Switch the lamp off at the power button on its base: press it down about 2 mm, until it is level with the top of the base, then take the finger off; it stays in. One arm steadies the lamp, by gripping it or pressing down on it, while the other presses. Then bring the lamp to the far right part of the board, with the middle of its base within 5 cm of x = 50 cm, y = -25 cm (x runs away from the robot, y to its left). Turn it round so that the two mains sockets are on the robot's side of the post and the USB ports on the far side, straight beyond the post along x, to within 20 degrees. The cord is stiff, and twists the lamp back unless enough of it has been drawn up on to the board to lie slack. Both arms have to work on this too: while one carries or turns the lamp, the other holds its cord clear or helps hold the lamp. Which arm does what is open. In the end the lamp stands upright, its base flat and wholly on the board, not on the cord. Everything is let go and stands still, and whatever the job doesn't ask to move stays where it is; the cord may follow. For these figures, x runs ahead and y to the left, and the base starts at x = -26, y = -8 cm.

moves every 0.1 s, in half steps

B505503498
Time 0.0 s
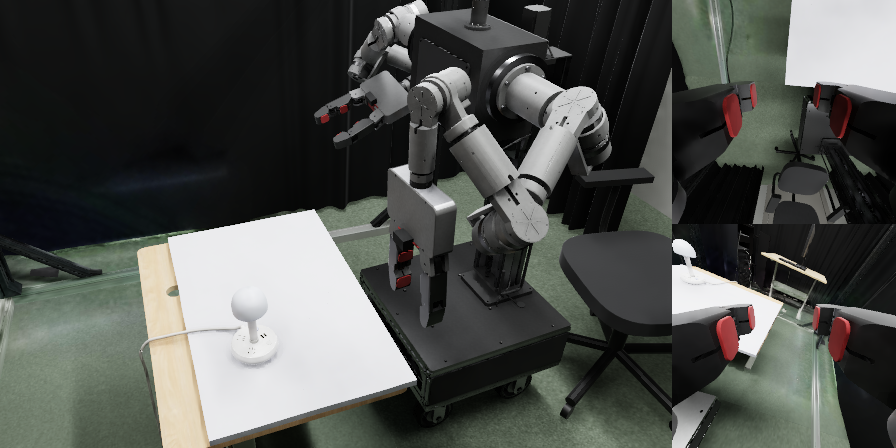C534 R494710692414534461451470582106e532670773 L542710483504600501464501593106e581646460 E500554

B509505499
B513507499
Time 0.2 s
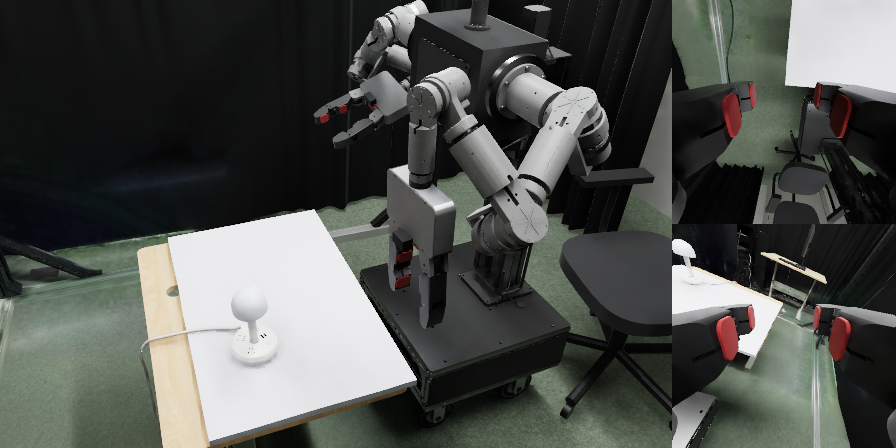C534 R494710691414534461451470582106e532670773 L541710482504600501464501593106e580646459 E500554

B516509499
B518510500
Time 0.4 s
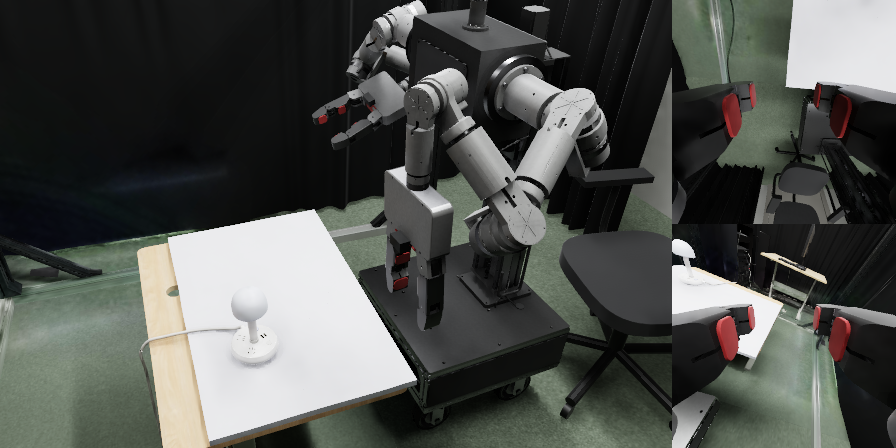C534 R492710690414534461451470582106e531670771 L540710480504600501464501593106e579646457 E500554

B518510500
B518510500
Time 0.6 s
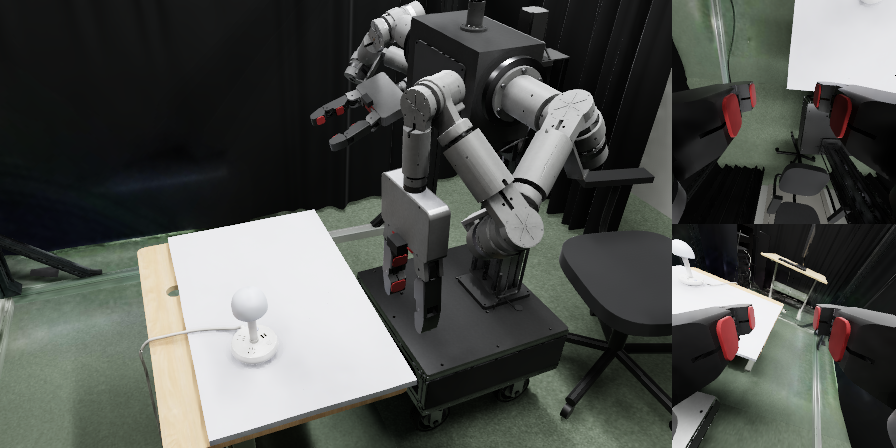C534 R491710688414534461451470582106e529670769 L538710478504600501464501593106e577646455 E500554

B518510500
B518510500
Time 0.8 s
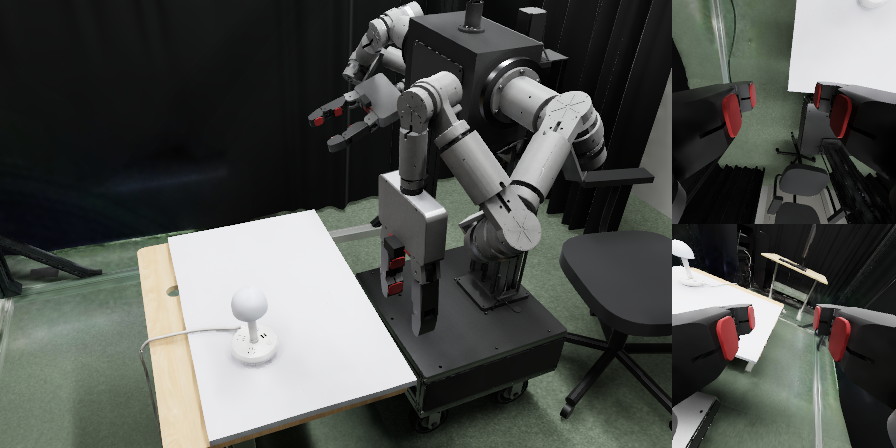C534 R489710686414534461451470582106e527670767 L537710476504600501464501593106e576646453 E500554

B518510500
B518510500
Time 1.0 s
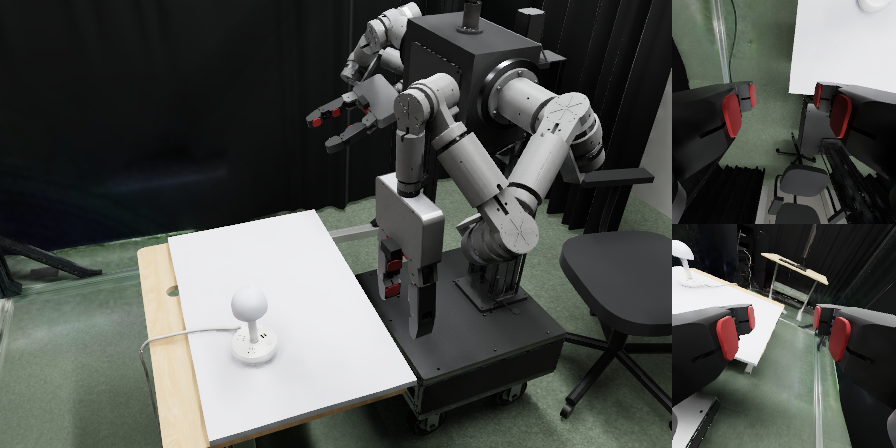C534 R487710684414534461451470582106e526670765 L535710474504600501464501593106e574646451 E500554

B518510500
B518510500
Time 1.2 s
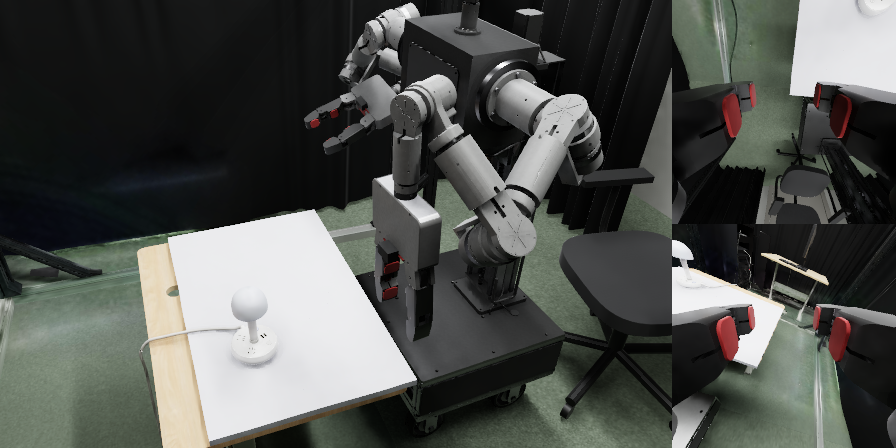C534 R486710682414534461451470582106e524670763 L533710472504600501464501593106e573646449 E500554

B518510500
B518510500
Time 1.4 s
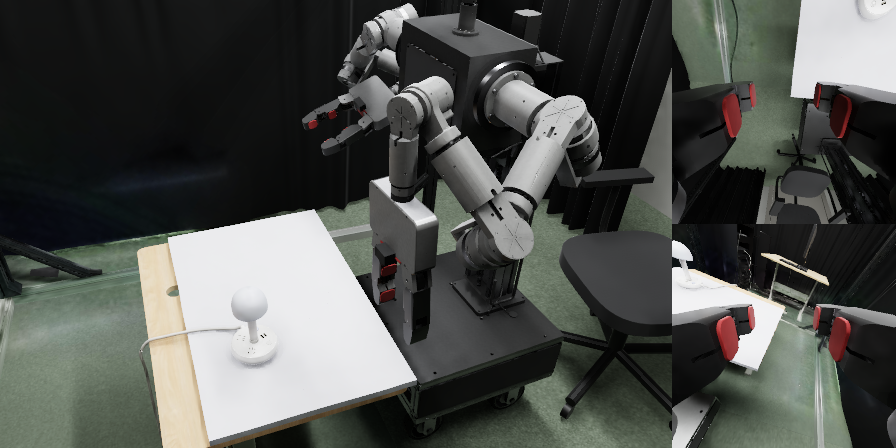C534 R484710680414534461451470582106e523670761 L532710471504600501464501593106e571646447 E500554

B518511500
B518511500
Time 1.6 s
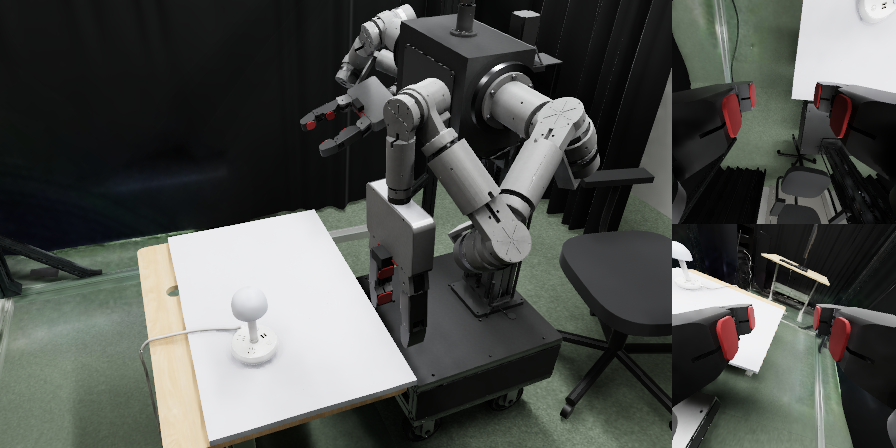C534 R483710678414534461451470582106e521670759 L530710468504600501464501593106e569646445 E500554

B518511500
B518510500
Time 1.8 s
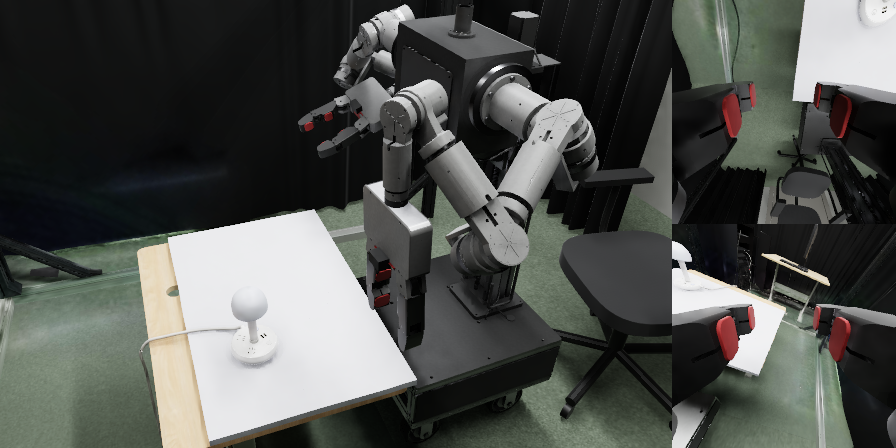C534 R481710676414534461451470582106e519670757 L529710466504600501464501593106e568646443 E500554

B518510500
B518510500
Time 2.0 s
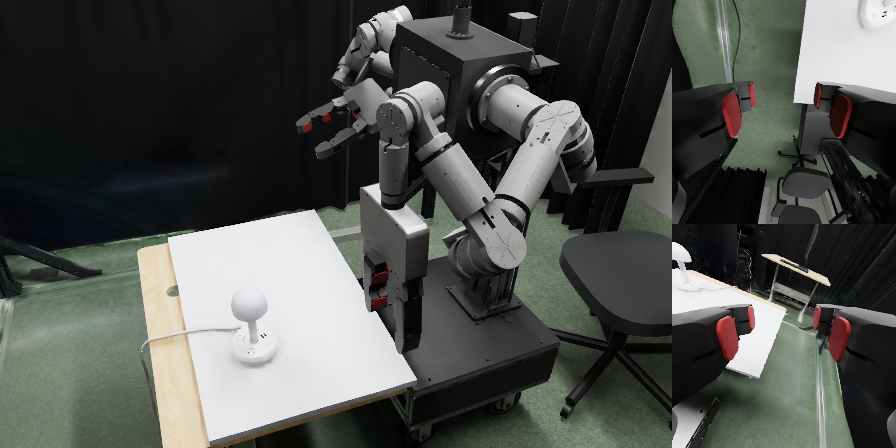C534 R480710674414534461451470582106e518670755 L527710464504600501464501593106e566646441 E500554

B518510500
B518510500
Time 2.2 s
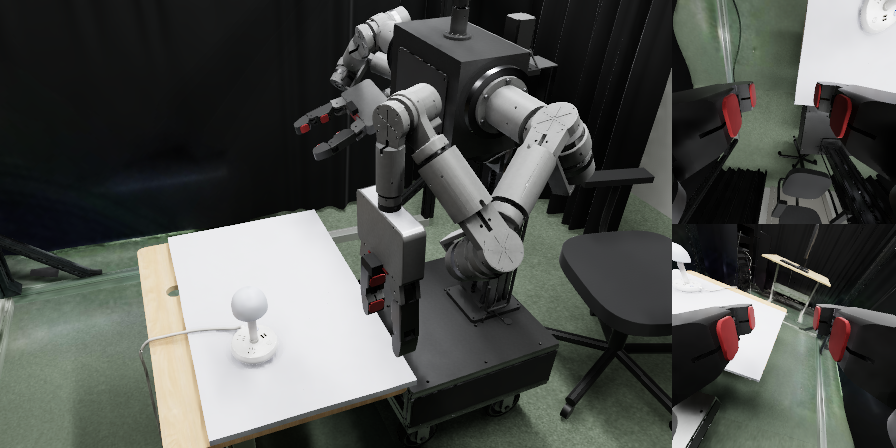C534 R478710672414534461451470582106e516670753 L526710462504600501464501593106e565646439 E500554

B518510500
B518510500
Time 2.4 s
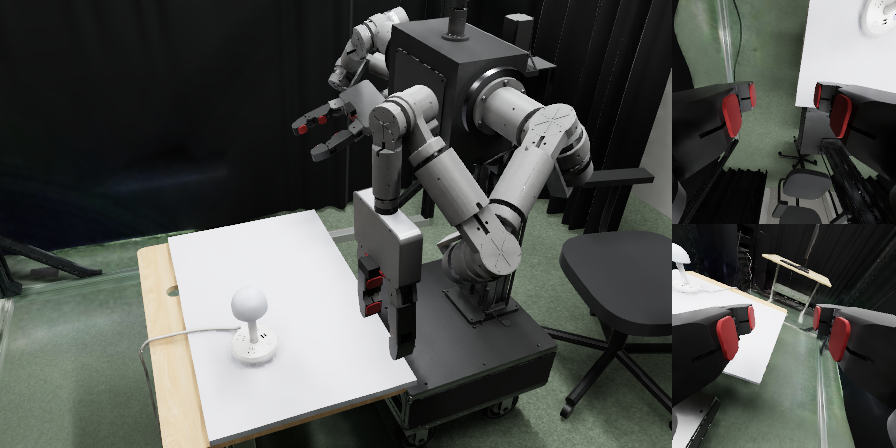C534 R476710670414534461451470582106e515670751 L524710461504600501464501593106e563646438 E500554

B518510500
B518510500
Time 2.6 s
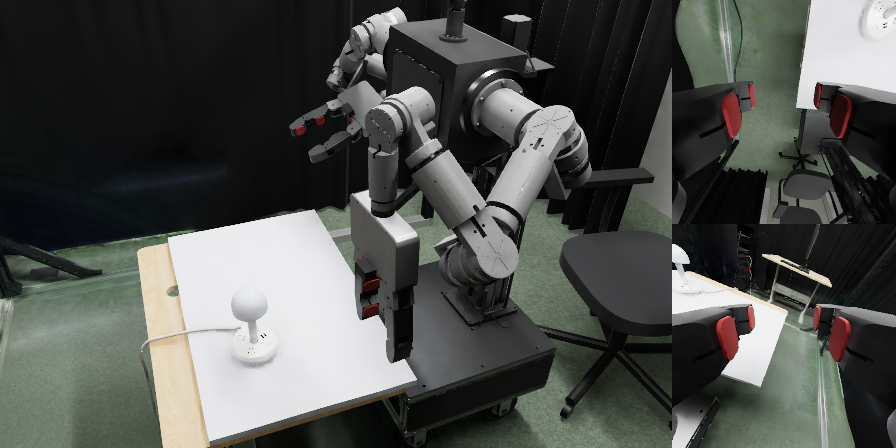C534 R475710668414534461451470582106e513670749 L522710459504600501464501593106e561646436 E500554

B518510500
B518510500
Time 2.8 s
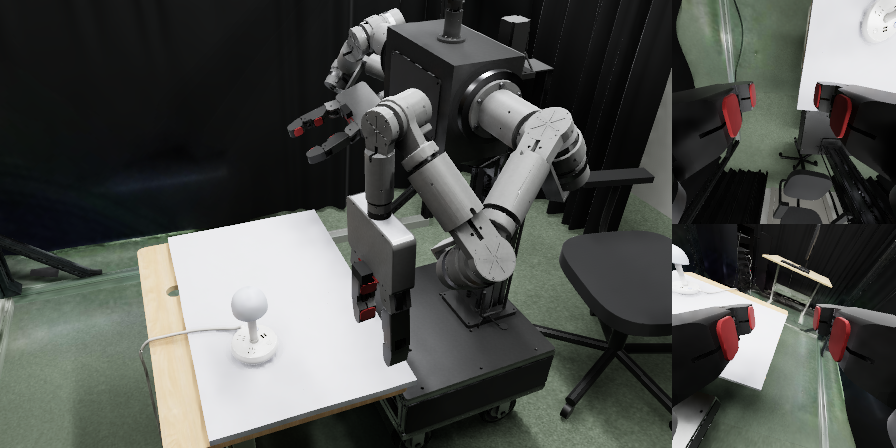C534 R473710666414534461451470582106e512670747 L521710457504600501464501593106e560646434 E500554

B518510500
B518510500
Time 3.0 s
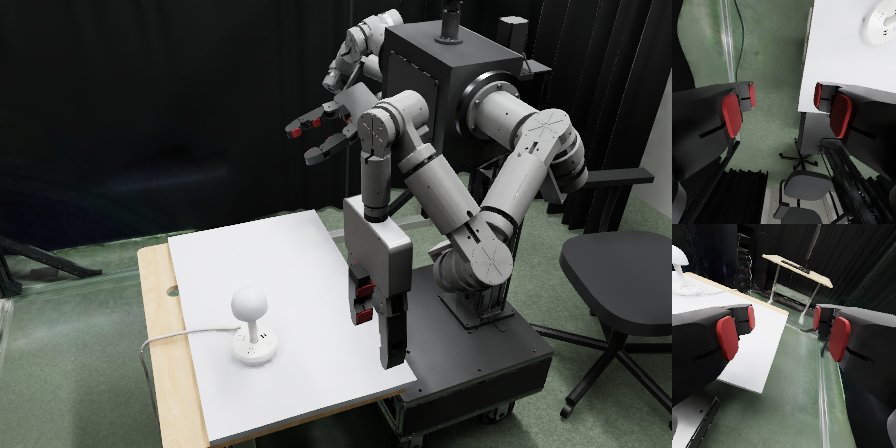C534 R472710664414534461451470582106e510670745 L519710455504600501464501593106e558646432 E500554

B518510500
B517510500
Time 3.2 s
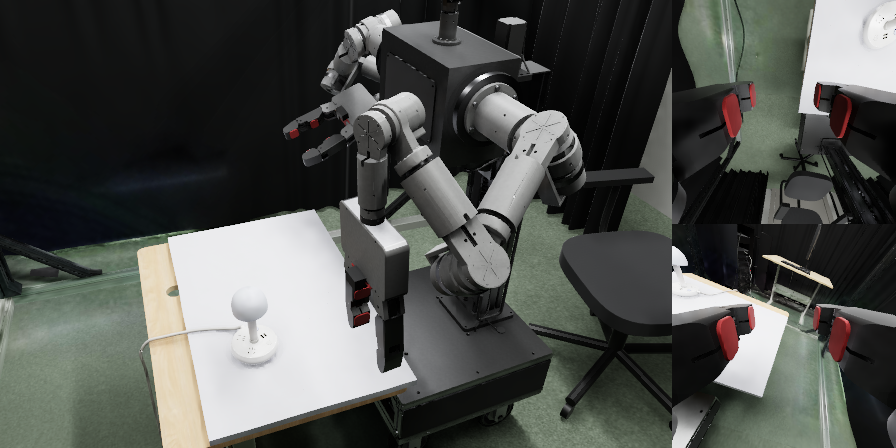C534 R470710662414534461451470582106e508670743 L518710453504600501464501593106e557646430 E500554

B517510500
B517511500
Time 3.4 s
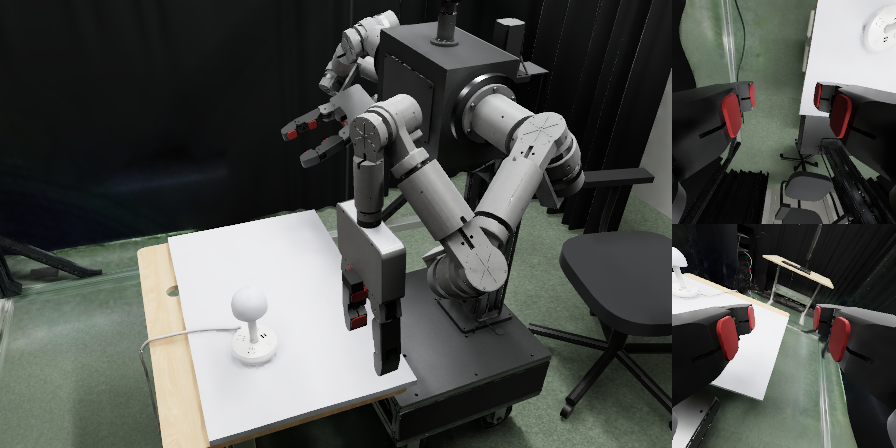C534 R469710660414534461451470582106e507670741 L516710451504600501464501593106e555646428 E500554

B518511500
B518511499
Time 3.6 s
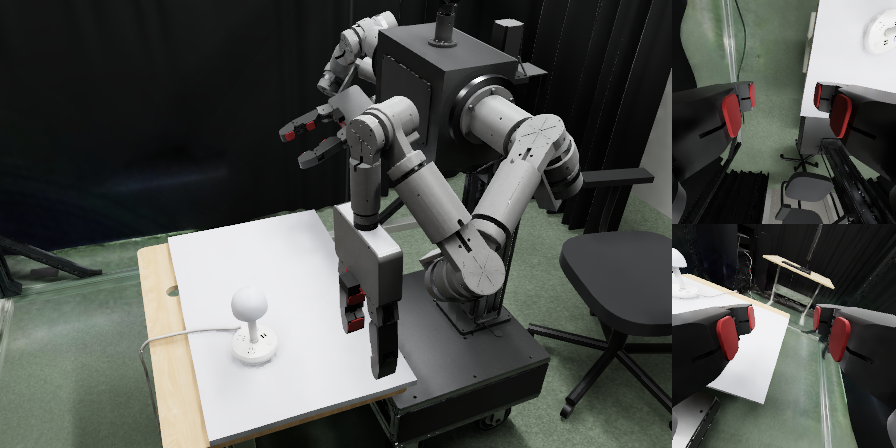C534 R467710658414534461451470582106e505670739 L515710449504600501464501593106e554646426 E500554

B518510500
B518510500
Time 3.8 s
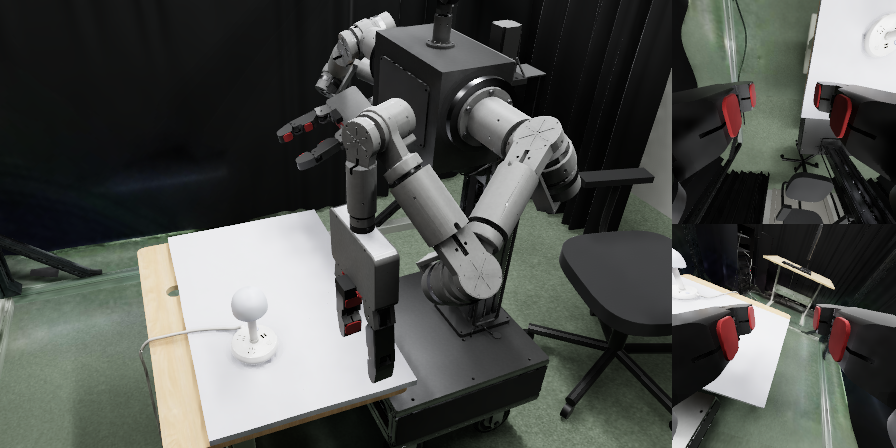C534 R466710656414534461451470582106e504670737 L513710447504600501464501593106e552646424 E500554

B518510500
B518510500
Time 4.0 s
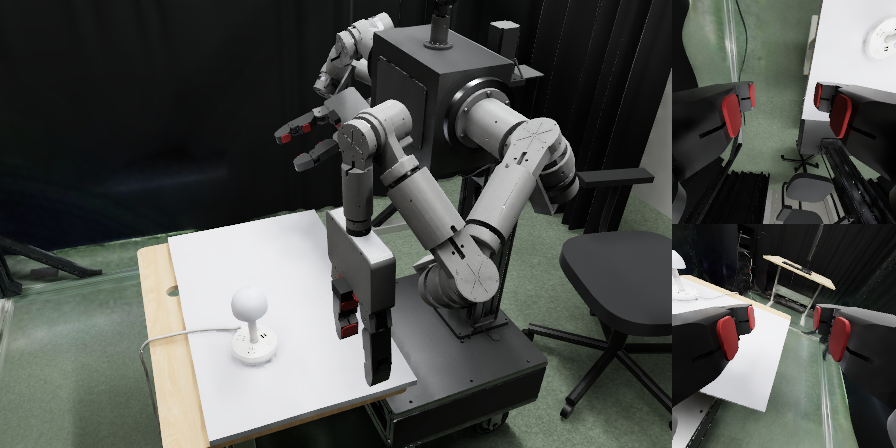C534 R464710654414534461451470582106e502670735 L511710445504600501464501593106e551646422 E500554

B518510500
B518510500
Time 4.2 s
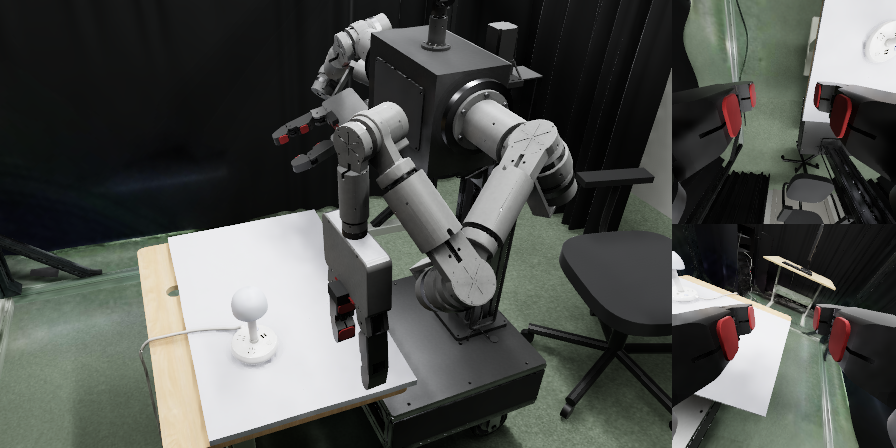C534 R462710652414534461451470582106e501670733 L510710443504600501464501593106e549646420 E500554

B518510500
B518510500
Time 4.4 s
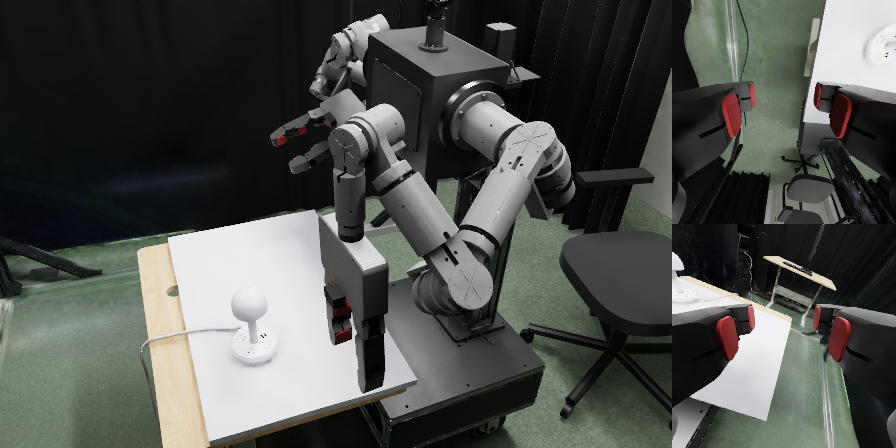C534 R461710650414534461451470582106e499670731 L508710441504600501464501593106e547646418 E500554

B518510500
B518510500
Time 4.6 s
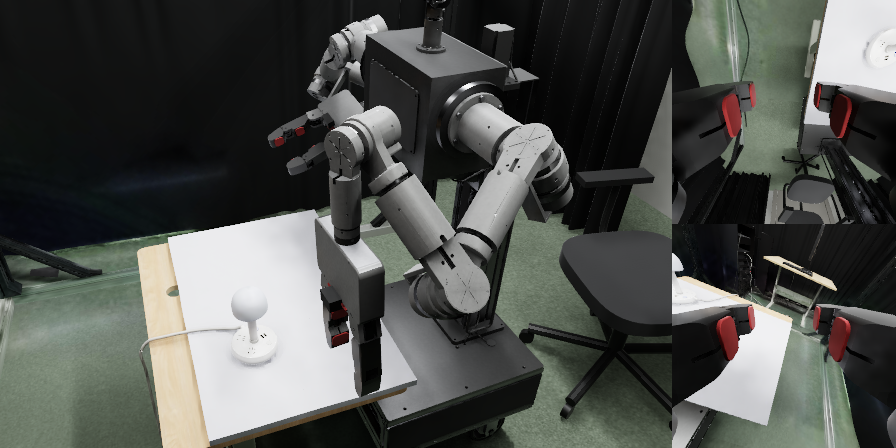C534 R459710648414534461451470582106e497670730 L507710439504600501464501593106e546646416 E500554

B518510500
B518510500
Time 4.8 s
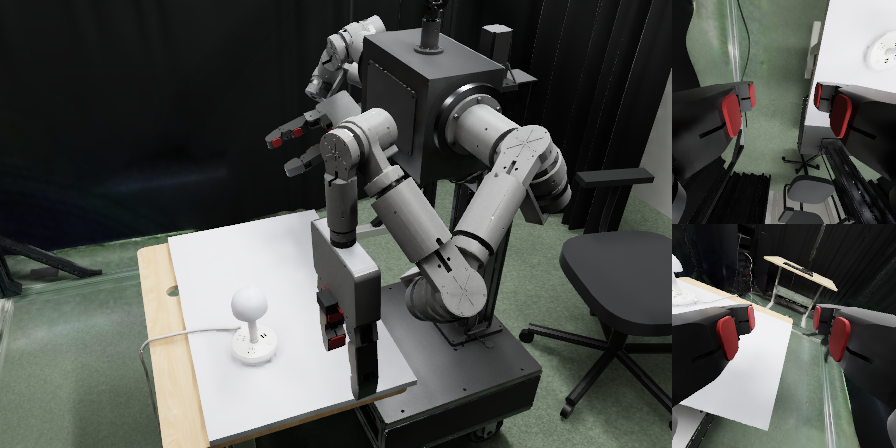C534 R458710646414534461451470582106e496670728 L505710437504600501464501593106e544646414 E500554

B518510500
B518510500
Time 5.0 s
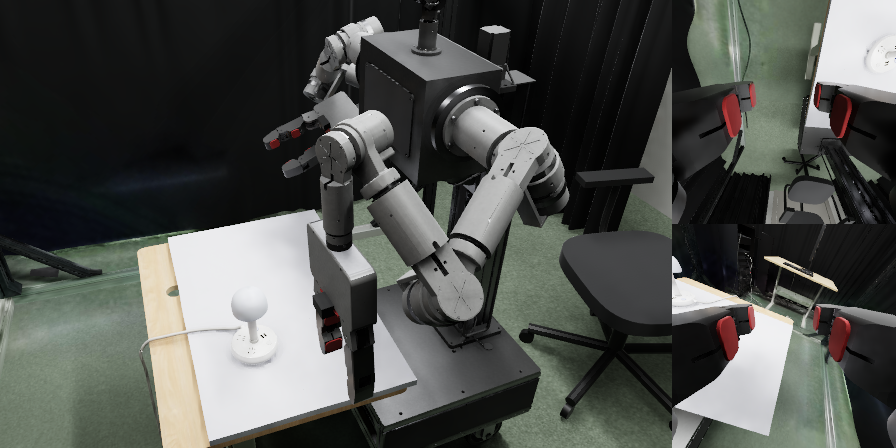C534 R456710644414534461451470582106e494670726 L503710435504600501464501593106e543646412 E500554

B518510500
B518511500
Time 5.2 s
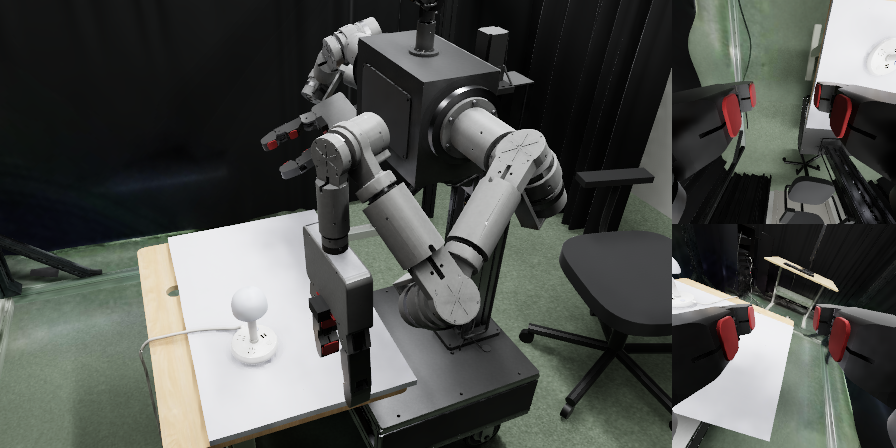C534 R454710642414534461451470582106e493670724 L502710433504600501464501593106e541646410 E500554

B518511500
B518511500
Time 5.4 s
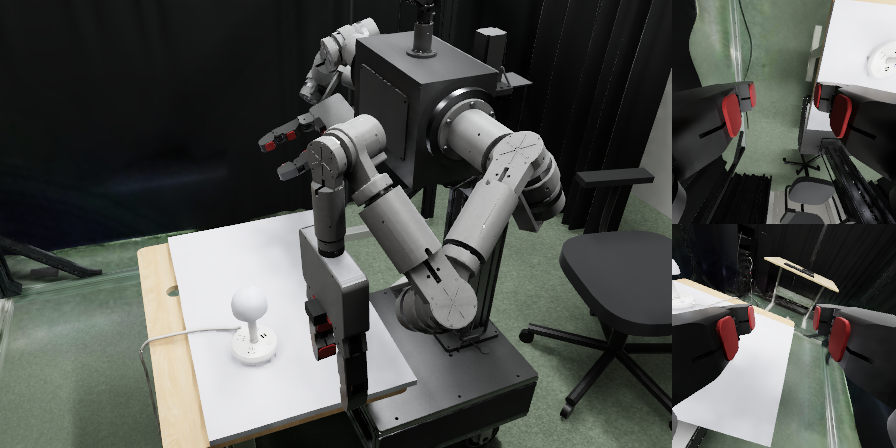C534 R453710640414534461451470582106e491670722 L500710431504600501464501593106e539646408 E500554

B518510500
B518510500
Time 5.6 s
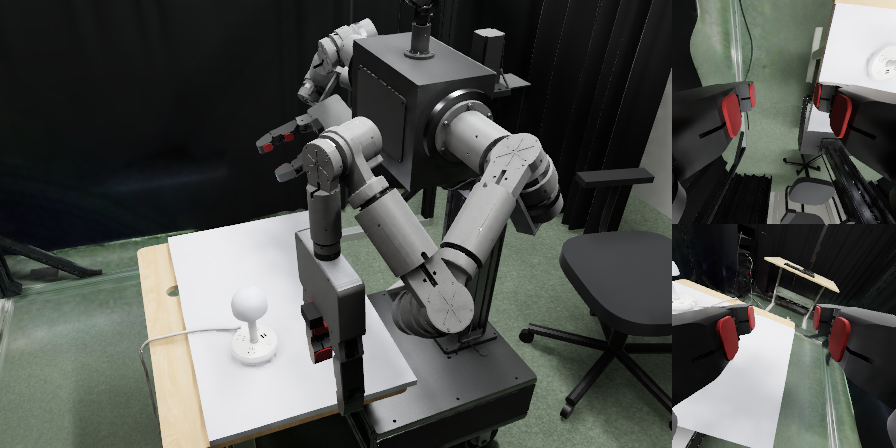C534 R451710638414534461451470582106e490670720 L499710429504600501464501593106e538646406 E500554

B518510500
B518510500
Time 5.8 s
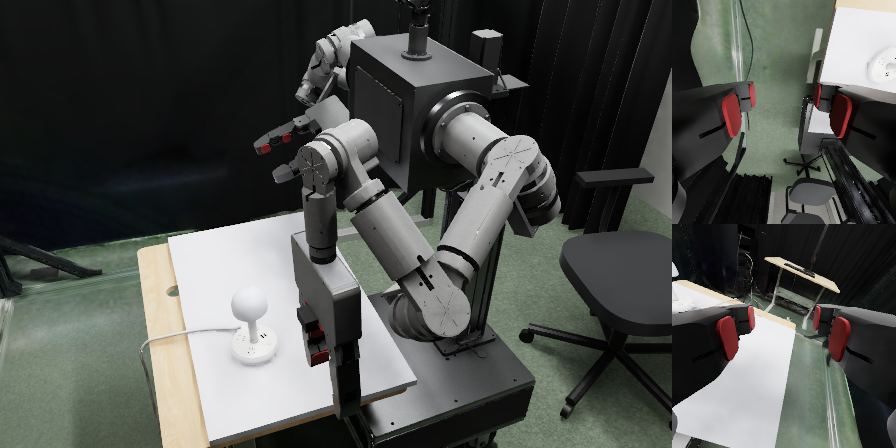C534 R450710636414534461451470582106e488670718 L497710427504600501464501593106e536646404 E500554

B518510500
B518510500
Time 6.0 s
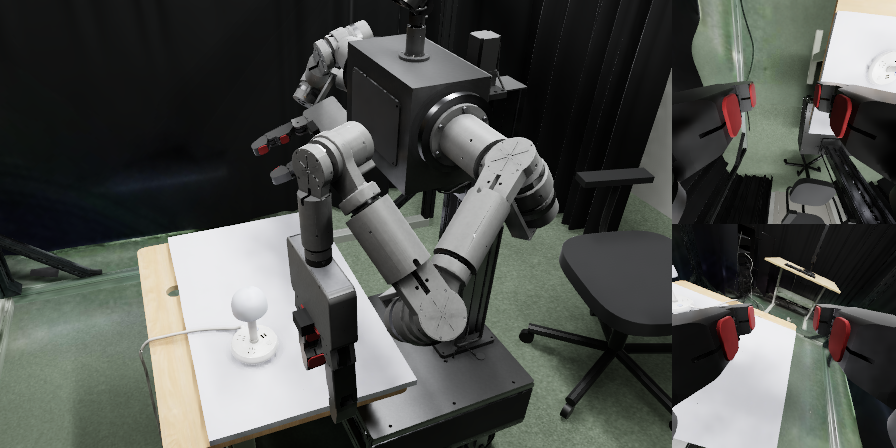C534 R448710634414534461451470582106e486670716 L496710425504600501464501593106e535646402 E500554

B518510500
B518510500
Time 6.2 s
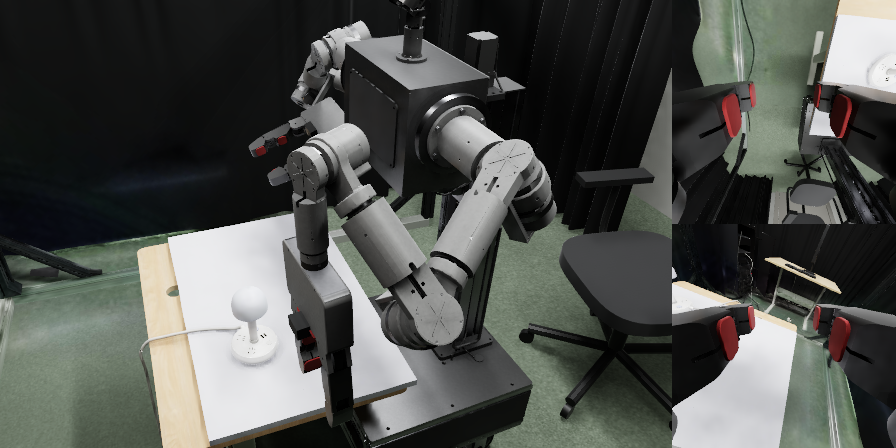C534 R446710632414534461451470582106e485670714 L494710423504600501464501593106e533646400 E500554

B518510500
B518510500
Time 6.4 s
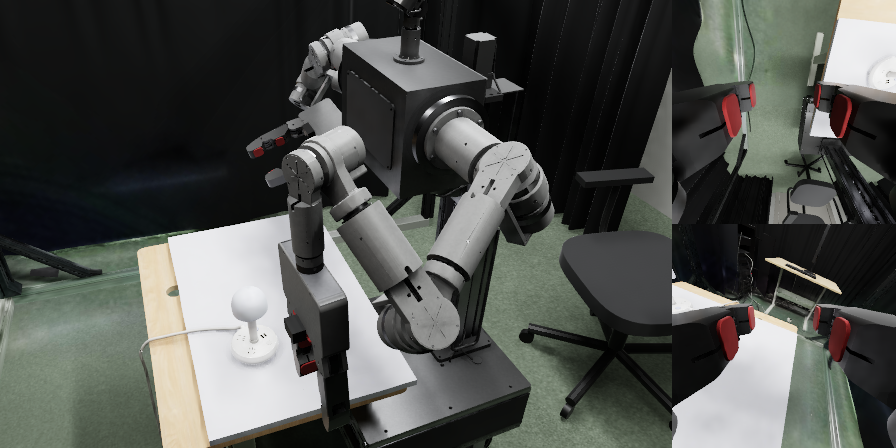C534 R445710630414534461451470582106e483670712 L492710421504600501464501593106e532646398 E500554

B518510500
B518510500
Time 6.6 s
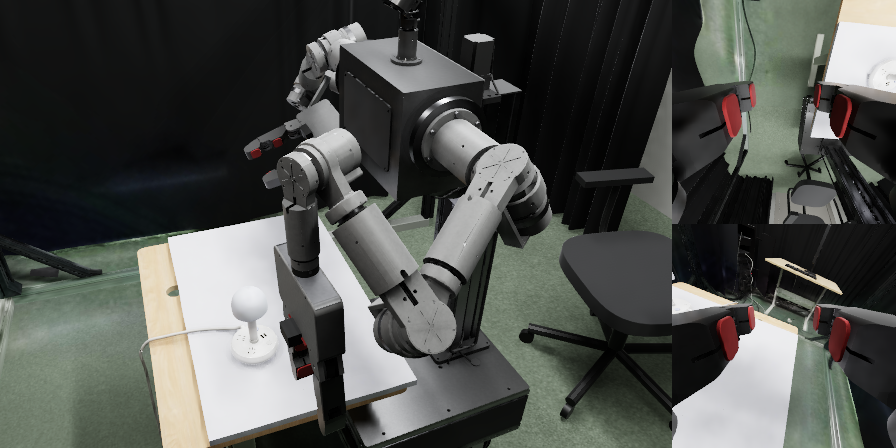C534 R443710628414534461451470582106e482670710 L491710419504600501464501593106e530646396 E500554

B513508500
B509506500
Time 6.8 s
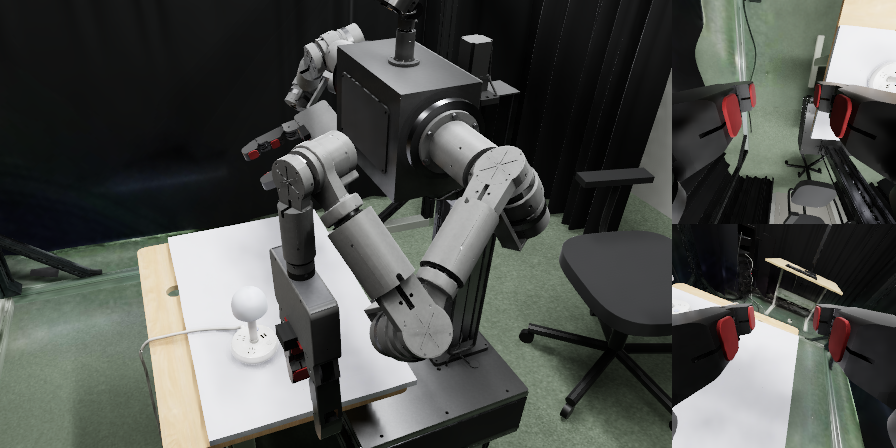C534 R442710627414534461451470582106e480670708 L489710417504600501464501593106e529646394 E500554

B505503500
hold
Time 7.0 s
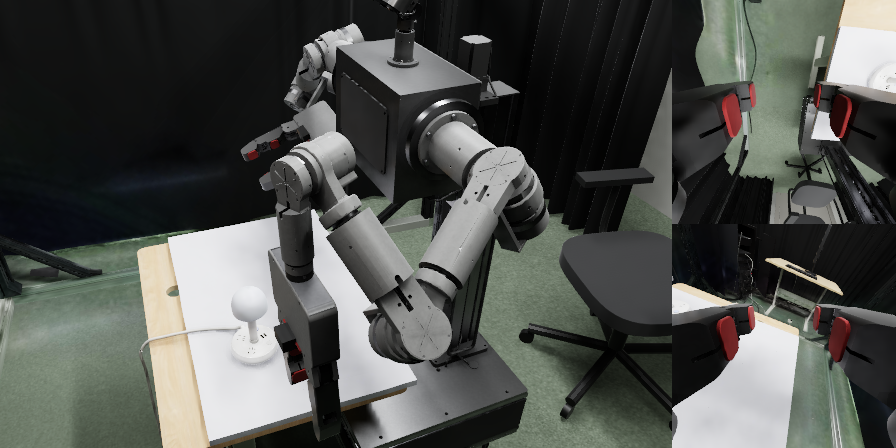C534 R442710626414534461451470582106e480670707 L489710417504600501464501593106e528646394 E500554

hold
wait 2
R488500487498490499500 L493502519501510503500
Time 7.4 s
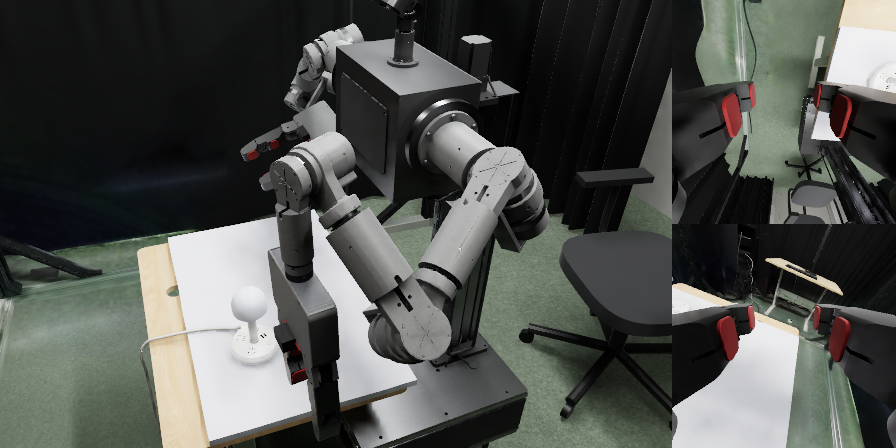C534 R441710626415534460450470581106e478668708 L489710417503600501465501594106e528646394 E500554

R476500473496480499500 L483502536502520505500
R462500461496468499500 L475502552503530508500e498482495
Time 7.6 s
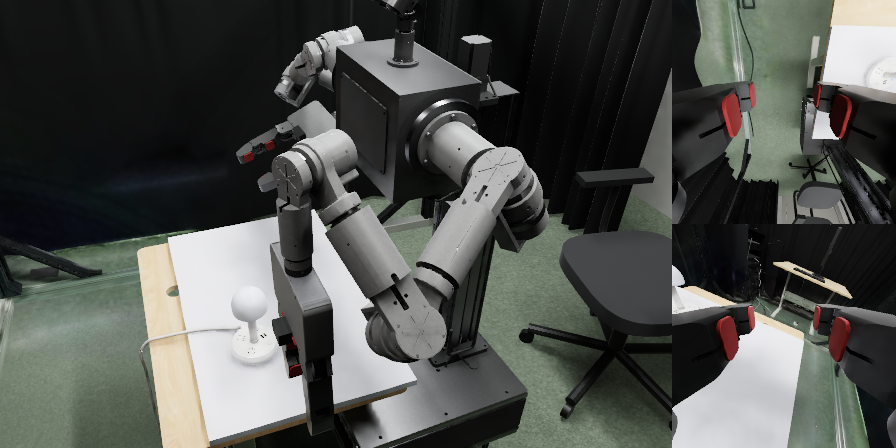C534 R439710622419534452442472577106e470659710 L486711422501600501473499596106e527646394 E500554

R452502453496460499500 L471504566505538509500e499476493
R445500450496456499500 L468504575507544509500
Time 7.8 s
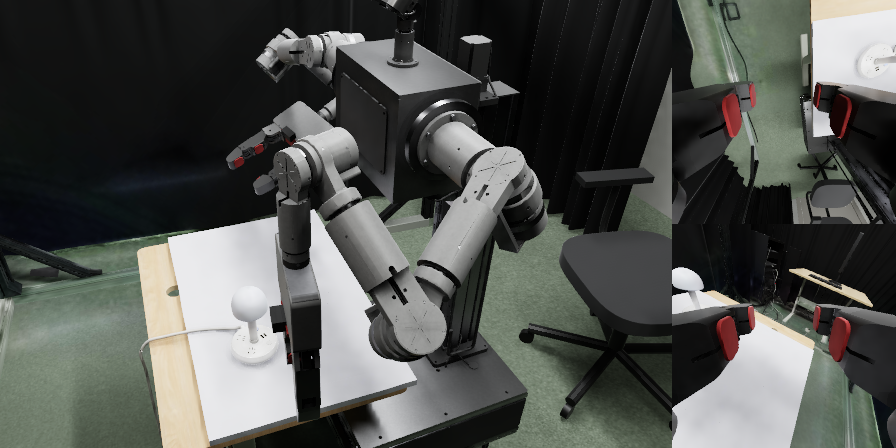C534 R434710616429534438430476567106e464638713 L483711429499600504488496599106e526644394 E500554

R442500447496454500500 L464502580506546511500
R441504448497452501500e627342527 L463504582506546513500
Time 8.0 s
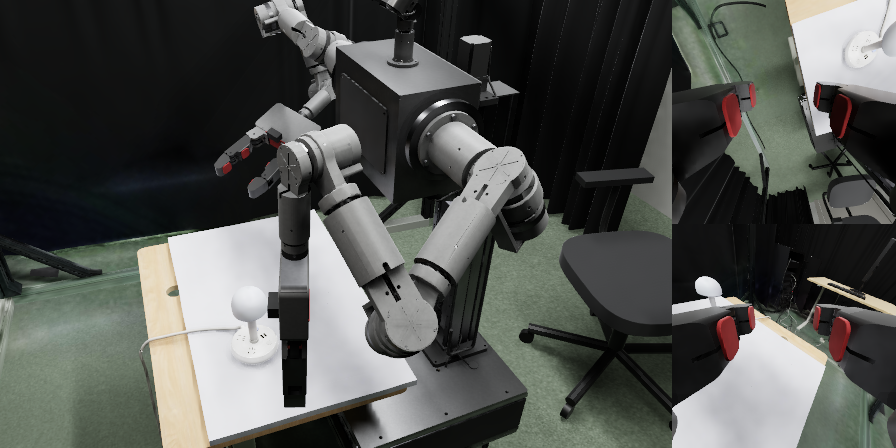C534 R428710609441532425419478554106e470616715 L480711437495600506506494600106e523645397 E500554

R443502444498452499500e591436515 L464504583506546511500e480504518
R458518444503450499500e526496504 L464504583506546511500e477502519
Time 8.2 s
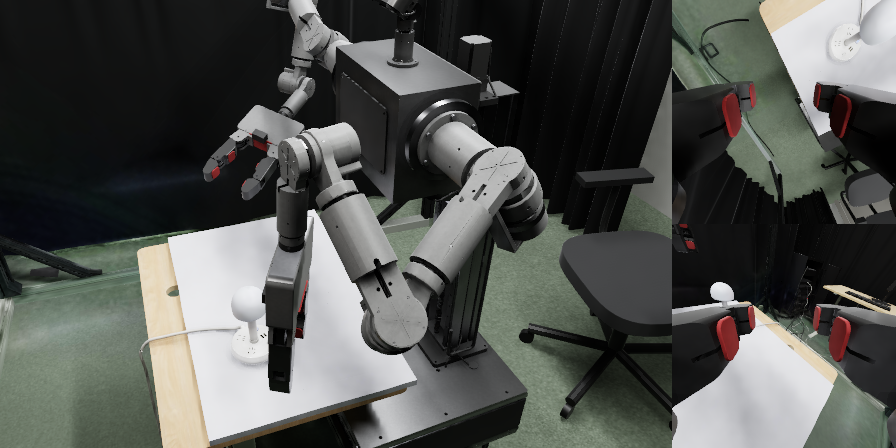C534 R423710603455531416411480540106e477611717 L476712447493599510524492597106e521646399 E500554

R473530438507448499500 L463504582508546512500
R506542427510450496500 L463504582508546512500
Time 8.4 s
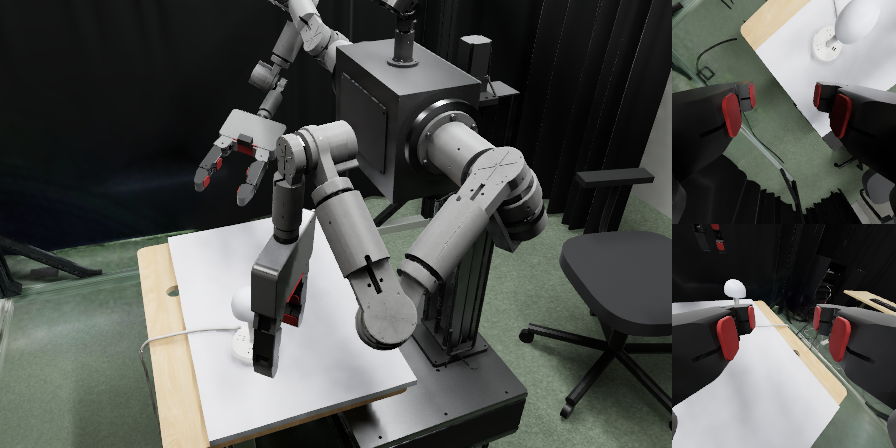C534 R420713596472533410405479522106e475615717 L471712455490598514541491591106e518646402 E500554

R525548422513452494500 L465504583506546511500
R532552420513454494500 L463504582506546511500
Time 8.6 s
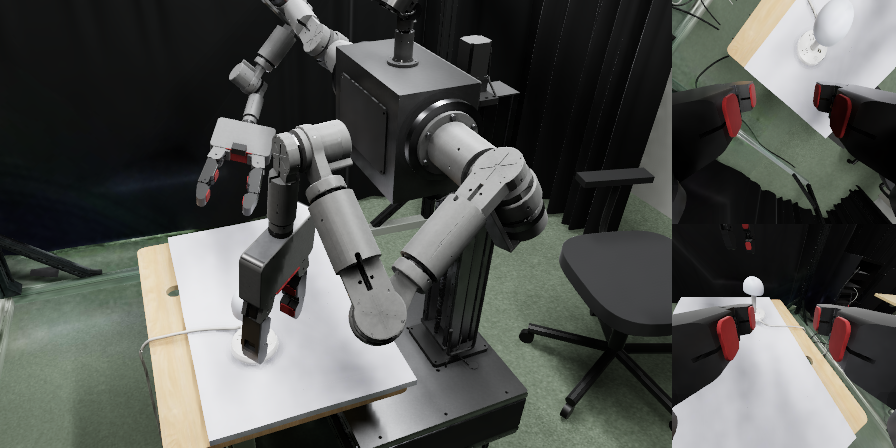C534 R424718587489538408402482504106e469622716 L467712464489598518557491582106e515648405 E500554

R532554420513452494500 L463504582506546511500
R535552419513452494500 L463504582506546511500
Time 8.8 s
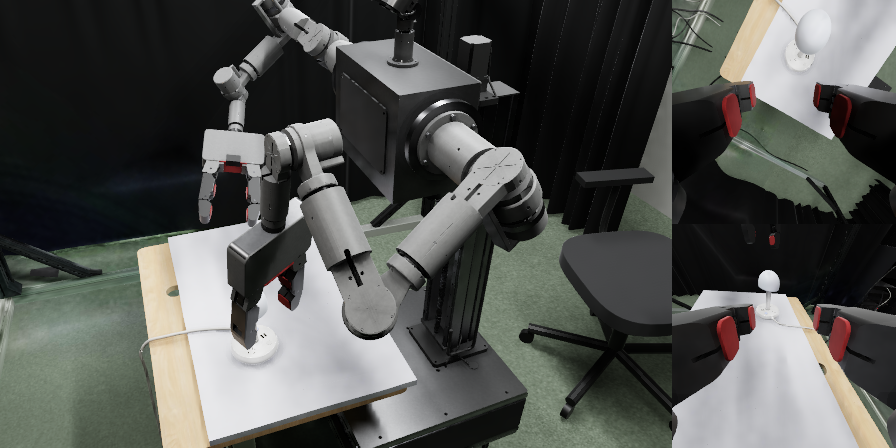C534 R428724579507543410402485486106e461633712 L463713473488597523571492570106e512649409 E500554

R535550417515452495500 L465504583506546511500e471518546
R533540408517454496500 L465504583506546513500e472516549
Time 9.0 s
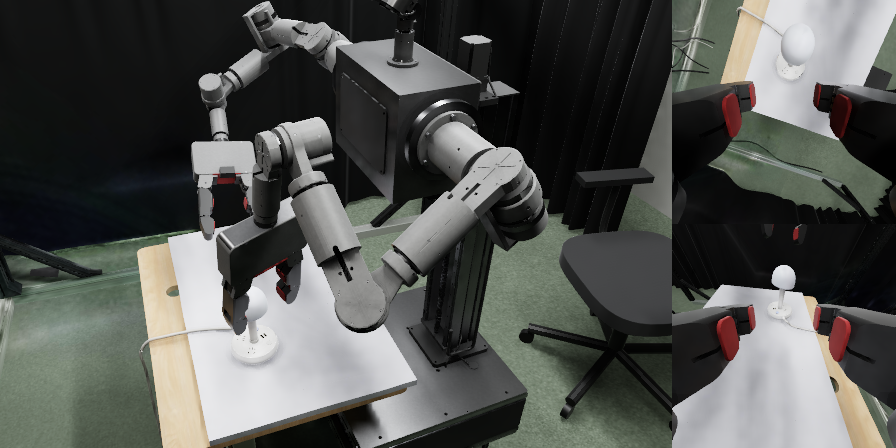C534 R431729570523547415406489469106e451643703 L459713482489596527582494557106e508650414 E500554

R533532401520456497500 L465504583506546511500
R531524407522460498500 L463502576506542511500
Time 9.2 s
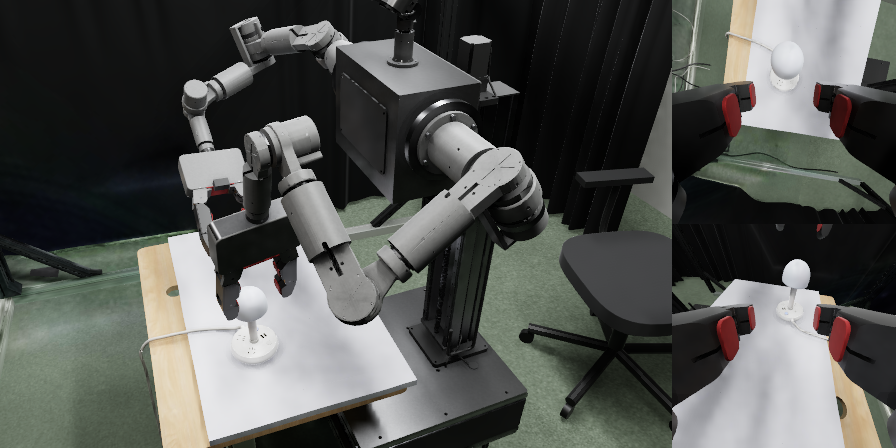C534 R434732559536553423412493454106e440651690 L456714491490595531591496542106e506651419 E500554

R529518410520466499500 L467502573506540511500
R521512425516472502500 L474502559505532509500
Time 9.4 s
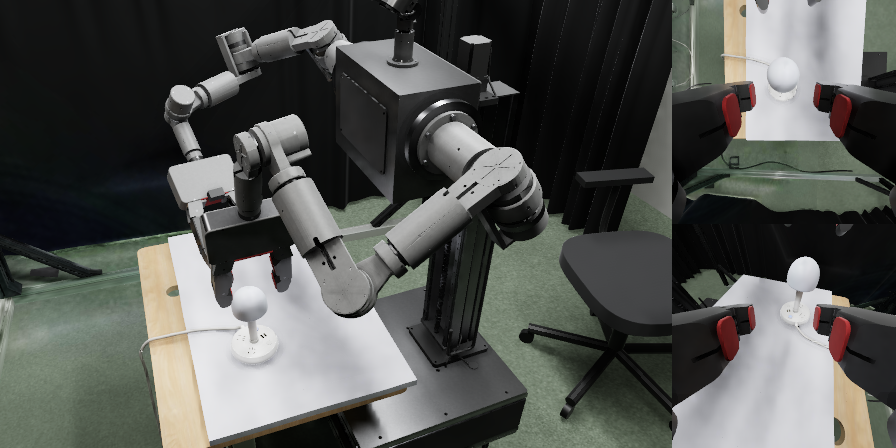C534 R437734550544558432418496443106e432654675 L453715498491593535596499528106e504651423 E500554

R519510443513478501500 L480500546504524506500
R513506468507488499500 L488500523501512503500e490506526
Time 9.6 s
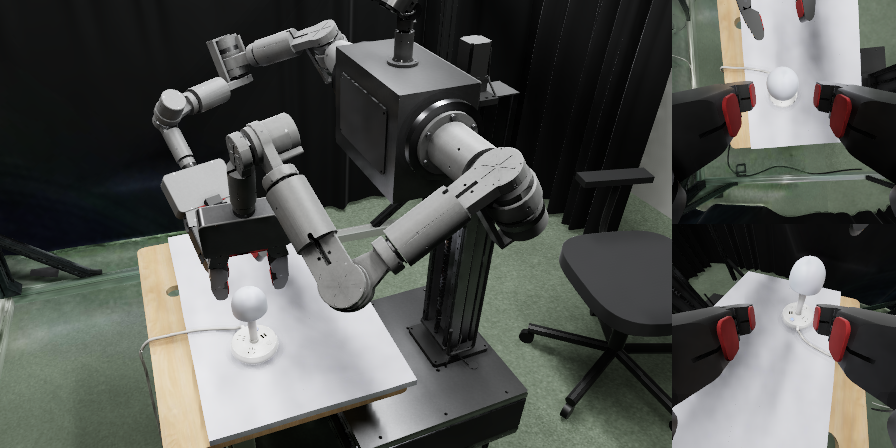C534 R439735545549561437422499438106e428654665 L451715501492593536598500521106e503651425 E500554

R506502491 L497500507e497508514
hold
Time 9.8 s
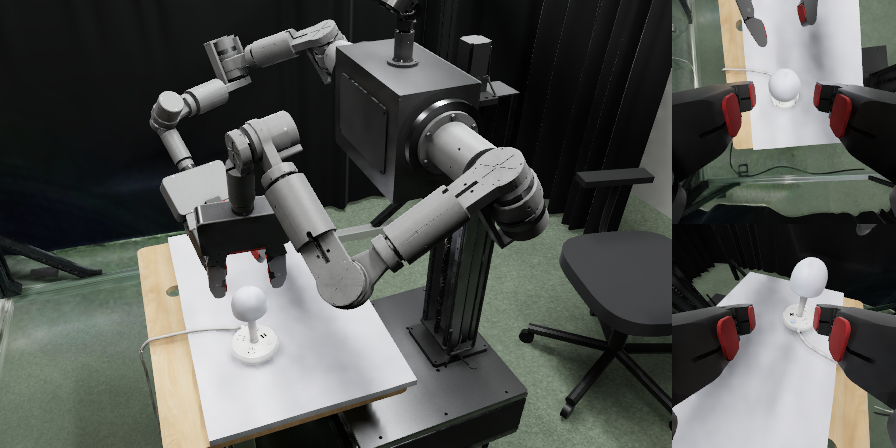C534 R439735544550561438423499437106e427654663 L450714502492593536598501521106e502651426 E500554

hold
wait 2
R511514494500504500500 L498514504
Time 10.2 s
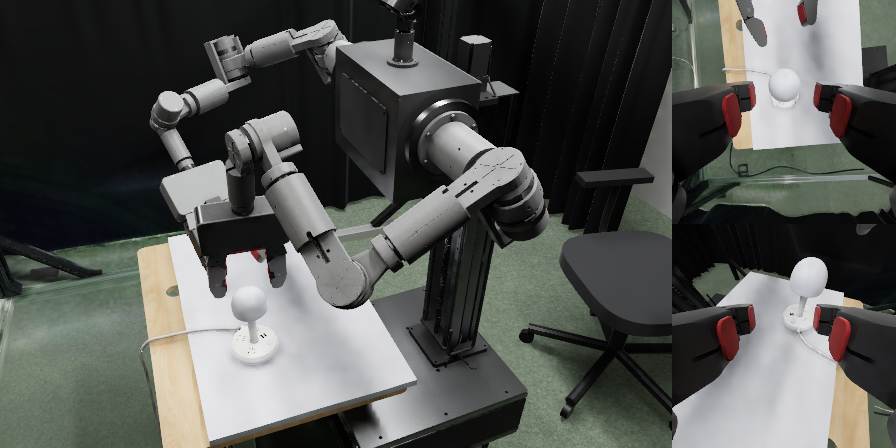C534 R439735543549561438422499437106e427655663 L450715502492593536598500521106e502651426 E500554

R520526489500506500500 L498528510
R526538483500508500500 L496542516
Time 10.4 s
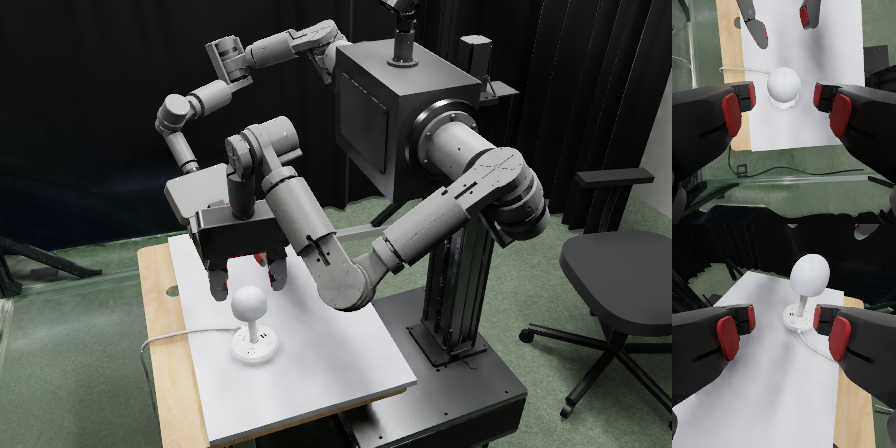C534 R442738542548561437421499439106e428656665 L450719503492593535598500521106e503653427 E500554

R532548479500510500500 L494550519
R534550475500510500500 L495554522
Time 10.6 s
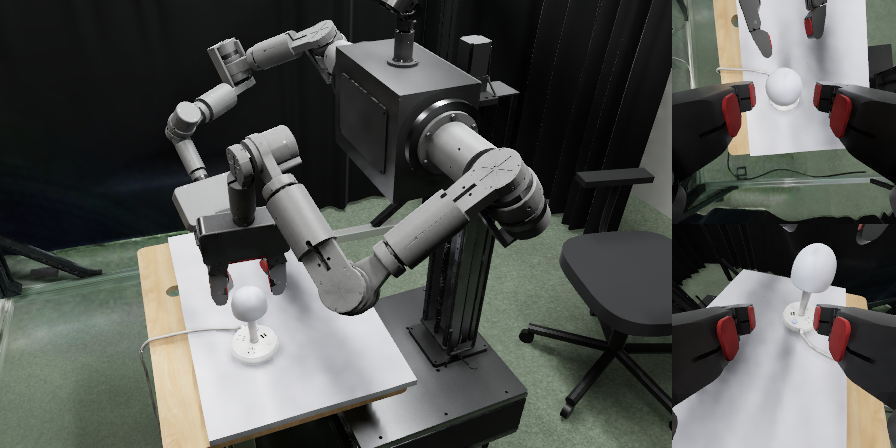C534 R445743539545561435418499442106e430658667 L450724505492593536598500521106e503657428 E500554

R533550472500508500500 L495556522
R530546469 L496552520e511540522
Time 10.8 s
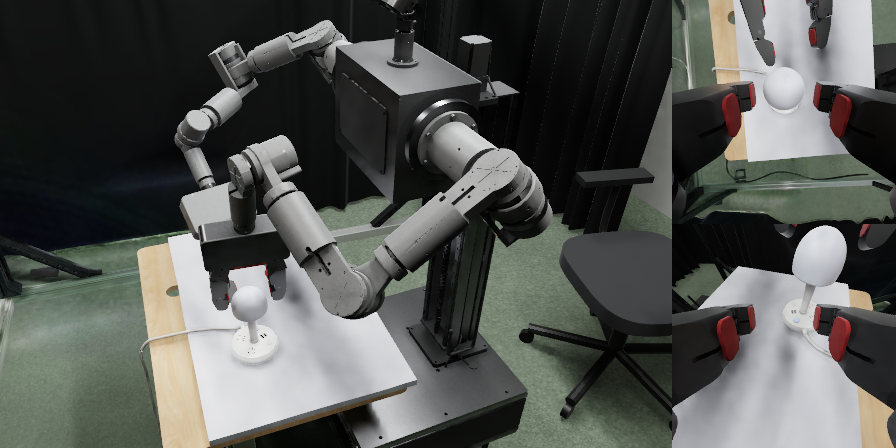C534 R448749537544561434417499444106e431661667 L449730507492593536598500521106e504660430 E500554

R527542470 L497548518e510540523
R523530475 L498538516
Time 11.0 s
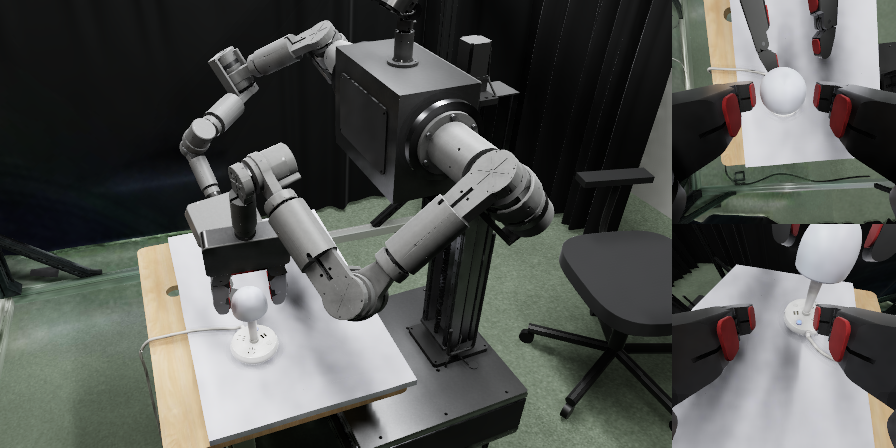C534 R451752534544561434417499444106e431663665 L449735509492593536598500521106e505664432 E500554

R516524481 L497528512
R508512490 L498514506
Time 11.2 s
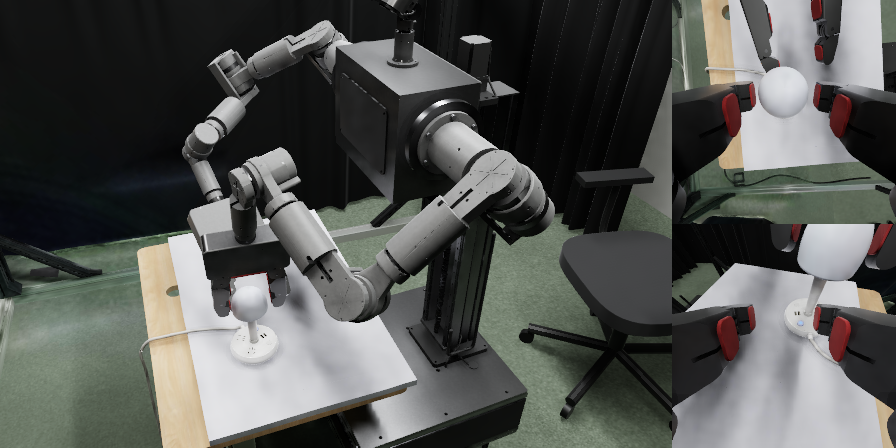C534 R453755532544561434417499444106e432664663 L449737510492593536598500521106e505665433 E500554

R503504497 L499504502
hold
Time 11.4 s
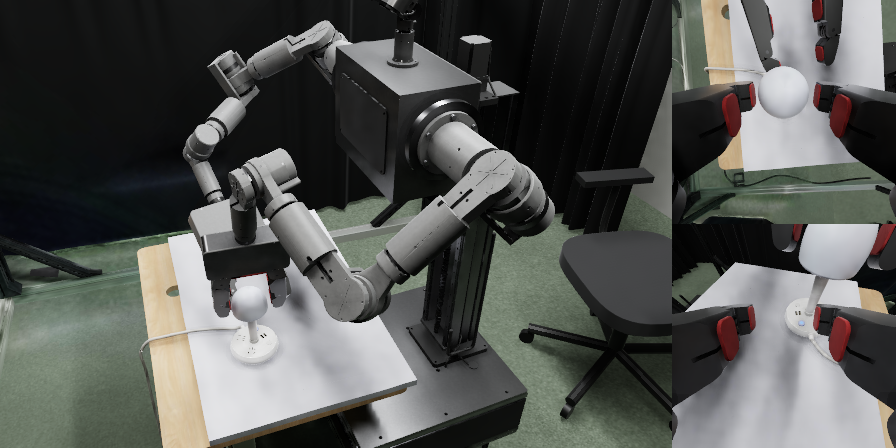C534 R453755532544561434417499444106e432664663 L449737510492593536598500521106e506665433 E500554

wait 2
L500502500500502500495
L499502502500502500495
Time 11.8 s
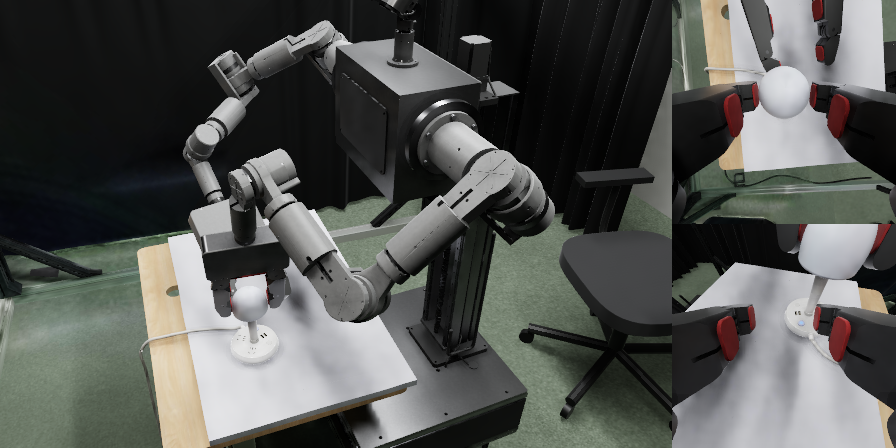C534 R453755532544561434417499444106e432664663 L448738510492593536598500521098e505665433 E500554

L499500502500500500492
L500502500500500500492
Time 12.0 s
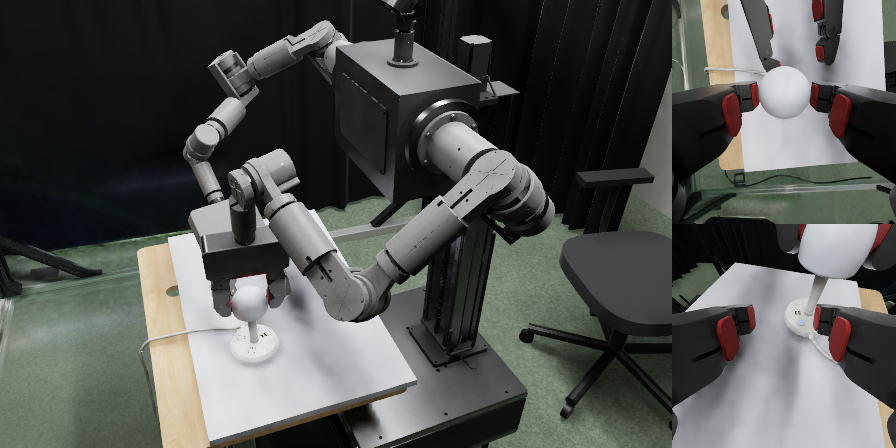C534 R453755532544561434417499444106e432664663 L448738510492593535598500521093e505665433 E500554

L500504500500500500492e505512509
L499506504500500500492e504514510
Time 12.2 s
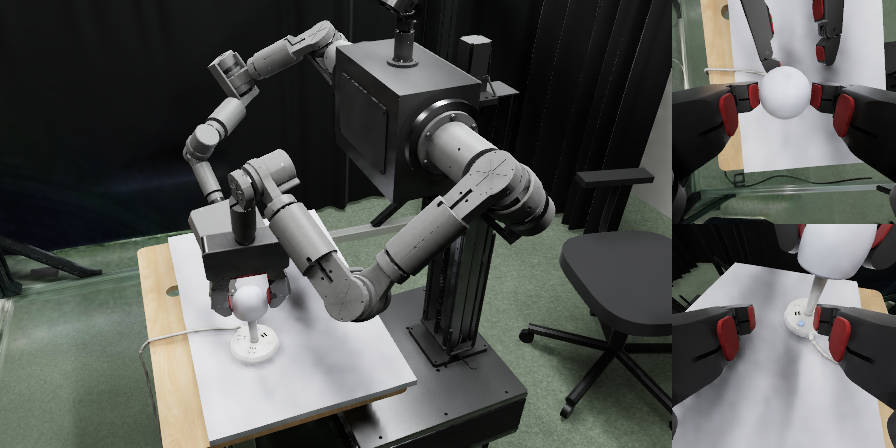C534 R453755532544561434417499444106e432664663 L448738511492593536598501521079e506666434 E500554

L499508504500500500492
L499508504502500501492
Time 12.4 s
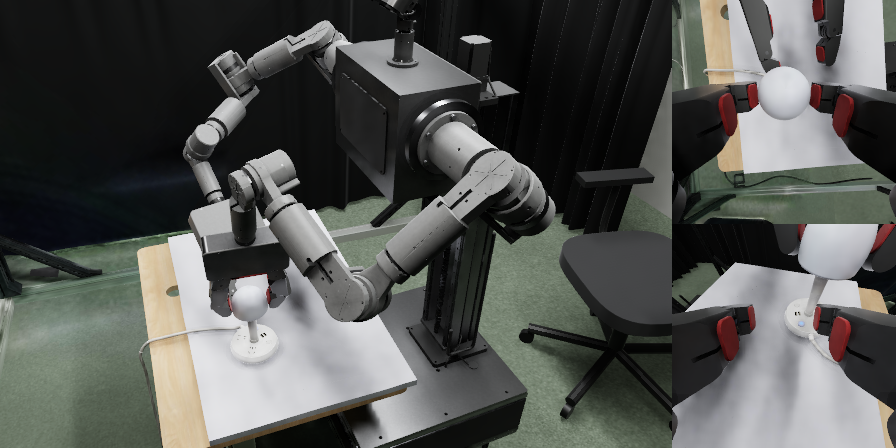C534 R453755532544561434417499444106e432664663 L448739511492593536598501521077e506667435 E500554

L499506502500500500492
L500502500500500500492
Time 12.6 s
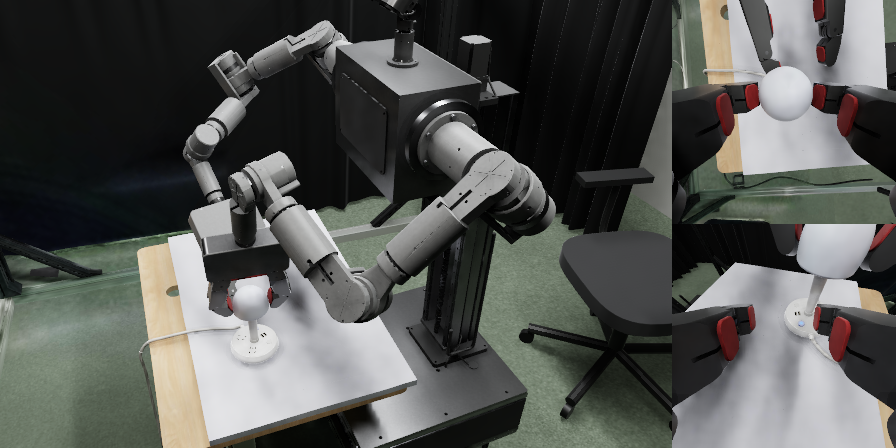C534 R453755532544561434417499444106e432664663 L448739511492593536598501521071e506667435 E500554

L500500500500500500492
L500500500500500500495
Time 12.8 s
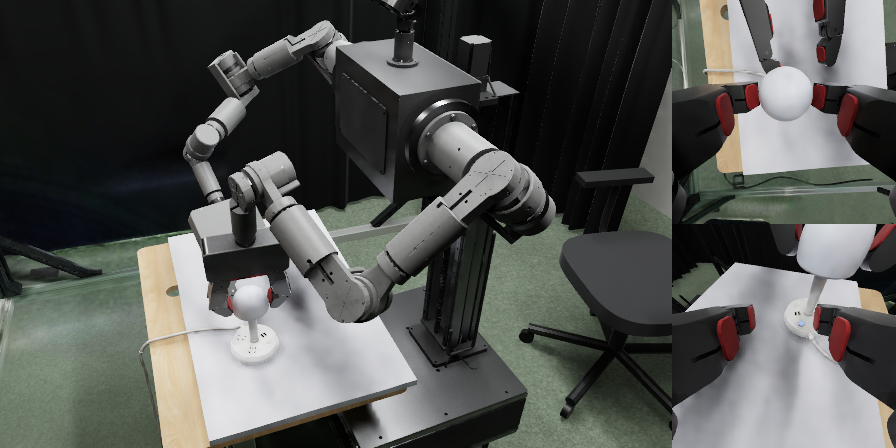C534 R453755532544561434417499444106e432665663 L448739511492593536598501521071e506667435 E500554

R516508498 L500500500500500500495
R533518494 L500502500500500500506
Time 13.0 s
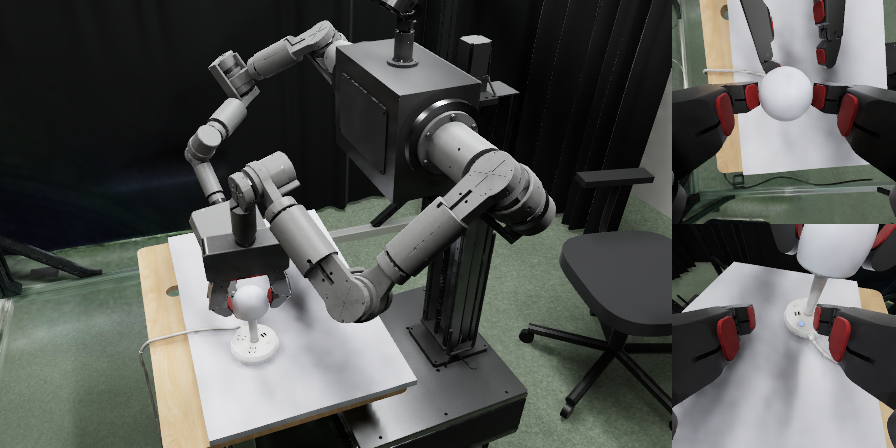C534 R455756531543561434417499445106e432665663 L448739511492593536598501521071e506667435 E500554

R535520493
R533518494
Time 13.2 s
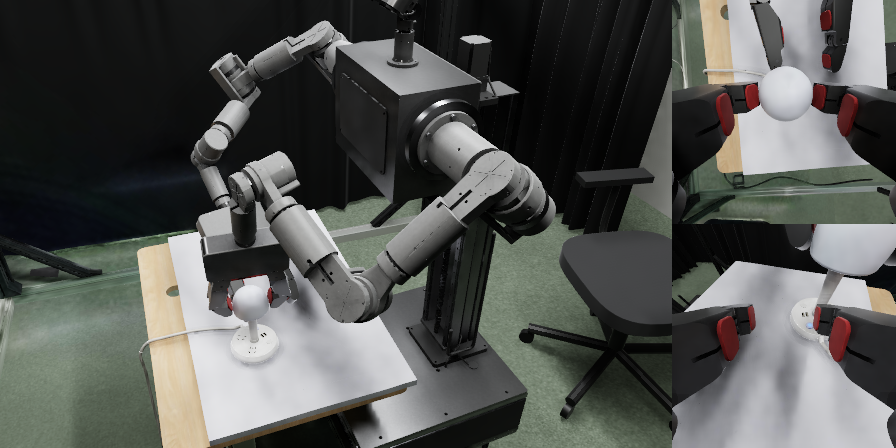C534 R459758531544561434417499445106e433666663 L448739511492593536598501521071e506667435 E500554

R517516496
R504518500
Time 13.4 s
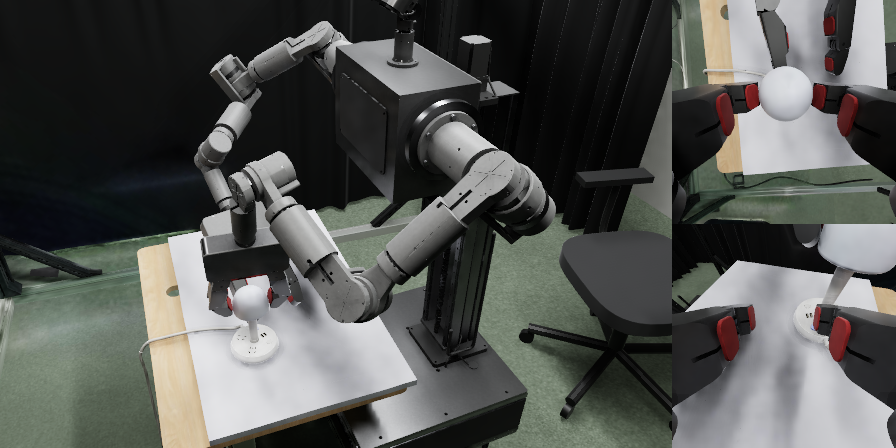C534 R460760530544561434417500445106e433667663 L448739511492593536598501521071e506667435 E500554

R500516500
R500512500
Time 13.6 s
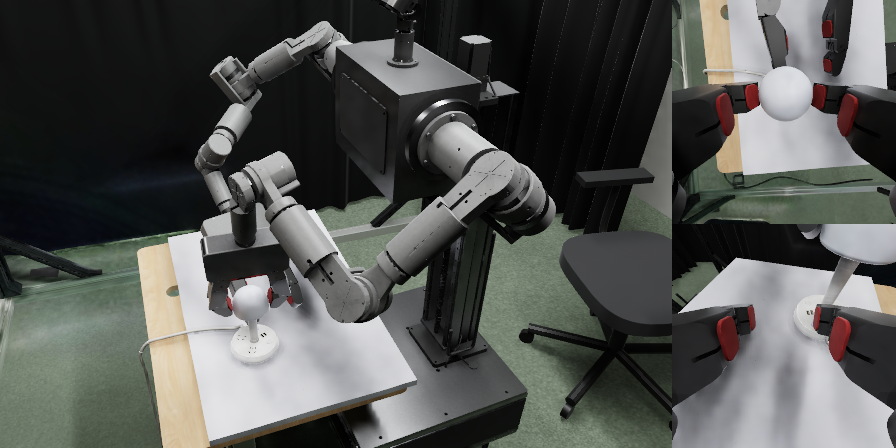C534 R460762531544561434417500445106e434668663 L448739511492593536598501521071e506667435 E500554

R500510500
R502510501
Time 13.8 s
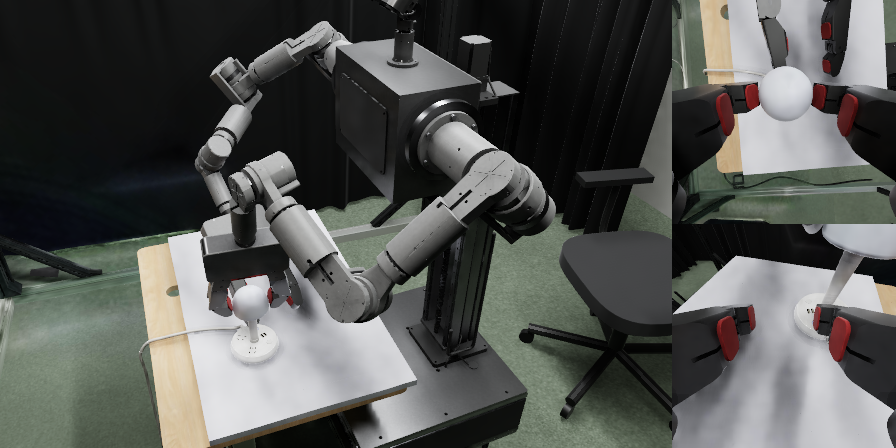C534 R460763530544561434417499444106e434668662 L448739511492593536598500521071e506667435 E500554

R500508500
R500506500
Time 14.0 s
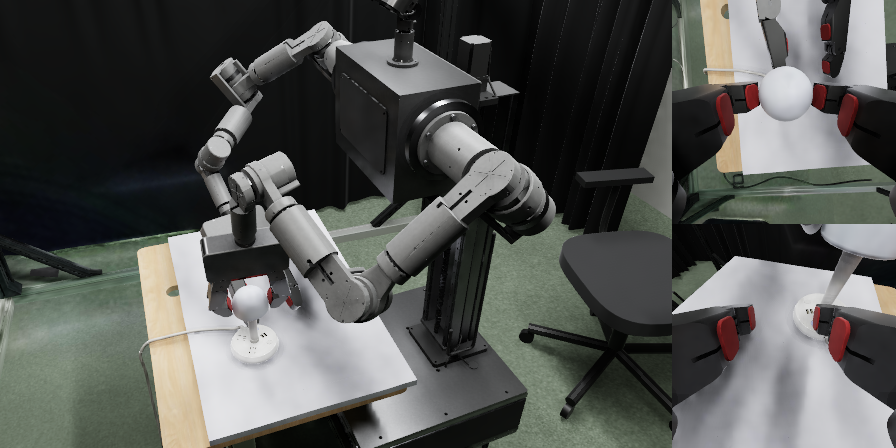C534 R460763530543561434417498444106e434669662 L448739511492593536598500522071e506667435 E500554

R500506500
hold
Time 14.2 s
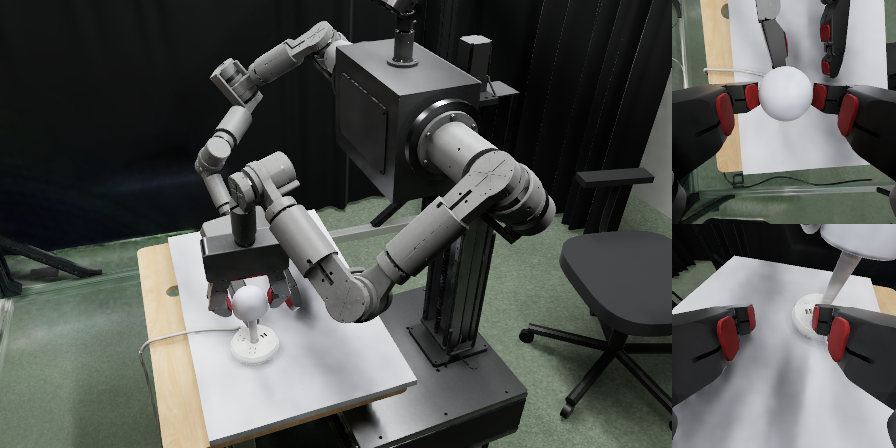C534 R460763529543561433417498444106e434669662 L448739511492593536598500522071e506667435 E500554

hold
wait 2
R500490506 L501490496500502500540
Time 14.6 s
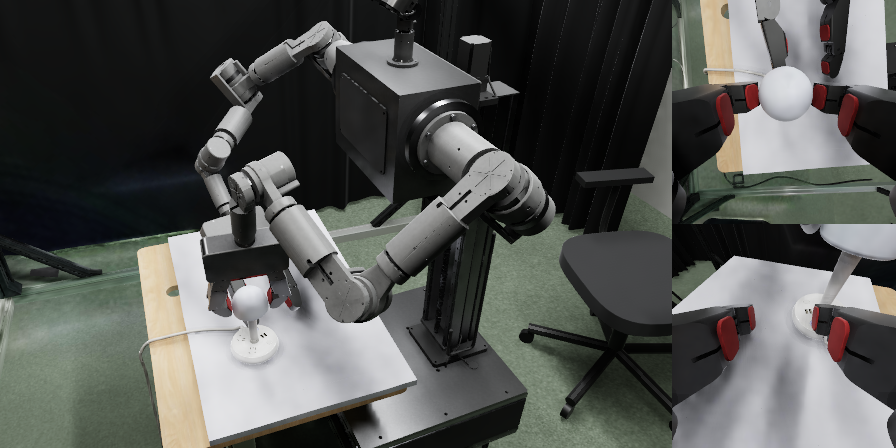C534 R460763530543561433417499445106e434669662 L448739511492593536598500521077e506667435 E500554

R497480507 L502482494500500500540
R490466515 L505454483500498500522
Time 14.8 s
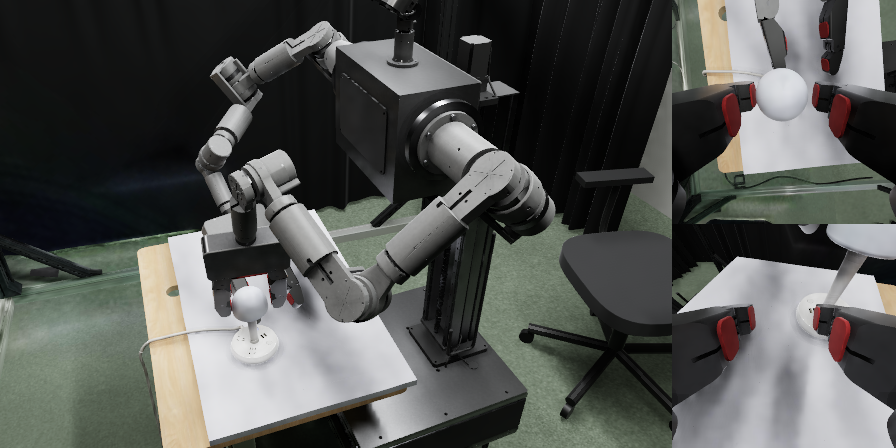C534 R461762532544561434417500444106e434667664 L449737511492593536598500520106e506666434 E500554

R484452524 L505428472
R476442533 L496412457499504508500
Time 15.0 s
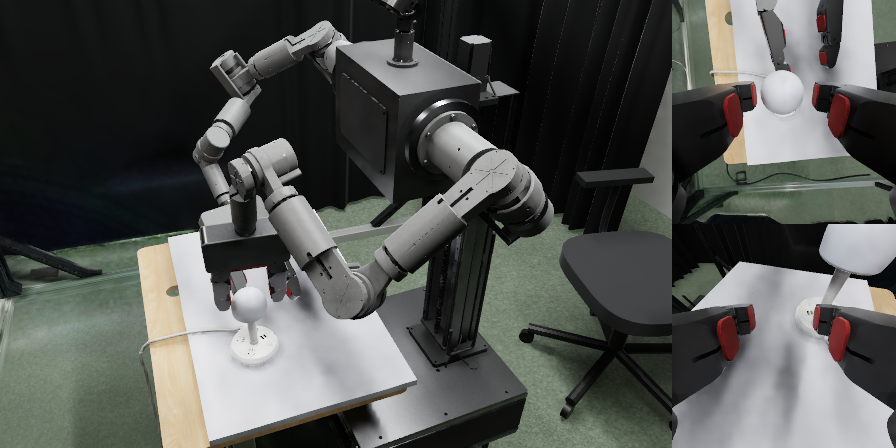C534 R459756534544561434417500444106e433664667 L449728507491593536598502519106e504662432 E500554

R469436544 L486404445498512516500
R461434538505498504500 L467442448495520528500
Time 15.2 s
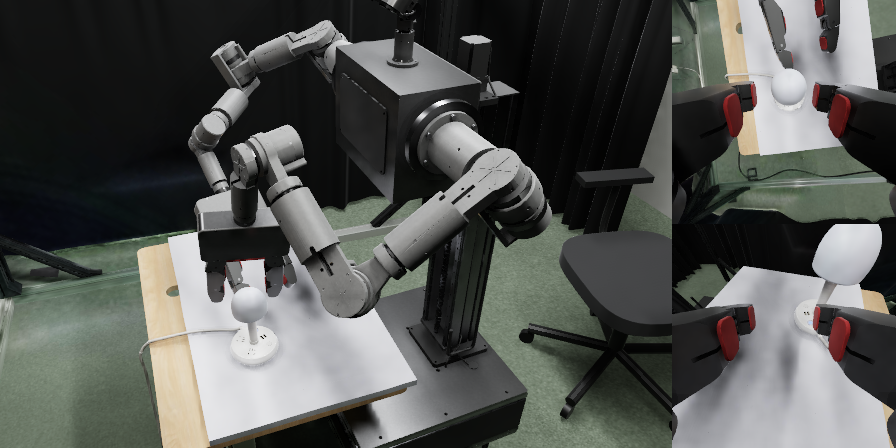C534 R455749539544562435417500444106e432659671 L446719501485592536599511513106e505659428 E500554

R456434530508496507500 L453480455492524536500
R448434511513492512500 L448492458493524538500
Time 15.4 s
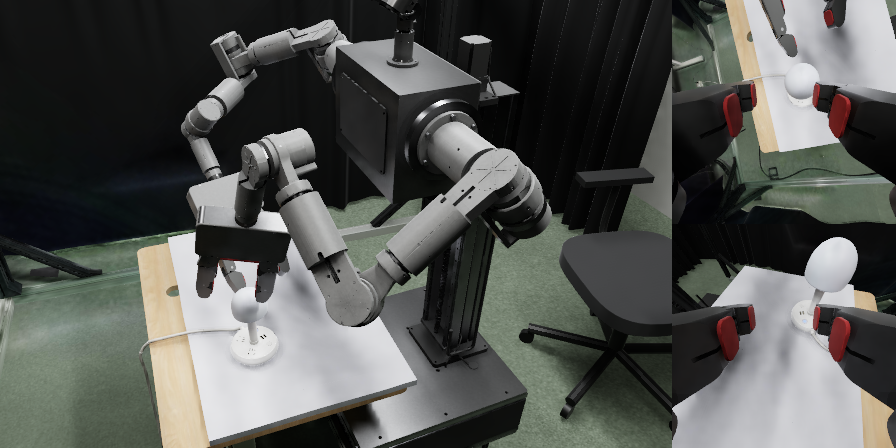C534 R450742542543566438418500443106e429653670 L441717497476591535597525502106e507660423 E500554

R444434495518490514500 L446492457493526540500
R443434486520488514500 L449494456493526540500
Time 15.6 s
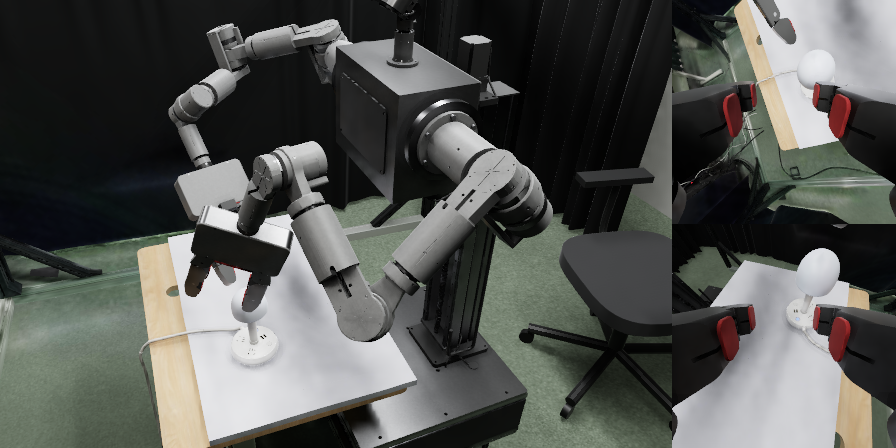C534 R444735541542572444420500440106e425646664 L436716493466587536592539491106e512663417 E500554

R446434485521488517500 L449494456494526541500
R473448459522492520500 L449494456495526539500
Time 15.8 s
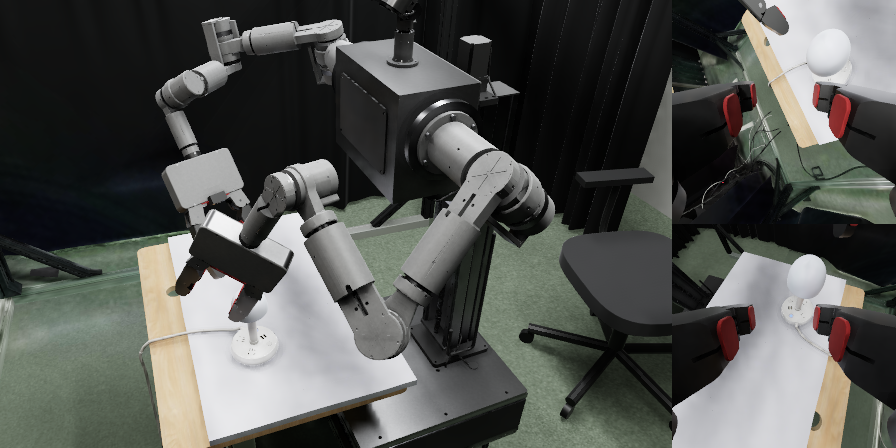C534 R439728538538579452422499437106e422639654 L430715488458582538583552480106e519667412 E500554

R499458433524496520500 L448494458493524538500e570526448
R513466425522498520500 L454496460494524536500
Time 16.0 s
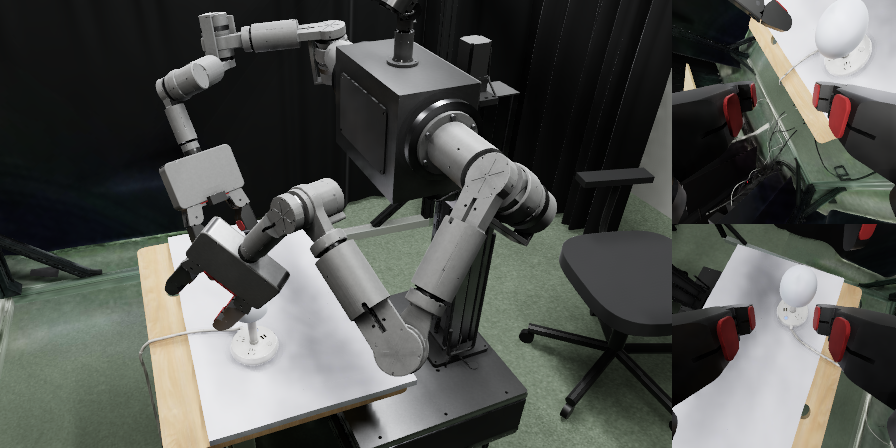C534 R440724530533585459423500436106e421632641 L425714484450577540572563470106e526670407 E500554

R518476432523498518500 L457496461495522535500
R514480443517498516500 L465496469496516526500
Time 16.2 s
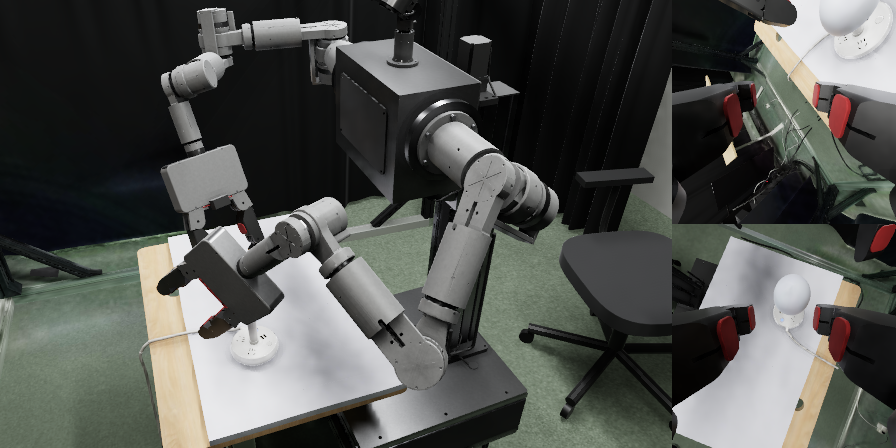C534 R441722523528590466423500436106e423626628 L421714480444571543561570463106e533672403 E500554

R513484456513498512500 L472498478498514521500
R507492477507498505500 L485498490500508511500
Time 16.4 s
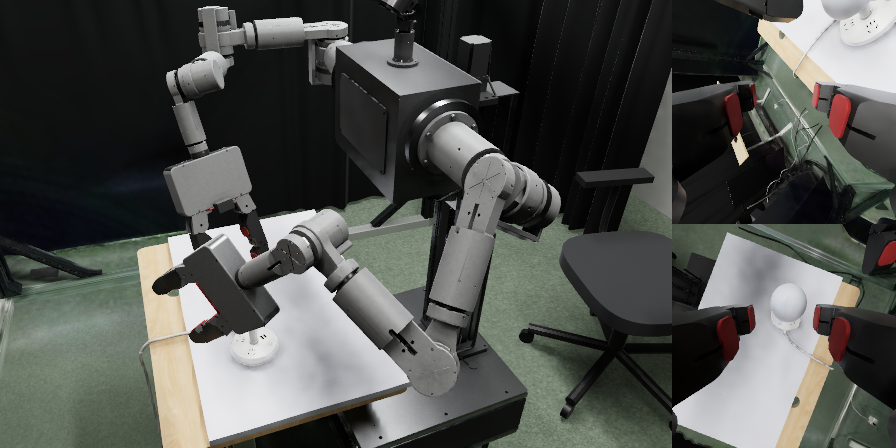C534 R443720519525592470424500435106e425624620 L418713478441567545554574460106e537673402 E500554

R502498494 L497502497
hold
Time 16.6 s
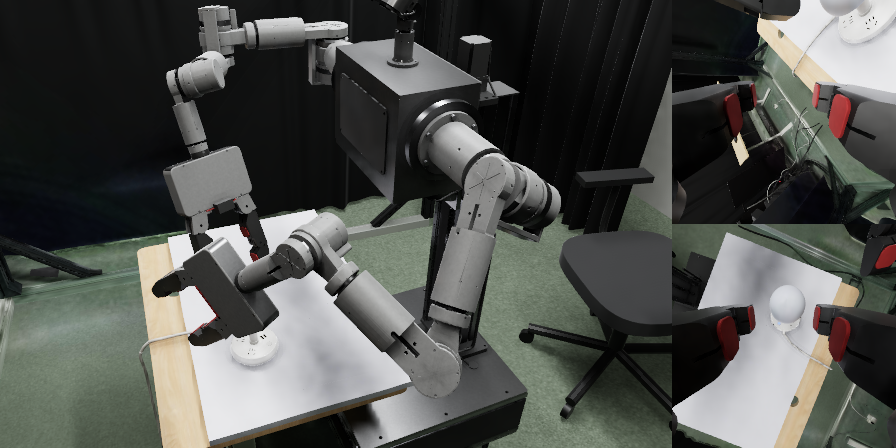C534 R443720518525592471424500435106e425623618 L418714477442567545554574460106e537674401 E500554

hold
hold
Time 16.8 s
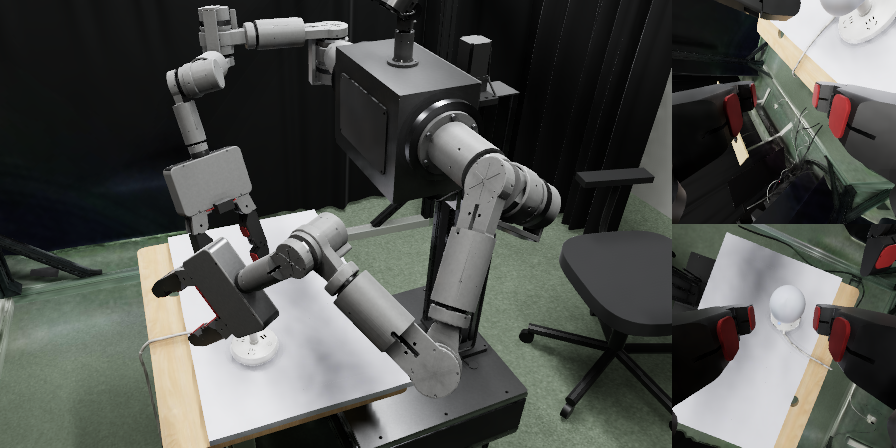C534 R443720519525592471424500435106e425623618 L418714477442567545554574460106e537674401 E500554

R503516493
R503532486
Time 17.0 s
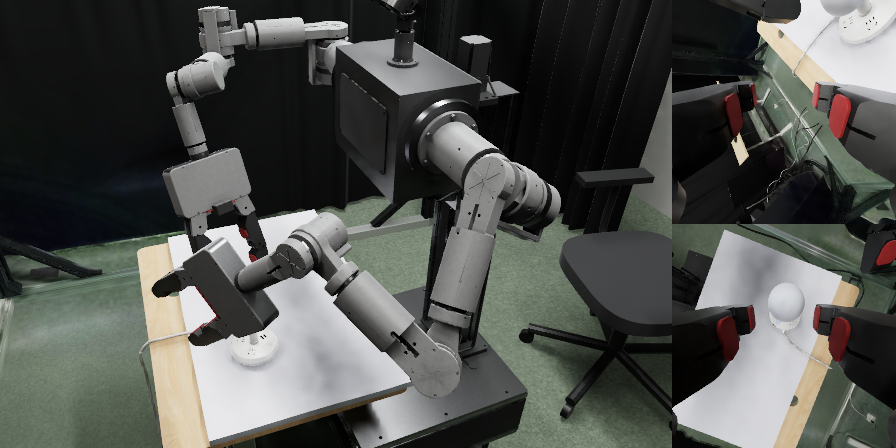C534 R442722518525592471424500435106e425624617 L418714477442567545554574460106e537674401 E500554

R506548479
R510558474
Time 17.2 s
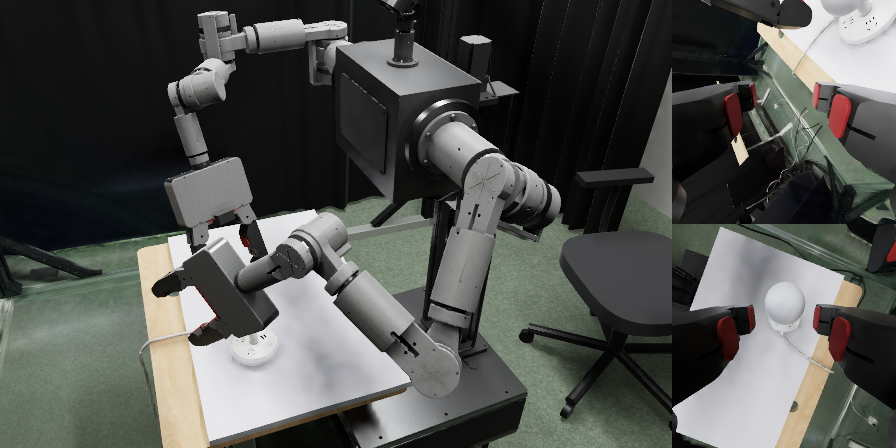C534 R443728516525592471424500435106e426627615 L418714477442567545554574460106e537674401 E500554

R514566476
R518572477
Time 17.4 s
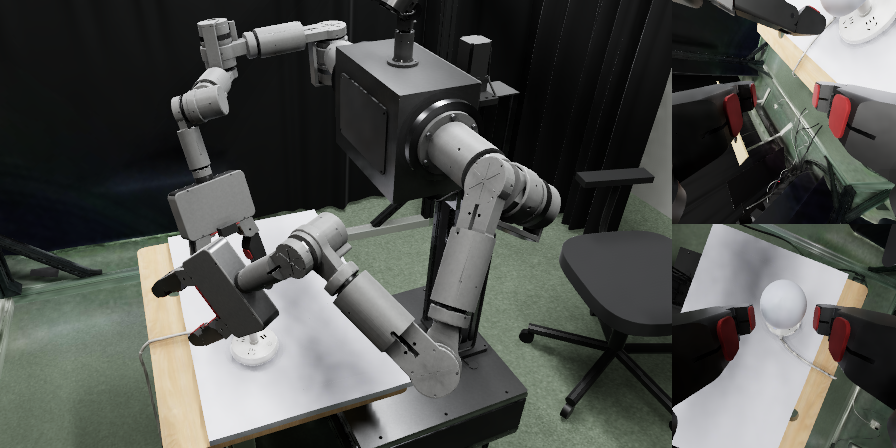C534 R445735513525592471424500435106e427631613 L418714477442567545554574460106e537674401 E500554

R520574476
R520574476
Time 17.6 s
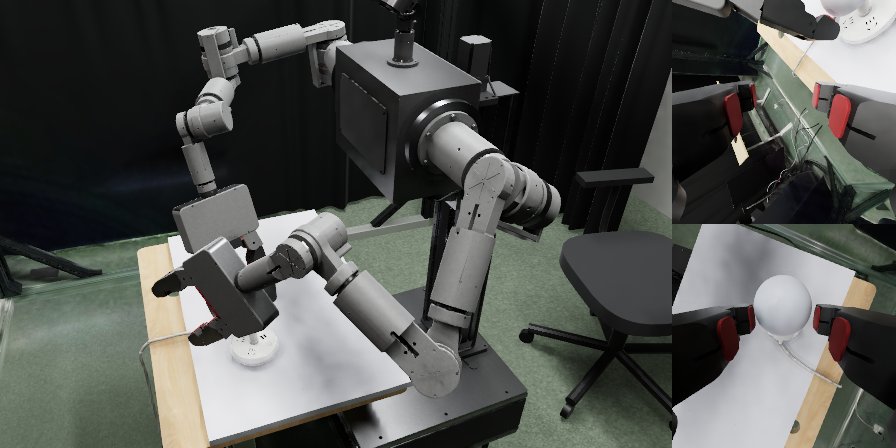C534 R447743511525592471424500435106e429635610 L418714477442567545554574460106e537674401 E500554

R520568478
R518560481
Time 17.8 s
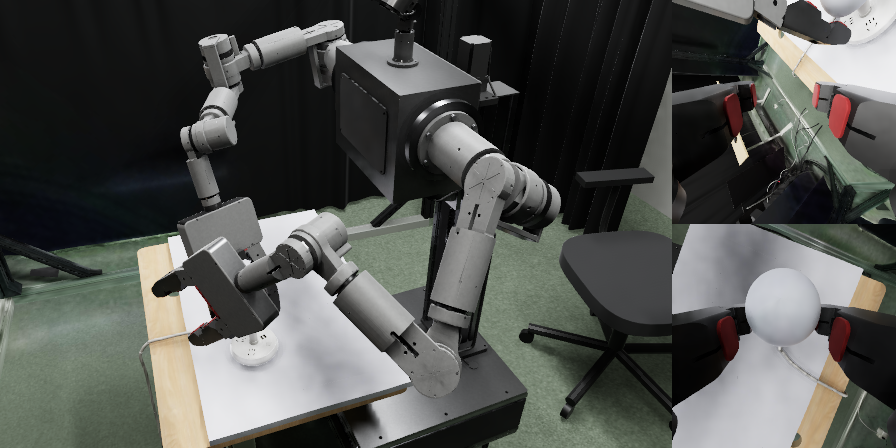C534 R448750508525592471424500435106e430638608 L418714477442567545554574460106e537674401 E500554

R514544486
R509534489
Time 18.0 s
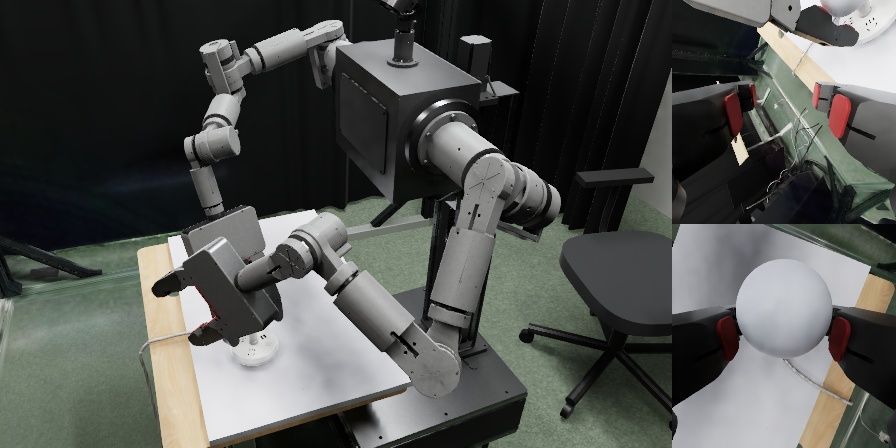C534 R450755507525592471424500435106e432641606 L418714477442567545554574460106e537674401 E500554

R505518493
R503504497
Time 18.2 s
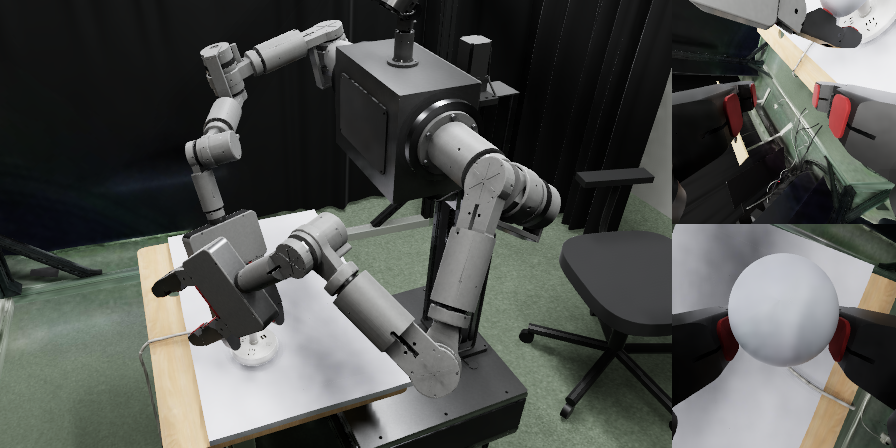C534 R450756507525592471424500435106e432642605 L418714477442567545554574460106e537674401 E500554

hold
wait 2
R500500500499500502460
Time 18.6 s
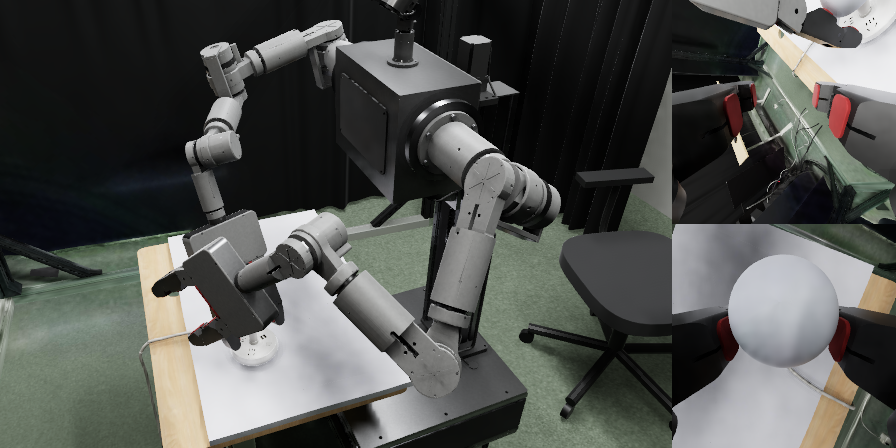C534 R450756507525592471424500435080e432642605 L418714477442567545554574460106e537674401 E500554

R500500500499500502460
R498500499500500500460
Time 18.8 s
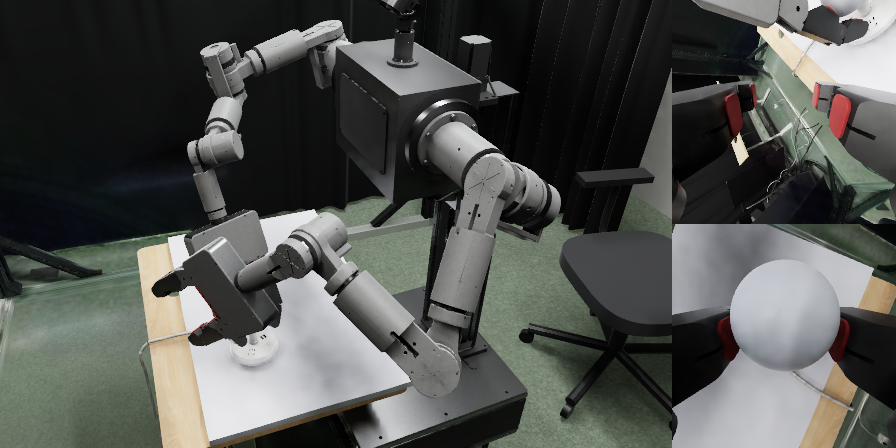C534 R451756506525592470424500435035e432642605 L418714477442567545554574460106e537674401 E500554

R500500500500500500460
R500500500500500500492
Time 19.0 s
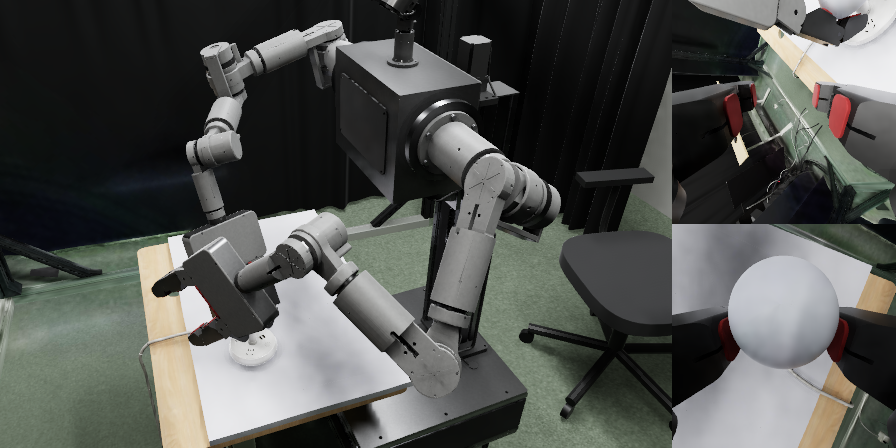C534 R450756506524592471424500435016e432642605 L418714477442567545554574460106e537674401 E500554

R500500500500500500480
hold
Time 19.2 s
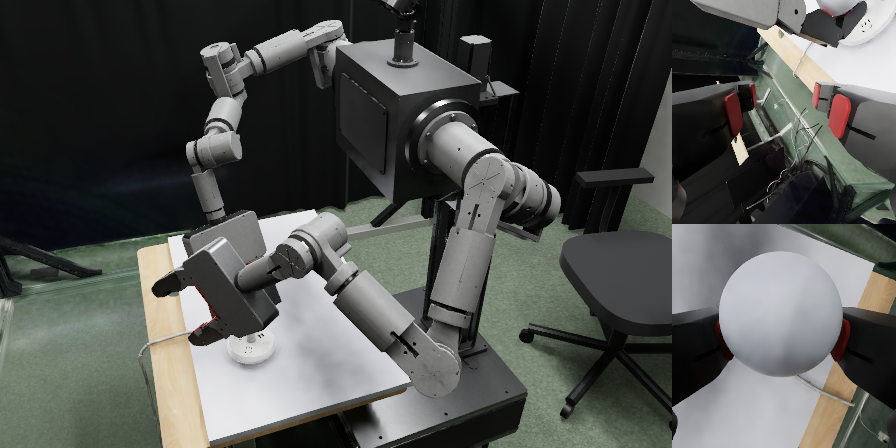C534 R450757507524593471424500435002e432642605 L418714477442567545554574460106e537674401 E500554

hold
hold
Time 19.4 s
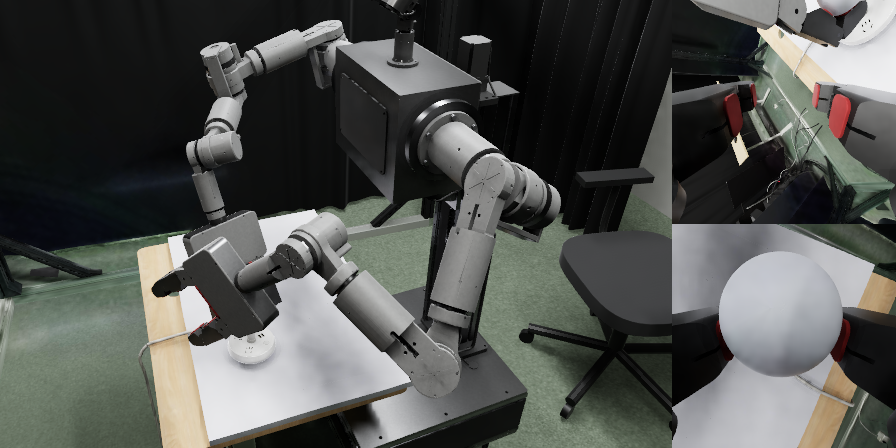C534 R450757507524593471424499435002e432642605 L418714477442567545554574460106e537674401 E500554

R500484500 L500502504
R500466500 L498506510
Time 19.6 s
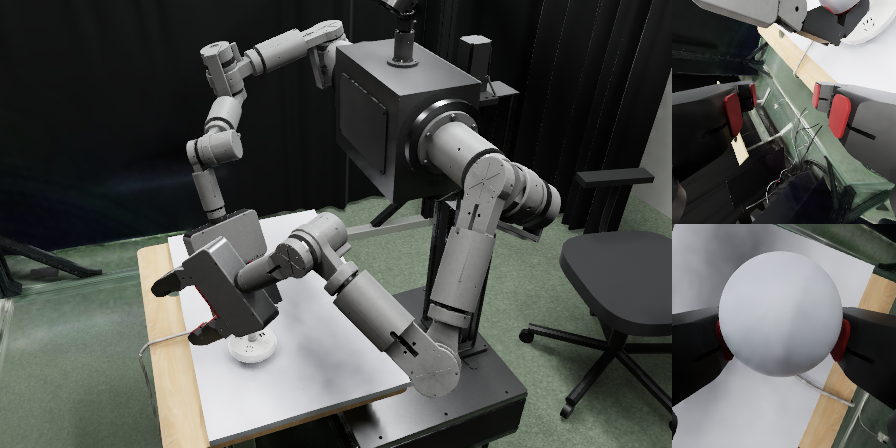C534 R450755507525593471424500435002e432641606 L418714478441567545554574460106e537674402 E500554

R505444504 L494514521
R510430508502496501498 L492520531
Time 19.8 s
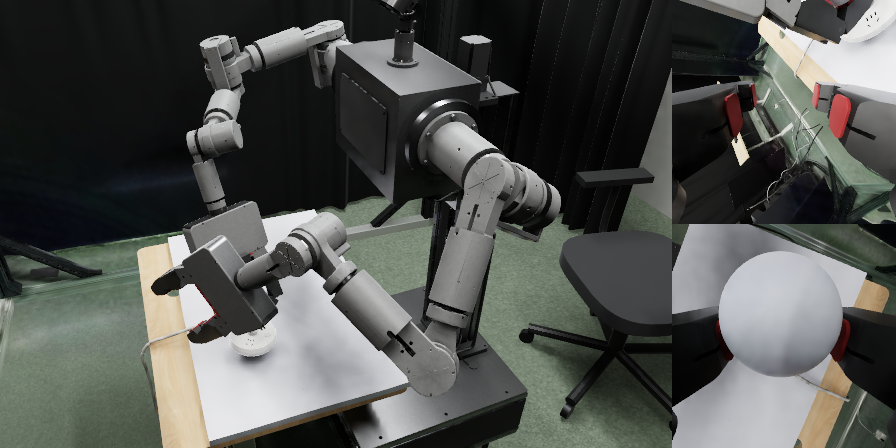C534 R451748507525593471425500434002e431637607 L417715481441567545554574460106e536675404 E500554

R521420517500488500498 L487528542
R535414525500482500498 L484536550
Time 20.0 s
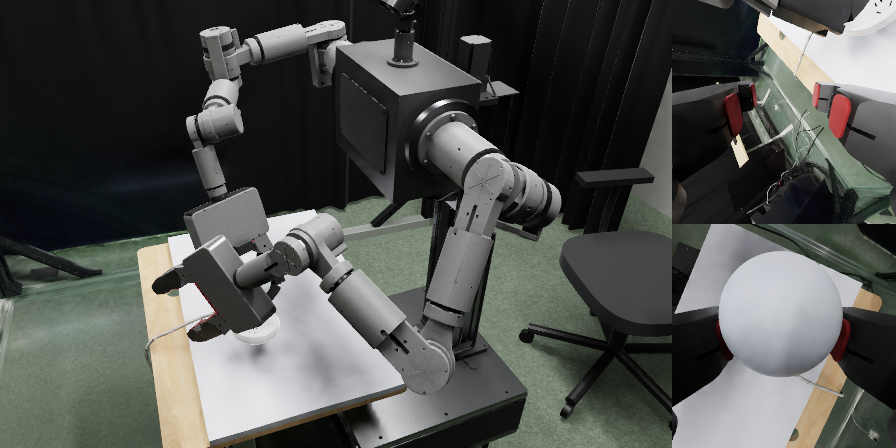C534 R454739509526593473428500430002e430632607 L416718485441567545554574460106e535677407 E500554

R541412527500480500498 L485536552
R538414528500480500498 L485534552
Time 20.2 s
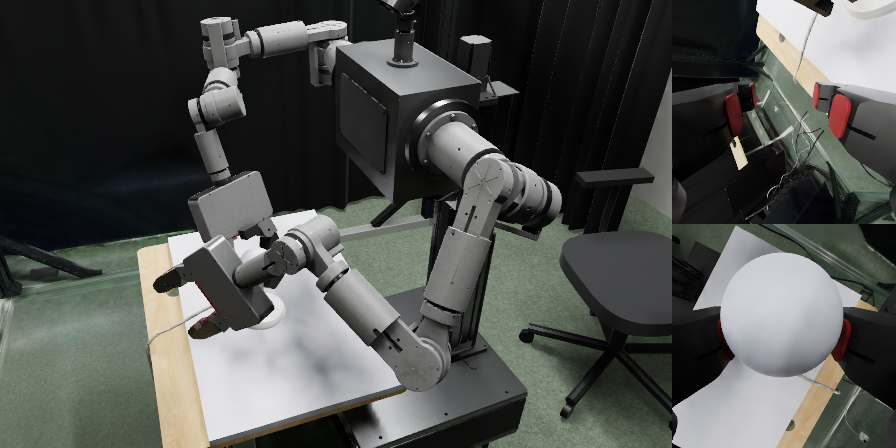C534 R458730513528593475434500425002e429626608 L414722491441567545554574460106e533680411 E500554

R538414528500480500498 L485534554
R540414529500480500498 L485536554e486518535
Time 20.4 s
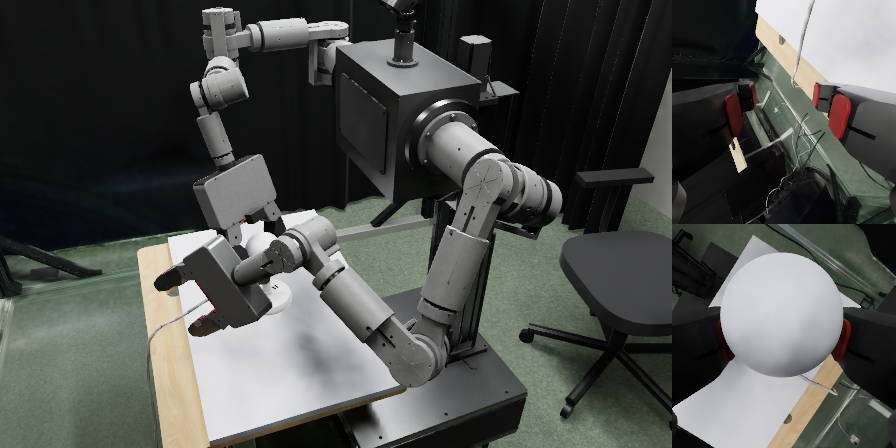C534 R463721516530593477440500420002e429621609 L412726497441567545554574460106e531683415 E500554

R538420528500482500498 L486534550
R533426526500482500498 L488532547
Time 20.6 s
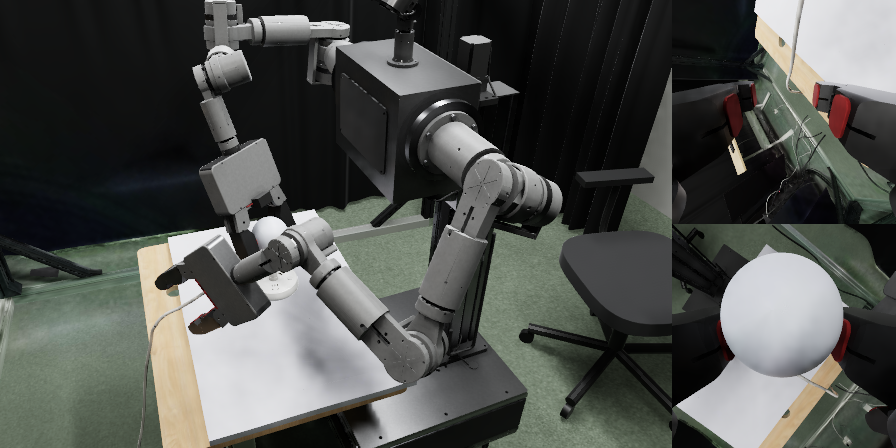C534 R467713519532593479445500417002e430616609 L411730502441567545554574460106e530684418 E500554

R527440519500486500498 L490524537
R522452515500488500498 L491518529
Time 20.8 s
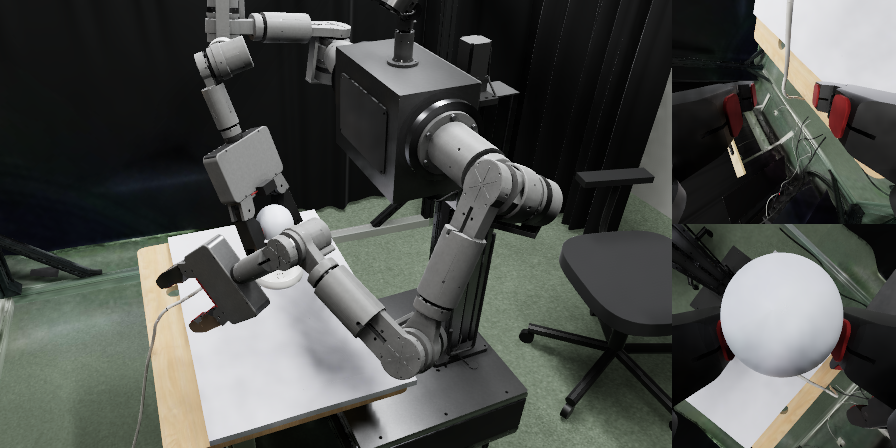C534 R469707521533593481449500414002e431613609 L410732506441567545554574460106e529686422 E500554

R511476509500494500498 L496510516e498514525
R503494503 L499502504e501512518
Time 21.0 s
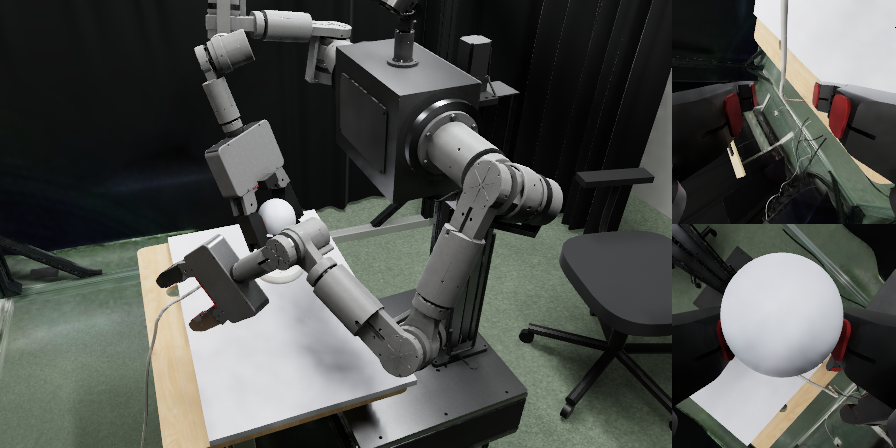C534 R470705522533593481451500413002e431611609 L410733507441567546554574460106e529687424 E500554

hold
hold
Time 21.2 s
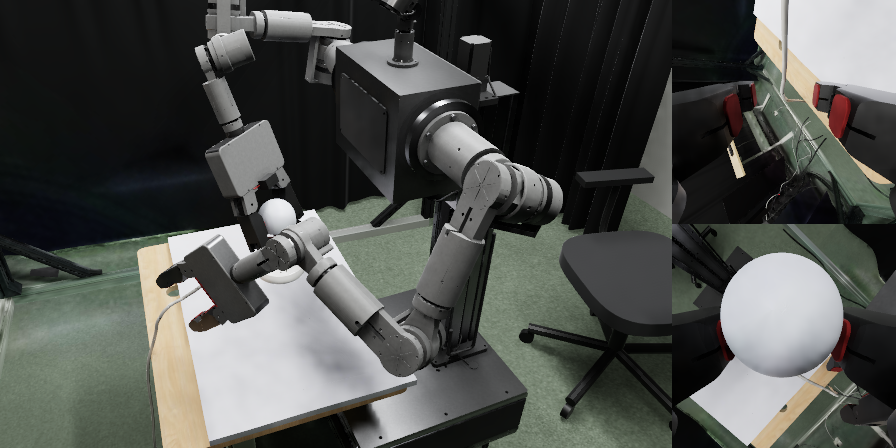C534 R470705522533593481451500413002e431611609 L410733507441567546554574460106e529687424 E500554

hold
hold
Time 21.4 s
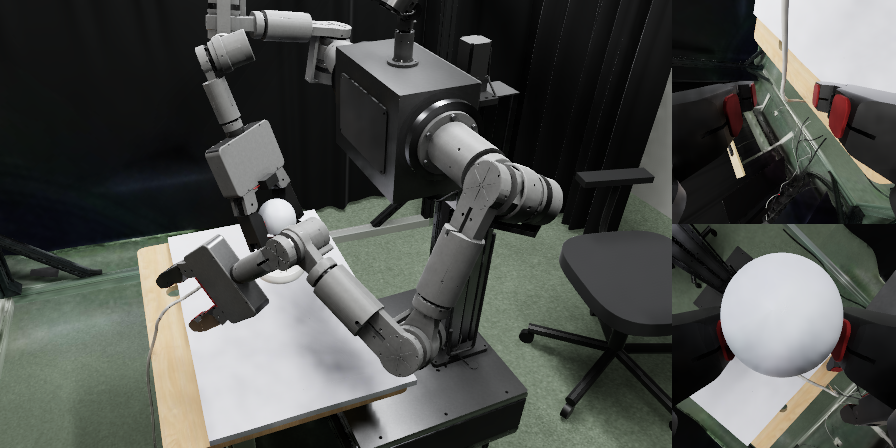C534 R470705522533593481451500413002e431611609 L410733507441567546554574460106e529687424 E500554

hold
hold
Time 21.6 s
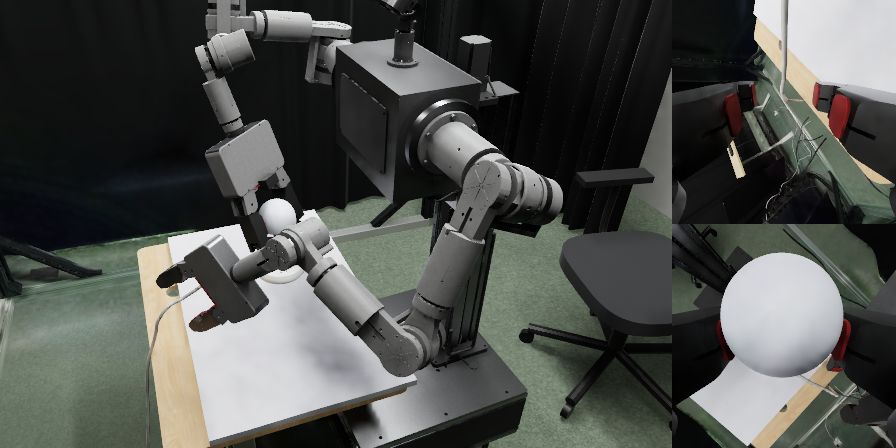C534 R470705522533593481451500413002e431611609 L410733507441567546554574460106e529687424 E500554

hold
hold
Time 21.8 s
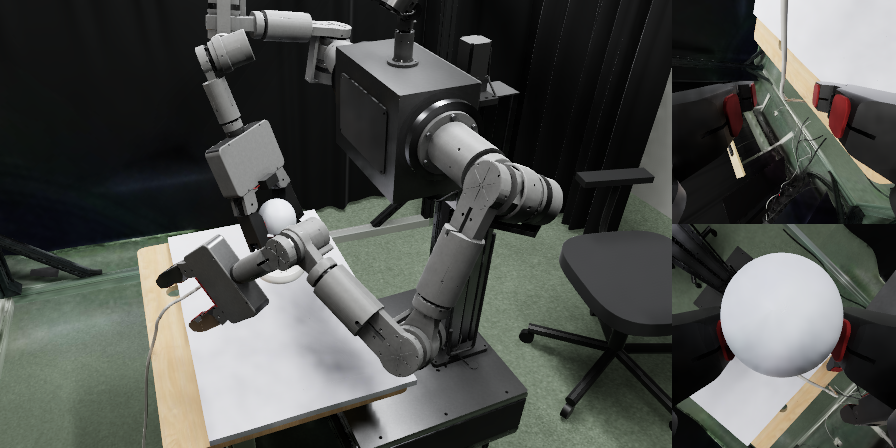C534 R470705522533593481451500413002e431611609 L410733507441567546554574460106e529687424 E500554

hold
hold
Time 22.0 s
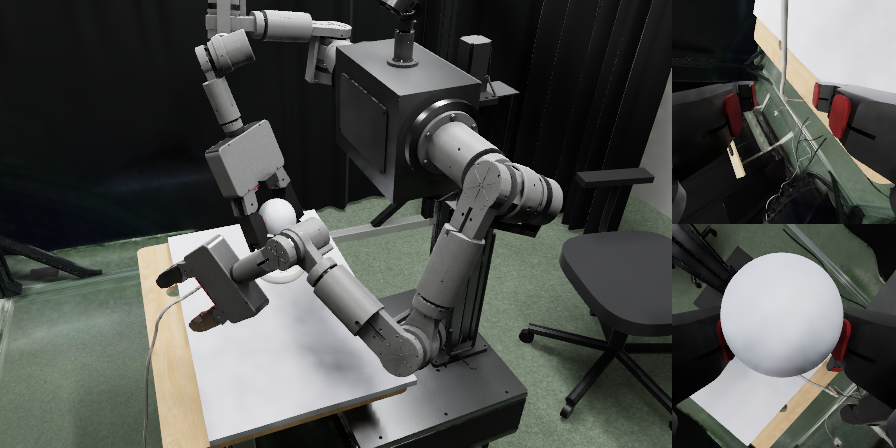C534 R470705522533593481451500413002e431611609 L410733507441567546554574460106e529687424 E500554

hold
hold
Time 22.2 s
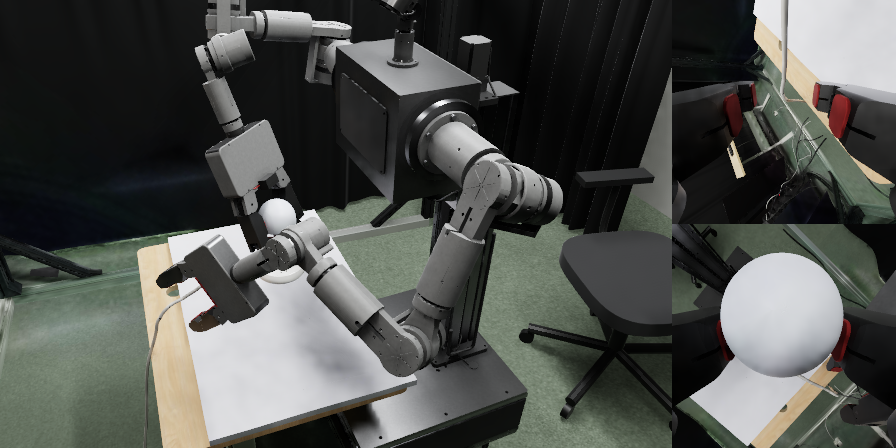C534 R470705522533593481451500413002e431611609 L410733507441567546554574460106e529687424 E500554

hold
hold
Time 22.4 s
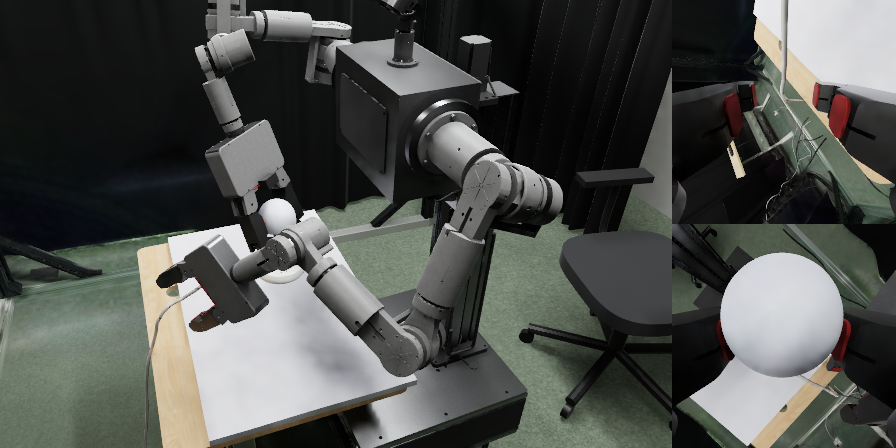C534 R470705522533593481451500413002e431611609 L410733507441567546554574460106e529688425 E500554

L480522522497500503460
L461544544491502505460
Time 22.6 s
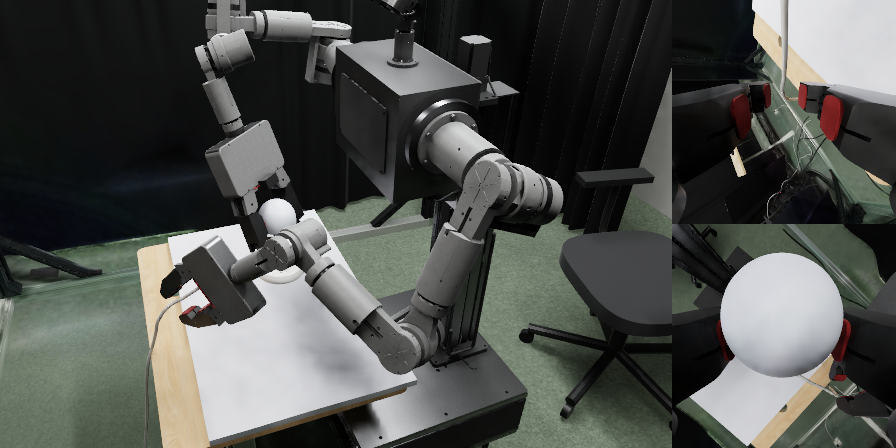C534 R470705522533593481451500413002e431611609 L406737509440567544553574459059e528688428 E500554

L460540546491502505460
L463534539493502506460e491516561
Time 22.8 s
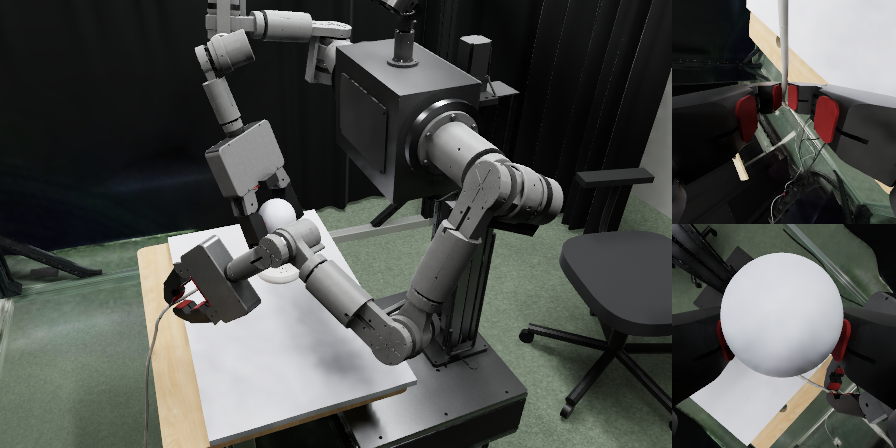C534 R470705522533593481451500413002e431611609 L403741515440567543551574456022e526689433 E500554

L477518525496502505490e500518548
L492508510499500502486
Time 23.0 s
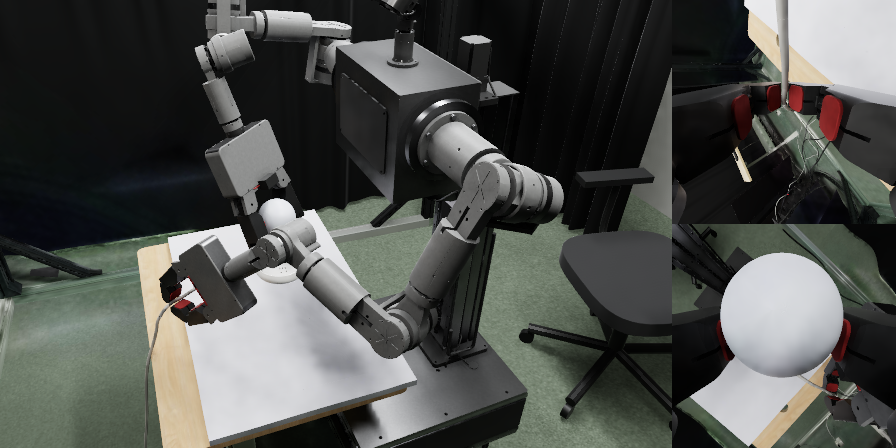C534 R470705522533593481450500413002e431611609 L400743517439567542550574454003e526691438 E500554

L499502502
L499500502
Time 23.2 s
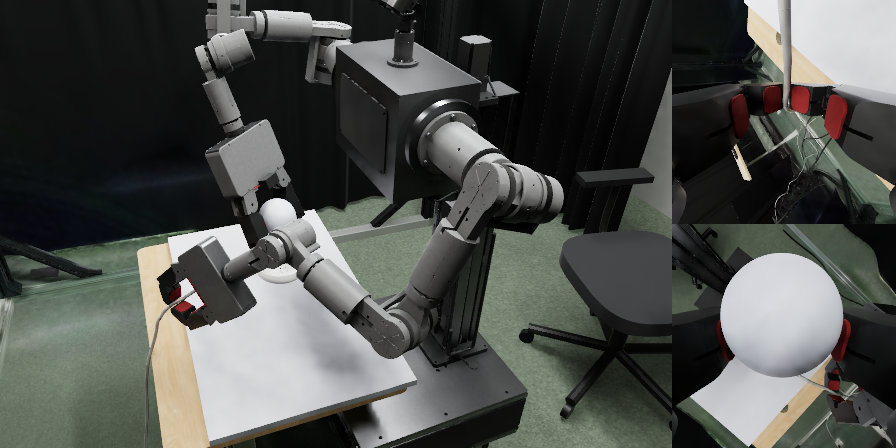C534 R471704522533592481450501413002e431611610 L400743516439567542550574455002e526691438 E500554

hold
hold
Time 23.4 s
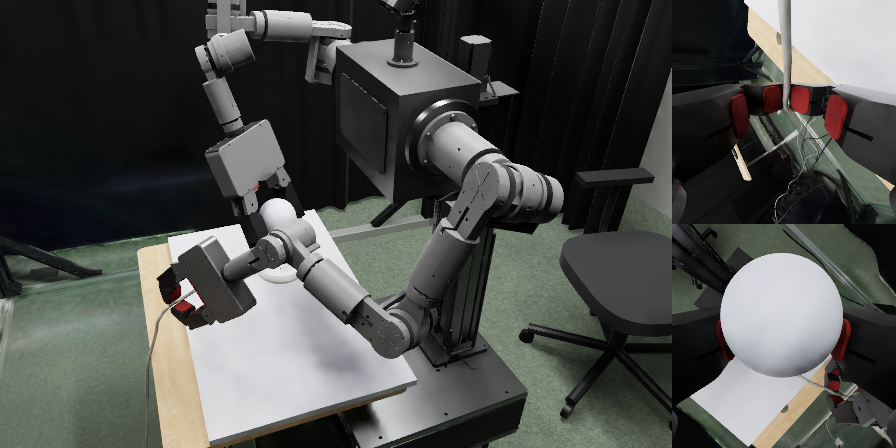C534 R471704522533592481450501413002e431611610 L400743516439567542550574455002e526691438 E500554

hold
hold
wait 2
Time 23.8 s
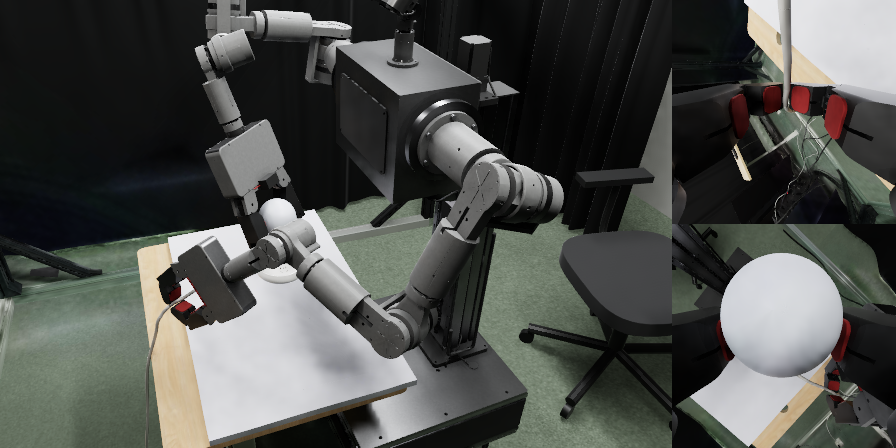C534 R471704522533592481450501413002e431611610 L400743516439567542550574455002e526691438 E500554

R500506511500492500498 L503502493501498496498
R498510521500484500498 L504504484504496495498
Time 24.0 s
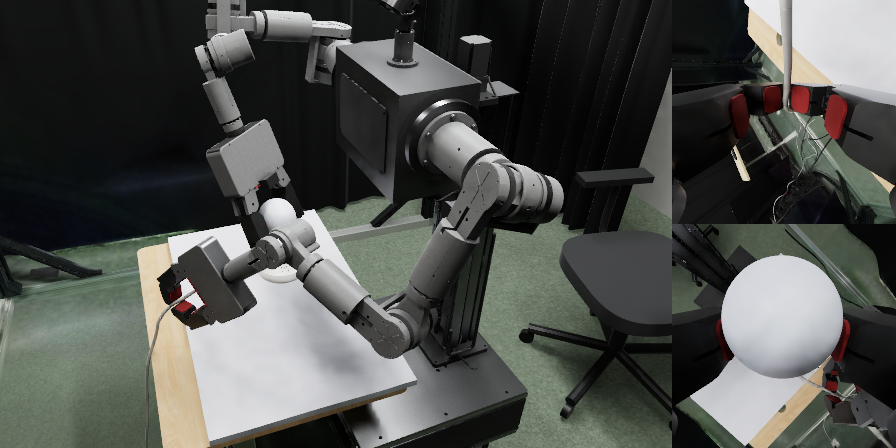C534 R470705523533593482454500411002e431611610 L401743516439567542551574456002e526691438 E500554

R500512528500480500498 L506506481505494493498
R499516530500478500498 L508508480506494491498
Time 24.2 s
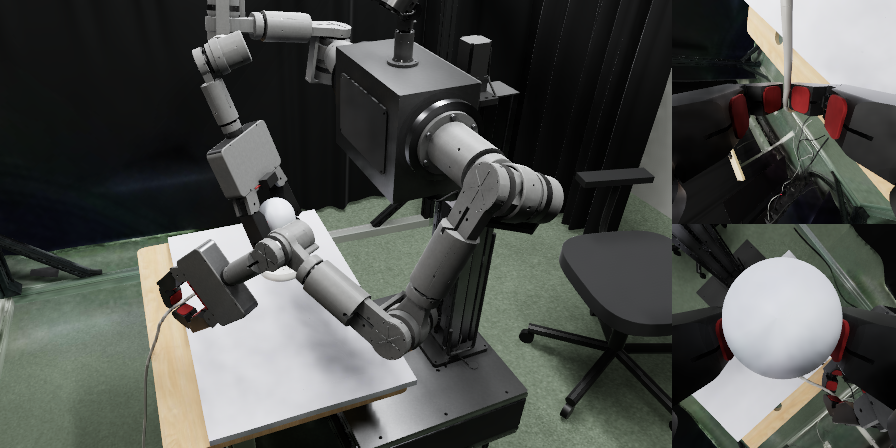C534 R470706526535593485461500408002e431612610 L401744514440568542554573459002e526691437 E500554

R497518533500476500498 L512506477506494491498
R497518540502472501498 L517508474506492490498e511506500
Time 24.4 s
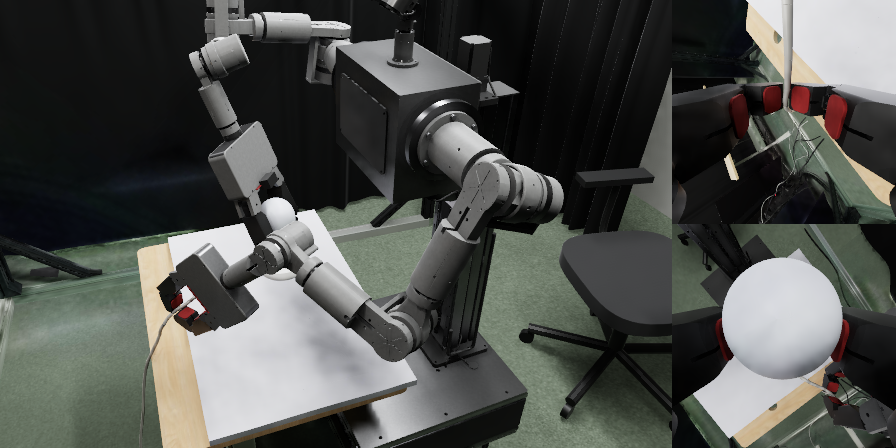C534 R469708530536593488470499404002e430614610 L402745511441569542558572461002e527691436 E500554

R497522546502466501498 L522510472509490489498e514510497
R496526552500464500498 L527510470510490487498
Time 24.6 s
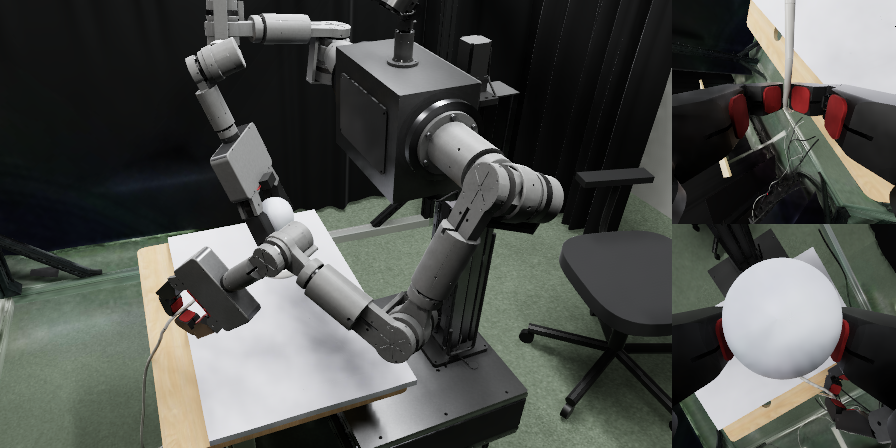C534 R469710534537593493483499401002e430615609 L404745508443570542562571466002e528692436 E500554

R493528560500458500498 L541512469510488485498
R489530565500454500498 L549514470511486483498
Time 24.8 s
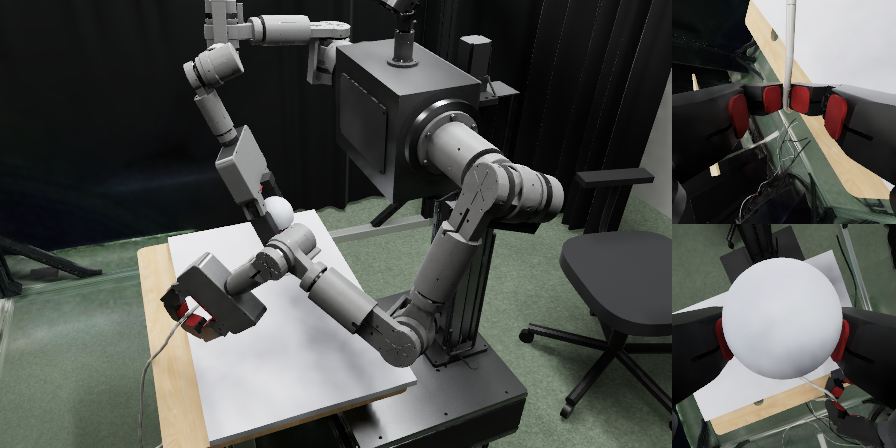C534 R468714541537593499500499400002e430617609 L409746505445572543567568472002e530693434 E500554

R486536572500448500498 L560516474514484482498
R483538575502444501498 L572518475515484480498
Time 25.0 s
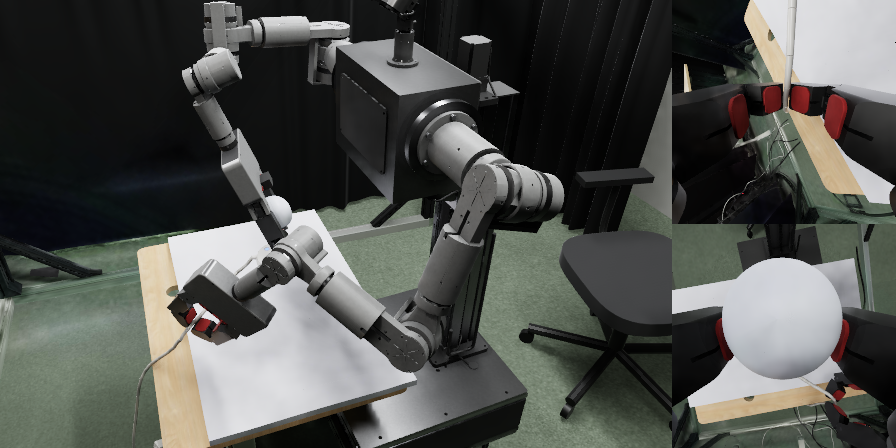C534 R466717549536593506520499402002e430619609 L415748502447573543573565480002e534695433 E500554

R475540578502440501498 L584520484515484478498
R470542581501438498498 L591520493515482478498
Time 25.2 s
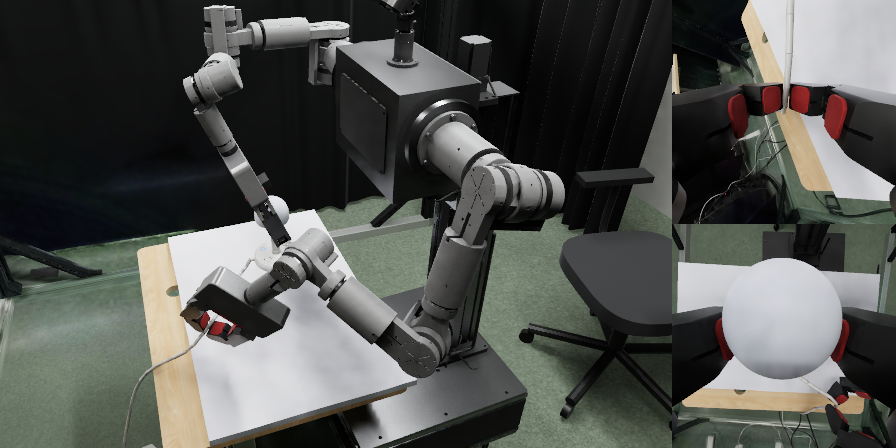C534 R463722557534593515543498410002e430621608 L424749501450574544579560488002e539697432 E500554

R461544581501436498498 L599520512516480476498
R455546581502434501498 L603520522516480476498e553522502
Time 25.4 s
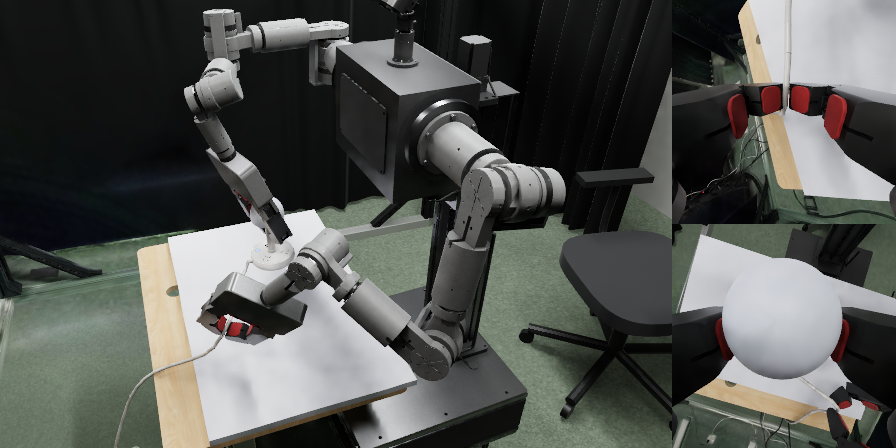C534 R459727565530593522564498423002e430623608 L435751502453576545585553498002e545700433 E500554

R445546577501432503498 L600522540516480476498e550522509
R440546575500432500498 L600522553516480476498
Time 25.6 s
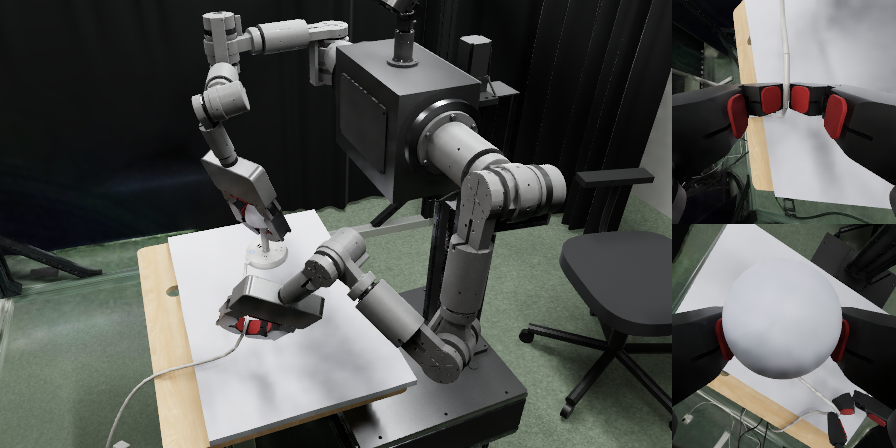C534 R453732573522593529582499443002e430624608 L446754507457577546589545508002e551702435 E500554

R433544570502436501498 L590520571516482476498
R429538564502438501498 L581516582516482476498
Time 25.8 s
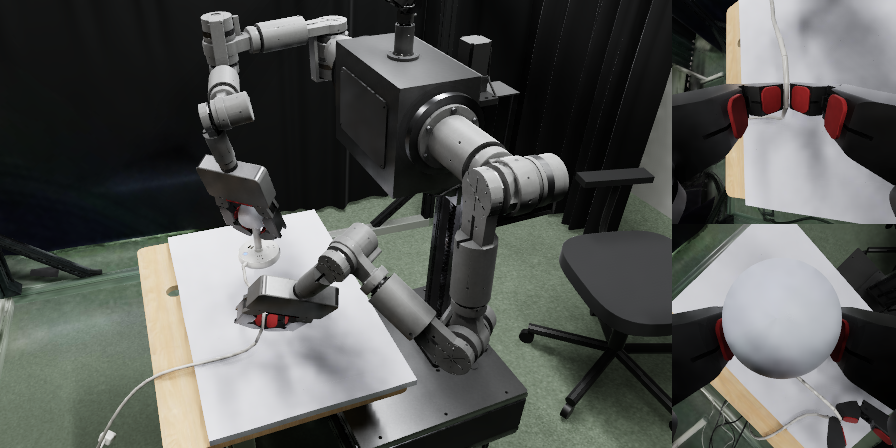C534 R445737581514593534594499465002e429625610 L455756515460578548592537516002e557702440 E500554

R428538557500440500498 L566516593515482478498
R429536553500442500498 L555516600514482480498
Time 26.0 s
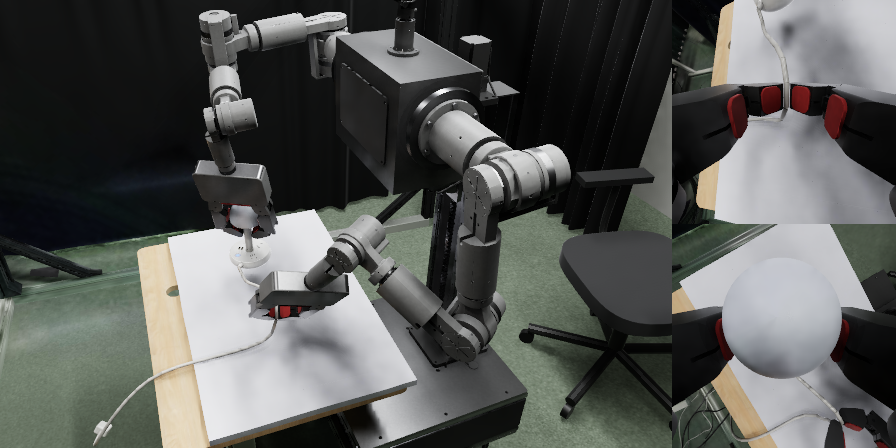C534 R438741586506593536599499487002e427624613 L461758525463578550593528525002e561702448 E500554

R431534548499448502498 L541514601514484482498
R433532542499452502498 L533512600514486482498
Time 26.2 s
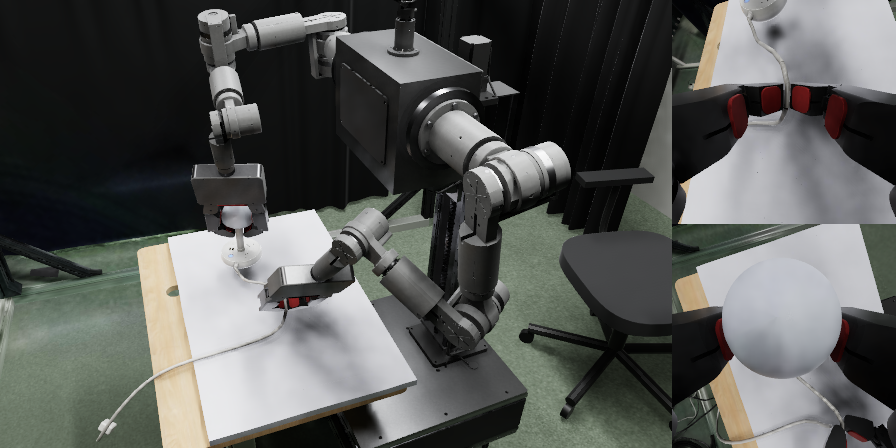C534 R430745592497593537600500506002e426625616 L466760536465578552593521531002e563703456 E500554

R439528534500456500498 L520510594510488485498
R445526530500462500498 L513508591510488487498
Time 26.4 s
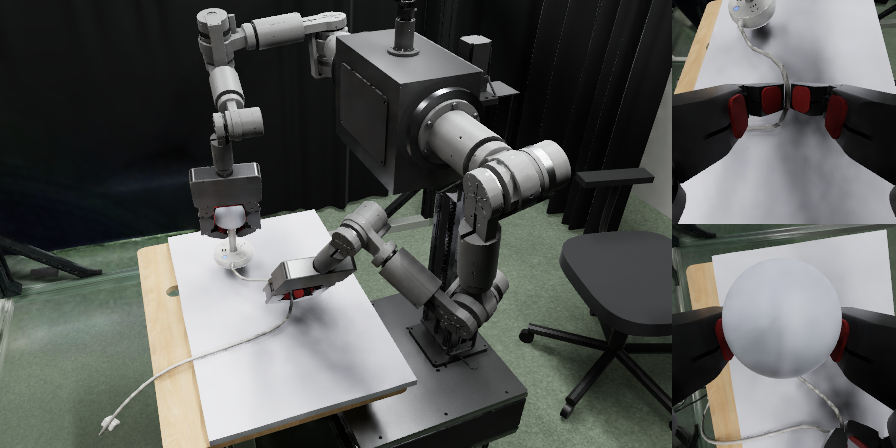C534 R423748595491593536597500522002e424625620 L468761546467578553592514536002e563703464 E500554

R453522526500468500498 L506508582509490489498
R457520521500470500498 L502506574508492490498
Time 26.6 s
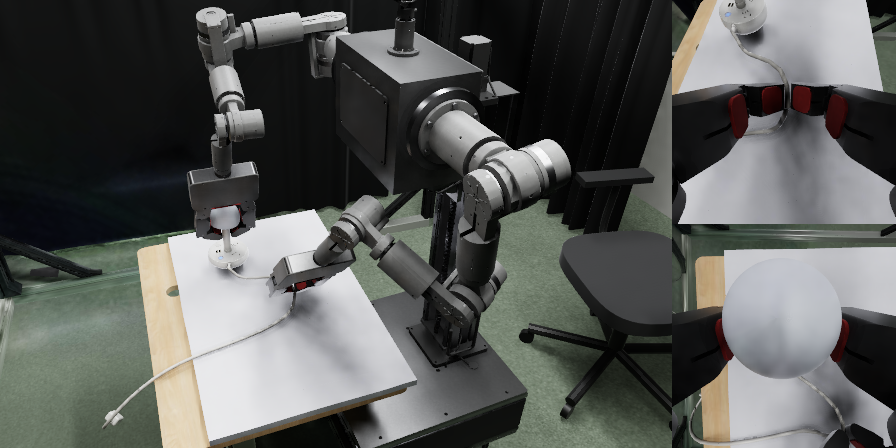C534 R418750598487593535594500534002e423625623 L469762554469578555591509539002e563702470 E500554

R463516517500474500498 L497504566506492491498
R467514517500478500498 L498504559506492491498e480494522
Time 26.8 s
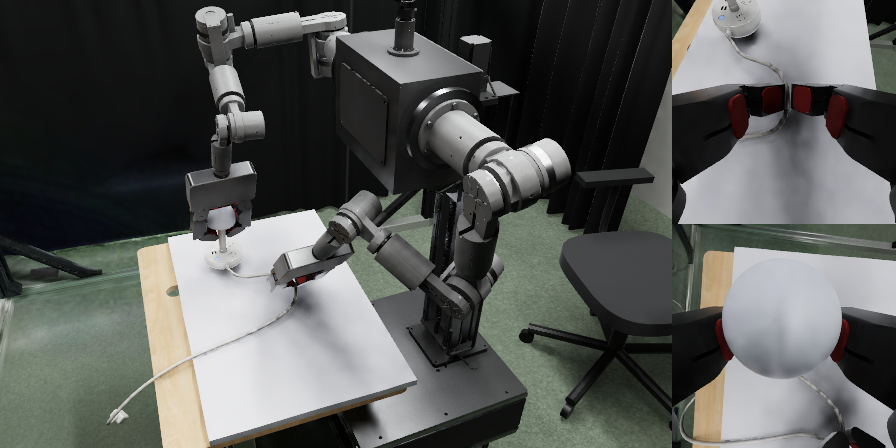C534 R415752600484593534590500543002e423625626 L469763561470578555590505542002e562701474 E500554

R472514515500480500498 L495502554507494494498e478494511
R473512513500482500498 L496504548505496493498
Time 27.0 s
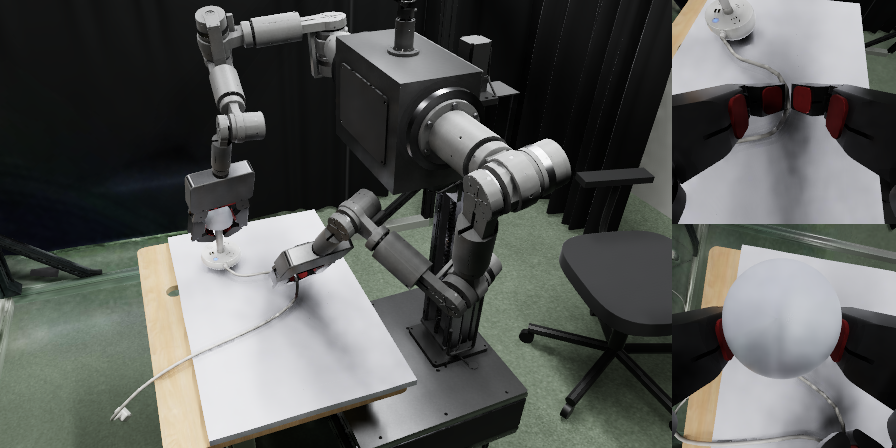C534 R412753601482593532587500550002e422625628 L469764567471577557590502544002e560701475 E500554

R486514507500492500498 L496500526
R497516503 L497498507
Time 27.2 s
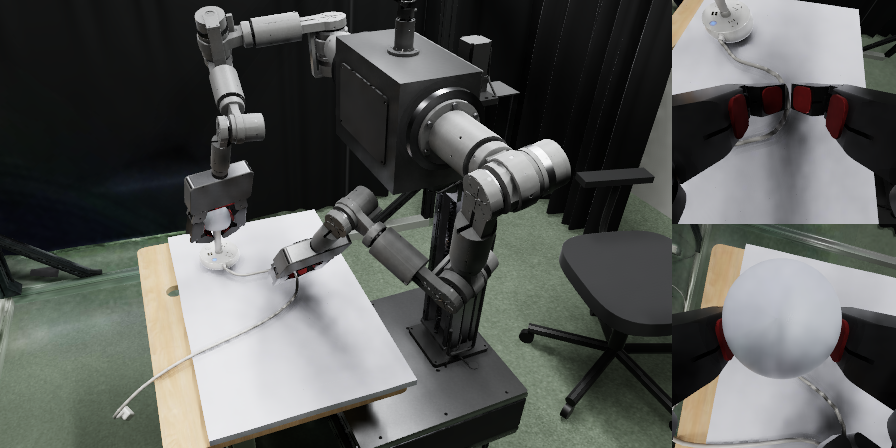C534 R411755602481593532585499552002e422625629 L468763569471577557589500545002e559700477 E500554

R500514500
R500512500
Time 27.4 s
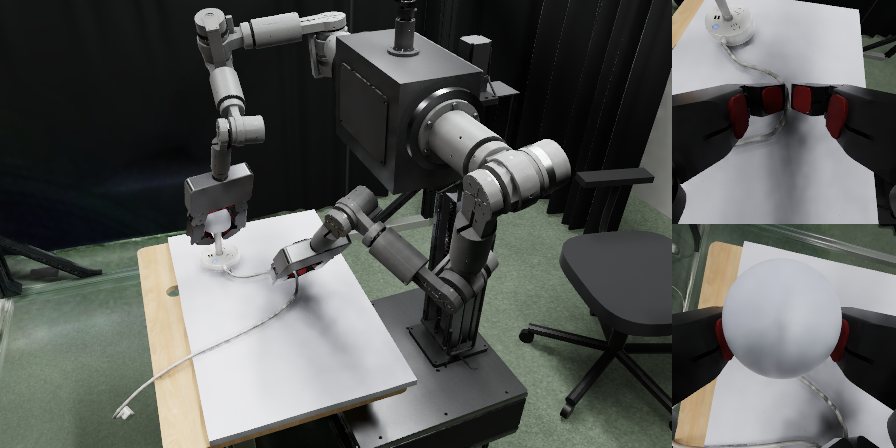C534 R411756602481593532585499552002e422626629 L468763569471577557589500545002e559700477 E500554

R500506500 Le496502488
Le496502488
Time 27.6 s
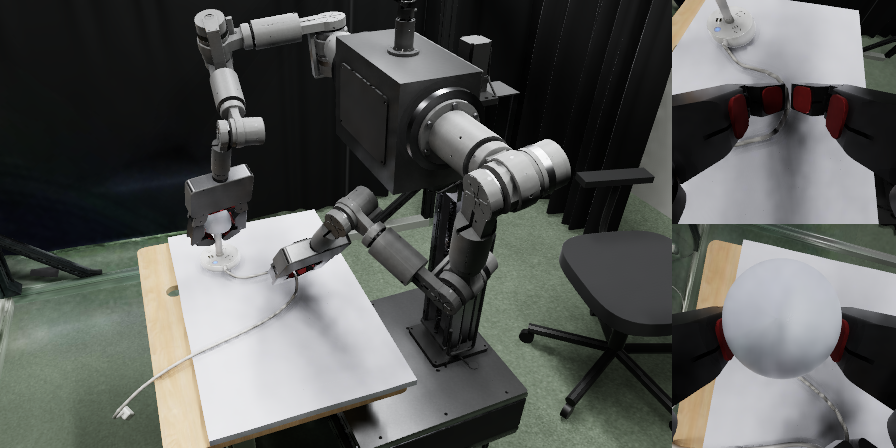C534 R411757602481593532585499552002e422627628 L468763569471577557589500545002e558700476 E500554

hold
hold
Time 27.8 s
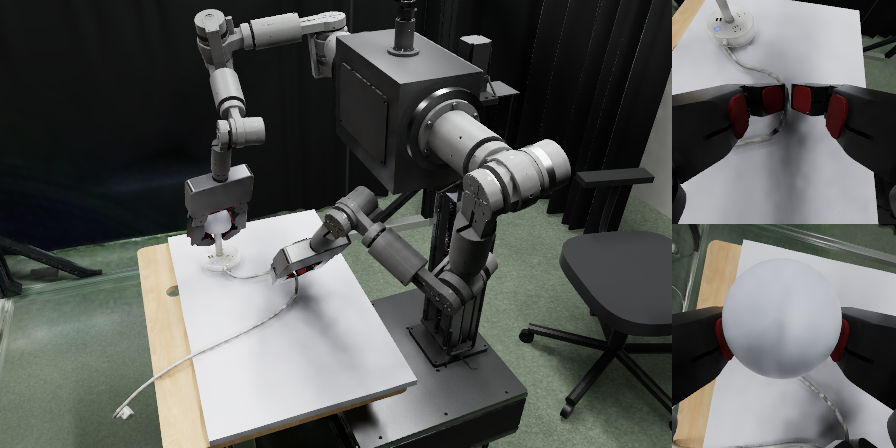C534 R411757602481593532586499552002e422627628 L468763569471577557589500545002e558700476 E500554

hold
R500498500499500502540 L500500500500500500540
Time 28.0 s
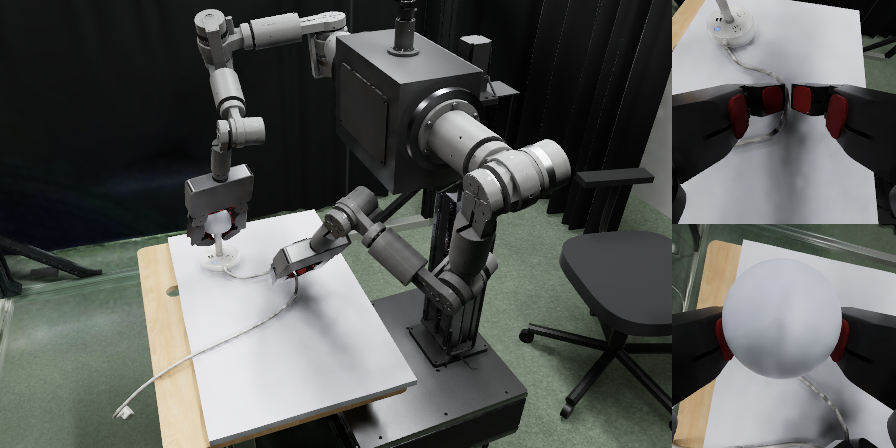C534 R411757602481593532586500552012e422627628 L468763569471577557589500545009e558700476 E500554

R500498500499500502540 L500498500500500500540
R500500500500500500540 L500498500500500500540
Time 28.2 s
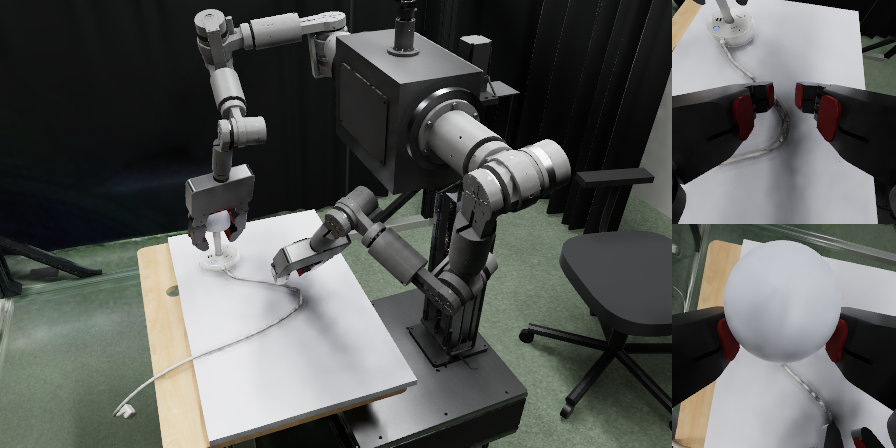C534 R411757602481593532586500551055e422627628 L468763570471577557589500545050e558700476 E500554

R500500500500500500540 L500500500500500500540
R500498500500500500540 L500500500500500500540
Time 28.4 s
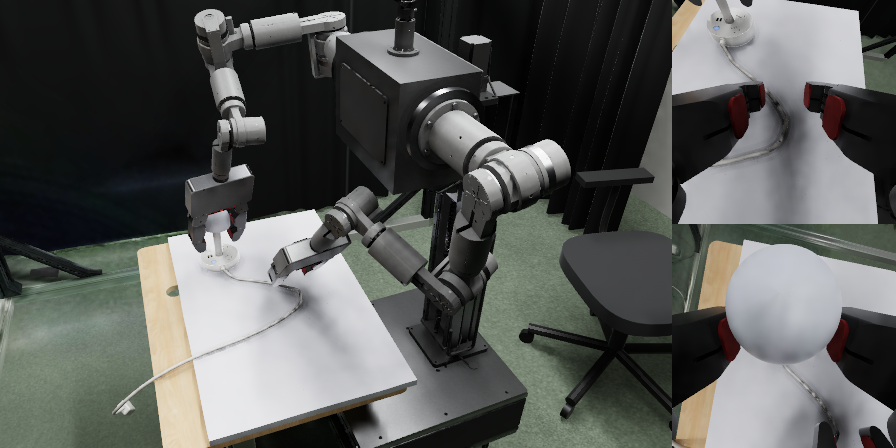C534 R411757602481593532586500551089e422627628 L468763570471577557589500545088e558700476 E500554

R500500500500500500525 L500500500500500500526
R500500500500500500515 L500500500500500500517
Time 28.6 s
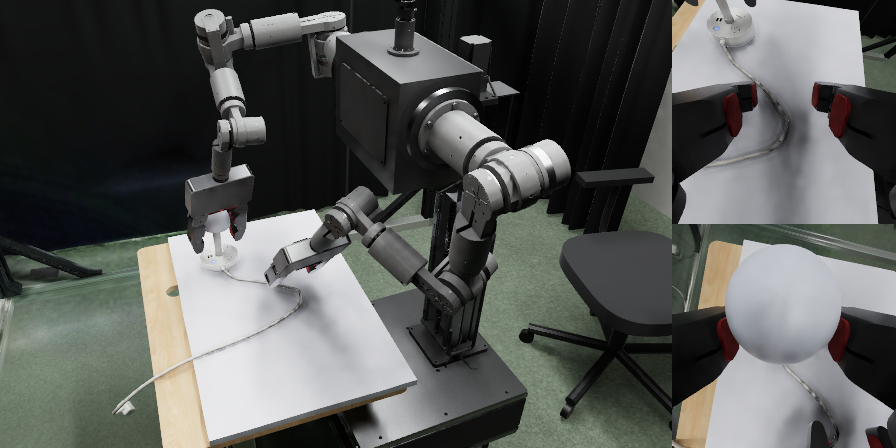C534 R411757602481593532586500551105e422627628 L468763570471577557589500545106e558700476 E500554

hold
hold
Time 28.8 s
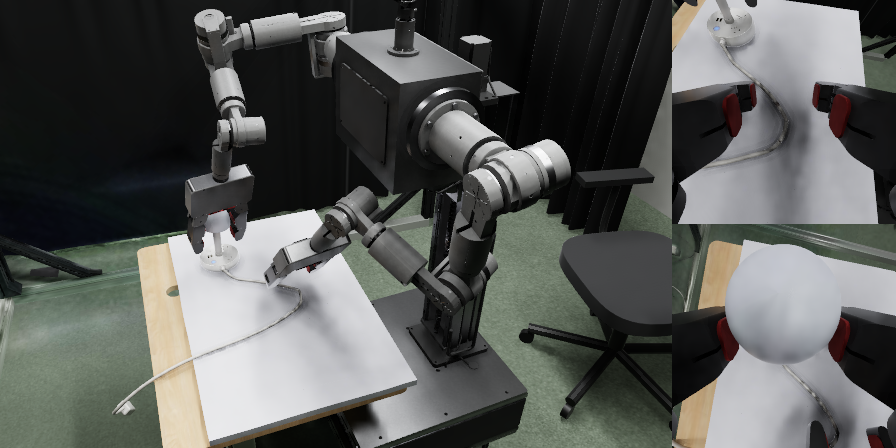C534 R411757602481593532586500551106e422627628 L468763570471577557589500545106e558700476 E500554

hold
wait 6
R502484494 L497484490
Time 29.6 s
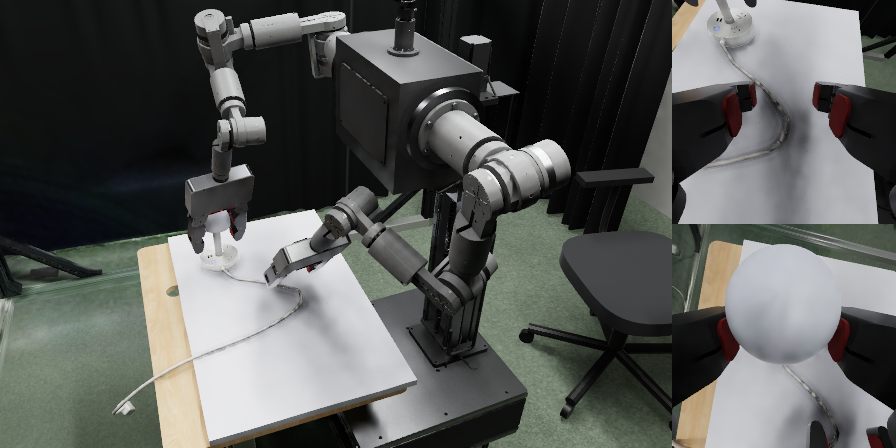C534 R411757602481593532586500551106e422626628 L468762569471577557589500545106e558700476 E500554

R506468490 L497468481
R512446481 L495454470
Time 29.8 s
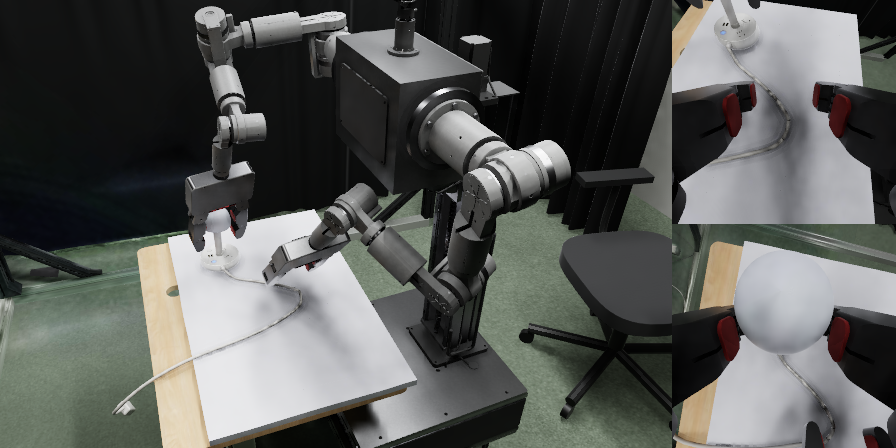C534 R412753600481593532586500551106e422624628 L468758567471577557590500545106e557700475 E500554

R514430476 L493446463
R516418472 L490438460e464496471
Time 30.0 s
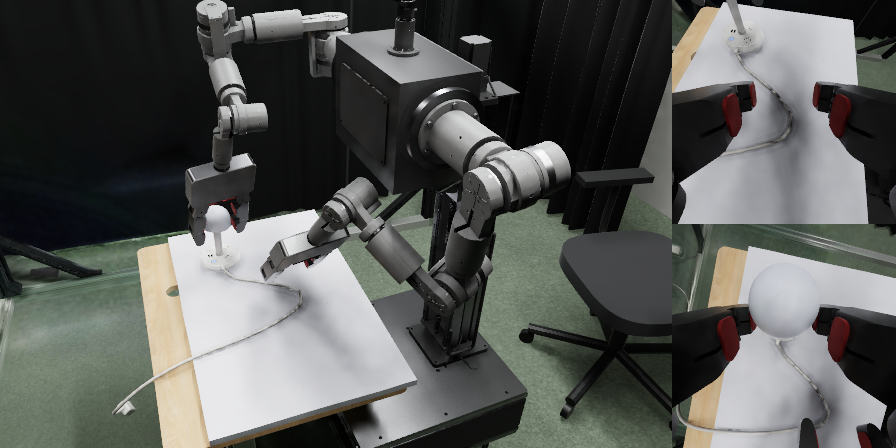C534 R414745598481593532586500551106e423619626 L467752563471577557590500545106e554700474 E500554

R518408471 L491434458e456494465
R518408471 L491436458
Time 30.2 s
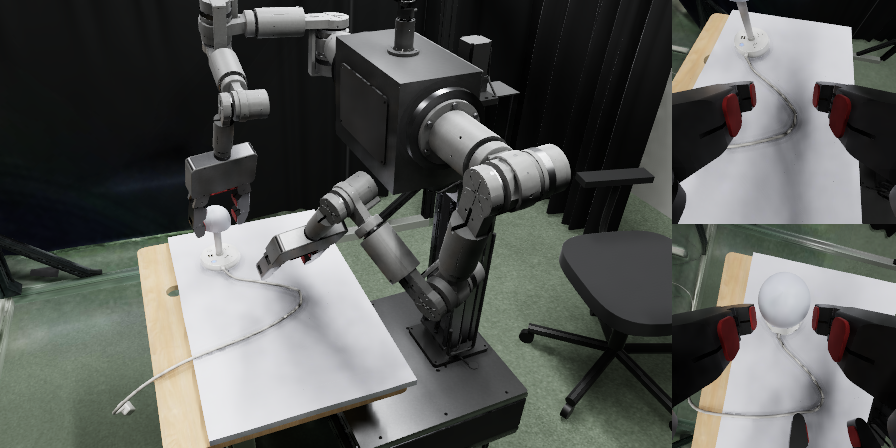C534 R416735594481593532586500551106e424614624 L466745558471577557590500545106e549699470 E500554

R516412470 L494440461
R514426476 L496454468
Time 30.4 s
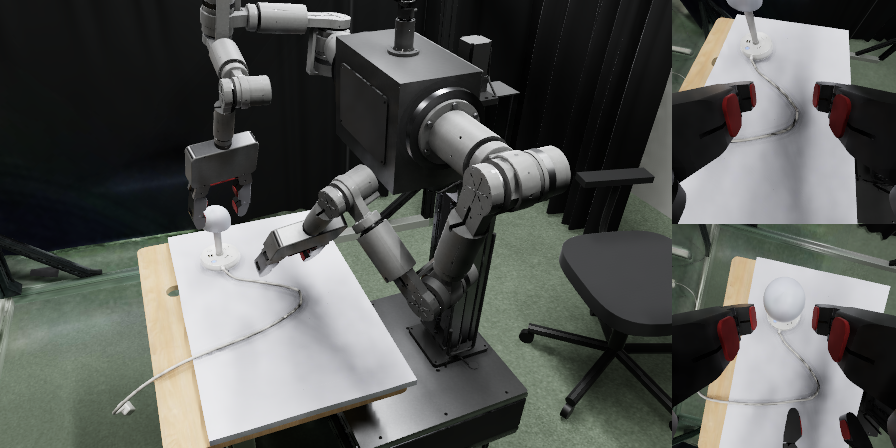C534 R418726591481593531586500552106e425609621 L465739554471577557590500544106e545698469 E500554

R513440479 L494462476e466490467
R506468490 L499480487e478494470
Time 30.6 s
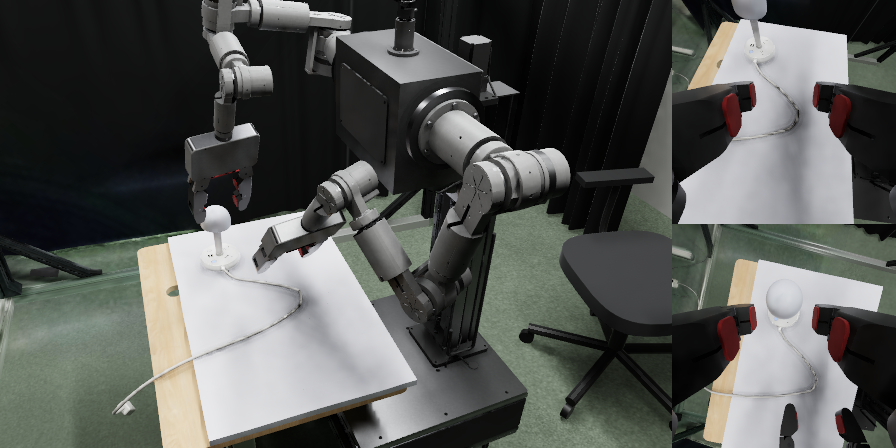C534 R419721589481593531586500551106e426606620 L464735552471577557589500545106e542697467 E500554

R500492500 L500496496
hold
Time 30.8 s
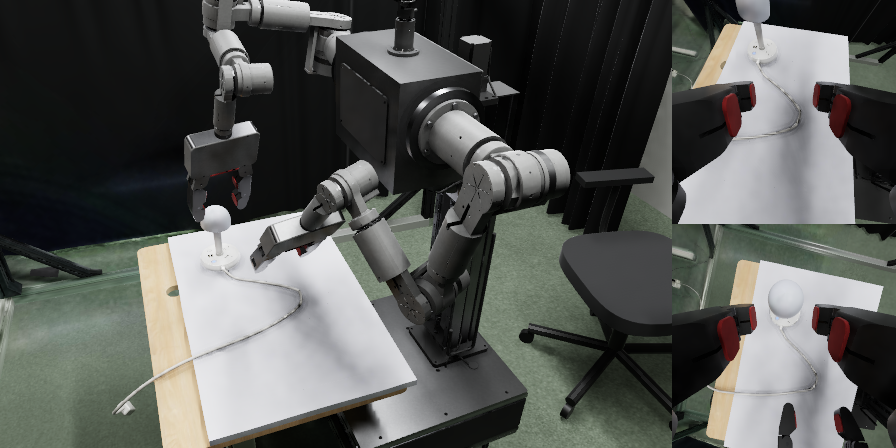C534 R418720589481593531586500551106e427605620 L463735552470576557589501545106e541697466 E500554

hold
hold
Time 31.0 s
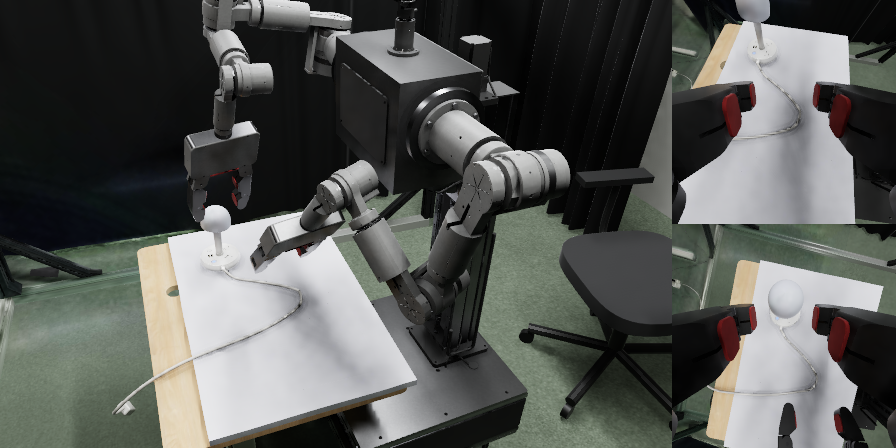C534 R418720589481593531586500551106e427605620 L463735552470576557589501545106e541697466 E500554

hold
hold
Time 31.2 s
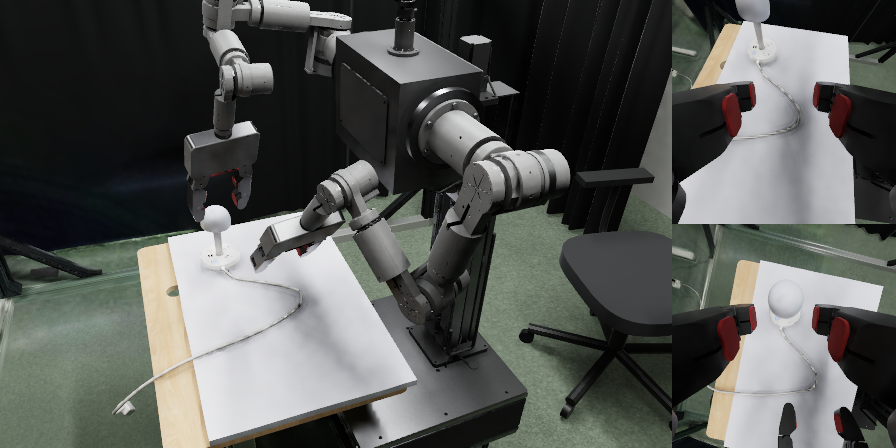C534 R418720589481593531586500551106e427605620 L464735552470576557589501545106e541697466 E500554

hold
hold
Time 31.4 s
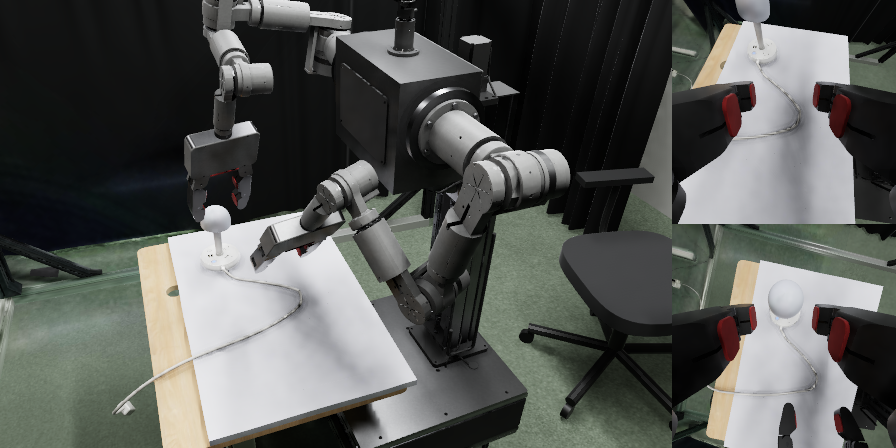C534 R418720589481593531586500551106e427605620 L464735552470576557589501545106e541697466 E500554

hold
hold
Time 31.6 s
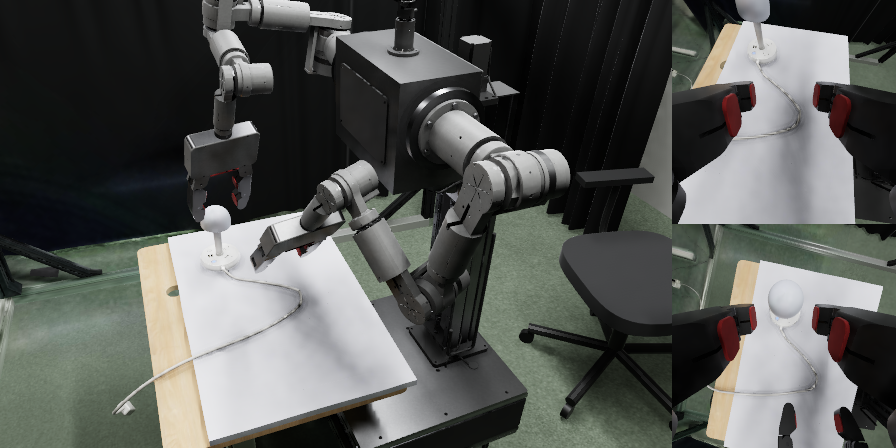C534 R418720589481593531586500551106e427605620 L464735552470576557589501545106e541697466 E500554

hold
hold
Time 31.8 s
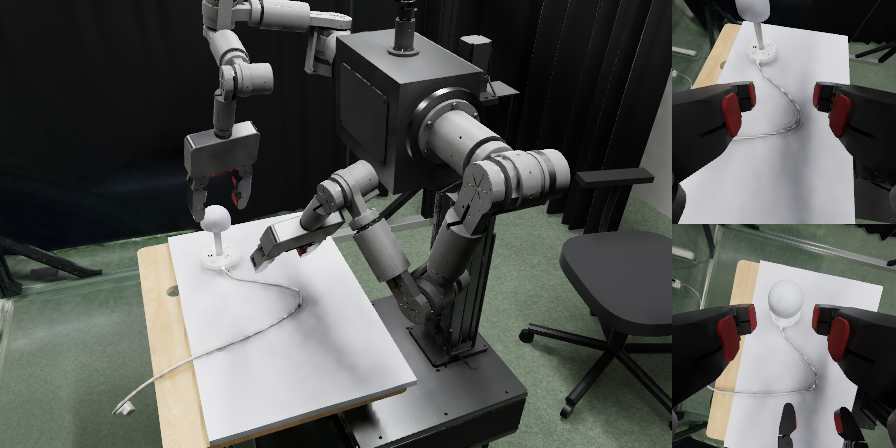C534 R418720589481593531586500551106e427605620 L464735552470576557589501545106e541697466 E500554

done
